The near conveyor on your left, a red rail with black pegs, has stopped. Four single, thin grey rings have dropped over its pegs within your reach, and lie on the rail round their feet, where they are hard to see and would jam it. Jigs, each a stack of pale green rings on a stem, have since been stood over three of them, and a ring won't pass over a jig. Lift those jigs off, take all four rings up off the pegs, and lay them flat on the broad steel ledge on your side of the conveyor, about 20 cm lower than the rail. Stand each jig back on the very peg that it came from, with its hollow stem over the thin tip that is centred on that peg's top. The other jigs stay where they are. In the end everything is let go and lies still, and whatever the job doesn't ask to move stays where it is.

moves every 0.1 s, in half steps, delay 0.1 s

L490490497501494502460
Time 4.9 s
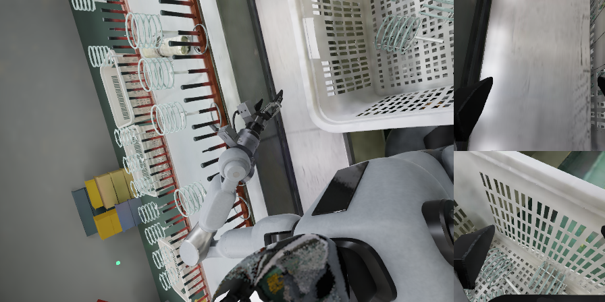C644 R456659318433559546557501582099e590614249 L373663211477579557589493545099e369583084

L479480495501490504460
L460458487504480509460
L443440480505470514460
L437428475509464518466e516482488
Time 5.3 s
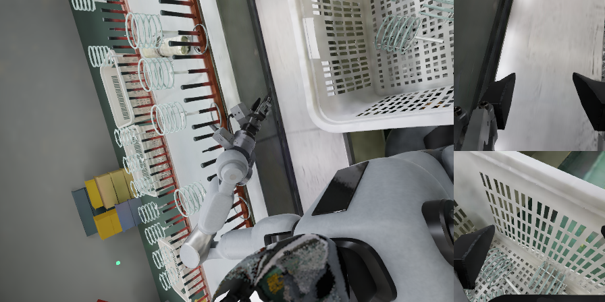C644 R456659318433559546557501582099e590614249 L365656208465577554581497558046e370581083

L431422471511464522479
L437422465513464520492
L435422463513464520500
L437422462513464520500
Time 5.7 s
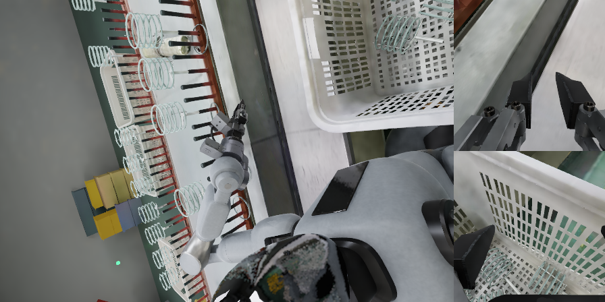C644 R456659318433559546557501582099e590614249 L350640201439565546562502578025e373578081

L436422460513464520500
L436420458513462520500e530440510
L434418457511462522500e536424515
L438426456510464520500
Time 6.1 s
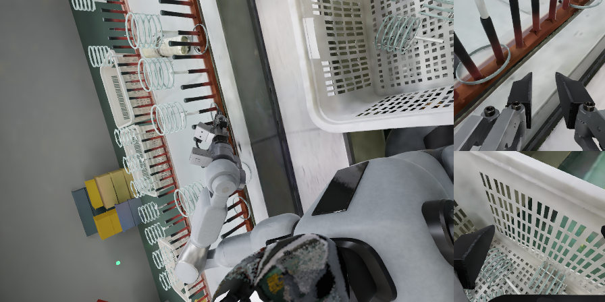C644 R456659318433559546557501582099e590614249 L337624192420551532538503592025e377569083

L442434458510466517500
L459452471507476512500e537440517
L473468483504486509500e545438517
L484482489501492504500
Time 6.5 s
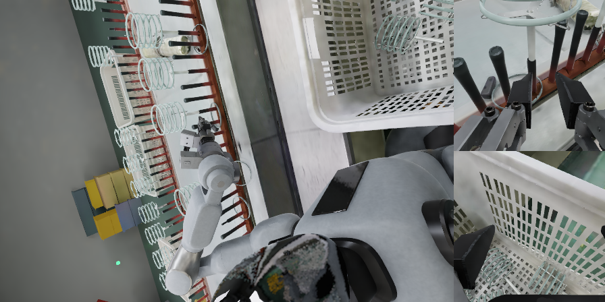C644 R456659318433559546557501582099e590614249 L329614186411542520522500597025e382559086

L494496495
hold
hold
hold
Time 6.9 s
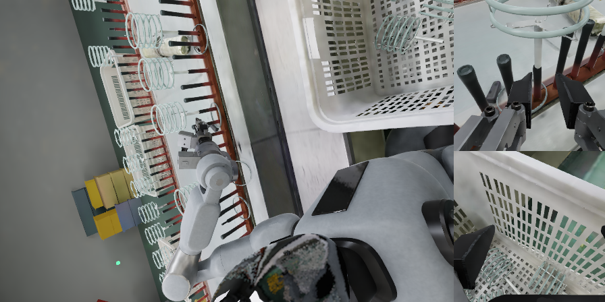C644 R456659318433559546557501582099e590614249 L328613185411541518520501598025e385555088

L491502502501498502500
L482508503502494503500
L462518506502490506500e510454557
L449524508500486507500e511444582
L444526504499484508500
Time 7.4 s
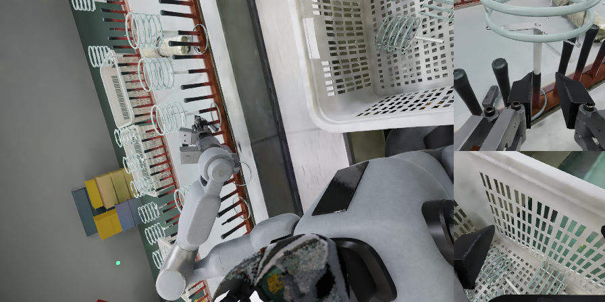C644 R456659318433559546557501582099e590614249 L323615187409538515515499599025e385551094

L442528506499488506500
L447524502500492503500
L452516503e496494525
L467510502e503492518
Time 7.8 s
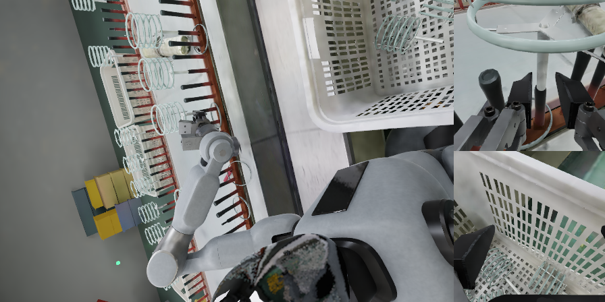C644 R456659318433559546557501582099e590614249 L312620188407535508509500600025e383547105

L476506498
L489506498
L496502498
hold
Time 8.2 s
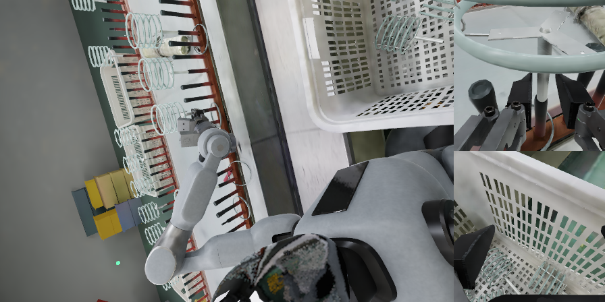C644 R456659318433559546557501582099e590614249 L309621188406534507508500600025e383547107

hold
L496502498500500500492
L495502496500500500492
L498502497500500500478
L499500498500500500481
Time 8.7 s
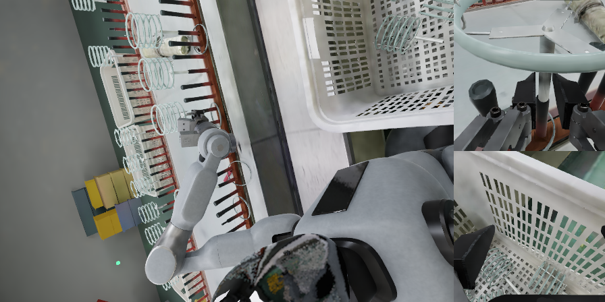C644 R456659318433559546557501582099e590614249 L308621188406535507508500600016e383547107

L500498500500500500489
L500498500500500500489
L500498500500500500489
L500494500
L500490500
L498478501
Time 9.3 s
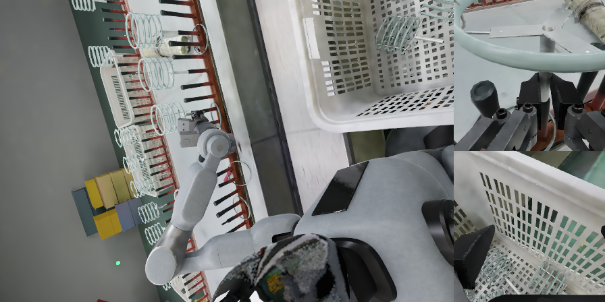C644 R456659318433559546557501582099e590614249 L308621188406535507508500600013e384547106

L498466501
L500454500
L501450502
L500444497
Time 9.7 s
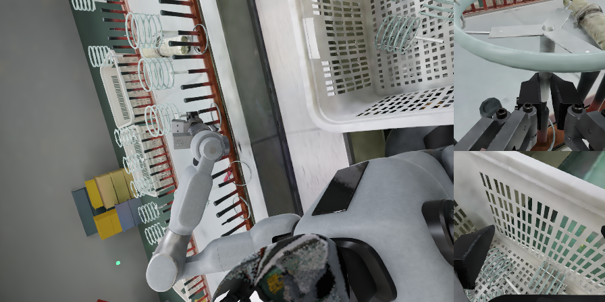C644 R456659318433559546557501582099e590614249 L308615188407535507508501600013e386546103

L501442492
L512452469501494502490
L522466449501490502490
L532490429500486500490
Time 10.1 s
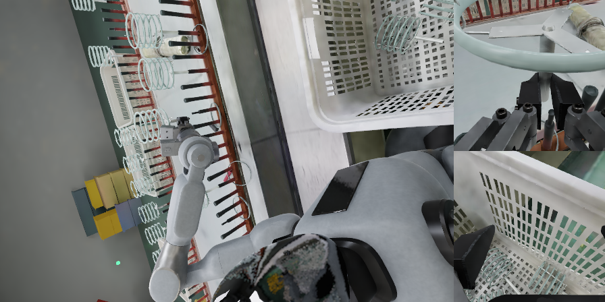C644 R456659318433559546557501582099e590614249 L310604183406534505505500600013e390545097

L536502414500484500490
L539508409500484500490e550492456
L541508410500484500490e559488459
L539506414497486500490
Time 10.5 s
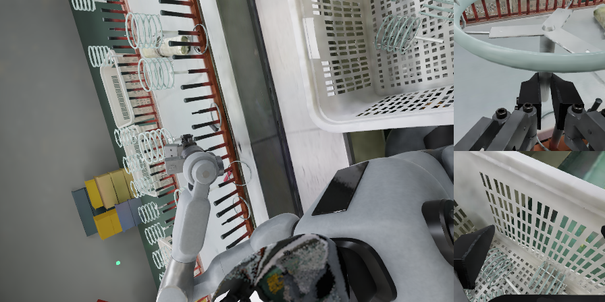C644 R456659318433559546557501582099e590614249 L317604166406534494493499600013e398545088

L535508419499486498490
L524514442500490500490e544490482
L517520463500494500490e539482499
L510516480
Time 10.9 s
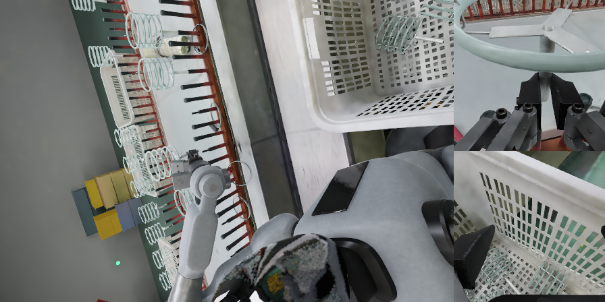C644 R456659318433559546557501582099e590614249 L322606151407534485484500599013e407544082

L505514494
L503506500
Le504492509
Le506492508
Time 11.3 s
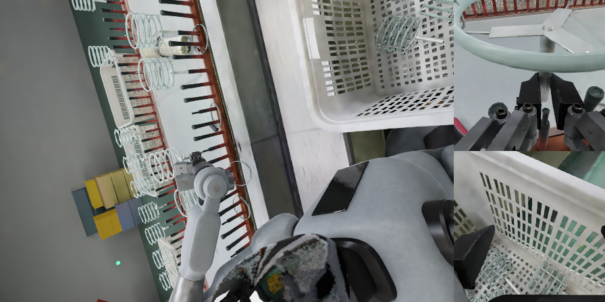C644 R456659318433559546557501582099e590614249 L323608150407535485484500599013e409543082

hold
hold
hold
hold
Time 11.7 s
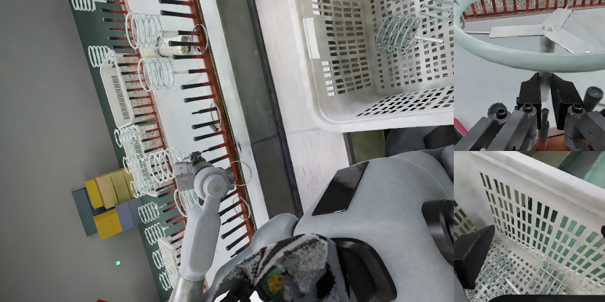C644 R456659318433559546557501582099e590614249 L323608150407534485484500599013e409542083

hold
L498510504
L498518507
L499520506
L501520504
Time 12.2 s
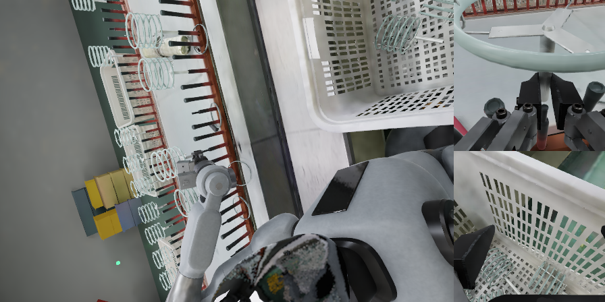C644 R456659318433559546557501582099e590614249 L323610151407535485484500599013e408542085

L500516503e496492518
L500514500
L500508500
L500508500
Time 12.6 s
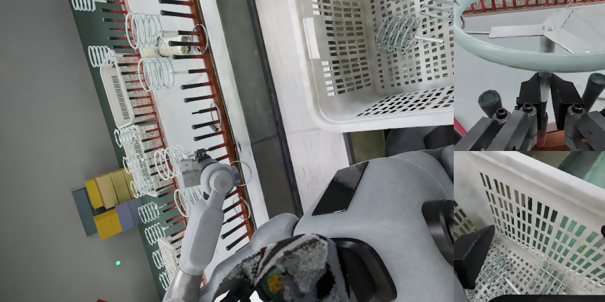C644 R456659318433559546557501582099e590614249 L323613151407535485484500599013e407540087

L498504501
L498504501
L500502503
L503504500
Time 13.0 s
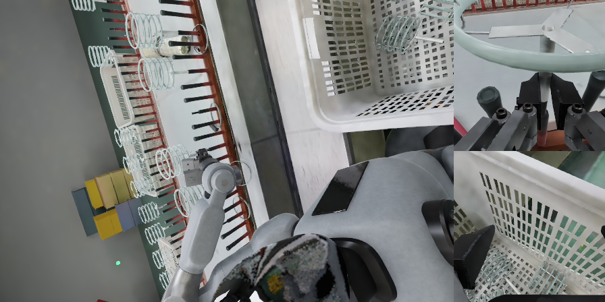C644 R456659318433559546557501582099e590614249 L323615151407535485484500599013e406540088

L501504502
L498504501
hold
hold
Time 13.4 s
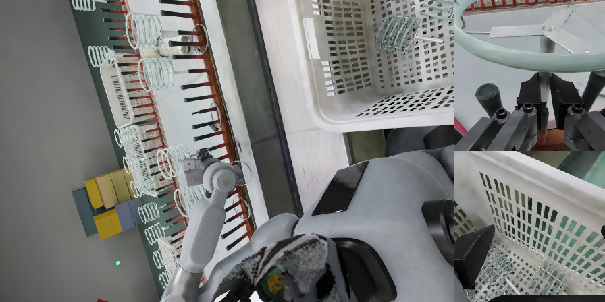C644 R456659318433559546557501582099e590614249 L323616151407535485484500599013e406540089

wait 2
L498504501
L500510500
L500518500
L501524502
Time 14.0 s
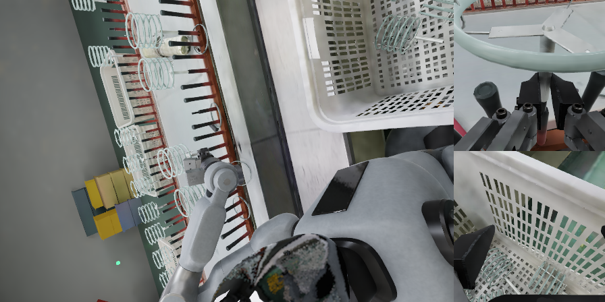C644 R456659318433559546557501582099e590614249 L323617151407534485484500599013e405540090

L500524500
L502520499
L502512499
L502506499
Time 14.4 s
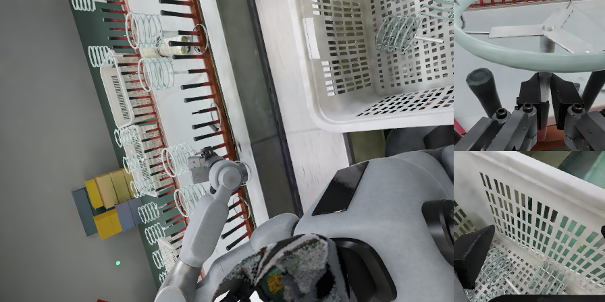C644 R456659318433559546557501582099e590614249 L323621151407534485484500599013e403540092

L500502500500500500514
L500502500500500500513
L500502500500500500511
hold
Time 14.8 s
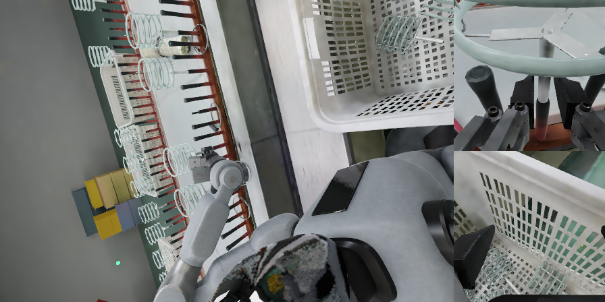C644 R456659318433559546557501582099e590614249 L323621151407534485484500599023e402540093

hold
hold
L508498501
L517494503
L533486508
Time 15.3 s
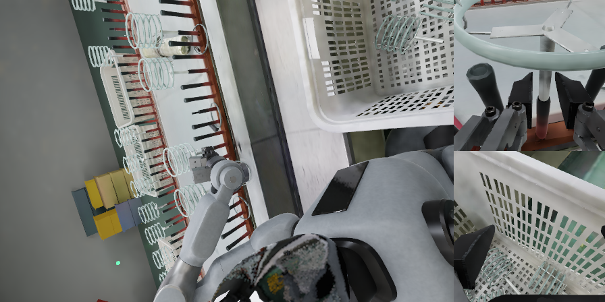C644 R456659318433559546557501582099e590614249 L324621151407535485484500599024e403539093

L546482511500498500500
L533494531494502495496
L513508545487508490500
L494524556480518487500
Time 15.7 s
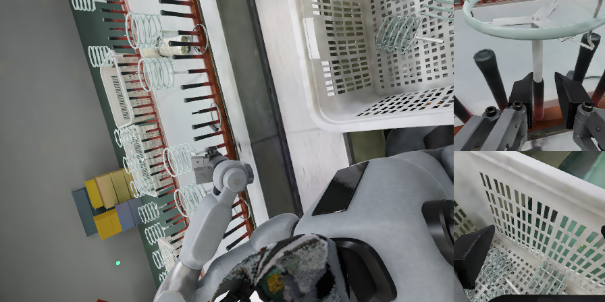C644 R456659318433559546557501582099e590614249 L331621156409538484486506599022e402538096

L486534568476526488500
L488534564473532490500
L492530556472538493500
L496528545472538493500
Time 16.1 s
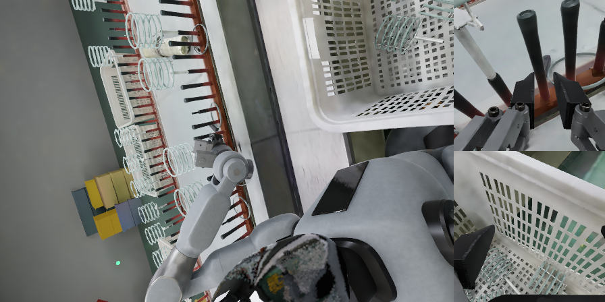C644 R456659318433559546557501582099e590614249 L329627170410543499510525596021e398538101

L500530537471538491500
L498522534471540494500
L497518527474538495500
L500516520474538495500e512512456
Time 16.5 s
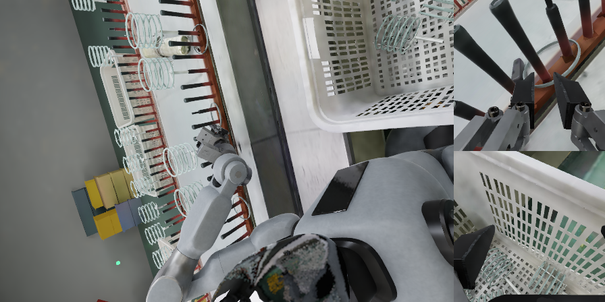C644 R456659318433559546557501582099e590614249 L328633177414549515539543581021e400539097

L497512517474538495500e516514454
L498510511474538495500
L495502506475538496500
L494500502476536498500
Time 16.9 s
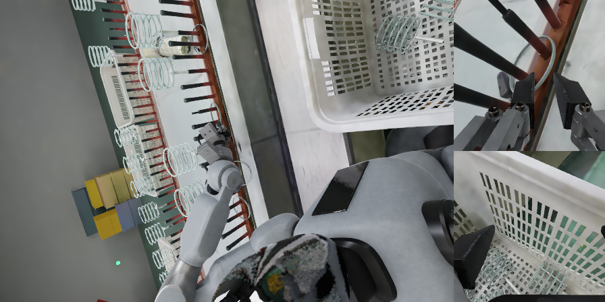C644 R456659318433559546557501582099e590614249 L329636181423556530562556555021e404541089

L492498499478532497500
L493496498483522497500
L490492497490514500500
L494494499496506501500e520486510
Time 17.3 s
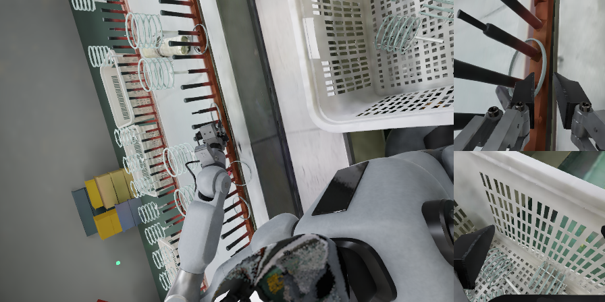C644 R456659318433559546557501582099e590614249 L329637181430562536571560536021e408542084

L493494498e517486513
L496496498
hold
hold
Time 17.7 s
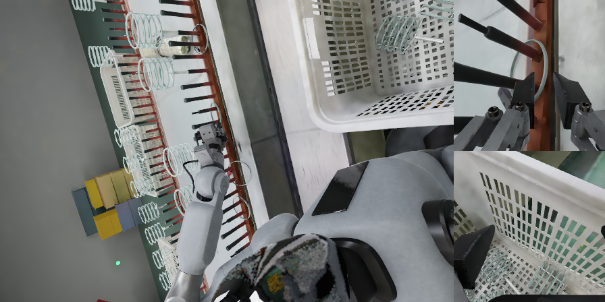C644 R456659318433559546557501582099e590614249 L328636181430562536572561534021e410540086

hold
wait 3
L495508504
L489514506
L480532513
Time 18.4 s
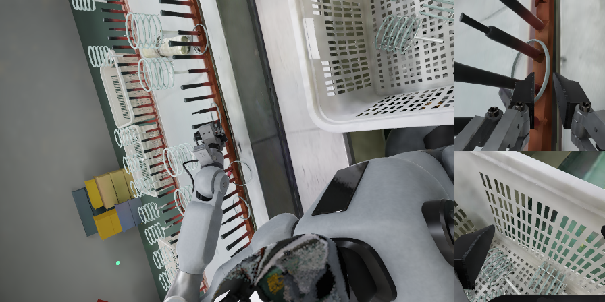C644 R456659318433559546557501582099e590614249 L327637181430562536572561534021e409540087

L470540517
L469544518e447506536
L469538518e453508534
L475528516
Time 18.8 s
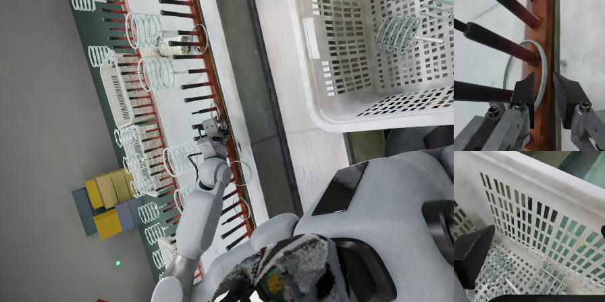C644 R456659318433559546557501582099e590614249 L321645185430562535572561534021e399542093

L480520513
L486510511500502500480
L492506506500502500480
L498502507500502500488
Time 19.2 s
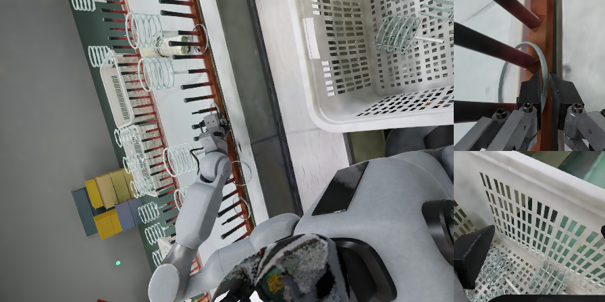C644 R456659318433559546557501582099e590614249 L318648186430562536572561534007e394543096

L501502504500500500495
L502502503500500500495
L501502502500502500495
hold
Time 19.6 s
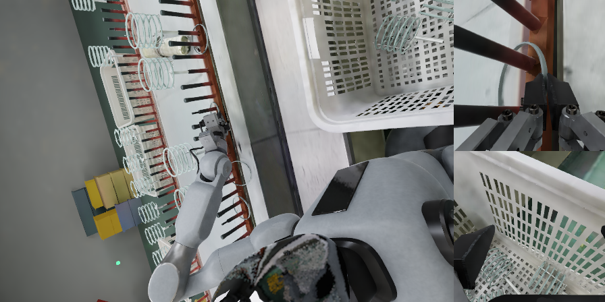C644 R456659318433559546557501582099e590614249 L318648186430562536572561534007e394543096

hold
L503498500
L503494500
L510480503498500504495
L515470504496500508495
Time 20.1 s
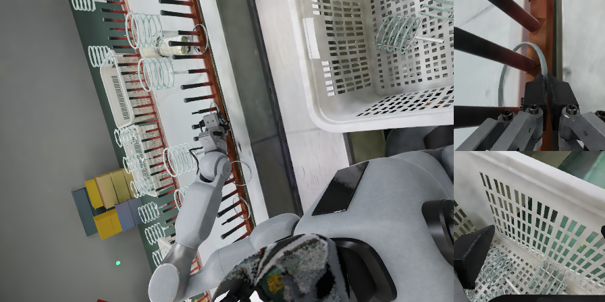C644 R456659318433559546557501582099e590614249 L318647186430562535571561534007e396542096

L522456506494502512495
L524450505493502515495
L520436507495502516495
L516430505493500518495
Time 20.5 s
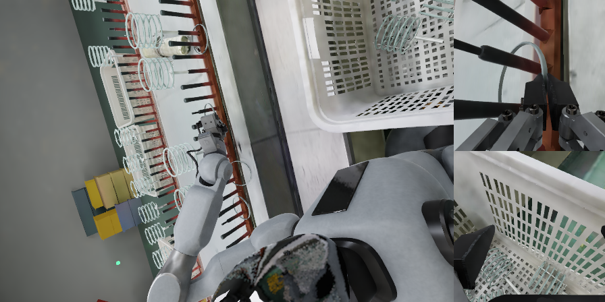C644 R456659318433559546557501582099e590614249 L322638187425558533566568531007e401539097

L508418504494500519495
L505416504495502516495
L502418503493502515495e576470509
L500420503495500514495e579468519
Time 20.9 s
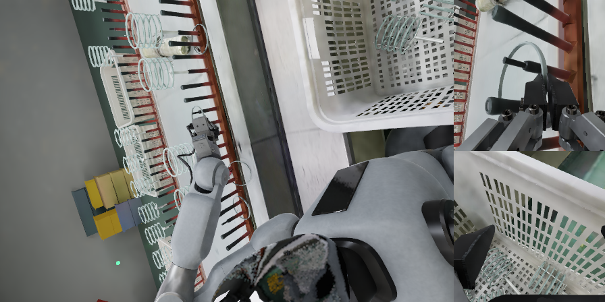C644 R456659318433559546557501582099e590614249 L323621187419550530557577527007e413534097

L497438502497500512495
L497458502499500508495
L498480501e524492509
L500488503e519494509
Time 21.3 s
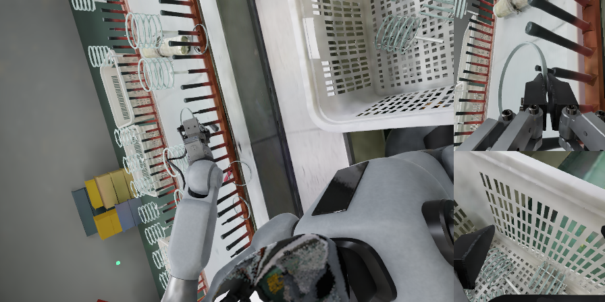C644 R456659318433559546557501582099e590614249 L323613188416545530553581526007e422530099

L499496498
hold
L497496500
L497496500
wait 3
L511496502498504501495
L524492502497506502495
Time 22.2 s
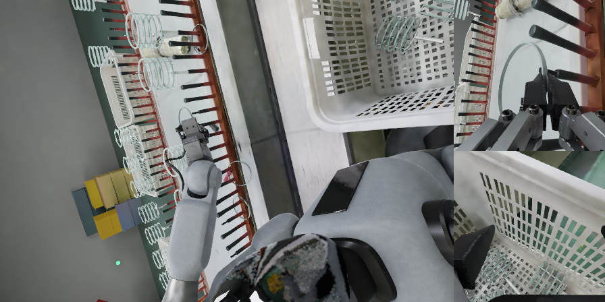C644 R456659318433559546557501582099e590614249 L324612188416545530552581525006e424530099

L544506520497512502495
L561518539497520502495
L565544561498526501495
L560562578500526500495
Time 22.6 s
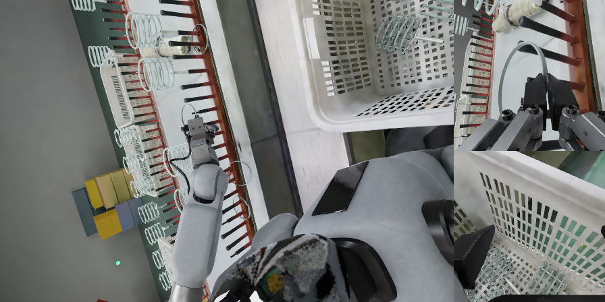C644 R456659318433559546557501582099e590614249 L333614195419543540553583518006e423530100

L555582581498526497495
L551584582498526497495
L543588578499524496495
L540592577500524497495
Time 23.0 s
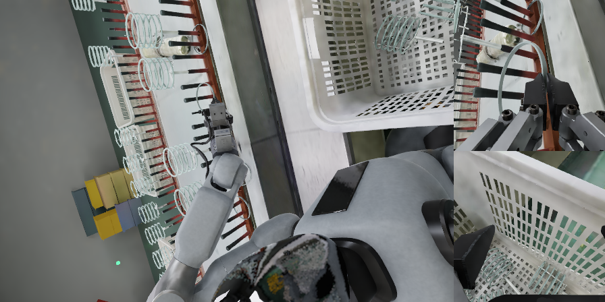C644 R456659318433559546557501582099e590614249 L342627210427543552556583510006e412530111

L536592575500524497495
L531592576499524496495e412538593
L526592575499524498495e415550593
L522594573500524497495
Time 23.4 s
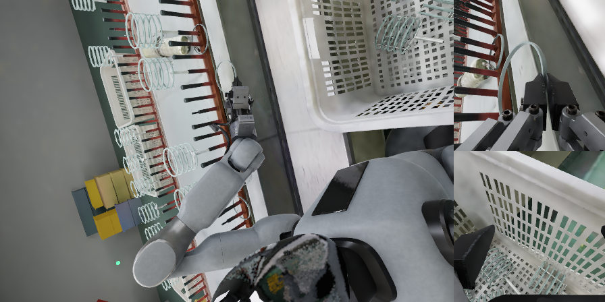C644 R456659318433559546557501582099e590614249 L348645226438544565557582500006e395536131

L518600569500524497495
L513598568499522498495
L509602563499522498495
L505600564502524499495e441588568
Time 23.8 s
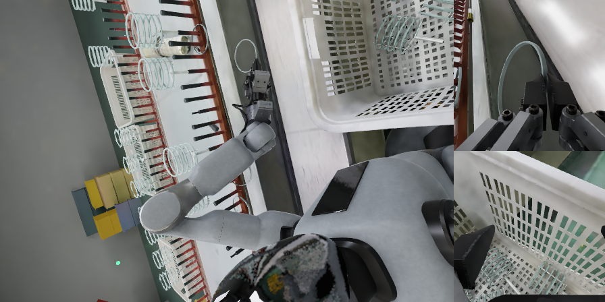C644 R456659318433559546557501582099e590614249 L353667242453544576557581488006e380551151

L495606554500522500495e443594557
L487606550500520500495
L488598544500520500495
L486592535498518501495
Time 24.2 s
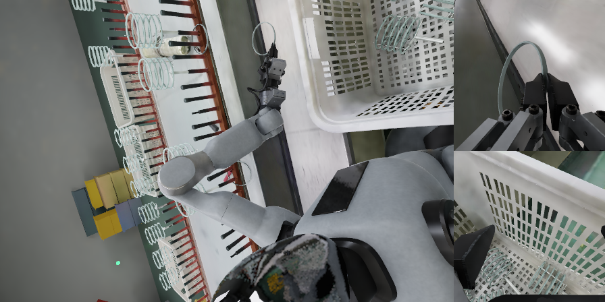C644 R456659318433559546557501582099e590614249 L353688252466545583555581479006e371568163

L487574522498510501495
L492558513e477556509
L498536507e480540497
L500524503
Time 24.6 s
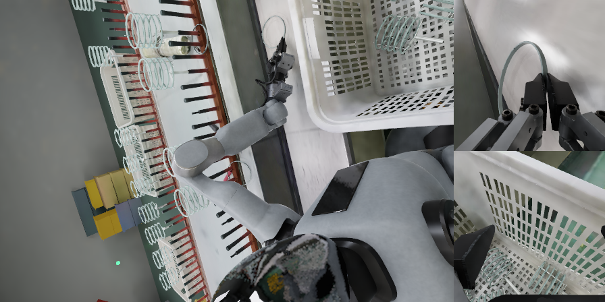C644 R456659318433559546557501582099e590614249 L351700255470545584553581475006e367579168

L500510503500502500514
L503506500500502500508
L501502502500500500505
hold
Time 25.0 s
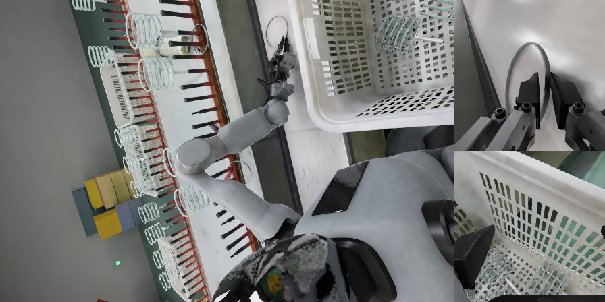C644 R456659318433559546557501582099e590614249 L351701256470545584553581475014e366582168

hold
hold
hold
hold
hold
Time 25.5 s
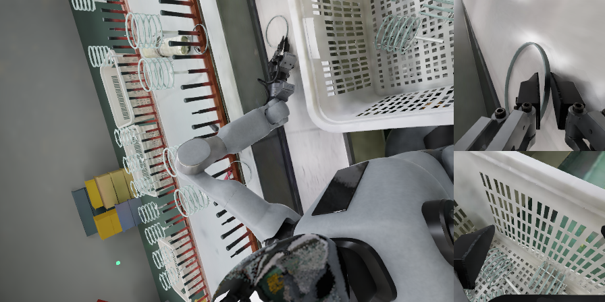C644 R456659318433559546557501582099e590614249 L351701256470545584553581475014e366581167

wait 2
L502494493
L504488489
L505480484
L503476480497502500500
L488468491500496497511
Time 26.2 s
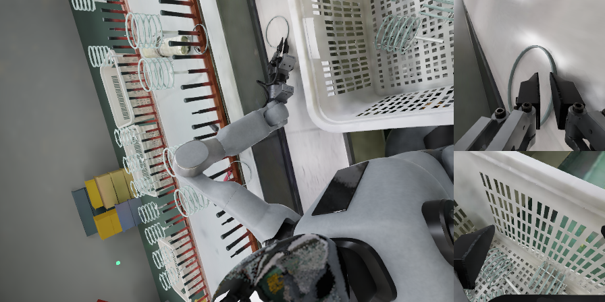C644 R456659318433559546557501582099e590614249 L352698253471546584553581474014e366579165

L474462505504488495511
L461444511514474489508
L452426513523464488500
L452420508527460485500
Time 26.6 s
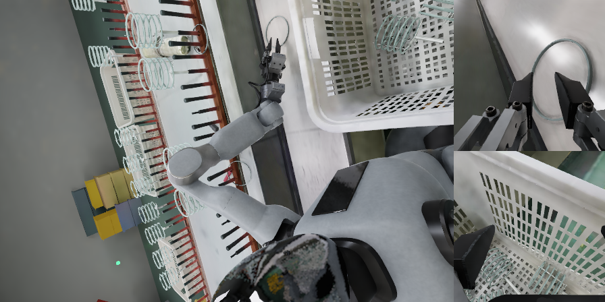C644 R456659318433559546557501582099e590614249 L345690254461542582560579488024e366575161

L454420509527462485500
L453420507528462487500
L452420506528460487500
L452420506527460485500
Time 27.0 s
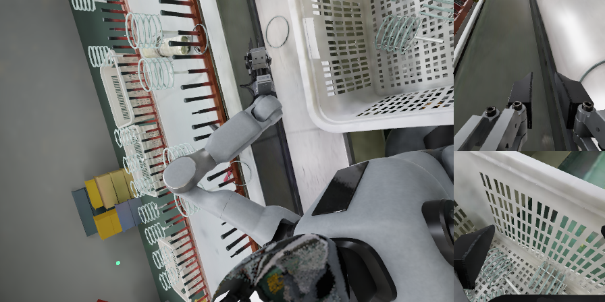C644 R456659318433559546557501582099e590614249 L334674255441532574566572522024e364574155

L452418508528460487500
L446416508529460489500e493506488
L447420509529462489500e495506494
L444424504528460487500
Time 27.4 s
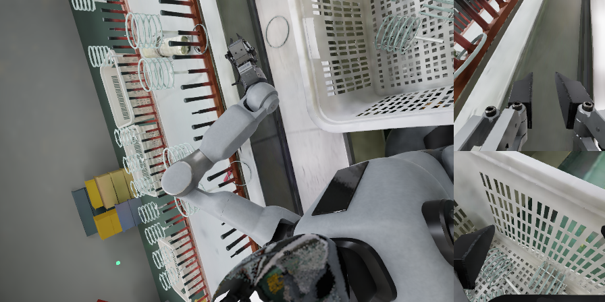C644 R456659318433559546557501582099e590614249 L324658256424526559562558554024e363574152

L446422508528460487500
L444420509529460486500
L442422508530460487500
L439422505529458489500e519488536
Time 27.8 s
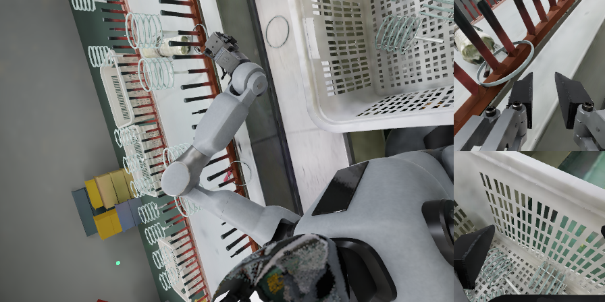C644 R456659318433559546557501582099e590614249 L311642257411525537544536582024e364574156

L440424507529458489500e526482543
L436416510530458490500
L432416508529458489500
L432428503528460487500
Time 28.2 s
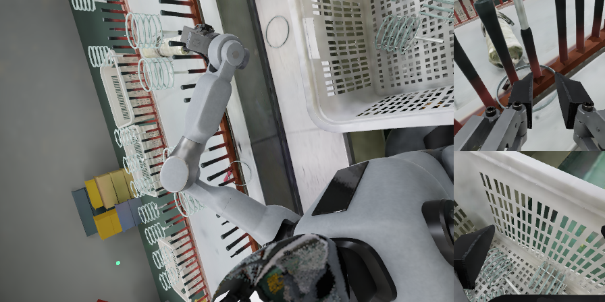C644 R456659318433559546557501582099e590614249 L300628258406530515520515597024e368573164

L432432503527462490500e532496553
L436456500520470493500e527500547
L436468500512480499500
L438498491506490498500
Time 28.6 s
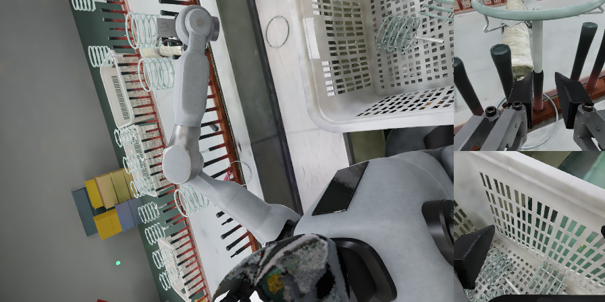C644 R456659318433559546557501582099e590614249 L288619259406534500501501600024e372575172

L449510495
L464508495
L474506495
L485500496
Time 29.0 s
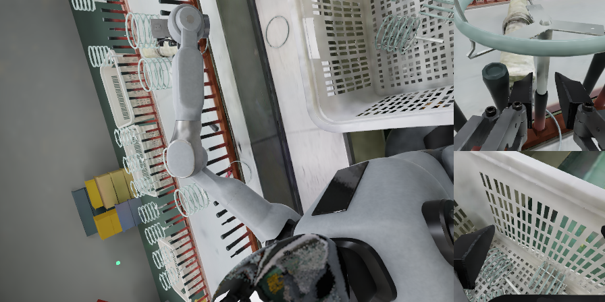C644 R456659318433559546557501582099e590614249 L282621259406535500500500600024e371578174

L492500496
L496498498
L496498498
L496498498
hold
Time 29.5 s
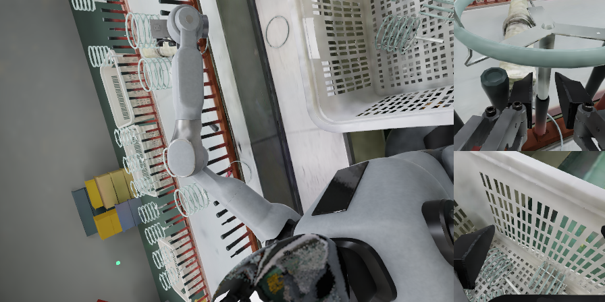C644 R456659318433559546557501582099e590614249 L280621259406535500500500600024e371579174

hold
hold
L500500500500500500476
L500500500500500500476
L500500500500500500486
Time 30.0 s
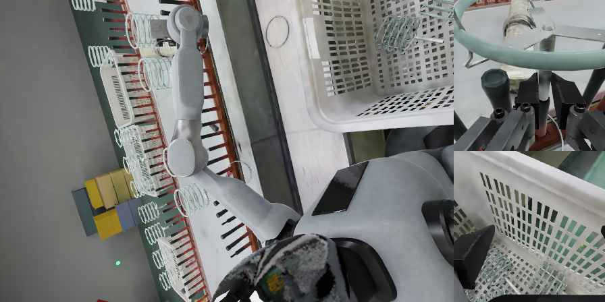C644 R456659318433559546557501582099e590614249 L280621259406535500500500600012e371579174

L500500500500500500489
L500500500500500500489
L500500500500500500489
L500494500
L500488500
L500474500
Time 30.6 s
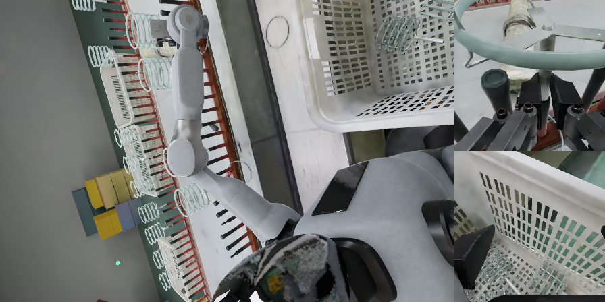C644 R456659318433559546557501582099e590614249 L280621259406535500500500600012e371578174

L500460500
L500446500
L503440500
L512436503501502502490
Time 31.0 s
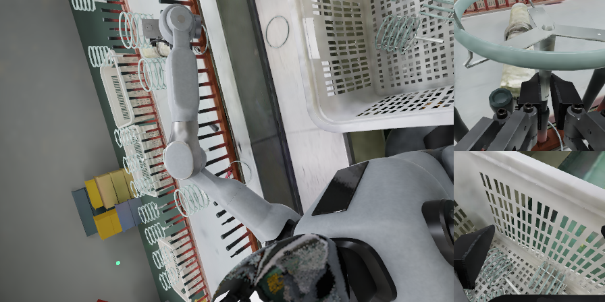C644 R456659318433559546557501582099e590614249 L280614259406535500500501600012e372576173

L522436506501506502490
L557456513502516499490
L585476514502524499490
L608494508500528500490
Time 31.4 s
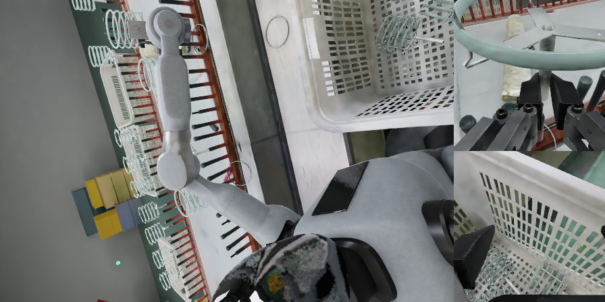C644 R456659318433559546557501582099e590614249 L288603260407535508509500600012e373568166

L619500499500530500490
L619502479499528498490
L615502464498526501490
L605502447498524501490e512450412
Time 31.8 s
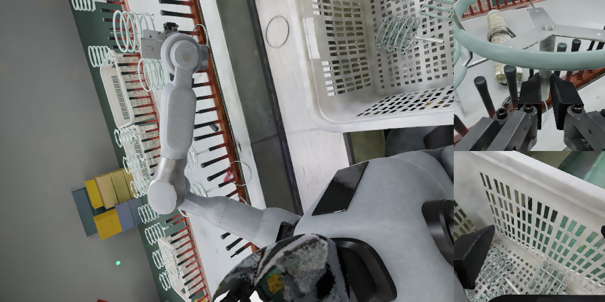C644 R456659318433559546557501582099e590614249 L307603257409535523524500597012e371561152

L597504436499520498490e519450409
L581500418498514501490
L569504409498510501490
L554504401
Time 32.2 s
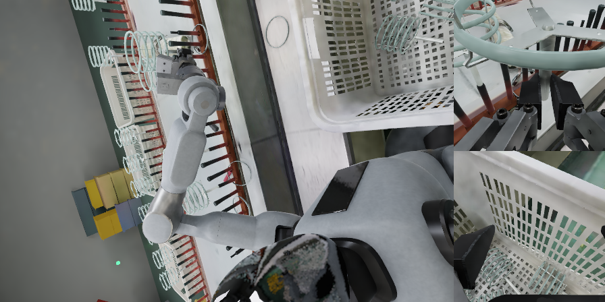C644 R456659318433559546557501582099e590614249 L325604239412535533535500594012e374553131

L544502398e526478404
L525502392500496500490e533478406
L509500391498492501490
L488502390500488500490
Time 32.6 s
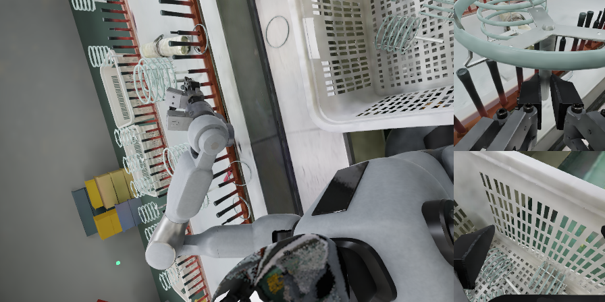C644 R456659318433559546557501582099e590614249 L330604218411535531533500594012e377551112

L476502393500486500490e528504417
L456500400500482500490e535492437
L444496407501478502490
L433500420501478502490
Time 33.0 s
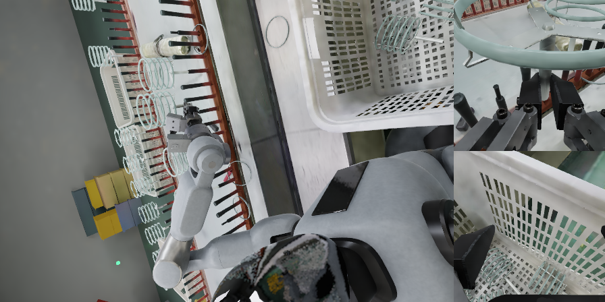C644 R456659318433559546557501582099e590614249 L323605199409535521523500597012e381552099

L428502433500478500490e520486490
L442508456500482500490e524472509
L461506474501488502490
L482512489
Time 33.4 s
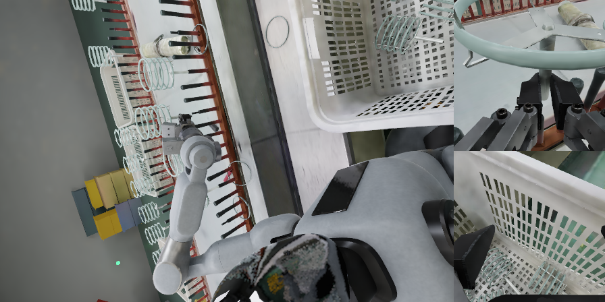C644 R456659318433559546557501582099e590614249 L310607187407535508509500600012e384550097

L495512496e513480515
L500506500e517478513
hold
hold
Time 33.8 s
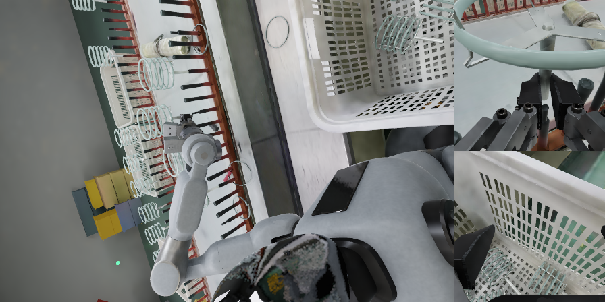C644 R456659318433559546557501582099e590614249 L309608187407535508508500600012e385548099

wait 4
L501506504
L499512508
L500520507
L501520504e504488519
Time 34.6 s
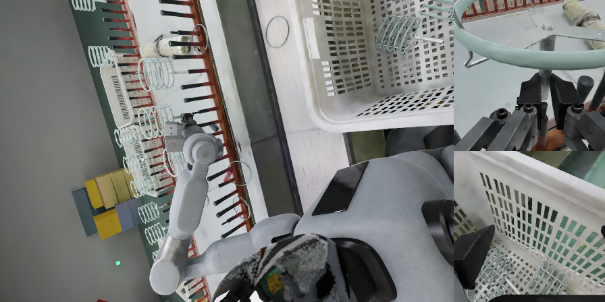C644 R456659318433559546557501582099e590614249 L309610188407535507508500600012e385548100

L501518502e507486517
L499516498
L499514498
L500512500
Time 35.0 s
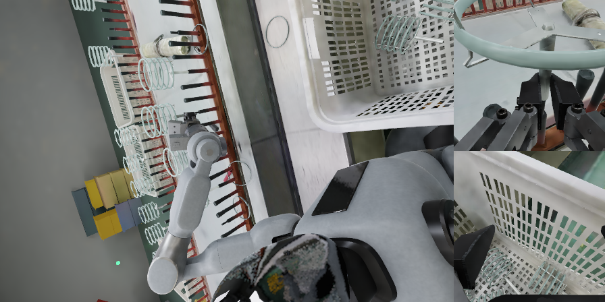C644 R456659318433559546557501582099e590614249 L309613188407535508508500600012e386547102

L498508501
L498506501
L500506500e506492508
L502506499e506492508
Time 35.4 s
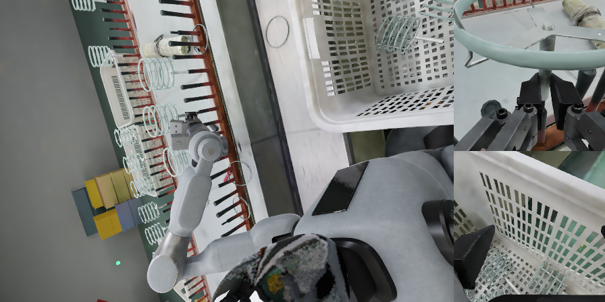C644 R456659318433559546557501582099e590614249 L309614188407535508508500600012e385546103

L502506499
L500506500
L499504498
L499504498
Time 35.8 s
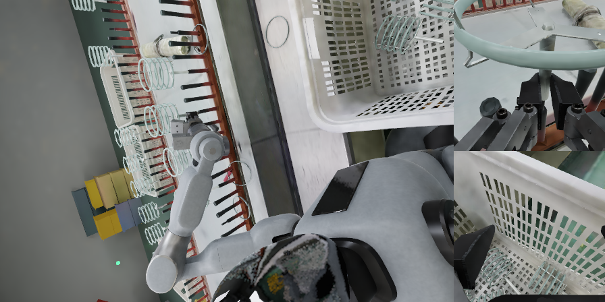C644 R456659318433559546557501582099e590614249 L309615188407535508508500600012e386546104

hold
hold
L498506501
L498510501
L500520500
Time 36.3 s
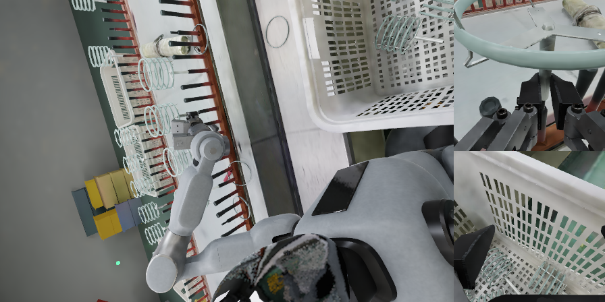C644 R456659318433559546557501582099e590614249 L309615188407535508508500600012e386546104

L500526500
L500526500
L500520500
L500512500
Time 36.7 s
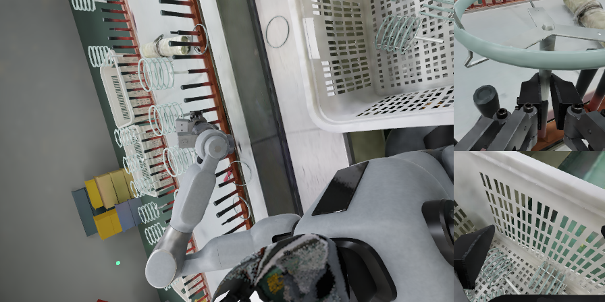C644 R456659318433559546557501582099e590614249 L309620188407535508508500600012e384546106

L500508500
L500504500500500500514
L500502500500500500513
L500502500500500500511
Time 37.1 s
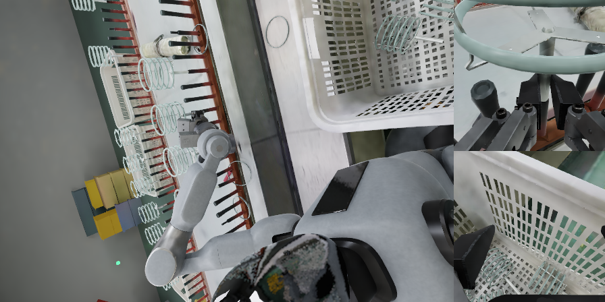C644 R456659318433559546557501582099e590614249 L309621188407535508508500600017e384547107

hold
hold
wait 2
L509498498
L519494499
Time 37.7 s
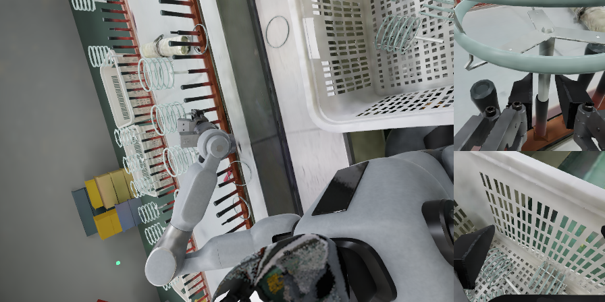C644 R456659318433559546557501582099e590614249 L309621188407535508508500600024e384546107

L537488500
L548484502498502501500
L539502526491510502500
L523518548486518501500
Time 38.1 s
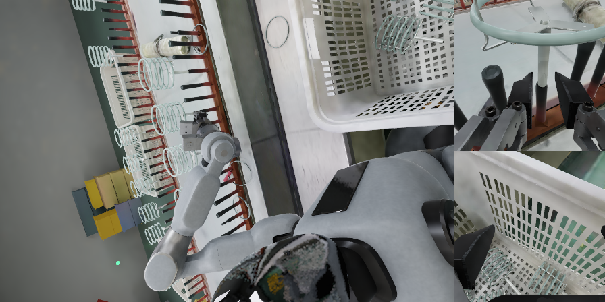C644 R456659318433559546557501582099e590614249 L316620188407535508509502600024e385545108

L501534582477524499500
L484536606474528499500
L472530617476528501500
L470526617476528501500
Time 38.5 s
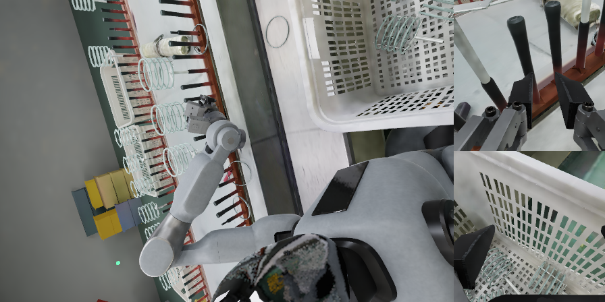C644 R456659318433559546557501582099e590614249 L316628209410538521530520593024e383544123

L470524621476528501500
L468522621476526501500
L468520621476528501500e483524575
L466520622476528501500e485526571
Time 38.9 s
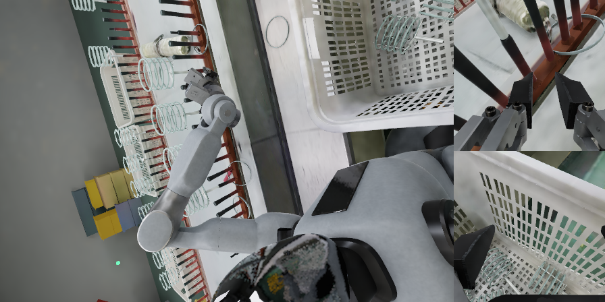C644 R456659318433559546557501582099e590614249 L311634230415543531547535581024e381546137

L468520615477526499500
L469516613477526499500
L472508580484518499500
L479500553491510502500
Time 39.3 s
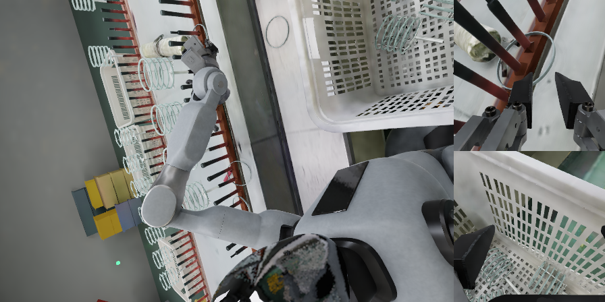C644 R456659318433559546557501582099e590614249 L306640254423551539563548561024e379551151

L489496526
L496496511e494508502
L498496504e492506496
hold
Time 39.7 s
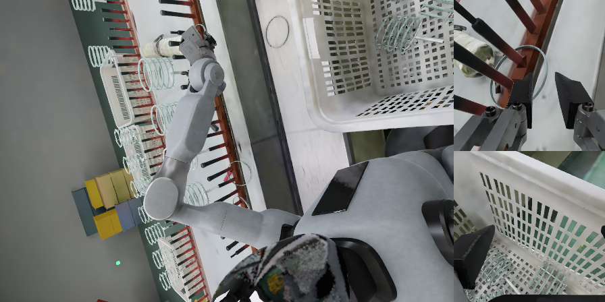C644 R456659318433559546557501582099e590614249 L305640258424551540564550558024e379553154

hold
L498496501
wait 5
L494508502
L489514506
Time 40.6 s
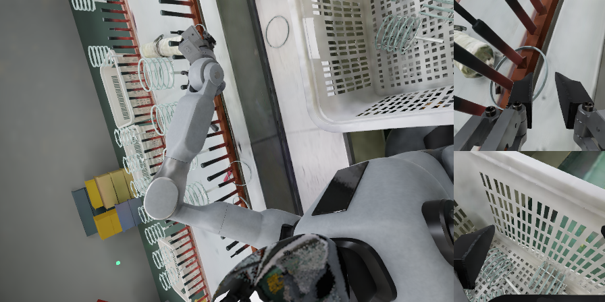C644 R456659318433559546557501582099e590614249 L304639258423551540564550559024e378554155

L477530512500502503500
L466540518498502504500
L463546515498502504500
L463538517e477540519
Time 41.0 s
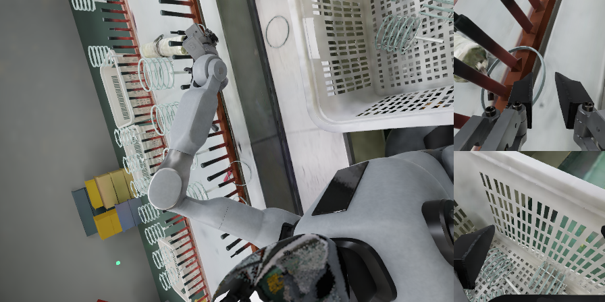C644 R456659318433559546557501582099e590614249 L300646261423550541564551558024e376558158

L470528513e480534513
L476520511
L484506509498500501476
L492504506498500501476
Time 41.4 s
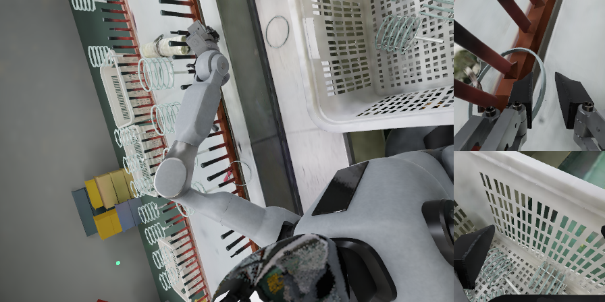C644 R456659318433559546557501582099e590614249 L294651263423549541563552557020e373564161

L496502505500500500486
L498504501e492508496
Le494506495
hold
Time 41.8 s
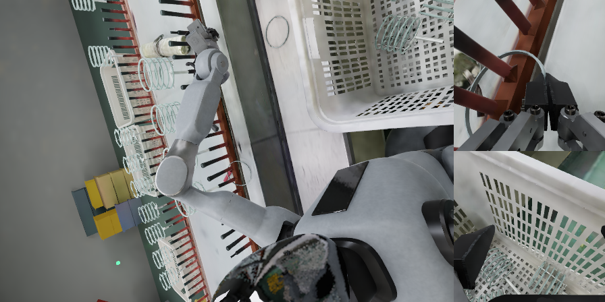C644 R456659318433559546557501582099e590614249 L293651264422549540563552557005e372565162

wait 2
L500498500
L500494500
L498478501
L498462504
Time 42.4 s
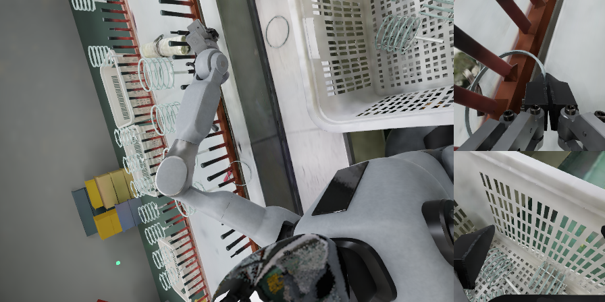C644 R456659318433559546557501582099e590614249 L293650263423549540563553557005e372564161

L496442505
L495436504
L495422504
L495418504
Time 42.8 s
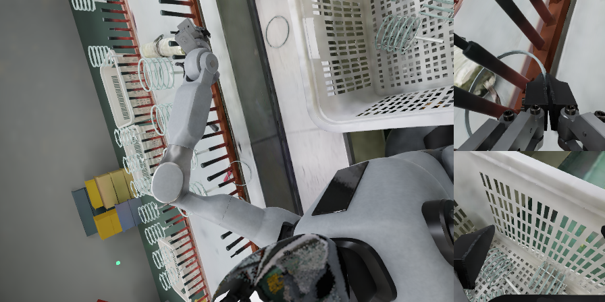C644 R456659318433559546557501582099e590614249 L292639264423549540563553557005e374560158

L498410504e511474474
L500408503e513472478
L500410503500502500496
L497412502
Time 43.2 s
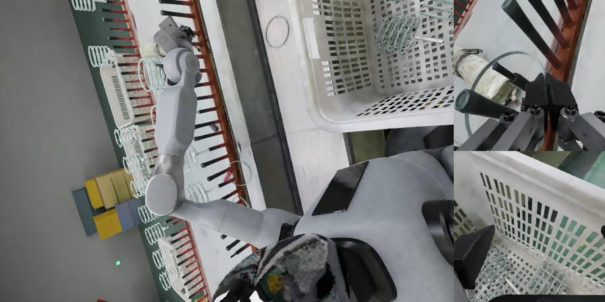C644 R456659318433559546557501582099e590614249 L292622264423550540564553556005e377555155

L497432502
L498454501
L501480502
L501488502e511492504
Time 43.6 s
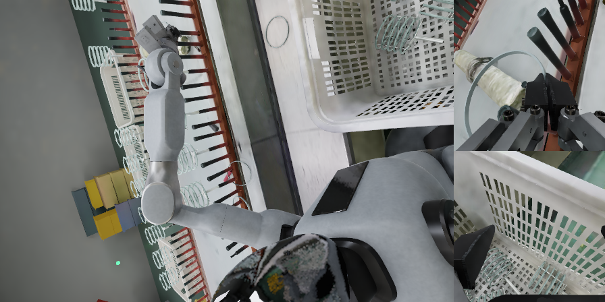C644 R456659318433559546557501582099e590614249 L292613264423550540564553556005e379552153

L501494502e509492506
L497494500
hold
hold
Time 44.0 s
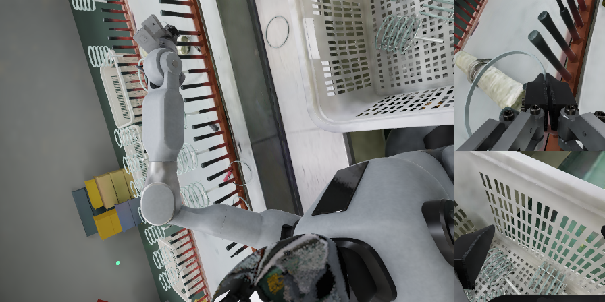C644 R456659318433559546557501582099e590614249 L292613264423550540564553556005e381551154

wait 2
L512494506
L523490511500502500496
L551502525498510501496
L572518534497516502496
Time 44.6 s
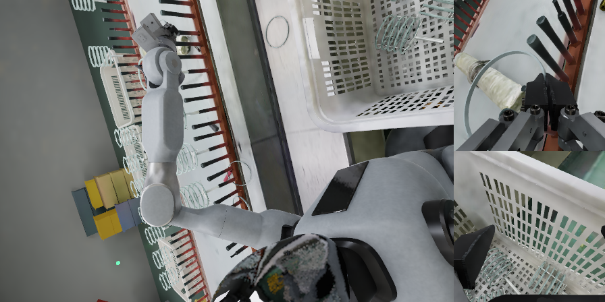C644 R456659318433559546557501582099e590614249 L296611266424549542564553555005e382550154

L587550540496520501496
L590570541497522500496
L585590537497524500496
L581600535497524500496
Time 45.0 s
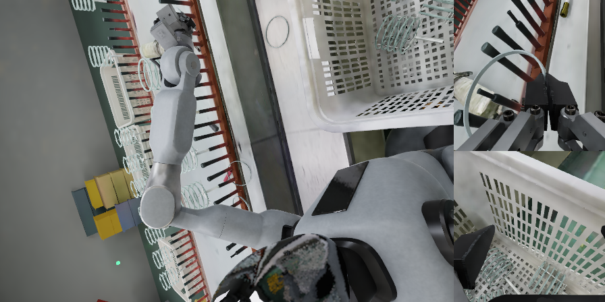C644 R456659318433559546557501582099e590614249 L310620274429548551570554546005e382550155

L575606531496524498496
L573608531499524498496
L565610531499524498496e464548519
L560614528496524498496e462556523
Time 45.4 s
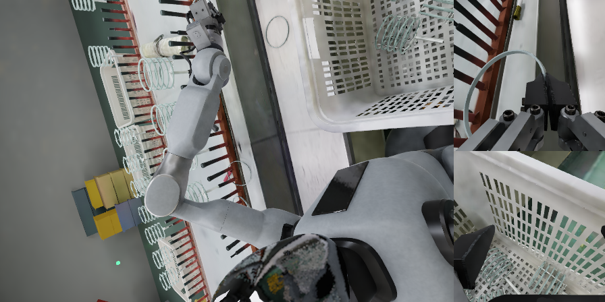C644 R456659318433559546557501582099e590614249 L326642282440548564578555531005e378556160

L552614526498524497496
L550614528500524497496
L541620522499524498496
L535622521497524500496
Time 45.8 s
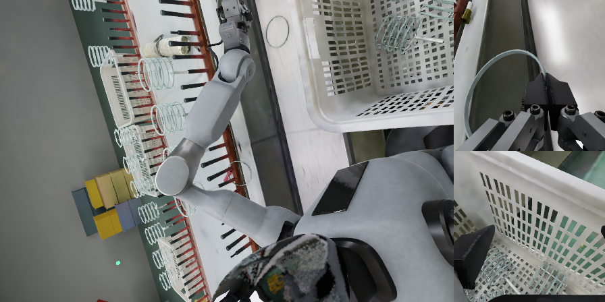C644 R456659318433559546557501582099e590614249 L336664288453549574583554517005e372569166

L520618520499524498496e469582525
L513620520499524498496e467590522
L501612514500518497496
L503600515499516498496
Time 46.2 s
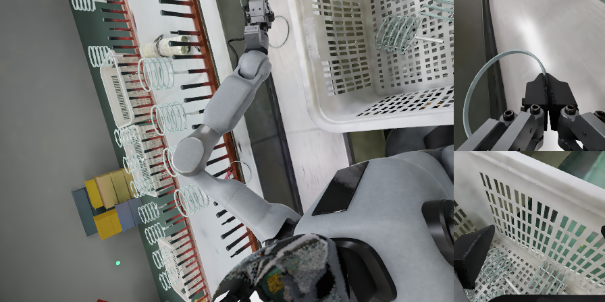C644 R456659318433559546557501582099e590614249 L340687293467549581585553503005e368583171

L499580508500510500496
L498560507500506500496
L497538502
L498524501e490530493
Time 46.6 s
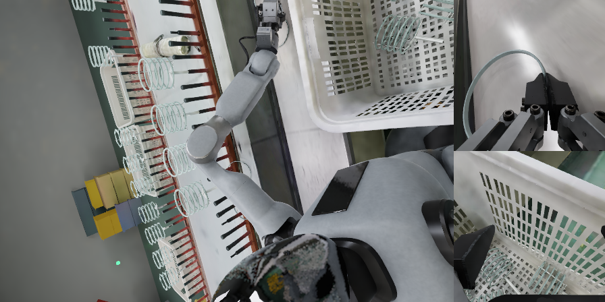C644 R456659318433559546557501582099e590614249 L340700294472550582585552498005e366594175

L500514500500500500514e487522490
L499508498500498500509
L501502502501500502507
hold
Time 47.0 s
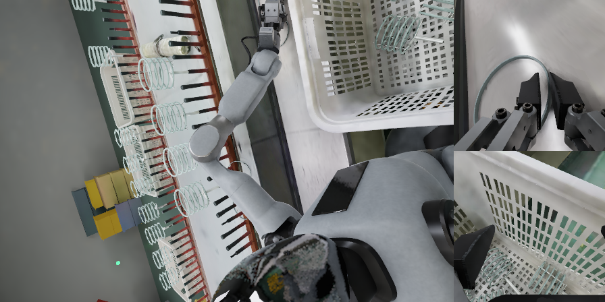C644 R456659318433559546557501582099e590614249 L340701294471549582585553498013e365596174

L503502500
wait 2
L504494495
L504488489
L507472475499496498500
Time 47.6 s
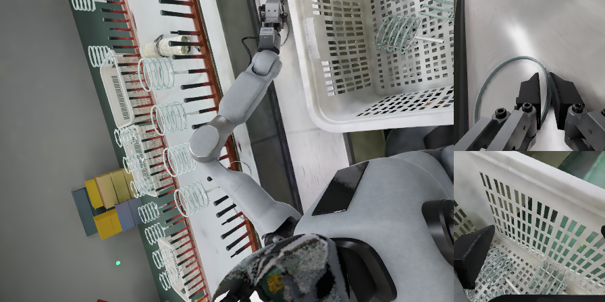C644 R456659318433559546557501582099e590614249 L341700293471549582585553498013e365594172

L506458461497492500500
L502442442498478501511
L500434426497466502511
L504428415497460500508
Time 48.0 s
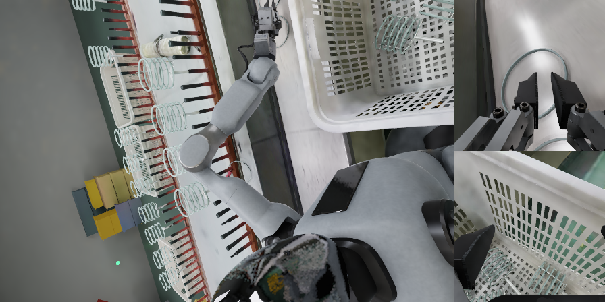C644 R456659318433559546557501582099e590614249 L338689282457550575583554512022e364585166

L503422413500458500500e498448454
L498424407504458499500e496458451
L497424405506458498500
L493424403510460497500
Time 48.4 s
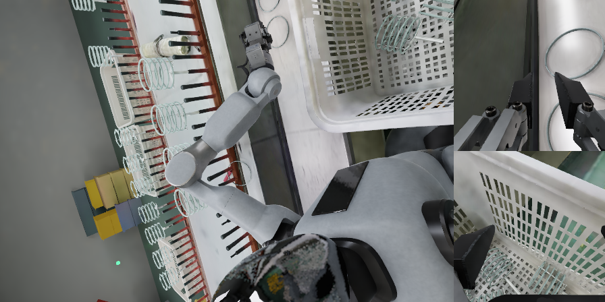C644 R456659318433559546557501582099e590614249 L336675265437548561576554536024e364577158

L493422406514464499500
L487428402518466497500
L489428404520466497500
L486428403522466496500
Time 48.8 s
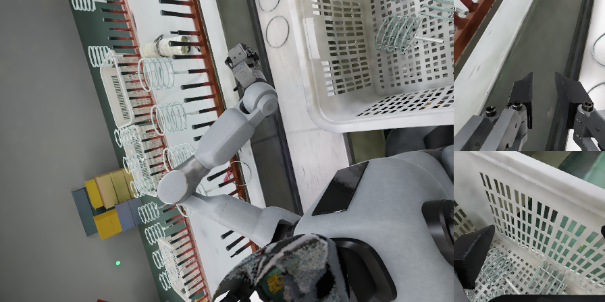C644 R456659318433559546557501582099e590614249 L331657242420542544560546565024e363570145

L489430404524470495500
L484428400526470495500e519456429
L484430400526470495500e529448431
L481426400524470499500
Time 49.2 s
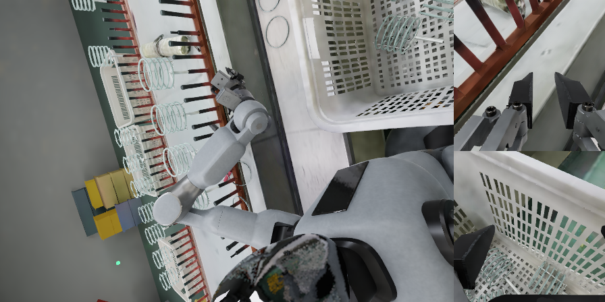C644 R456659318433559546557501582099e590614249 L327644225414538533546532583024e364565132

L480432398525468497500
L482432399525468497500e533468416
L481428400525470497500e544460418
L477430405523472498500
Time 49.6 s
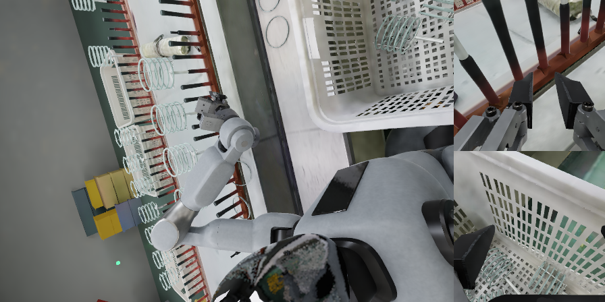C644 R456659318433559546557501582099e590614249 L323630204408535519526515595024e369559116

L475438409523472498500
L471464437516480498500e532484449
L464482462512488499500e528478474
L456500480506494501500
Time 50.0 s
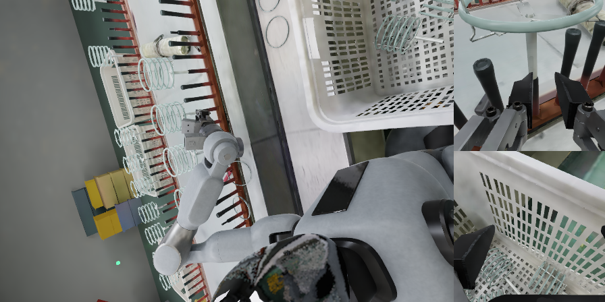C644 R456659318433559546557501582099e590614249 L316619189407535508509501600024e376556103

L454510494
L464514499e514476519
L476512498e525462524
L488500497
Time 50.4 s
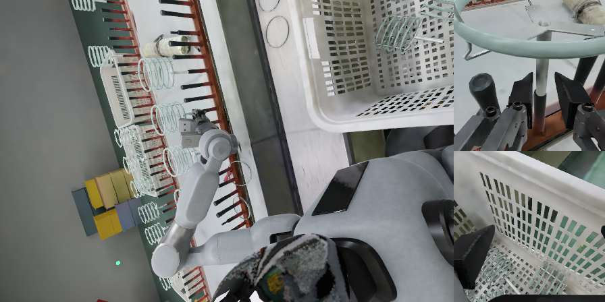C644 R456659318433559546557501582099e590614249 L310621188407535508509500600024e378554103

L494500495
hold
hold
hold
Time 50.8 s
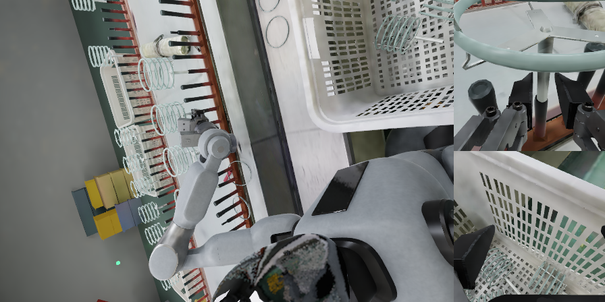C644 R456659318433559546557501582099e590614249 L309621188406534508508500600024e379551104

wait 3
L499502498500500500494
L499502498500500500494
L499502498500500500478e513484508
L500500500500500500481e514484509
L499498498498500501489
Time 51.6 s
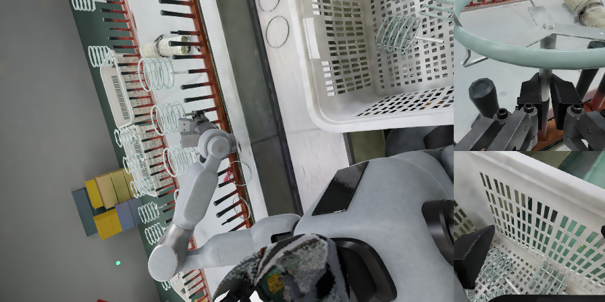C644 R456659318433559546557501582099e590614249 L308622188406535508508500600012e380550105

L500498500500500500489
L500498500500500500489
L500492500
L500488500
L500474500
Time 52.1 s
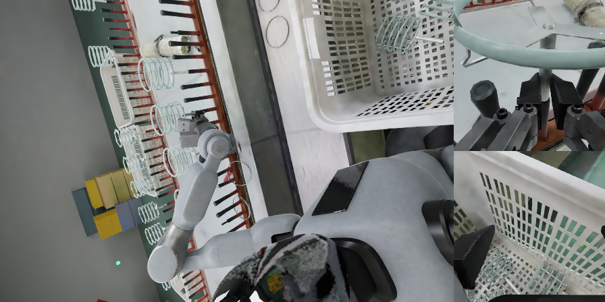C644 R456659318433559546557501582099e590614249 L308621188406534508508500600012e382549105

L500464500e528478494
L500452500e533476491
L499446498
L509444506500502500490
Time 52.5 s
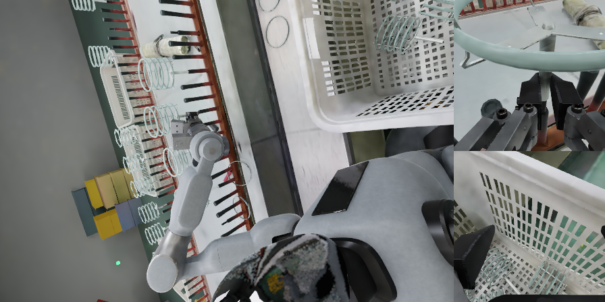C644 R456659318433559546557501582099e590614249 L309614187407535508508500600012e386546103

L518440514501504502490
L541454535501512502490
L562474551501520502490
L573492573500524500490
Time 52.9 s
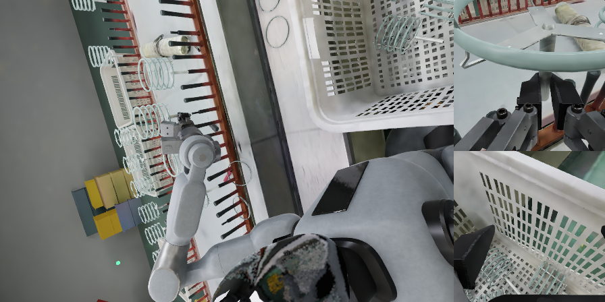C644 R456659318433559546557501582099e590614249 L314604192407534513513500599012e389544100

L575500584500526500490
L561502596500524500490e483496545
L548506602499520498490e475498561
L527504607500516500490
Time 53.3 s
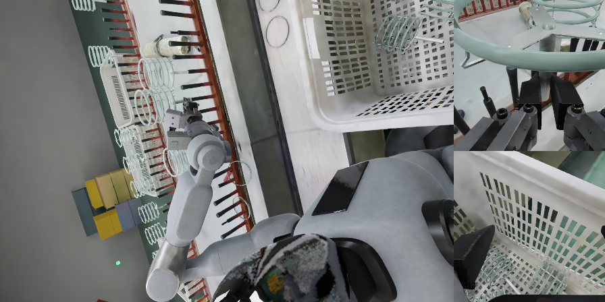C644 R456659318433559546557501582099e590614249 L328604212411535529531500595012e389542108

L513502612500512500490
L492502610500506500490
L478498611e466518595
L460500604e460532594
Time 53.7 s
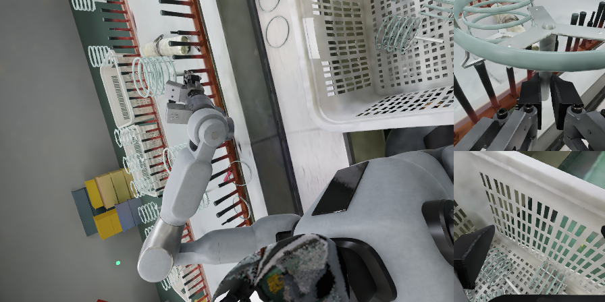C644 R456659318433559546557501582099e590614249 L328604234412534534537501593012e385542127

L449502600502496499490
L432498590502490499490
L422496583502486499490
L406496565503480500490e471554589
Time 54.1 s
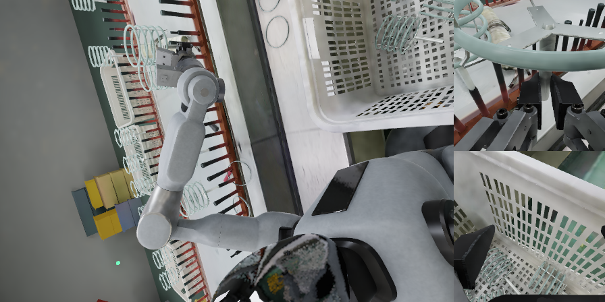C644 R456659318433559546557501582099e590614249 L318605250411535530533501595012e381548144

L399496555503478500490e469566585
L391500534502474499490
L389494522503472500490
L392496502503472500490
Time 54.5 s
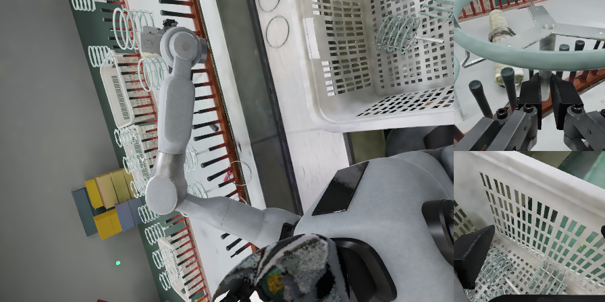C644 R456659318433559546557501582099e590614249 L298605260408535516518501598012e377558161

L394500488501470502490e484574562
L425506486501478502490e479568543
L454520492503486498490
L480516497
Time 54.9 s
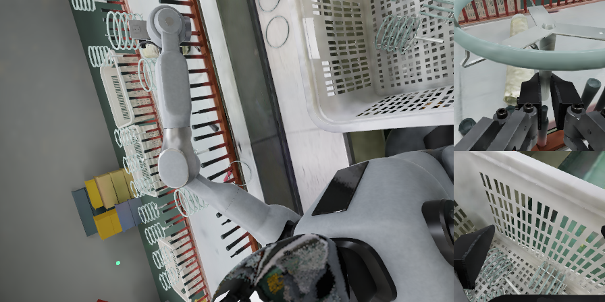C644 R456659318433559546557501582099e590614249 L281606258406534500501500600012e375570172

L496512501
L502508503
L502506503e493510498
L504506505e493508498
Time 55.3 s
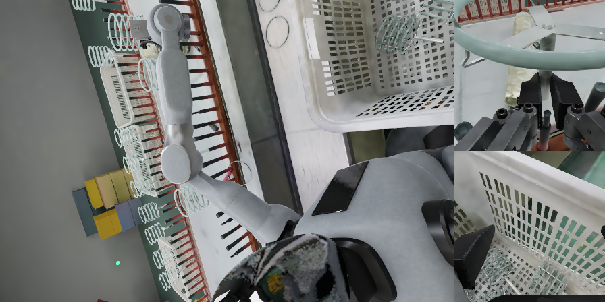C644 R456659318433559546557501582099e590614249 L279607258406534499498500600012e374572173

L504506505
L502504503
L502504503
L502502503
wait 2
L502510506
L503520510
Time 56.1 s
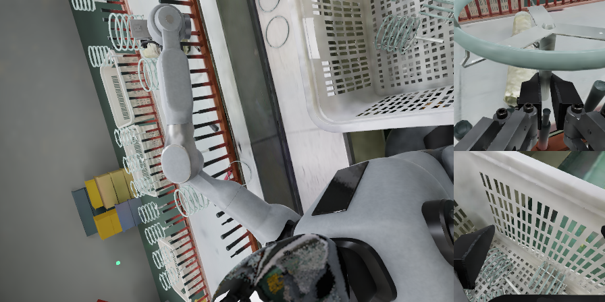C644 R456659318433559546557501582099e590614249 L280609258406535499499500600012e374573173

L503524508
L498520501
L498514497
L498512497
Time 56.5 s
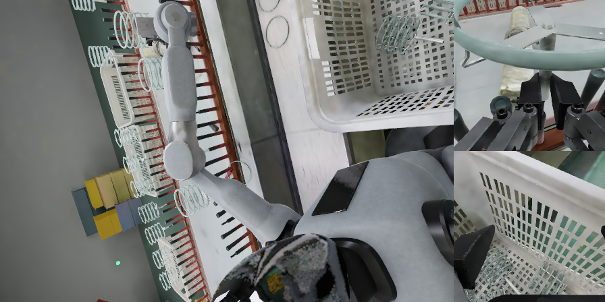C644 R456659318433559546557501582099e590614249 L280613260406535499499500600012e373575174

L496508495
L496508495e491510494
L495506496e491510494
L497508500
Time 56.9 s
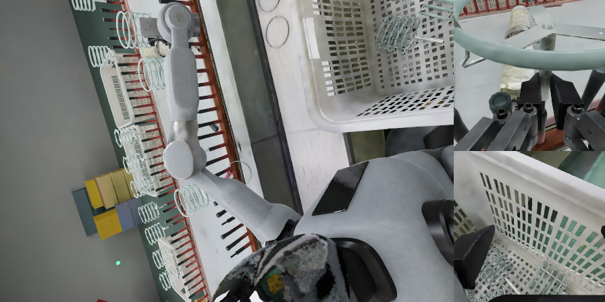C644 R456659318433559546557501582099e590614249 L280614259406535499499500600012e373576174

L499502498
L500500497
L500502497
L499504498
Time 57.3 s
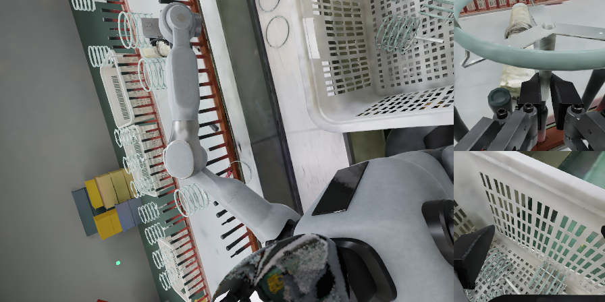C644 R456659318433559546557501582099e590614249 L280616259406535499499500600012e372577174

hold
hold
hold
hold
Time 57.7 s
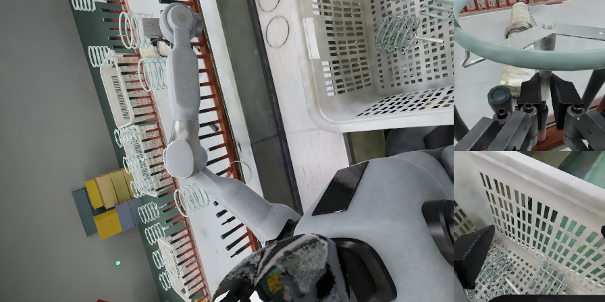C644 R456659318433559546557501582099e590614249 L280616259406535499499500600012e372577174

L500502500
L500508500
L500518500
L500524500
L500524500
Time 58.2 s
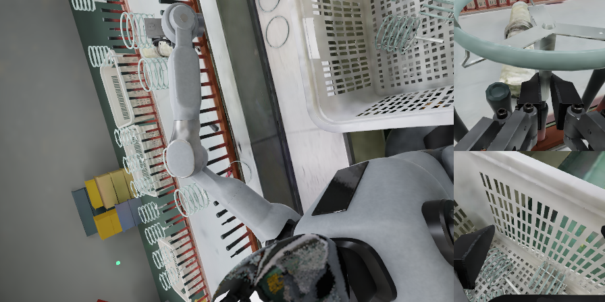C644 R456659318433559546557501582099e590614249 L280619259406535499499500600012e372578174

L500520500
L500512500
L500508500
L500504500499502498514
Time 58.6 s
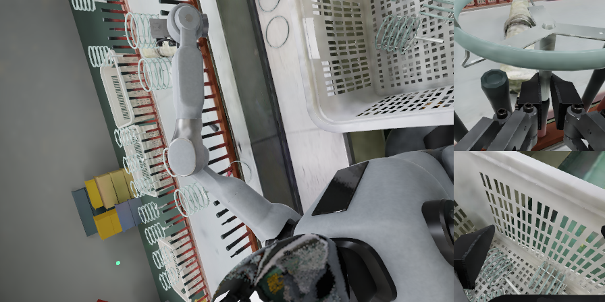C644 R456659318433559546557501582099e590614249 L280621259406535499499500600012e371579174

L500504500499502498513
L500500500500500500511
hold
hold
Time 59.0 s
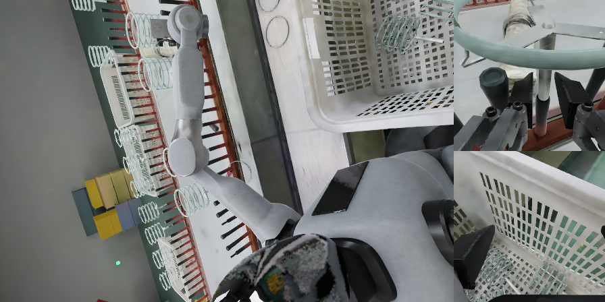C644 R456659318433559546557501582099e590614249 L280622259406535499500500600024e371579174

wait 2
L509496498
L517494500
L536488501
L549486499
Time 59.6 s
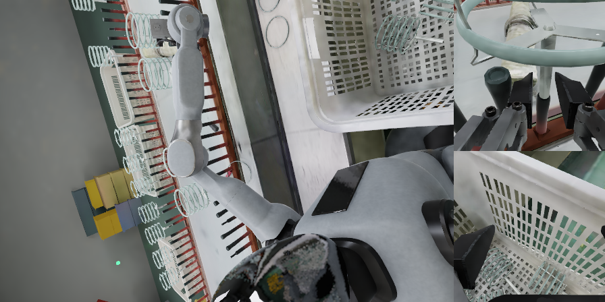C644 R456659318433559546557501582099e590614249 L282620259406535499499500600024e371578173

L559492482500504500500
L560504460498506501500
L559522432496510501500
L561536415494512499500e494440415
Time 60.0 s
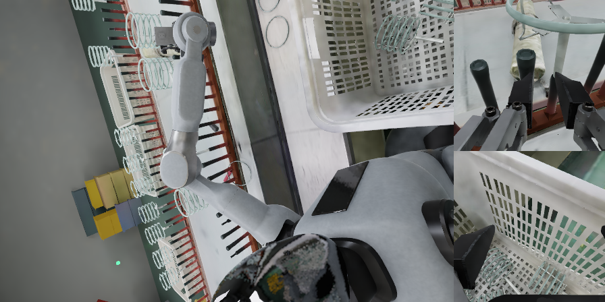C644 R456659318433559546557501582099e590614249 L294619251406534501501500600024e370570163

L560540399493510498500e506436414
L561534400493512500500
L558536393494508499500
L558534393495506496500e519452421
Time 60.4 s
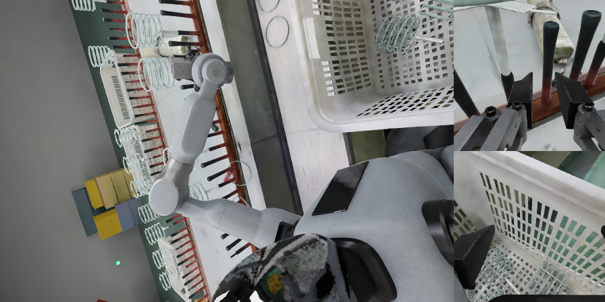C644 R456659318433559546557501582099e590614249 L304626229406534505506502600024e370560145

L556526394495506496500e530446426
L551518390496504498500
L550518386496500495500
L550514386e535464419
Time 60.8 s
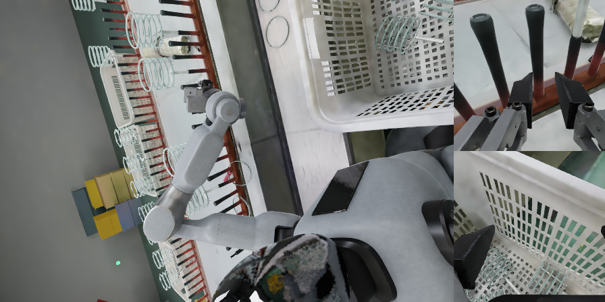C644 R456659318433559546557501582099e590614249 L312629209407536506507503600024e373553131

L547504388498498497500e546458421
L544500385496494495500
L544492385499490496500
L544488385500488497500e556478414
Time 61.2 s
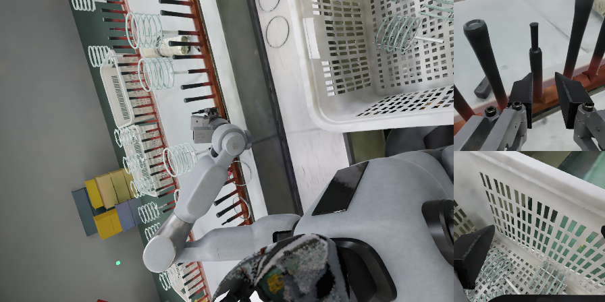C644 R456659318433559546557501582099e590614249 L322628183408538500502504600024e382547111

L545478390502486499500e572470422
L542468392501484502500
L536464404504484505500
L533464413503484508500e576476451
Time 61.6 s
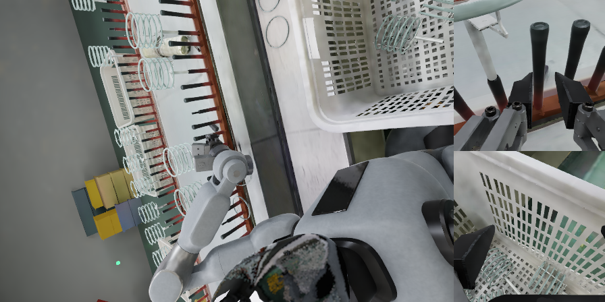C644 R456659318433559546557501582099e590614249 L329622161408537490490502600024e394543096

L510480440502488506500e564472482
L487490462502492506500
L471508477
L462512489
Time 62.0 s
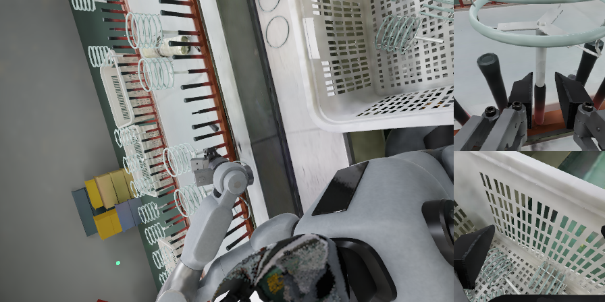C644 R456659318433559546557501582099e590614249 L329619153407534485484500599024e402541091

L470514493e499496508
L479510495e503492510
L490504497
L496502498
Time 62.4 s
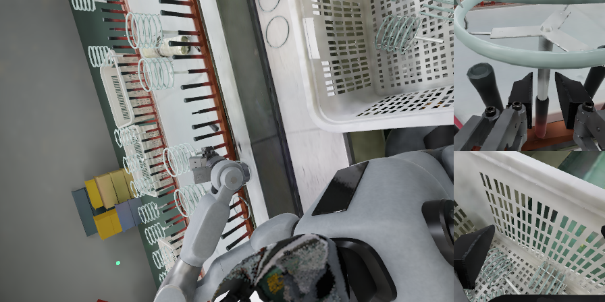C644 R456659318433559546557501582099e590614249 L324621151407534485484500599024e402540092

hold
hold
L500502500499500498476
L500502500499500498476
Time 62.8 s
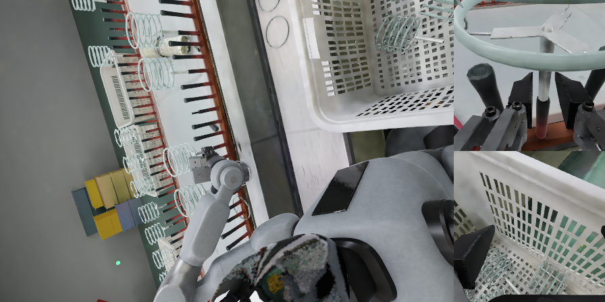C644 R456659318433559546557501582099e590614249 L324621151407534485484500599020e402540092

L500502500500500500485
L500500500500500500489
L500500500500500500489
L500500500500500500489
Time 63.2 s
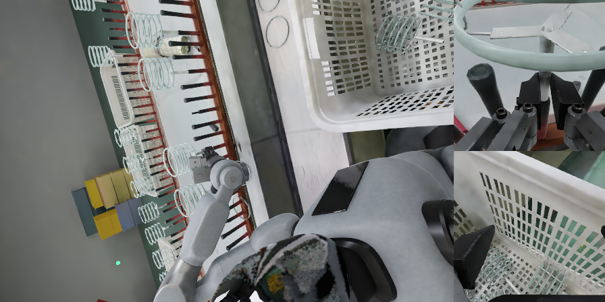C644 R456659318433559546557501582099e590614249 L323621151407534484483500599013e402541092

L500496500
L500490500
L500478500
L498466501
L498456501
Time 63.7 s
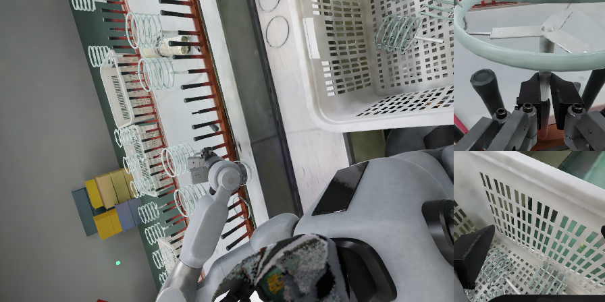C644 R456659318433559546557501582099e590614249 L324619151408535484484501599013e403541090

L498450501
L498444507
L497440510501502502490
L487448530501506502490
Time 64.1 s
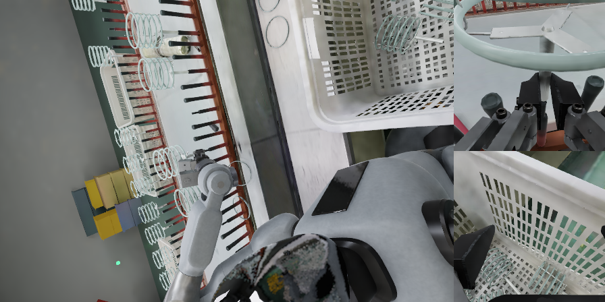C644 R456659318433559546557501582099e590614249 L323609152408535485484501599013e407541087

L478462548502510503490
L470482570501512502490
L465494583500516500490
L461498591500518500490
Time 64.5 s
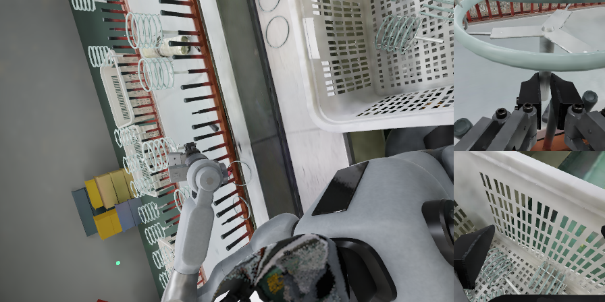C644 R456659318433559546557501582099e590614249 L318604165406535494493501600013e404541090

L461498591501516502490
L463500585501516502490
L465502578501514502490e445520530
L476508555500510500490e449524518
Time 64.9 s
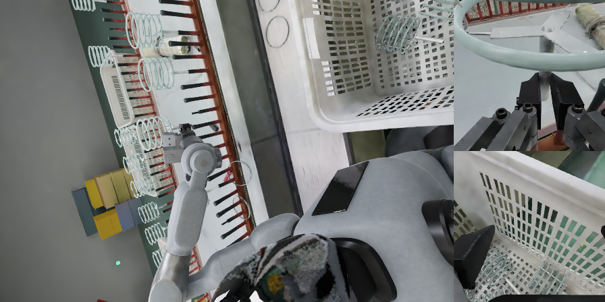C644 R456659318433559546557501582099e590614249 L312605180406534504504501600013e397540098

L485516536502506499490
L491510519
L498508507
hold
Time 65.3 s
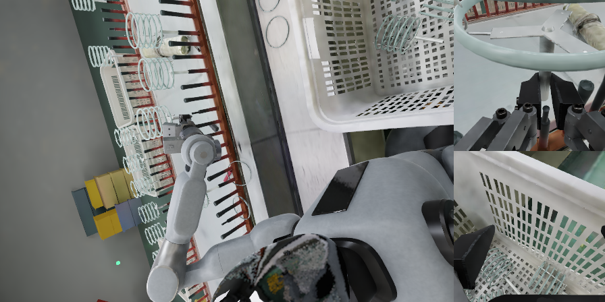C644 R456659318433559546557501582099e590614249 L309608187407535507508500600013e390543101

Le492508496
Le492508496
hold
hold
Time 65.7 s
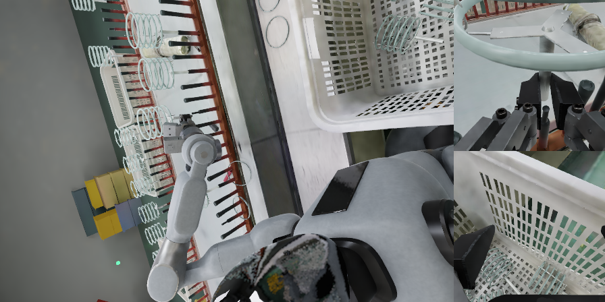C644 R456659318433559546557501582099e590614249 L309608187406535507508500600013e389544101

hold
L501506504
L502514509
L500520507
L501520504
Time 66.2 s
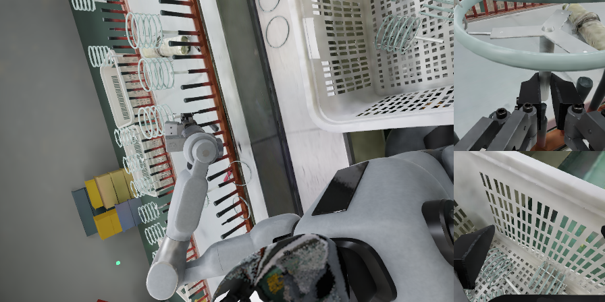C644 R456659318433559546557501582099e590614249 L309610188406535508508500600013e388544102

L500518500
L500514497
L500510497
L499510498
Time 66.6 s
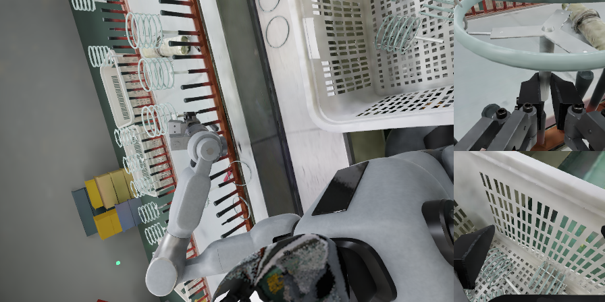C644 R456659318433559546557501582099e590614249 L309613188406534508508500600013e387545104

L497508500
L497506500
L499504498
L500504497
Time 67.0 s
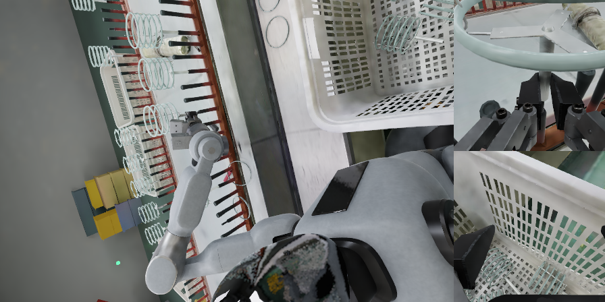C644 R456659318433559546557501582099e590614249 L309614188406534508508500600013e387545104

L500506497
L500508500
L499506498
hold
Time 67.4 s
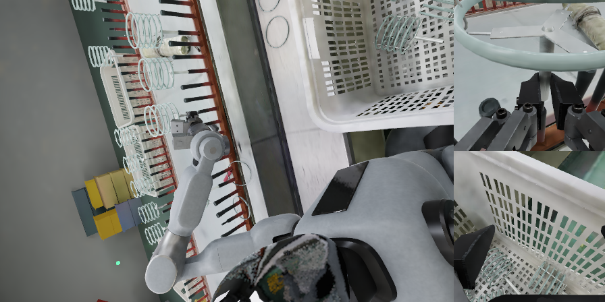C644 R456659318433559546557501582099e590614249 L309615188406535508508500600013e386545105

hold
hold
L499504498
L500508500
L500520500
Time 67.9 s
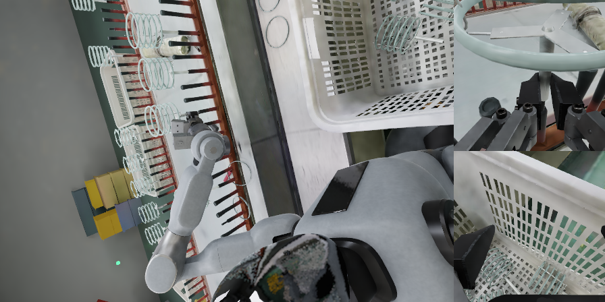C644 R456659318433559546557501582099e590614249 L309616188406534508508500600013e386545105

L500526500
L502524499
L500518500
L500512500
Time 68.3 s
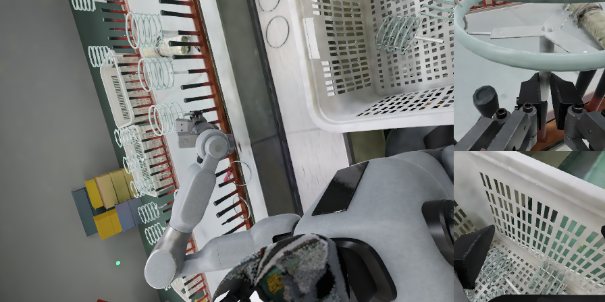C644 R456659318433559546557501582099e590614249 L309620188406534508508500600013e385546107

L500508500
L500504500500500500514
L500504500500500500508
L500502500498500501506
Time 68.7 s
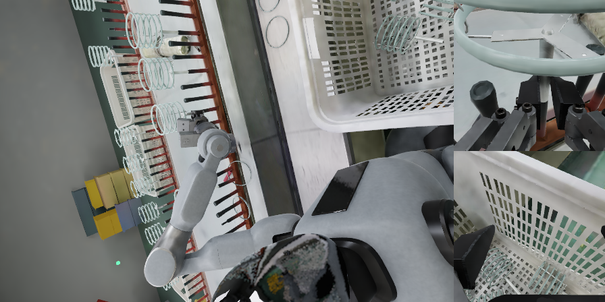C644 R456659318433559546557501582099e590614249 L309620188406534508508500600017e384546108

hold
hold
L500504497
L500502497
hold
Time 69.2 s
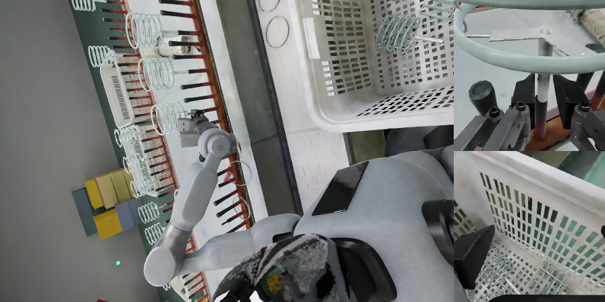C644 R456659318433559546557501582099e590614249 L309621188406534508508500600020e384545108

hold
L507498500
L516496498
L533488498
L547482500502502499500
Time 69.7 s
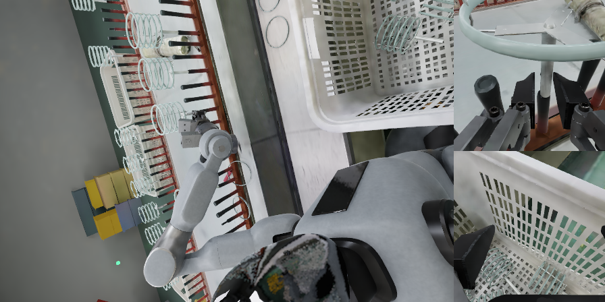C644 R456659318433559546557501582099e590614249 L311621187406534507508501600020e385545107

L547488500500512493500
L539496499497520490500
L526508491495530484500
L517516490492538479500
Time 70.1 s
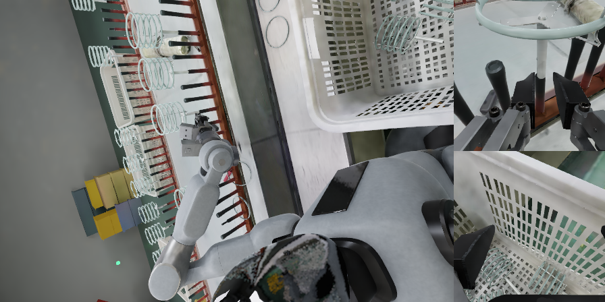C644 R456659318433559546557501582099e590614249 L319619187410540516518502598020e389548096

L521518482493538478500
L526516478493538478500e529598371
L544516465493538478500e550596379
L556514454495536476500
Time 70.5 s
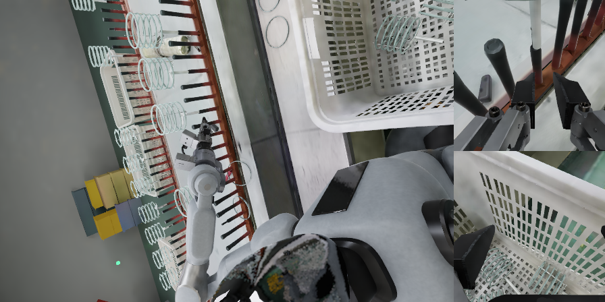C644 R456659318433559546557501582099e590614249 L325625183426556537547504588020e395563070

L566512441496530478500
L570510430497526480500
L576506424498520484500e653504451
L578504420500514487500e664502466
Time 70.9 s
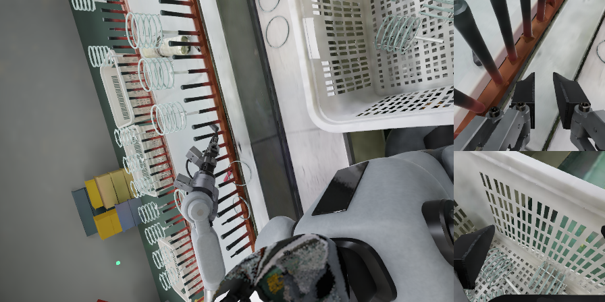C644 R456659318433559546557501582099e590614249 L341628169448569550567497574020e422573053

L575504413500508493500
L573504411501504494500
L560498403504496499500e709496540
L550494399506492505500e694530548
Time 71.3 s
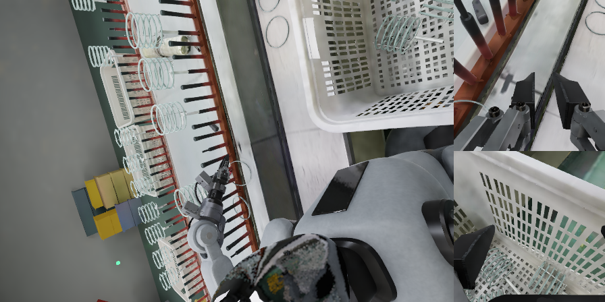C644 R456659318433559546557501582099e590614249 L354628153452571552570494572020e455573052

L530486399511486514500
L512480399514480519500
L487472408518478524500e609576544
L464468415517476530500e580550545
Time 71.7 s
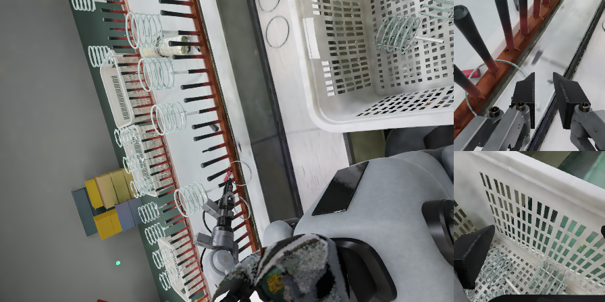C644 R456659318433559546557501582099e590614249 L358624129436558550560497580020e488589060

L450470422515474531500
L441470434515476531500
L458478457511484522500
L473486473508490514500
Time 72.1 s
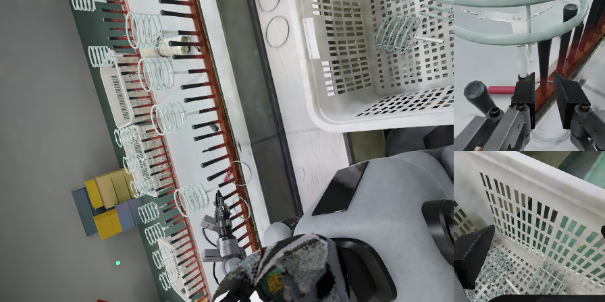C644 R456659318433559546557501582099e590614249 L349619116420541544548500588020e496598064

L487492485503494508500
L496496495
hold
hold
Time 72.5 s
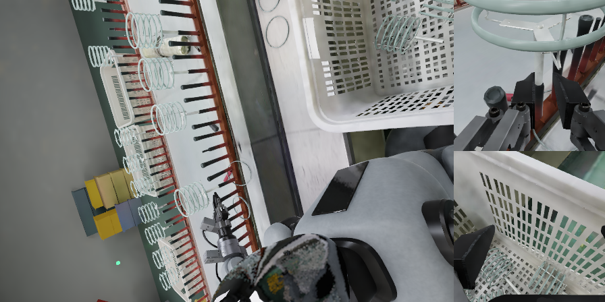C644 R456659318433559546557501582099e590614249 L346618114417537541545501589020e495601063

L494500502501498502500
L490500503501496502500
L483506510504494502500
L476510511502494503500
L476512515
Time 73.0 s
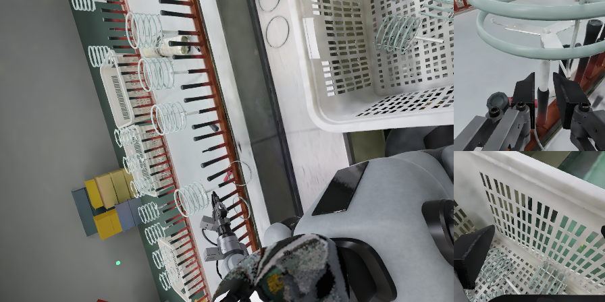C644 R456659318433559546557501582099e590614249 L342619114414534538540500591020e492601060

L475512513
L482508509e468506477
L486506505e478508484
L493500500
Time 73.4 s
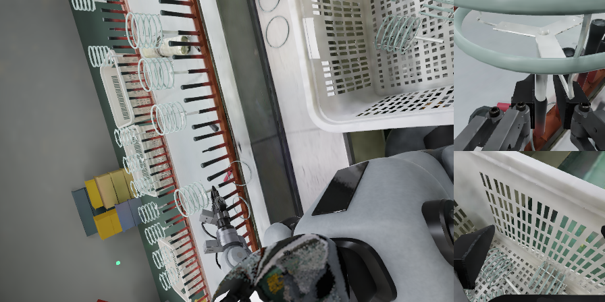C644 R456659318433559546557501582099e590614249 L339620117414535538541500591020e487601056

hold
L498498497
L498498497
L498498497
hold
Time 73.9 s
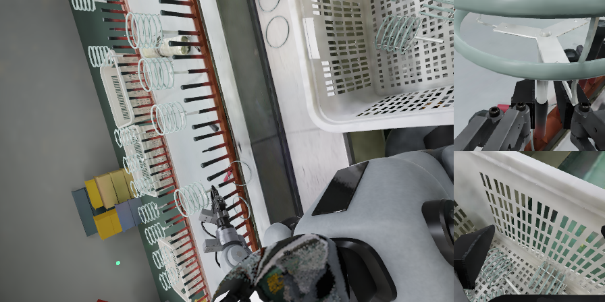C644 R456659318433559546557501582099e590614249 L338620117414534538541500591020e486602056

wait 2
L499500498
L500500497
L500502497502498499480
L500502497500498500480
L501502502500500500489
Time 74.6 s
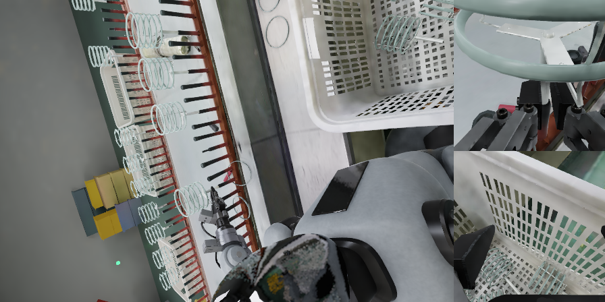C644 R456659318433559546557501582099e590614249 L338620116414534538540500592012e486602056

L500502500500500500490
L500502500500500500490
L500496500
L500490500
L500474500
L499462498
L499452498
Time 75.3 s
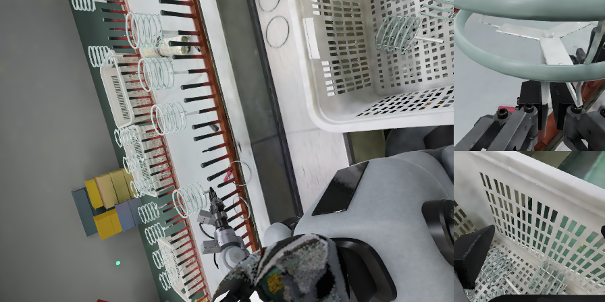C644 R456659318433559546557501582099e590614249 L338616116414534538540500592012e486600056

L499446498
L494440505
L490438513498498501490
L478450534498494501490
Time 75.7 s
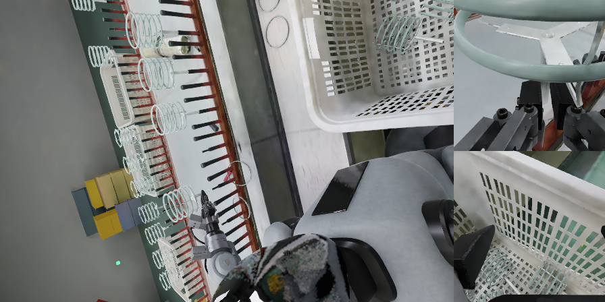C644 R456659318433559546557501582099e590614249 L338607117414534538540499592012e484594056

L469464553498490501490
L468482571497488500490
L467490577497488500490
L470496574497486500490e397410502
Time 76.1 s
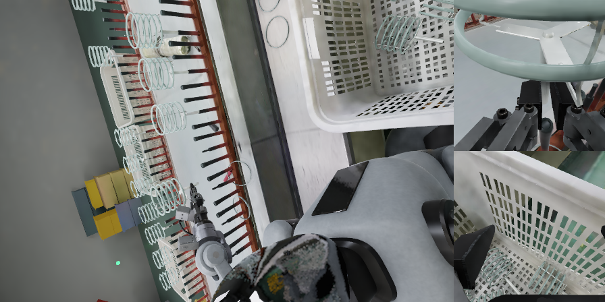C644 R456659318433559546557501582099e590614249 L331600127411534529531499595012e471579055

L474498569497482500490e389410515
L480502567497480500490
L482506560497478500490
L488512554497476500490
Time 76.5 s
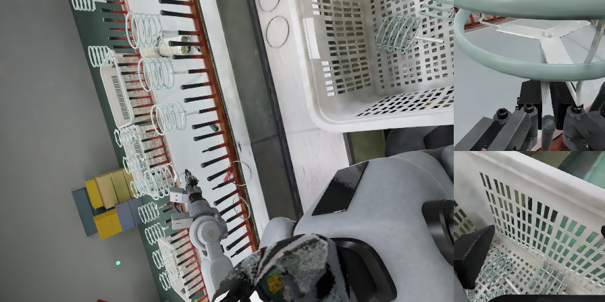C644 R456659318433559546557501582099e590614249 L325600141407535513513499599012e446558061

L490512550498474501490e359434562
L492514543498474501490e356452564
L495518541500474500490
L496520528500480500490
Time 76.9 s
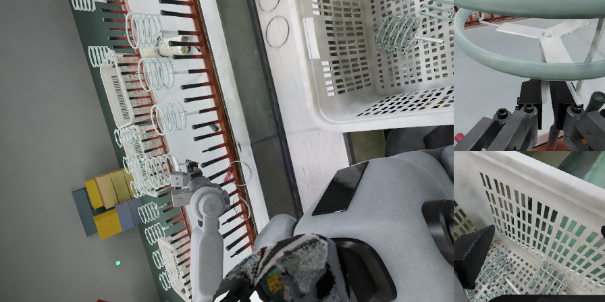C644 R456659318433559546557501582099e590614249 L324603147406534495495500600012e425546072

L497522520499490498490e440484547
L499518508e456504515
L499512508
L499504506
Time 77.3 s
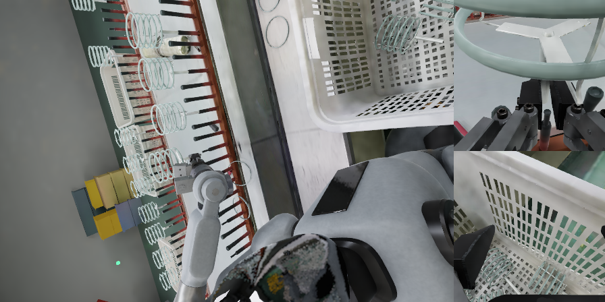C644 R456659318433559546557501582099e590614249 L323607150407535488487500599012e414542081

hold
hold
hold
L500506507
L500514510
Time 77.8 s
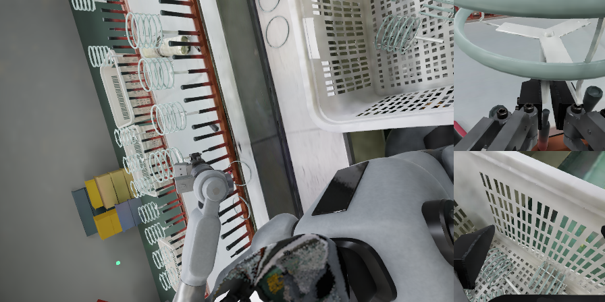C644 R456659318433559546557501582099e590614249 L323607150407535488487500599012e413542082

L500520507
L501522504
L501518502
L502516499
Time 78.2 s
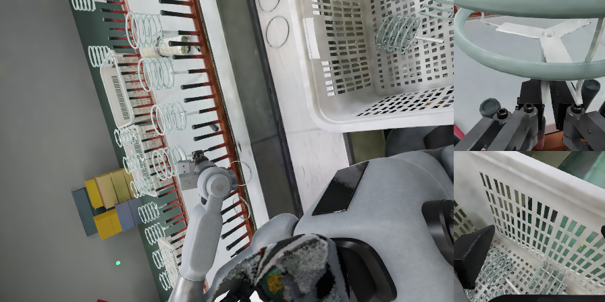C644 R456659318433559546557501582099e590614249 L323611152407535488488500599012e410541085

L500512497
L500512497
L499508498e486506501
L497506500e486506501
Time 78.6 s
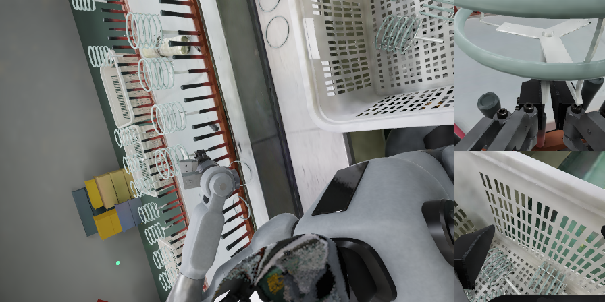C644 R456659318433559546557501582099e590614249 L323613152407534488487500599012e409541085

L500506500
L503504500
L503506500
L500506500
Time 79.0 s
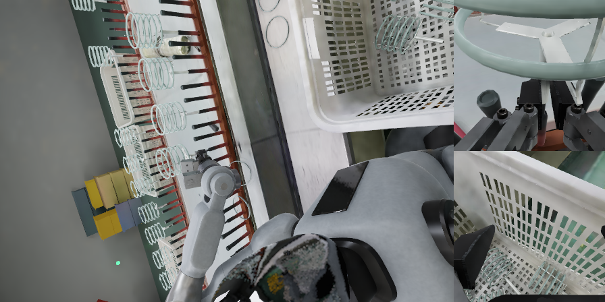C644 R456659318433559546557501582099e590614249 L323614151407535488487500599012e408541085

hold
hold
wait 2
L500506500
L500510500
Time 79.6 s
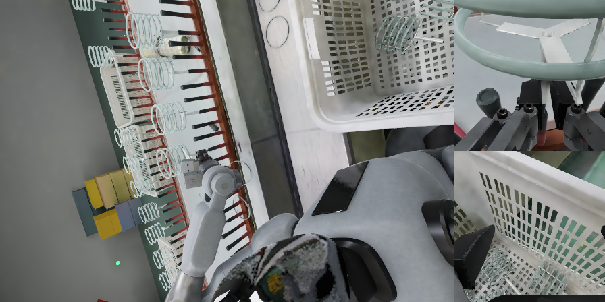C644 R456659318433559546557501582099e590614249 L323614151407535488487500599012e407541086

L500520500
L500526500
L500524500
L501518502
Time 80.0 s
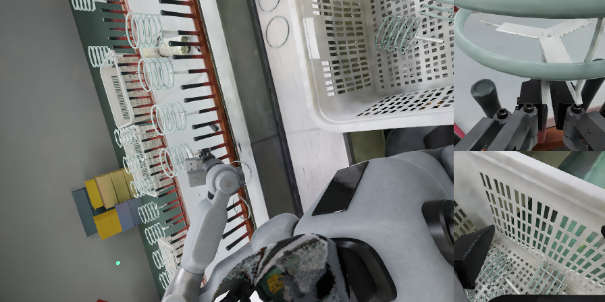C644 R456659318433559546557501582099e590614249 L323618151407535488487500599012e405541088

L501510502
L500506500
L500502500501500502514
L500502500500500500509
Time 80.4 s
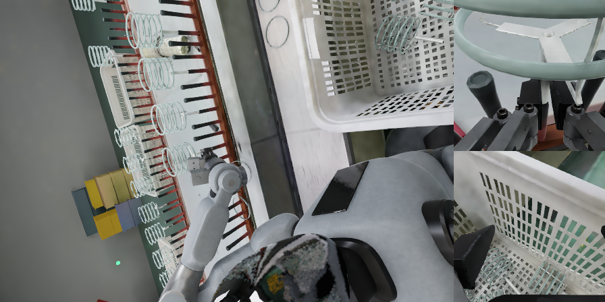C644 R456659318433559546557501582099e590614249 L323620152407534488487500599013e404541089

L500502500500500500507
hold
hold
hold
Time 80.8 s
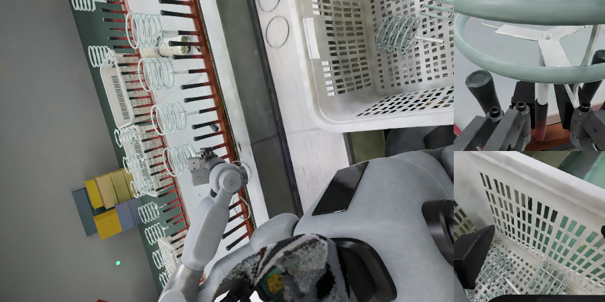C644 R456659318433559546557501582099e590614249 L323620152407534488487499599020e404541089

L508498501
L517494503
L532492509499498498500
L541490515496498498500
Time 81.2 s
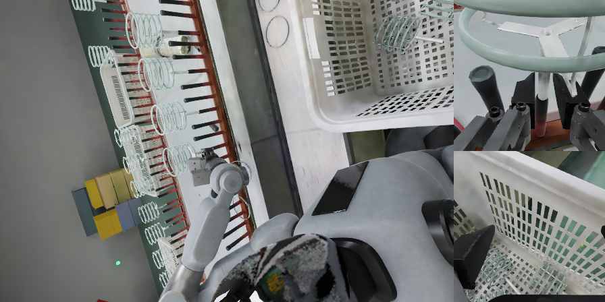C644 R456659318433559546557501582099e590614249 L325620152407535487486500599020e404540090

L528504531490502493500
L514522539482502486500
L501532539474510485500
L495536536468520484500
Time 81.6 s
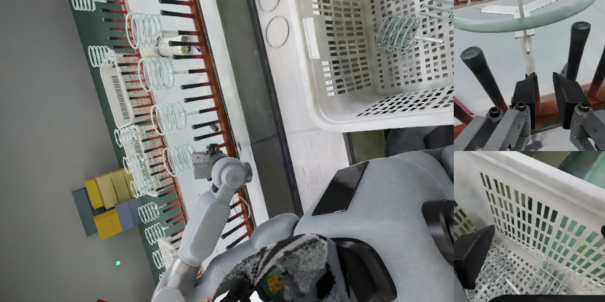C644 R456659318433559546557501582099e590614249 L331623157410540485488512599020e402538097

L496540525467526482500
L498536521468528484500
L500536510468528484500
L504534505469530485500
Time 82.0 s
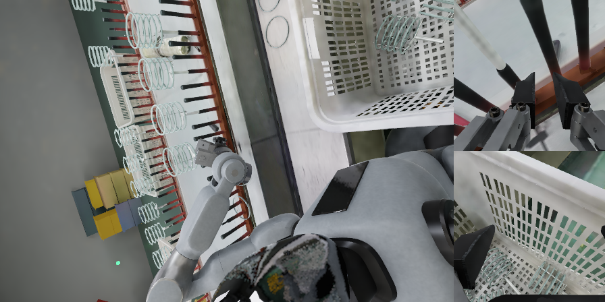C644 R456659318433559546557501582099e590614249 L330631163413548491510536593020e399538100

L506532501469532485500
L507532500468532484500
L508528497468530487500
L506526495468530487500
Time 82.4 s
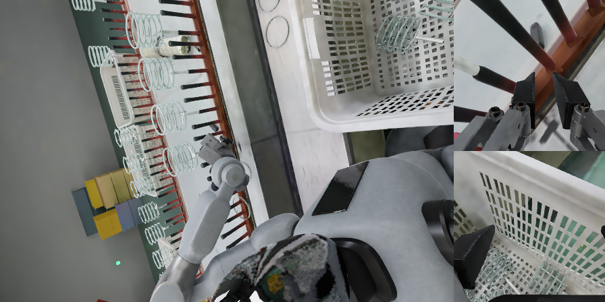C644 R456659318433559546557501582099e590614249 L331638164418557499536554576020e401539095

L510526490469530485500e513508468
L509522486469530485500e522506469
L510522483469530485500
L510518480469530485500
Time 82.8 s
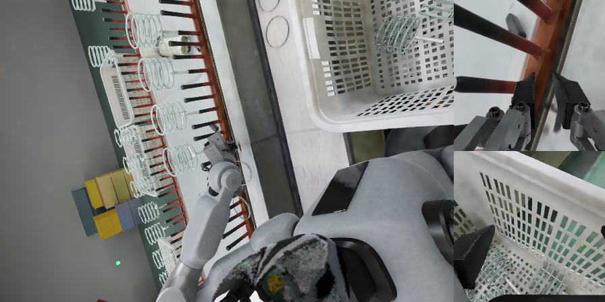C644 R456659318433559546557501582099e590614249 L334644162425566503558564550020e405540091

L511518482469530485500e540486493
L509516481470530487500e551472515
L510512470469530488500
L514510465469530485500
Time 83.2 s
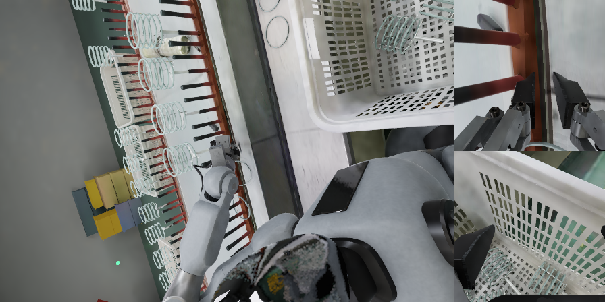C644 R456659318433559546557501582099e590614249 L337649157434575503575565514020e414537090

L517504460469530485500e567472517
L517502455470530487500e573470525
L518502454470530487500
L519502451469530485500
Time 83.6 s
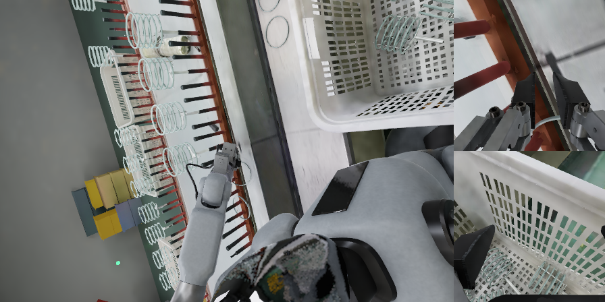C644 R456659318433559546557501582099e590614249 L341650150442582501581557485020e425532093

L523494443469530485500e573482528
L527488435472530486500e578490512
L533478416472530486500
L540472406477530485500
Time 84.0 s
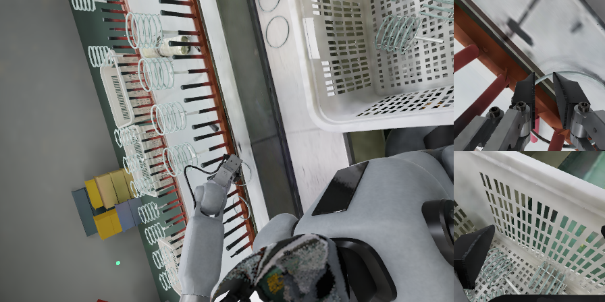C644 R456659318433559546557501582099e590614249 L347649137451587494579541453020e439531095

L542468402478528487500e588544427
L541470407478526487500e574556418
L529480439487520490500
L516482458492512493500
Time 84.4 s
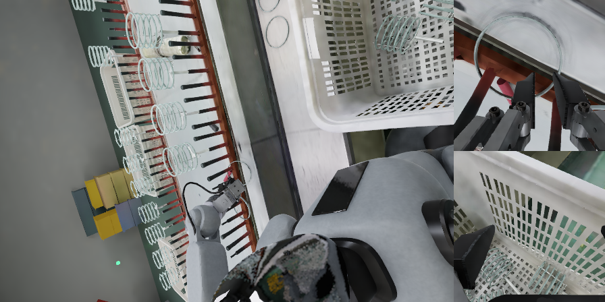C644 R456659318433559546557501582099e590614249 L356644119459591488570522432020e455538084

L507490480496506498500e511526464
L498494494e499520468
L498498504
hold
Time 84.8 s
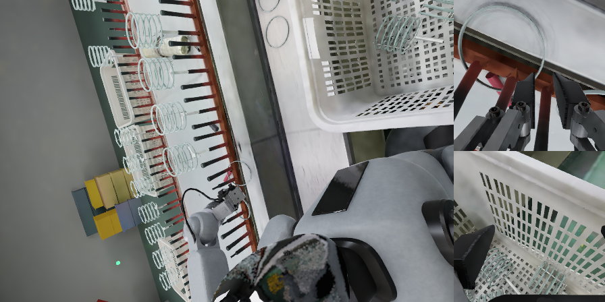C644 R456659318433559546557501582099e590614249 L357643114461591487568519429020e457542078

hold
L498508501
L497518502500498500500
L496540501e455510473
L494554499497496500500e441510471
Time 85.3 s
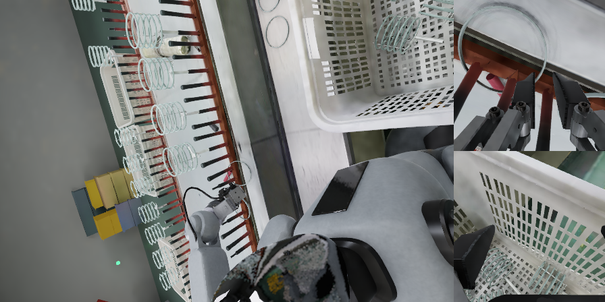C644 R456659318433559546557501582099e590614249 L356646114460590486568519429020e454542077

L497552502
L497542500
L495530496
L496522495
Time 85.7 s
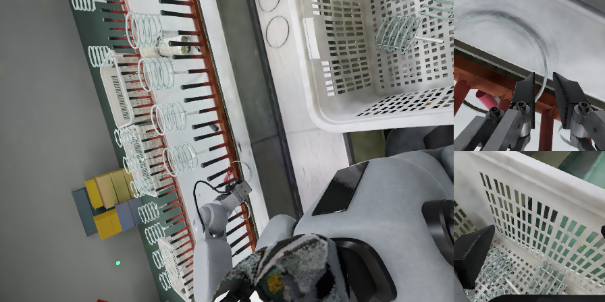C644 R456659318433559546557501582099e590614249 L354654115460590485569519430020e446543075

L498514497500500500480
L498510497500500500480
L499506498500500500489
L500504500
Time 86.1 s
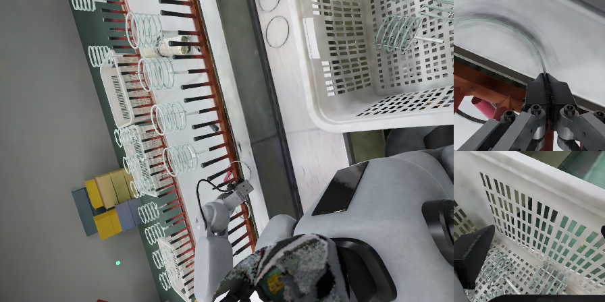C644 R456659318433559546557501582099e590614249 L354656114460590485569519430004e443542074

L502504499
L502504499
L502504499
L502504499
L502504499
L502504499
L502504499
L502504499
L502504499
L502504499
L502504499
L500500497
L500496497
L492486493
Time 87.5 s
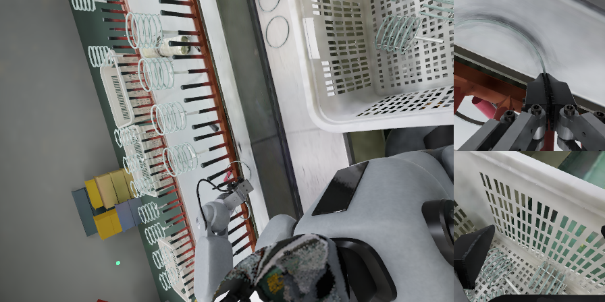C644 R456659318433559546557501582099e590614249 L353656114460590485568519430004e443542074

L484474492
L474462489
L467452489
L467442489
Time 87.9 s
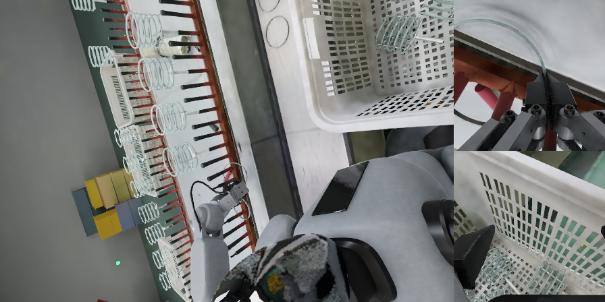C644 R456659318433559546557501582099e590614249 L350650112461591485569518429004e445542075

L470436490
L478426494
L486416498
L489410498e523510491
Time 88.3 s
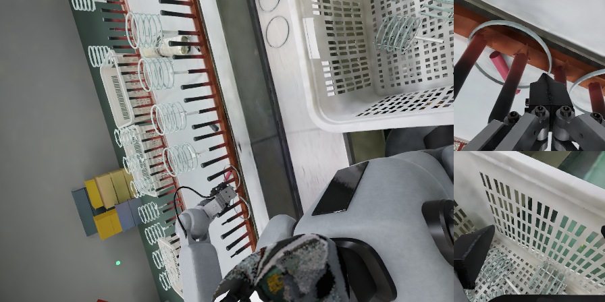C644 R456659318433559546557501582099e590614249 L348639111461591485569518430000e448542075

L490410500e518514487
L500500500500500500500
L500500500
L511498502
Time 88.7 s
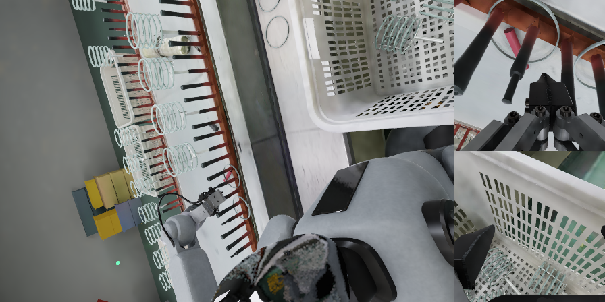C644 R456659318433559546557501582099e590614249 L348631110462591484569517430000e451544074

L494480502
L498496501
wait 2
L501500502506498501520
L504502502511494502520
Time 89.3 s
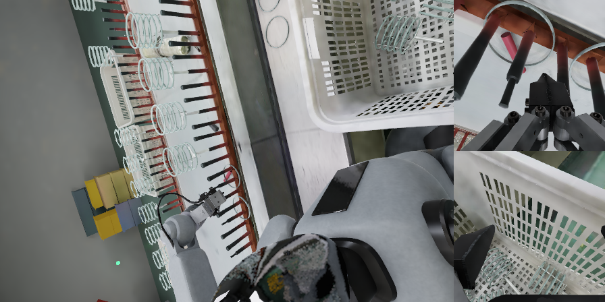C644 R456659318433559546557501582099e590614249 L347629111461591485569518430002e452544073

L508508504525488504517
L512512506534484505505e530558446
L515514507536480505500e536570441
L516514511541480505500
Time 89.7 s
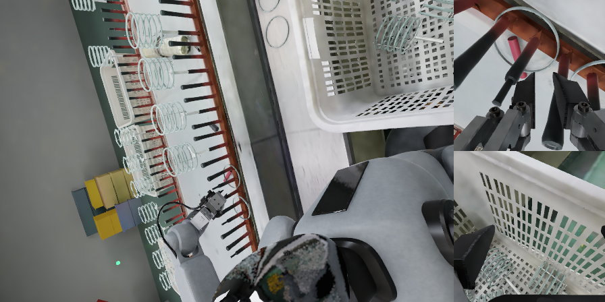C644 R456659318433559546557501582099e590614249 L349630111459591498574532441020e457552067

L514514509542480506500
L512514506542478506500
L513514508541478505500
L513514508541478505500e549592466
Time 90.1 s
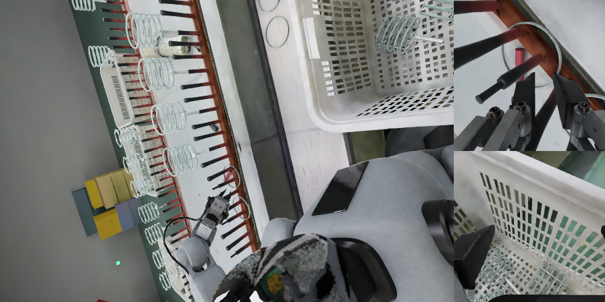C644 R456659318433559546557501582099e590614249 L351633113454587518580549465020e466566059

L513514508542478506500e549604469
L511514512544480505500
L510514510542480506500
L509514508542480506500
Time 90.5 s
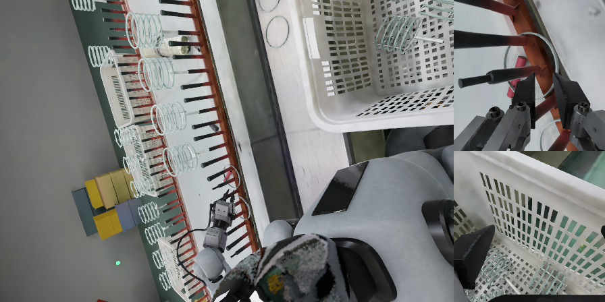C644 R456659318433559546557501582099e590614249 L353635115446577535581559495020e477584055

L510516510541480505500e547610500
L507516510538482504500e540610503
L503510510526488505500
L502508506517492503500
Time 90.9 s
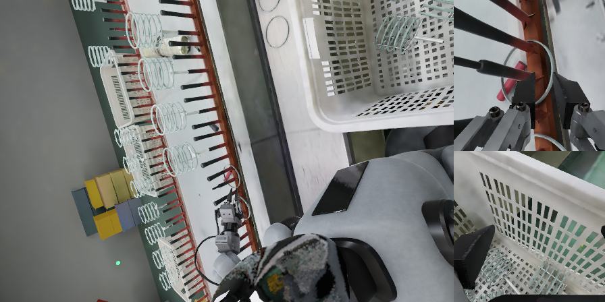C644 R456659318433559546557501582099e590614249 L354637116438564546577560521020e486603055

L501506504507496500500e503536500
Le498526497
hold
hold
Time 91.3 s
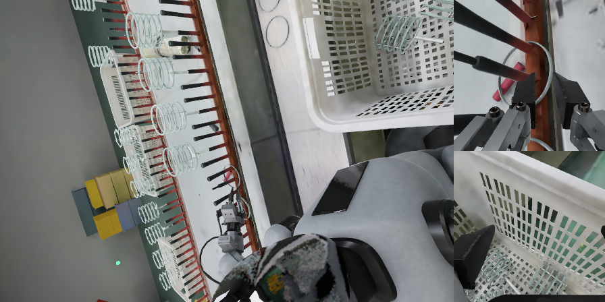C644 R456659318433559546557501582099e590614249 L354638116437561548576559527020e487609056

hold
L497506502
L492514506
L486530515503500500500e480530487
L481542519e474536485
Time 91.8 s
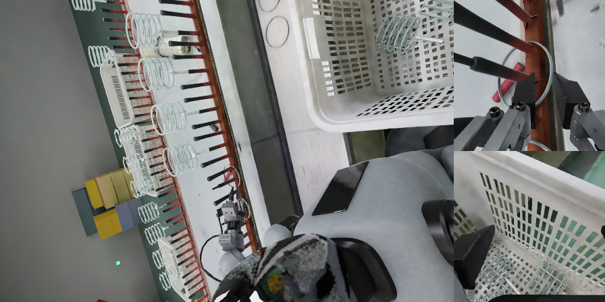C644 R456659318433559546557501582099e590614249 L353640117436561547576559526020e485610055

L479542523
L479538523
L484528519
L486520515
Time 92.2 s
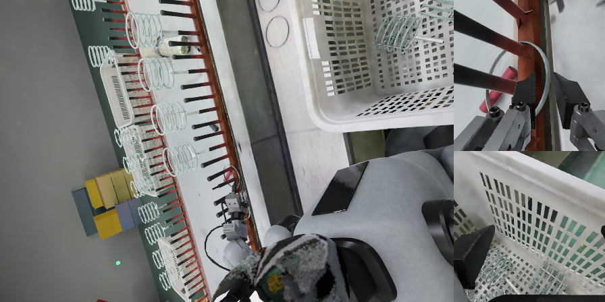C644 R456659318433559546557501582099e590614249 L348648121436560548576559527020e479614051

L490512510503500500481
L495508506503500500481
L496504501500500500489
hold
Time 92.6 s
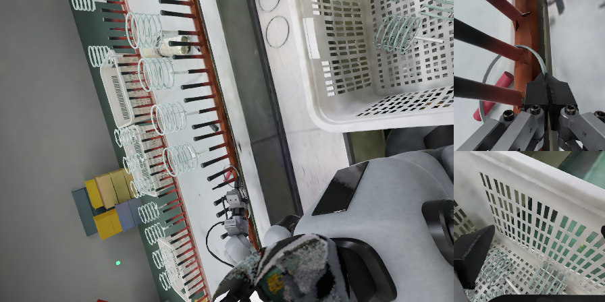C644 R456659318433559546557501582099e590614249 L347650123436559549576559527005e477615050

hold
L500502497
L500502497
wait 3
L502498499
L500494500
L503478508
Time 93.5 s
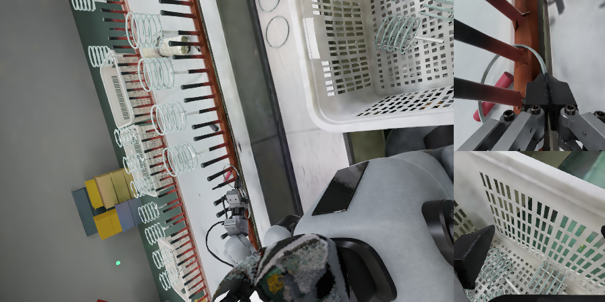C644 R456659318433559546557501582099e590614249 L347650123436560548576559527005e477614050

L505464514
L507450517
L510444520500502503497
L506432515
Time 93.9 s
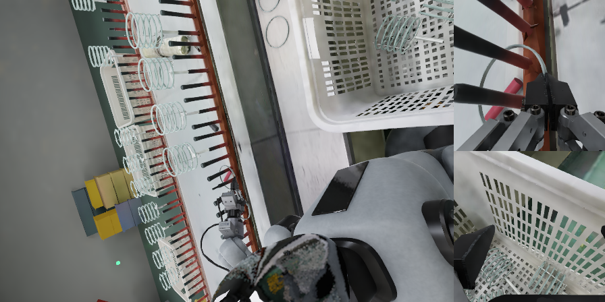C644 R456659318433559546557501582099e590614249 L348641124436560548576559528005e475612049

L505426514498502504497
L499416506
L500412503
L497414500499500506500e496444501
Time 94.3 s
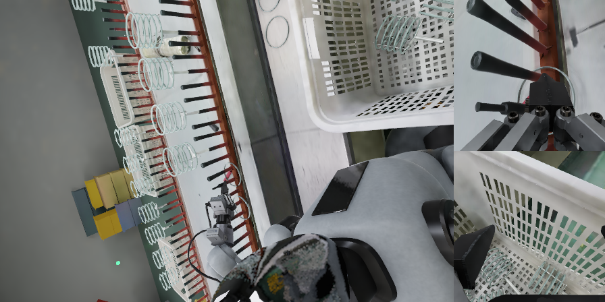C644 R456659318433559546557501582099e590614249 L349625126436560548575560527000e473608048

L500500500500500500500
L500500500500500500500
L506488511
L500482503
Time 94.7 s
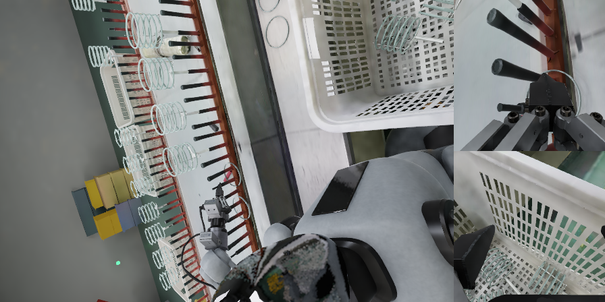C644 R456659318433559546557501582099e590614249 L349621126435559548575561527000e473604048

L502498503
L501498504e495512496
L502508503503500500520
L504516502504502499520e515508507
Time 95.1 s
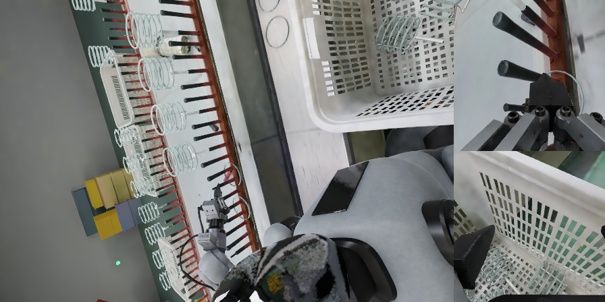C644 R456659318433559546557501582099e590614249 L349622126435559548575560528003e474605049

L509542496509500496516e528518511
L510560490514498492505
L512572493515498494500
L511574494515500494500
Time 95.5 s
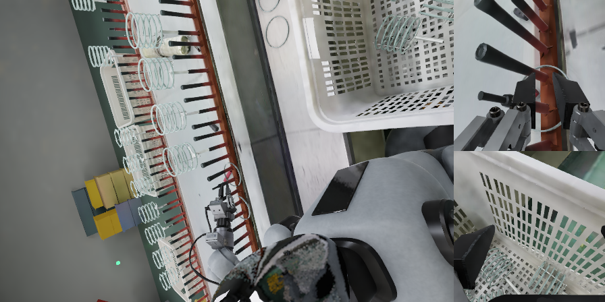C644 R456659318433559546557501582099e590614249 L350631124436558551576556532020e478609050

L506572505512500493500
L498566507509500496500
L493554515
L490542517
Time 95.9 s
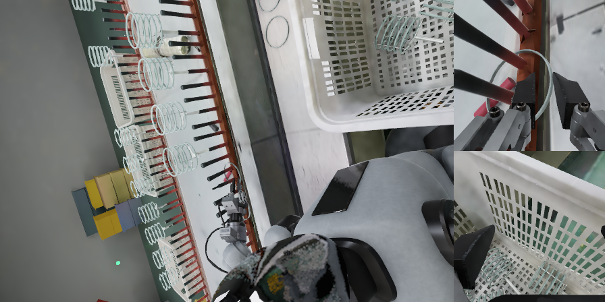C644 R456659318433559546557501582099e590614249 L350646123438556555578551537020e480616051

L488528521
L488518521
L492510516500500500481
L496506511500500500481
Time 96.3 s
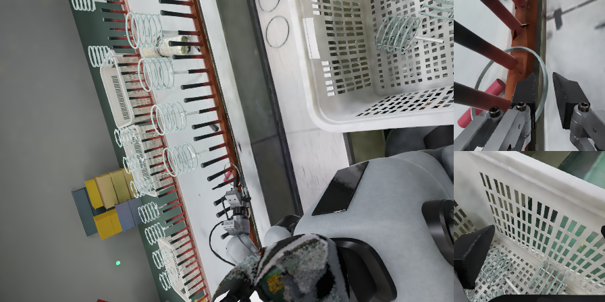C644 R456659318433559546557501582099e590614249 L347650126438556555578551537012e477617050

L499502508501502502489
L502500506
hold
hold
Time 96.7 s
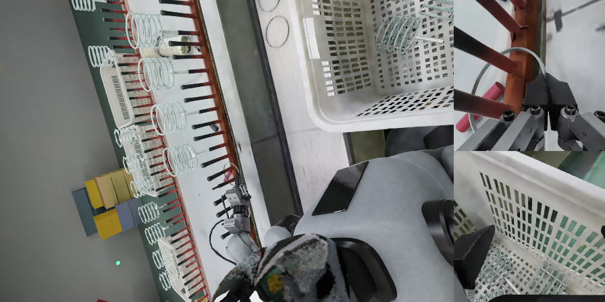C644 R456659318433559546557501582099e590614249 L347650127438555555578552536005e476617050

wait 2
L501496502
L501490502
L502474503
L502464503
L504460505
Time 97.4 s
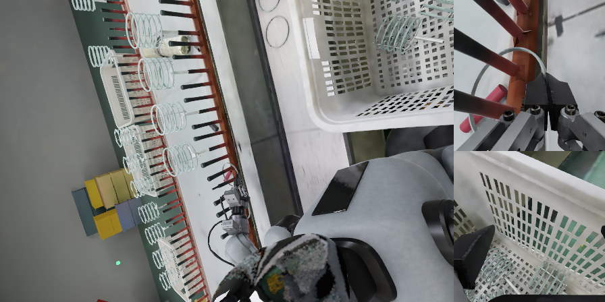C644 R456659318433559546557501582099e590614249 L347647127438555556578551537005e476617050

L504462505
L502472503
L502480503
L501490502
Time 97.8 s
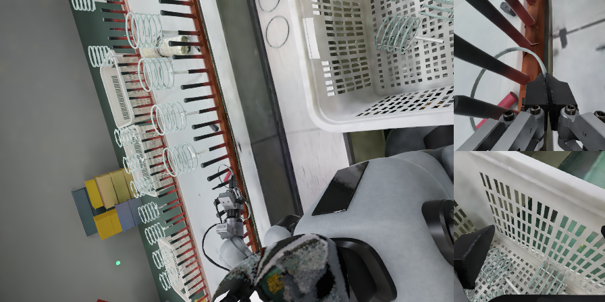C644 R456659318433559546557501582099e590614249 L348641128438555556578551537005e475616049

L498496501
hold
hold
hold
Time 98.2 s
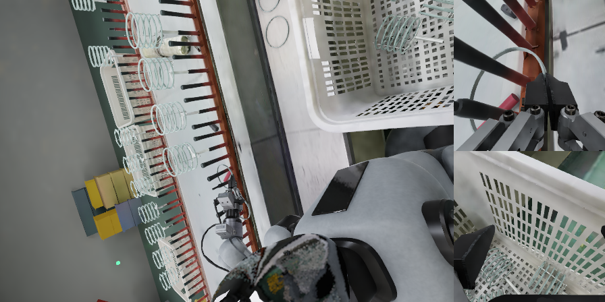C644 R456659318433559546557501582099e590614249 L348640128438555556578551536005e475615049

hold
L500492500
L500486500
L500474500
L499466498
L498472497
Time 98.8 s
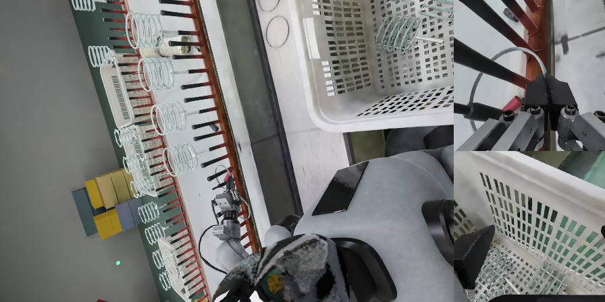C644 R456659318433559546557501582099e590614249 L348636129438555556578551536005e474614049

L498480497
L499490498e499484498
L499496498e500486500
hold
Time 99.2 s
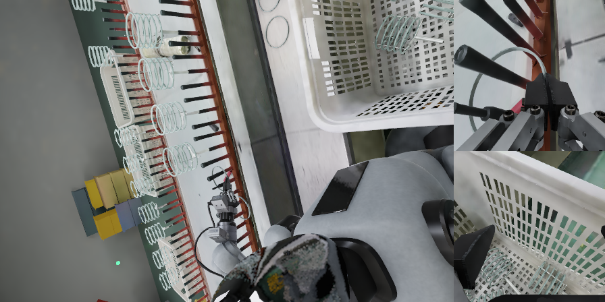C644 R456659318433559546557501582099e590614249 L348633129438555556578551536005e474613048

hold
hold
L499492498
L499486498
L500476497
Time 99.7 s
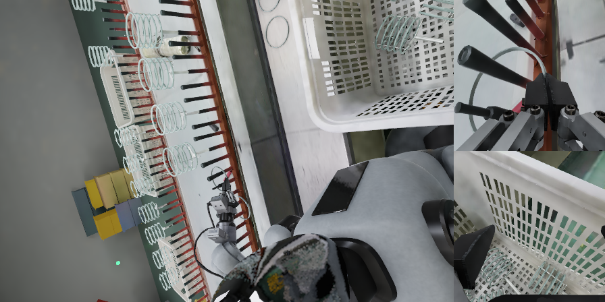C644 R456659318433559546557501582099e590614249 L348632128438555556578551536005e474612048

L500468500
L499472498e497470500
L500482500e501468502
L499492498
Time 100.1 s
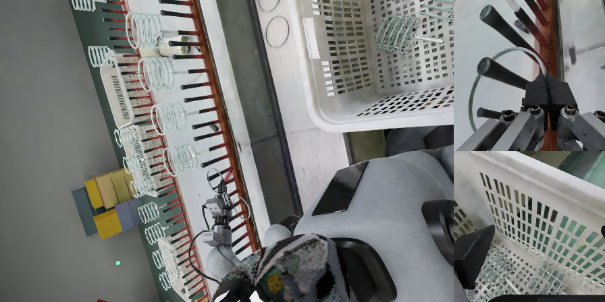C644 R456659318433559546557501582099e590614249 L348627128438555556578551536005e473609048

hold
hold
hold
L500492500
L500484500
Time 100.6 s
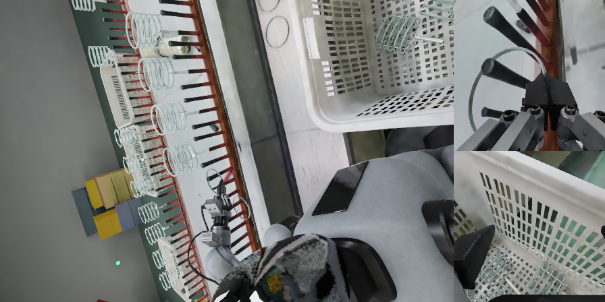C644 R456659318433559546557501582099e590614249 L348626128438555556578551536005e473606048

L499470498
L499458498499500498496e497462502
L499452498e499452506
L499452496
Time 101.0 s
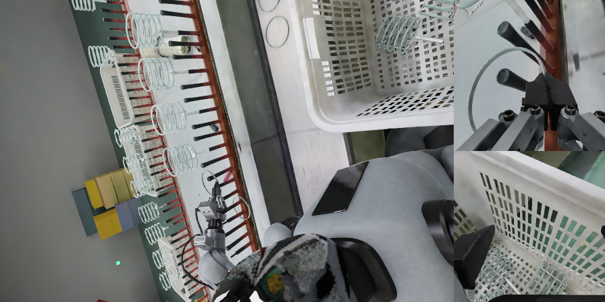C644 R456659318433559546557501582099e590614249 L348619129438555556578551536005e472602048

L499464496
L498476497
L500490500e504482505
Le506486505
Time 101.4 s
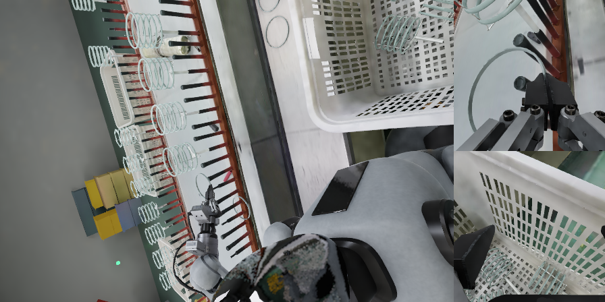C644 R456659318433559546557501582099e590614249 L348612128438556556578551536005e472597049

hold
hold
hold
L511500512496500498496
L523500525494502495496
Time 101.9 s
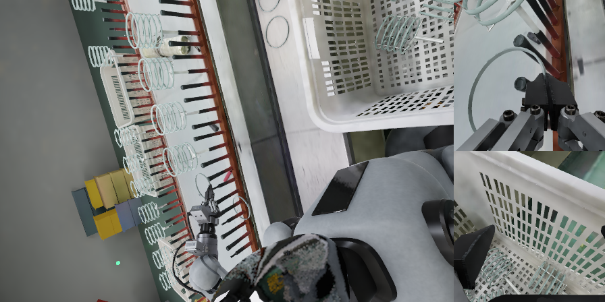C644 R456659318433559546557501582099e590614249 L349612128438556555578551536005e473594050

L551500552488506491496
L571502572483508487496e520424530
L575508589480508487496e517400540
L571514592479508485496
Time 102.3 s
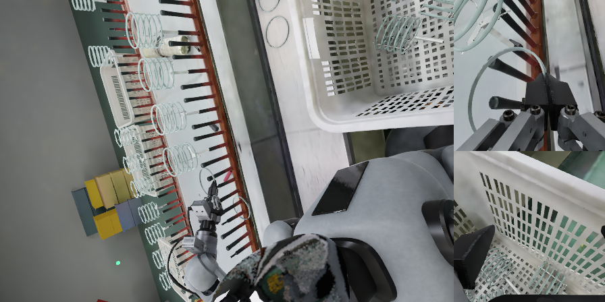C644 R456659318433559546557501582099e590614249 L359611140444564553583547530005e474585053

L558522602482510486496
L544526607486508488496e470378557
L531540609489508488496e466370575
L518548606488508491496
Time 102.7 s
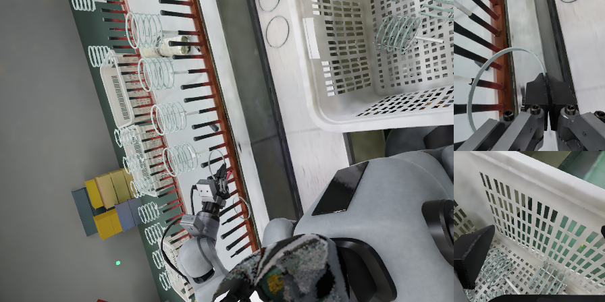C644 R456659318433559546557501582099e590614249 L369614161453573549588542522005e468564062

L508558606494508492496
L500564604497508492496
L495574598498510494496
L491576596502512496496
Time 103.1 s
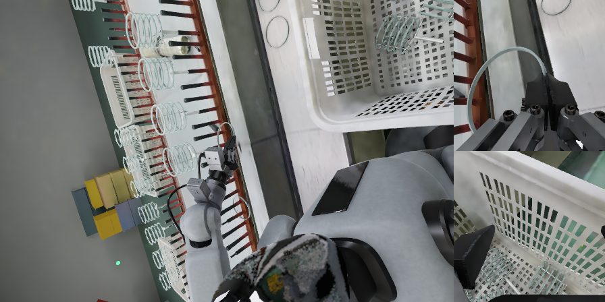C644 R456659318433559546557501582099e590614249 L369626186460576550591538515005e447541079

L491584589504512499496
L489590583504512499496
L491600576504512499496
L489600573507514502496e348502597
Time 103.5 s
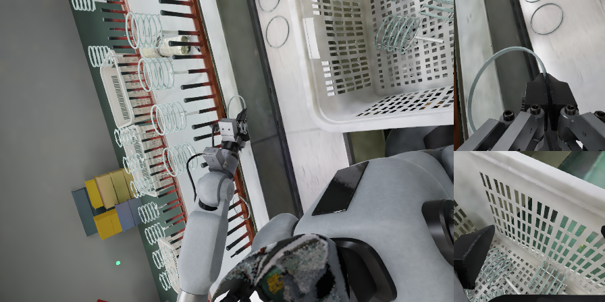C644 R456659318433559546557501582099e590614249 L365643205463573557592539510005e420533097

L493604568510516503496e348522600
L495608564511516504496
L498612554509516506496
L502616550509518506496
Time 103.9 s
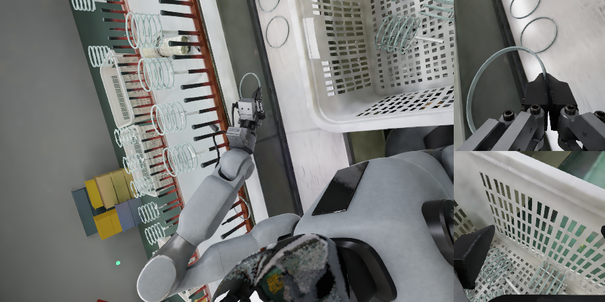C644 R456659318433559546557501582099e590614249 L363660217466567566590543503005e395537117

L506620542509520508496
L509622536509520508496
L510616530509520508496e412616593
L506608528509518508496e427618576
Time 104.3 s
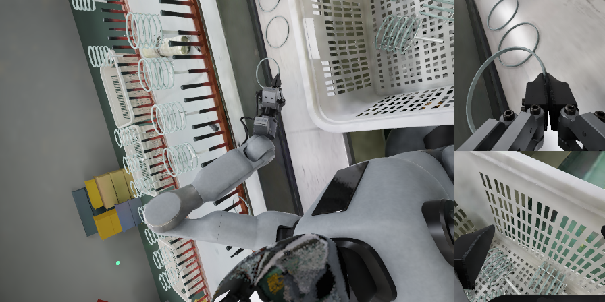C644 R456659318433559546557501582099e590614249 L365686227474558577586550492005e372557142

L501586519505510504496
L500568510502504503496
L500540507
L504528502
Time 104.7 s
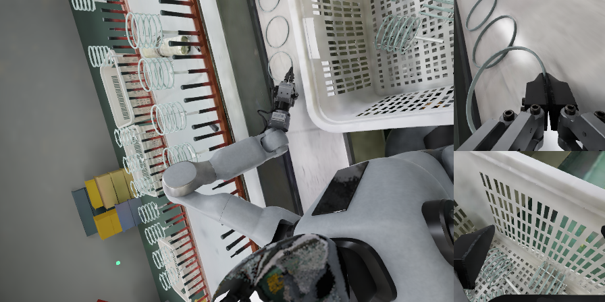C644 R456659318433559546557501582099e590614249 L365699230475555580584553489005e364572152

L502512503500502500514
L504506502500502500509
L501502502500500500507
hold
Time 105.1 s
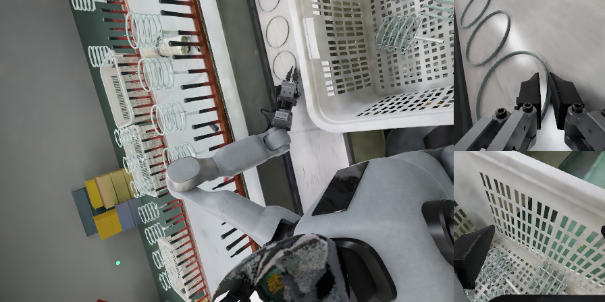C644 R456659318433559546557501582099e590614249 L365702230476555580584553489013e363575153

hold
hold
L502494496
L504488492
L504482485
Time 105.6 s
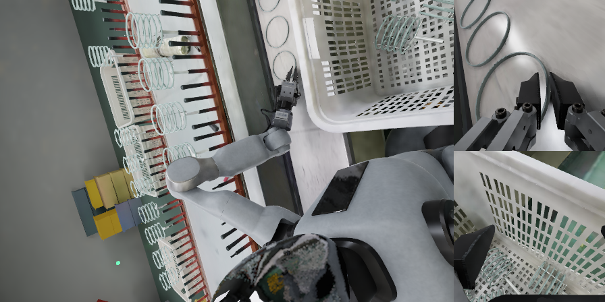C644 R456659318433559546557501582099e590614249 L365701230476555580584553489013e363574153

L503478480
L500474473501500494507
L497472465500500490507
L493458440499500488505
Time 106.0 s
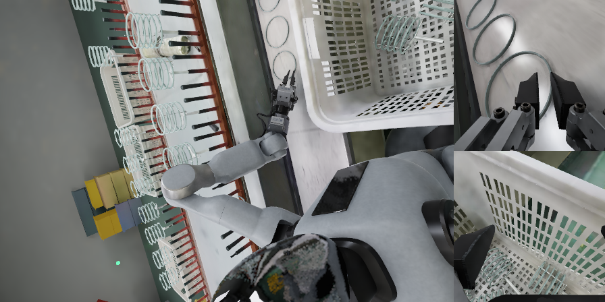C644 R456659318433559546557501582099e590614249 L365697226477555580585551489017e365569147

L496442421502500489500
L500436406503496488500e533438363
L506436401502494486500e549438354
L508434400502492486500
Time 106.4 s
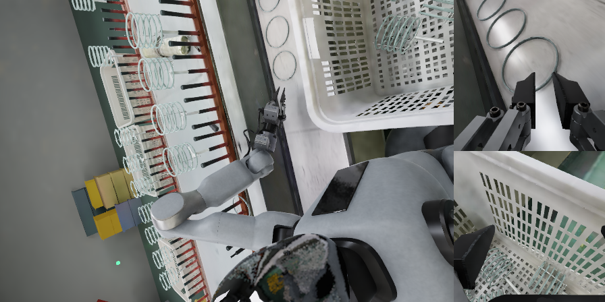C644 R456659318433559546557501582099e590614249 L365684207482557580590543491020e373555125

L506434401502492489500
L506440396502492489500e599438405
L506442396502490489500e606446402
L504440398503486488500
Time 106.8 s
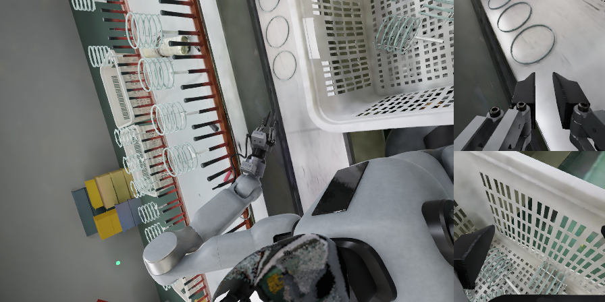C644 R456659318433559546557501582099e590614249 L366671186482557580594535496020e392542107

L503442396502486489500
L500448393502484489500e629472422
L500450393503482488500e637490403
L498450392504480489500
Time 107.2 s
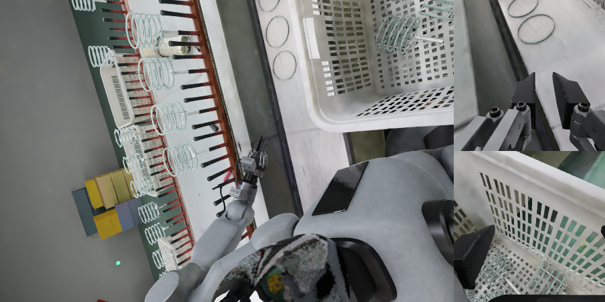C644 R456659318433559546557501582099e590614249 L367662167481559579596526504020e413534096

L494452390504480492500
L495456389503478490500e613504468
L494456388503478490500e607508476
L496460386503478490500
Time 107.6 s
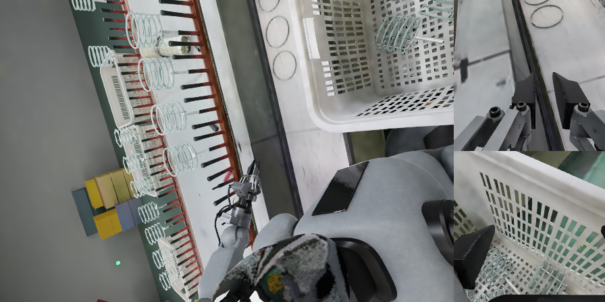C644 R456659318433559546557501582099e590614249 L368653145475559577597518518020e437534088

L496464384503474490500
L495470379503472490500e587524476
L495474379502470489500e590536463
L494470380506468491500
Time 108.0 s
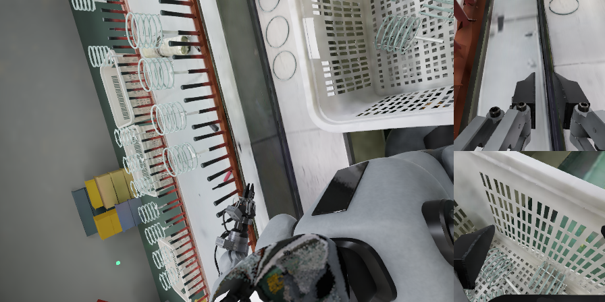C644 R456659318433559546557501582099e590614249 L368646121467560573593509535020e452536086

L496474381504470489500
L496478384503472490500e537518490
L495478389501472492500e532516489
L498482420502480493500
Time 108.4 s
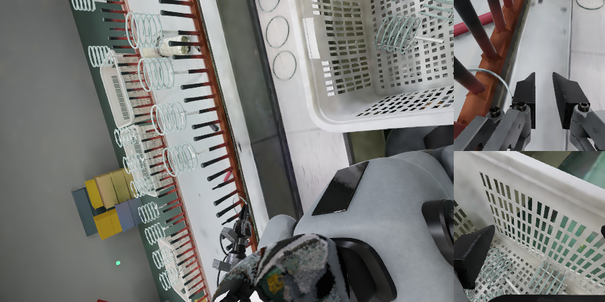C644 R456659318433559546557501582099e590614249 L367640096456561565583500556020e462540084

L500488446502486496500
L499496476502494499500
L501500492
hold
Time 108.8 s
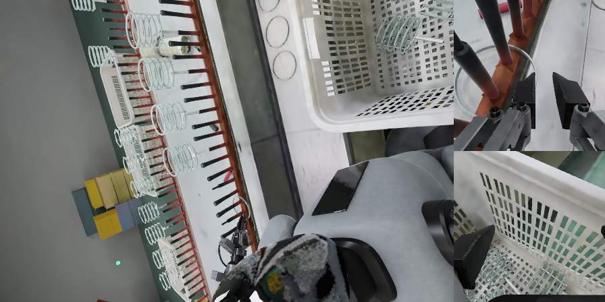C644 R456659318433559546557501582099e590614249 L367639089453562563579498561020e464541083

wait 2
L497508502502498499500
L494516505503496500500
L487532512505492504500
L484544519508490504500
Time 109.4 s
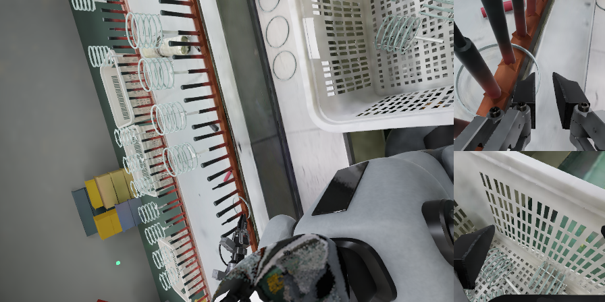C644 R456659318433559546557501582099e590614249 L365641089451561562578498563020e463541082

L483544525508492501500
L483540525506494501500
L487528522
L491520522
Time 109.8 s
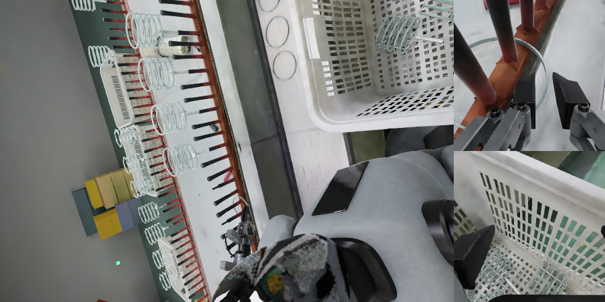C644 R456659318433559546557501582099e590614249 L361650093446557562574497567020e460544077

L493512515501502502481
L497506512503502500481e506510488
L499502506502500499489e510508493
hold
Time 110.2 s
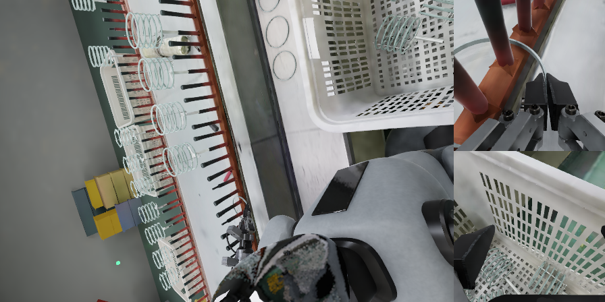C644 R456659318433559546557501582099e590614249 L360651094446557562574497567006e459545075

hold
hold
L502498503
L504494502
L508482504
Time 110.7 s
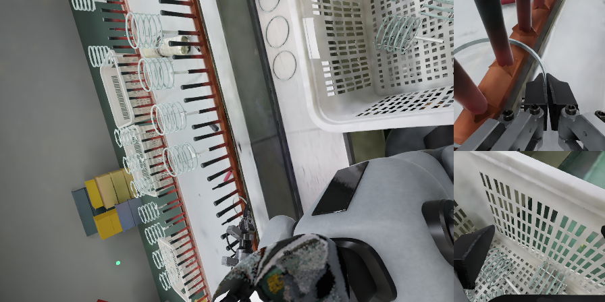C644 R456659318433559546557501582099e590614249 L360651094446557562574496567006e460545075

L508472504
L511460504500500503496
L514452505
L511446504498500501496
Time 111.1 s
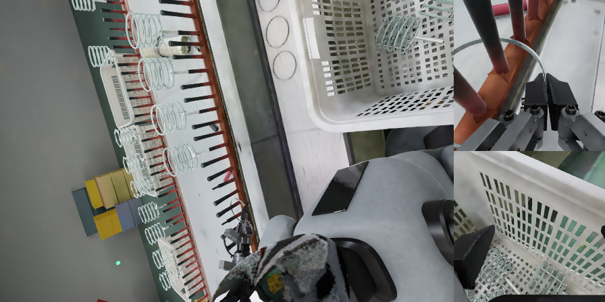C644 R456659318433559546557501582099e590614249 L363643095446556562574497567006e465543081

L507442502497500502496
L504436502
L501432502500502503496e502472553
L499428496498508504496e492474543
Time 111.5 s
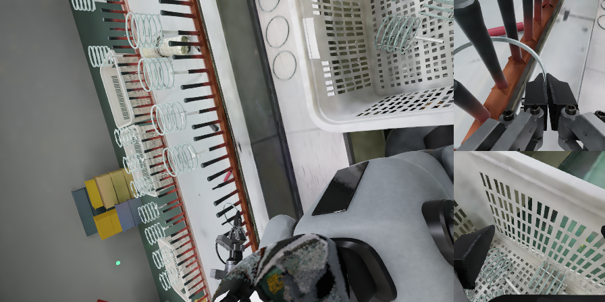C644 R456659318433559546557501582099e590614249 L364630096446556563575498566006e469540089

L501430492497510502496
L500432487497514502496
L500436487498518501496
L499452488498514501496
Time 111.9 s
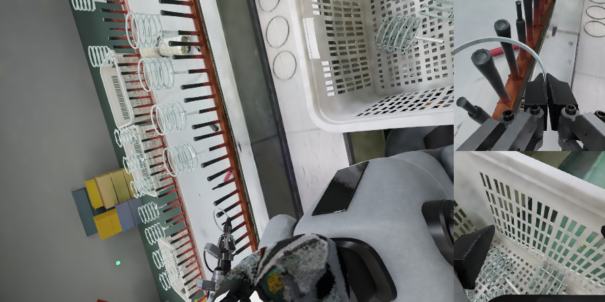C644 R456659318433559546557501582099e590614249 L366619096452556567581499559006e469537093

L497466490500510503496
L498482497
L496492498
hold
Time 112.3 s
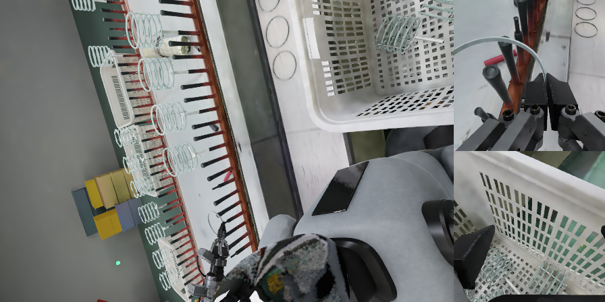C644 R456659318433559546557501582099e590614249 L366613094455556570584500554006e468538091

hold
hold
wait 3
L500500517500504500496
L501498534500508500496
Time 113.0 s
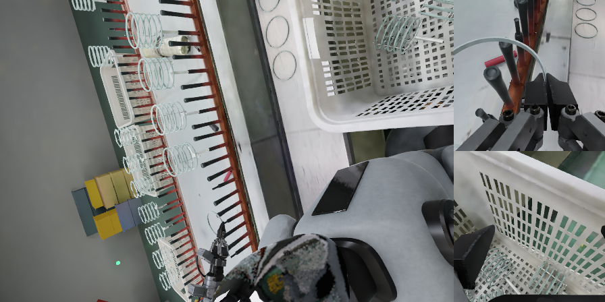C644 R456659318433559546557501582099e590614249 L365613095456556570584500553006e468538091

L505496574502516499496
L506494602503524500496e509506496
L510498622503528498496e509510488
L510500624503528498496
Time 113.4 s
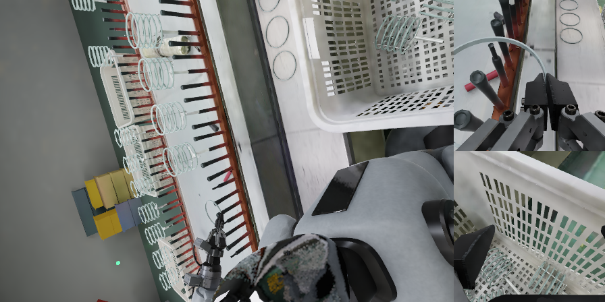C644 R456659318433559546557501582099e590614249 L366611110464555576590499543006e468538091

L512508628499526496496
L512516628498524494496e488502487
L516524625495522494496e484510472
L519528623495522494496
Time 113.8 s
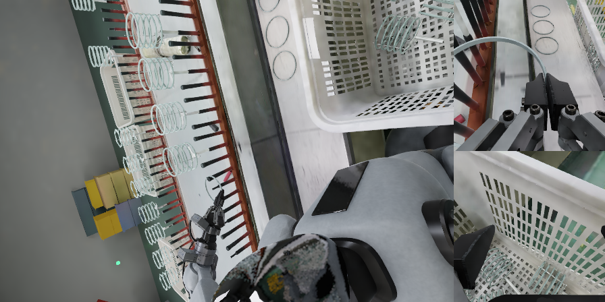C644 R456659318433559546557501582099e590614249 L367613138481556580597497525005e464537089

L522540621494520492496
L521550616493518490496e443496477
L524562609493516490496e434504464
L526566605495516494496
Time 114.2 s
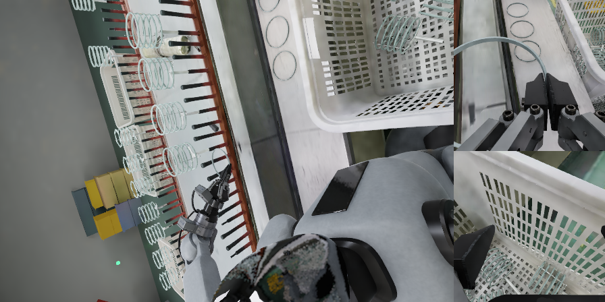C644 R456659318433559546557501582099e590614249 L369621159492560580599493515005e455536087

L527582594495512494496
L527590587495510494496
L530600575496508495496e388502496
L530606565498506497496e378512496
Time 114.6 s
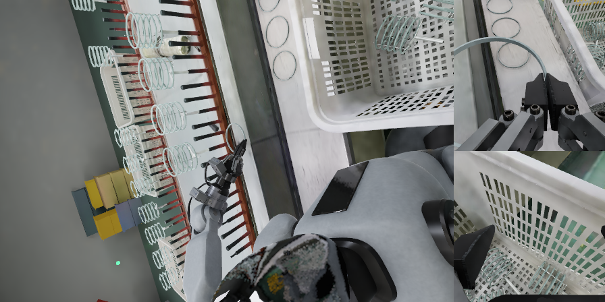C644 R456659318433559546557501582099e590614249 L372637178499562578599491508005e436535087

L532612553499506498496
L530616545
L529620533503500500496
L529622526505500504496
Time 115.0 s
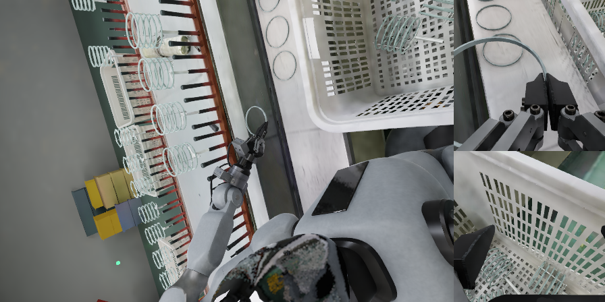C644 R456659318433559546557501582099e590614249 L376662190499561579600494506005e405543088

L531624515504498502496
L527622510505498504496
L524618505506498505496e386648467
L515612504506496505496e416662450
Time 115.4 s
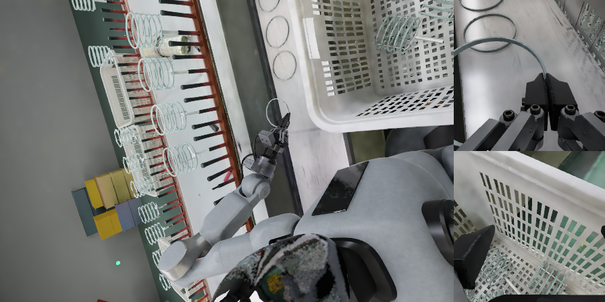C644 R456659318433559546557501582099e590614249 L381686193496558582600499506005e379563088

L508590501
L503568498
L499542498
L496528498
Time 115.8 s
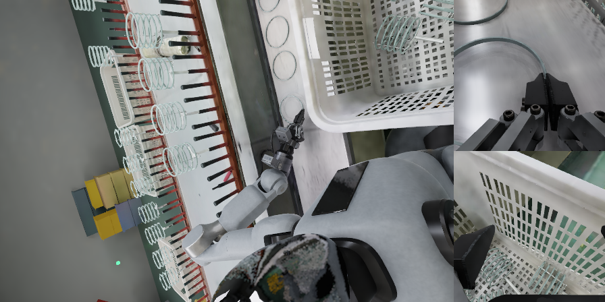C644 R456659318433559546557501582099e590614249 L382701193494556582600499508005e369585081

L497514500500500503514
L499508498500500503509
L502504499500500500507
hold
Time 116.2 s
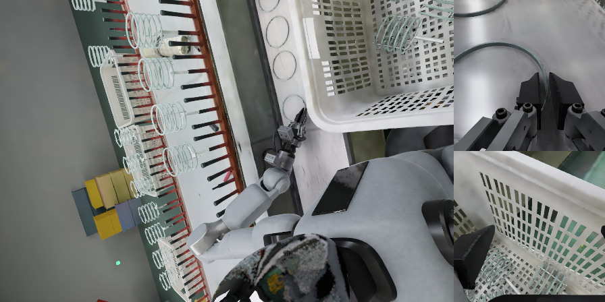C644 R456659318433559546557501582099e590614249 L382703193493556582600500508013e369588080

hold
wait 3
L501494494
L501488492
L499474486499498498500
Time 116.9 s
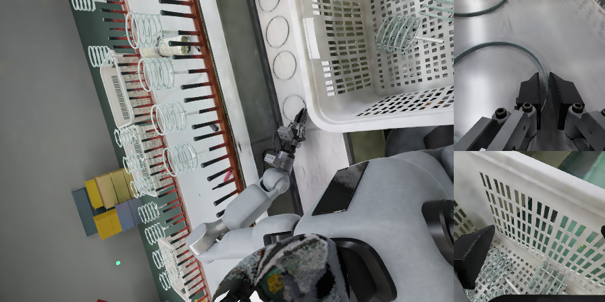C644 R456659318433559546557501582099e590614249 L382702192493556582600500508013e369586081

L495460484499496498500
L476448501497488500507
L457440516494480499507
L441426538496476501505
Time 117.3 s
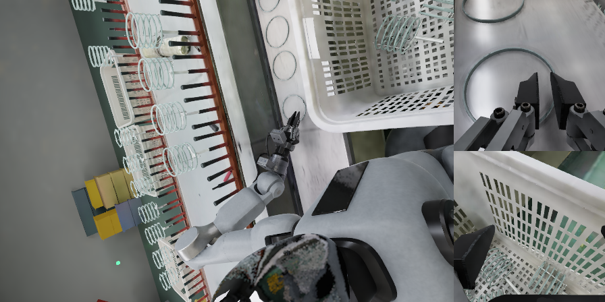C644 R456659318433559546557501582099e590614249 L375693191486559580598500518019e373574085

L431422548496472501500
L427418549496470501500
L429418545494470502500
L431414531496466505500
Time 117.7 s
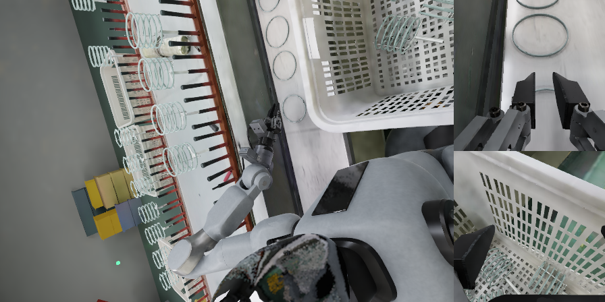C644 R456659318433559546557501582099e590614249 L362680199471563572593500538020e377567084

L433412517499462506500
L440412502498458507500
L441412494499456508500
L451416484500458510500
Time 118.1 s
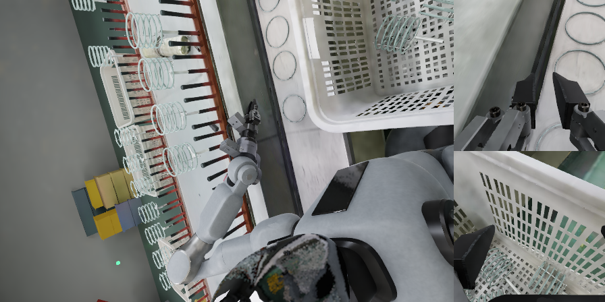C644 R456659318433559546557501582099e590614249 L345660200445563555573505568020e380564084

L454422472500456510500
L460424460503456510500
L466426453503456510500
L471430444503456510500
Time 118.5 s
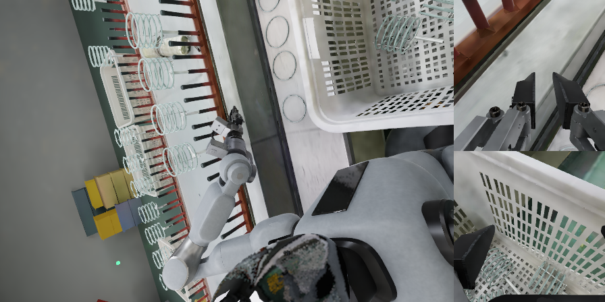C644 R456659318433559546557501582099e590614249 L337647192428559536550508586020e381559088

L473428440502456513500
L479432428505456514500
L483432423506456515500
L490436413506456515500
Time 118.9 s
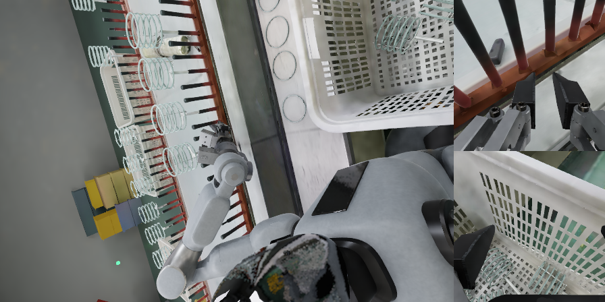C644 R456659318433559546557501582099e590614249 L332632175414550508514509599020e388551091

L495434409507458517500
L499442411509468518500e573456488
L501454414509476518500e586456481
L492474436505488516500
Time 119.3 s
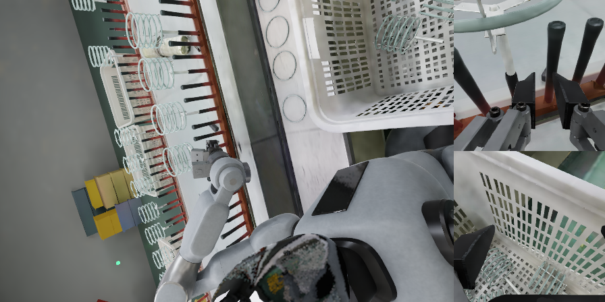C644 R456659318433559546557501582099e590614249 L331621160409540490491503600020e396545091

L484492457503496510500
L474508475
L468514487e508492507
L472510493e508488514
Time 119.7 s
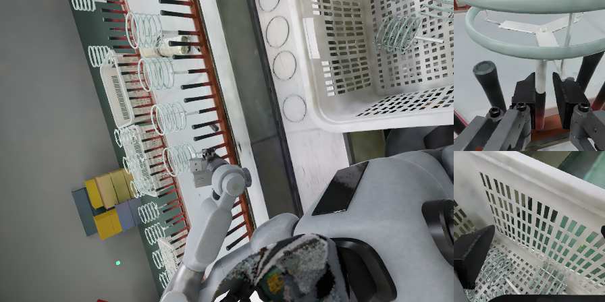C644 R456659318433559546557501582099e590614249 L327619153407534489488500599020e402543087

L481506491
L491504494
L496502495
hold
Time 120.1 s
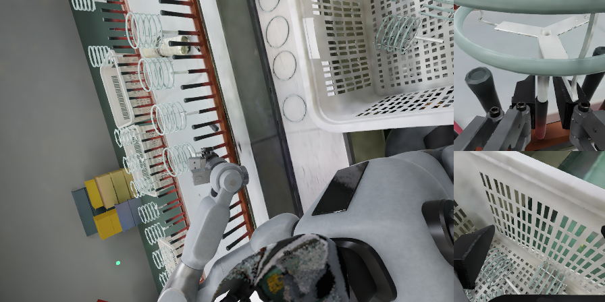C644 R456659318433559546557501582099e590614249 L323621152407534488487500599020e403542089

hold
hold
hold
L500500500500500500481
L500500500500500500481
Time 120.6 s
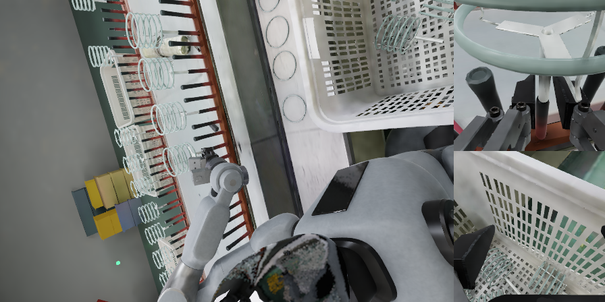C644 R456659318433559546557501582099e590614249 L323621151407535488487500599016e403542089

L500500500500500500489
L500498500500500500490
L500500500500500500490
L500494500
L500488500
L500474500
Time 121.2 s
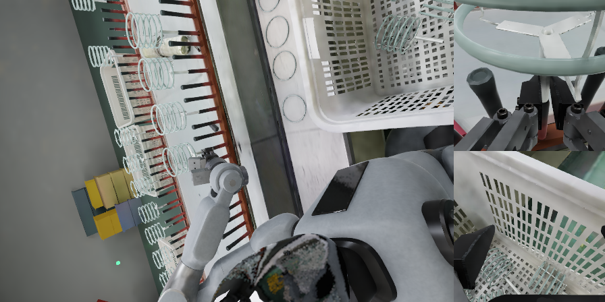C644 R456659318433559546557501582099e590614249 L323620151407535488487501599012e404542088

L500462503
L498450504
L498444501
L499438498501502502490
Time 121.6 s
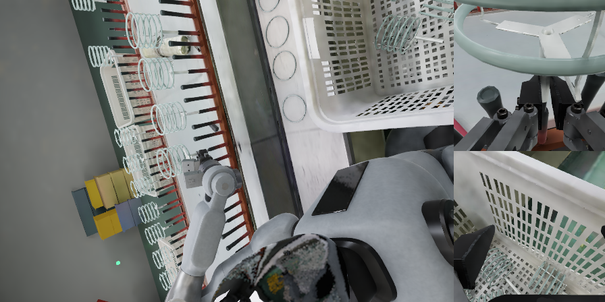C644 R456659318433559546557501582099e590614249 L323612151407535488487501599012e408543082

L499436498501506502490
L498448491501514502490
L500464480503520500490
L506480471503524500490
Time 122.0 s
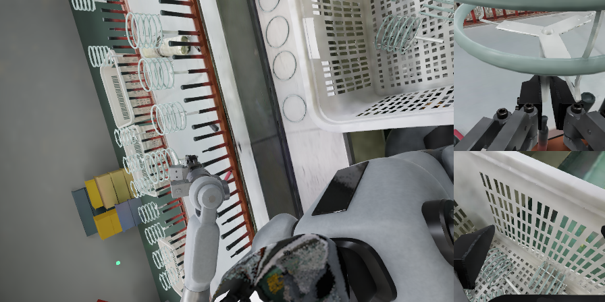C644 R456659318433559546557501582099e590614249 L323602150406535495495501600012e416549072

L509488466501526502490
L513496460500526500490
L514496455502524499490e593608424
L518498450503520500490e596608441
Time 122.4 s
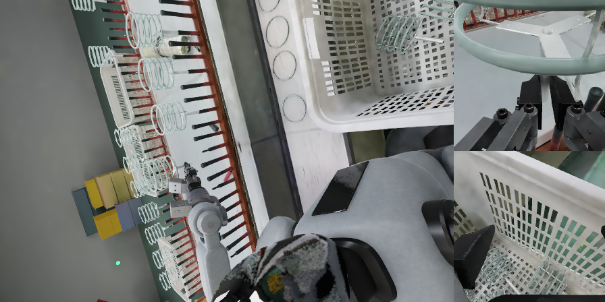C644 R456659318433559546557501582099e590614249 L325600144407535514515501599012e433566054

L521500447503518500490
L524504445502516499490
L525506439502516499490
L526506434503514500490
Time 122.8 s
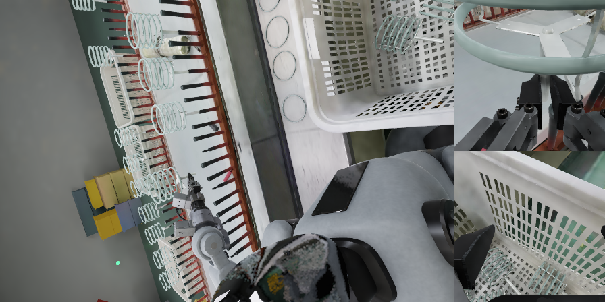C644 R456659318433559546557501582099e590614249 L330601132411535529531501595012e456588047

L529508431503510500490e617556523
L530512433503510500490e616532536
L528516430500508500490
L519520449
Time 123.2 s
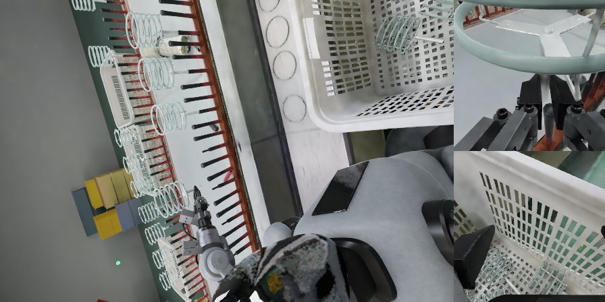C644 R456659318433559546557501582099e590614249 L337604120414535537540502592012e476599050

L511520467e551496529
L506518488e543466528
L504518495
L502510503
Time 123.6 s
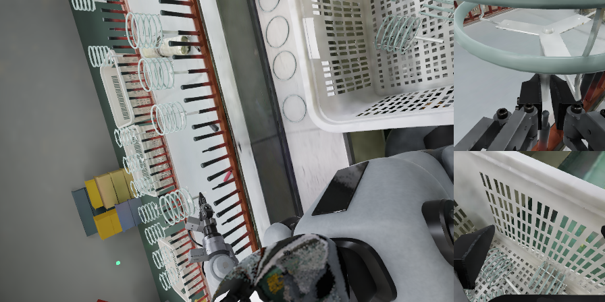C644 R456659318433559546557501582099e590614249 L338607115414535537539500592012e483601054

L501504502e506490505
Le506490505
hold
hold
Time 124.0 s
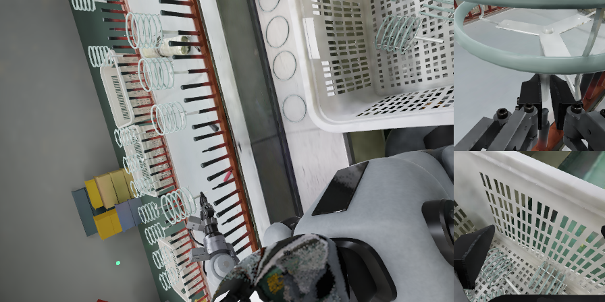C644 R456659318433559546557501582099e590614249 L338607115414535537539500592012e484600055

hold
L502510503
L504516505502502499490
L504520505
L502520499e512490509
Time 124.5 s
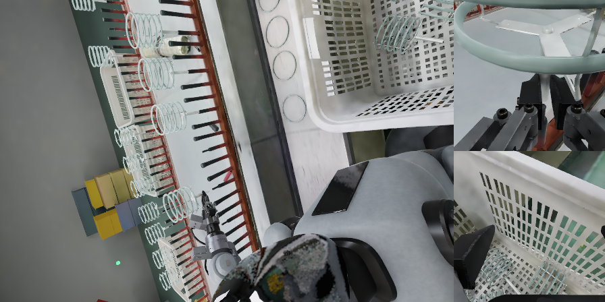C644 R456659318433559546557501582099e590614249 L338610116414535538540500592012e485600055

L500518500e513486510
L500516500
L501510502
L500508500
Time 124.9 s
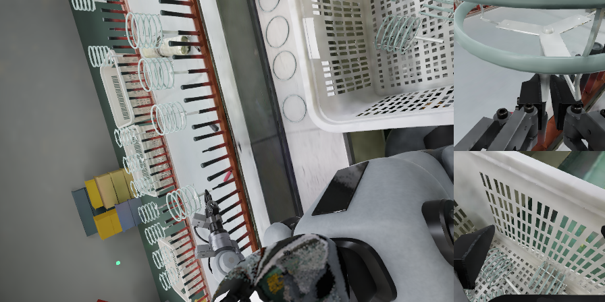C644 R456659318433559546557501582099e590614249 L339613116414535538540500592012e486599056

L500506500
L498504501
L500502500
L502502499
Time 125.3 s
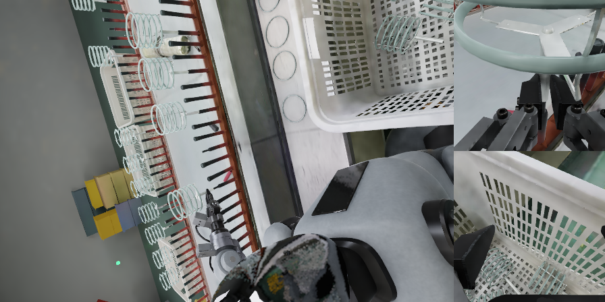C644 R456659318433559546557501582099e590614249 L338614116414535538540500592012e486600056

L502504499
L500506500
Le502494503
Le502492503
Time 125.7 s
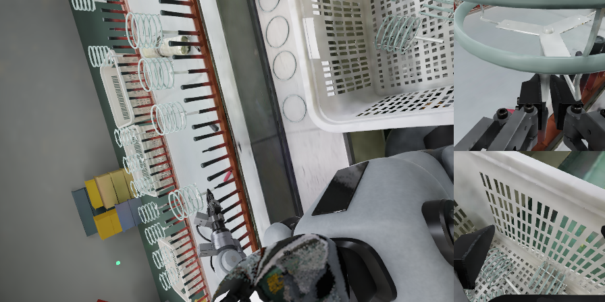C644 R456659318433559546557501582099e590614249 L338615116414535538540500592012e486600056

hold
hold
L501504502
L501508502
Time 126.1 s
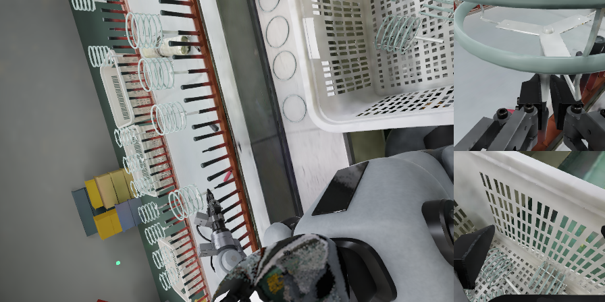C644 R456659318433559546557501582099e590614249 L339615116414535538540500592012e487600056

L500516500
L499522498
L500522500
L500518500
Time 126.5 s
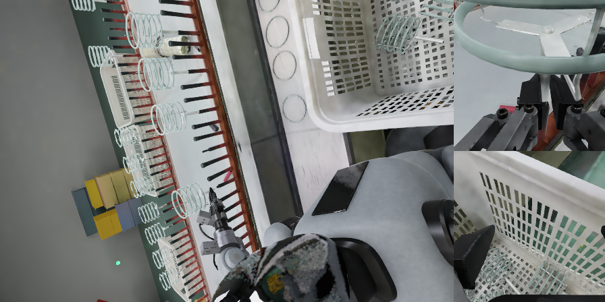C644 R456659318433559546557501582099e590614249 L339619116414535538540500592012e487601056

L500510500
hold
L500502500498500501514
L500502500498500501509
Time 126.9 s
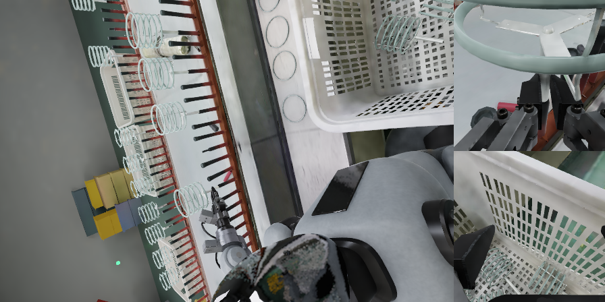C644 R456659318433559546557501582099e590614249 L339621116414535538540500591012e487601056

L500500500500500500507
hold
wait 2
L503498498
L508496494
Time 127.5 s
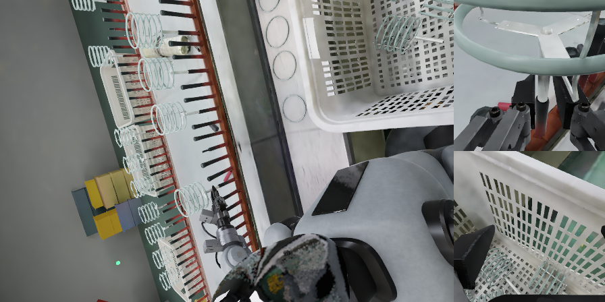C644 R456659318433559546557501582099e590614249 L339621116414535538540500591020e487602056

L518492491
L527488490500502500500
L539490496498512497500
L544492500495518494500
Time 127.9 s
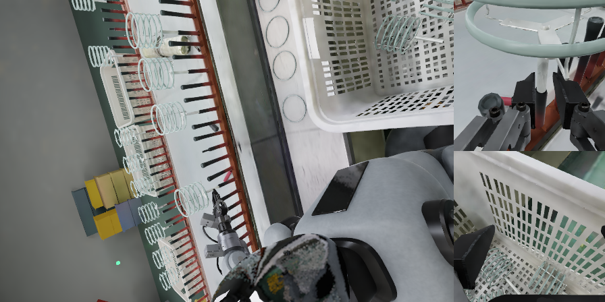C644 R456659318433559546557501582099e590614249 L344620115416536540543500590020e492602060

L550496503492524489500
L556504511488532484500
L553508511488532484540
L547508510487528485540
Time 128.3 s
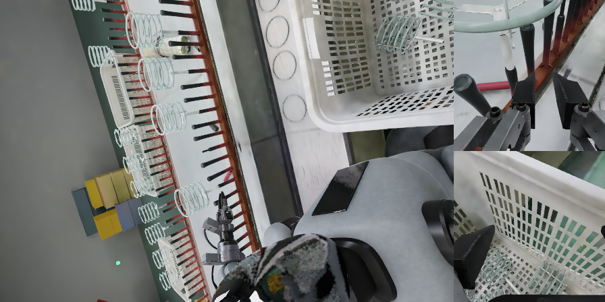C644 R456659318433559546557501582099e590614249 L355620118430546554561500579025e496599063

L532506509489520488540e493448508
L519504506492514493540e496452508
L508504501496506498538
L500502497499500498525
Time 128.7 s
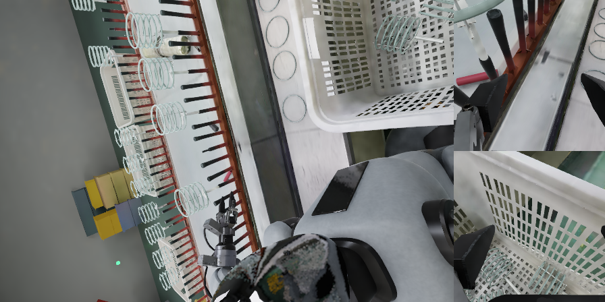C644 R456659318433559546557501582099e590614249 L362621121441554560571500570080e495592064

L499502496500500500511
hold
hold
hold
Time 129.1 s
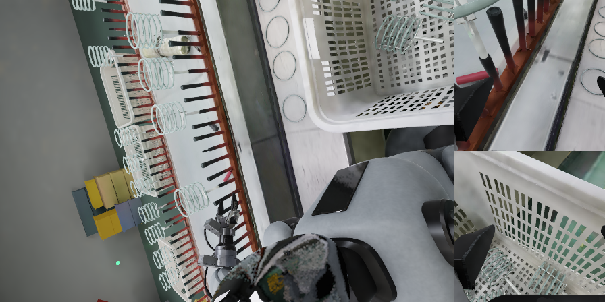C644 R456659318433559546557501582099e590614249 L362622120441555560572500570098e495591064

hold
hold
hold
hold
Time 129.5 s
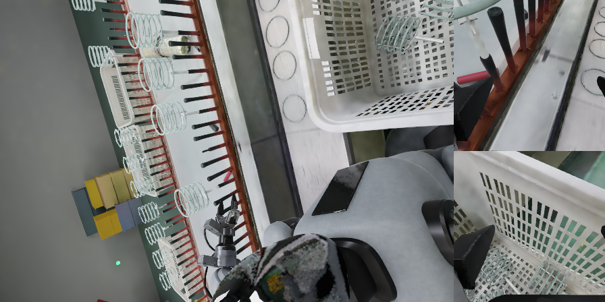C644 R456659318433559546557501582099e590614249 L362622120441554560572500570098e495591064

hold
hold
hold
hold
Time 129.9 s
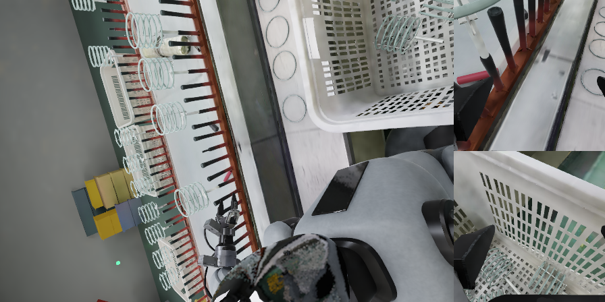C644 R456659318433559546557501582099e590614249 L362622120441554560572500570098e495592064

hold
hold
hold
hold
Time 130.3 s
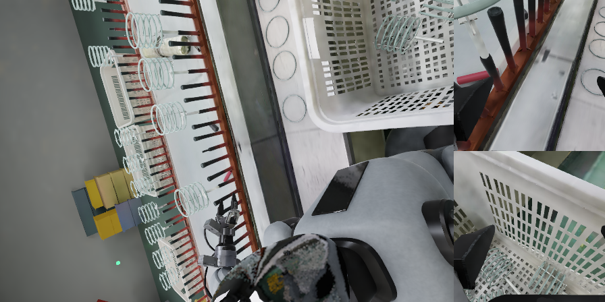C644 R456659318433559546557501582099e590614249 L362622120441554560572500570098e495592064

done
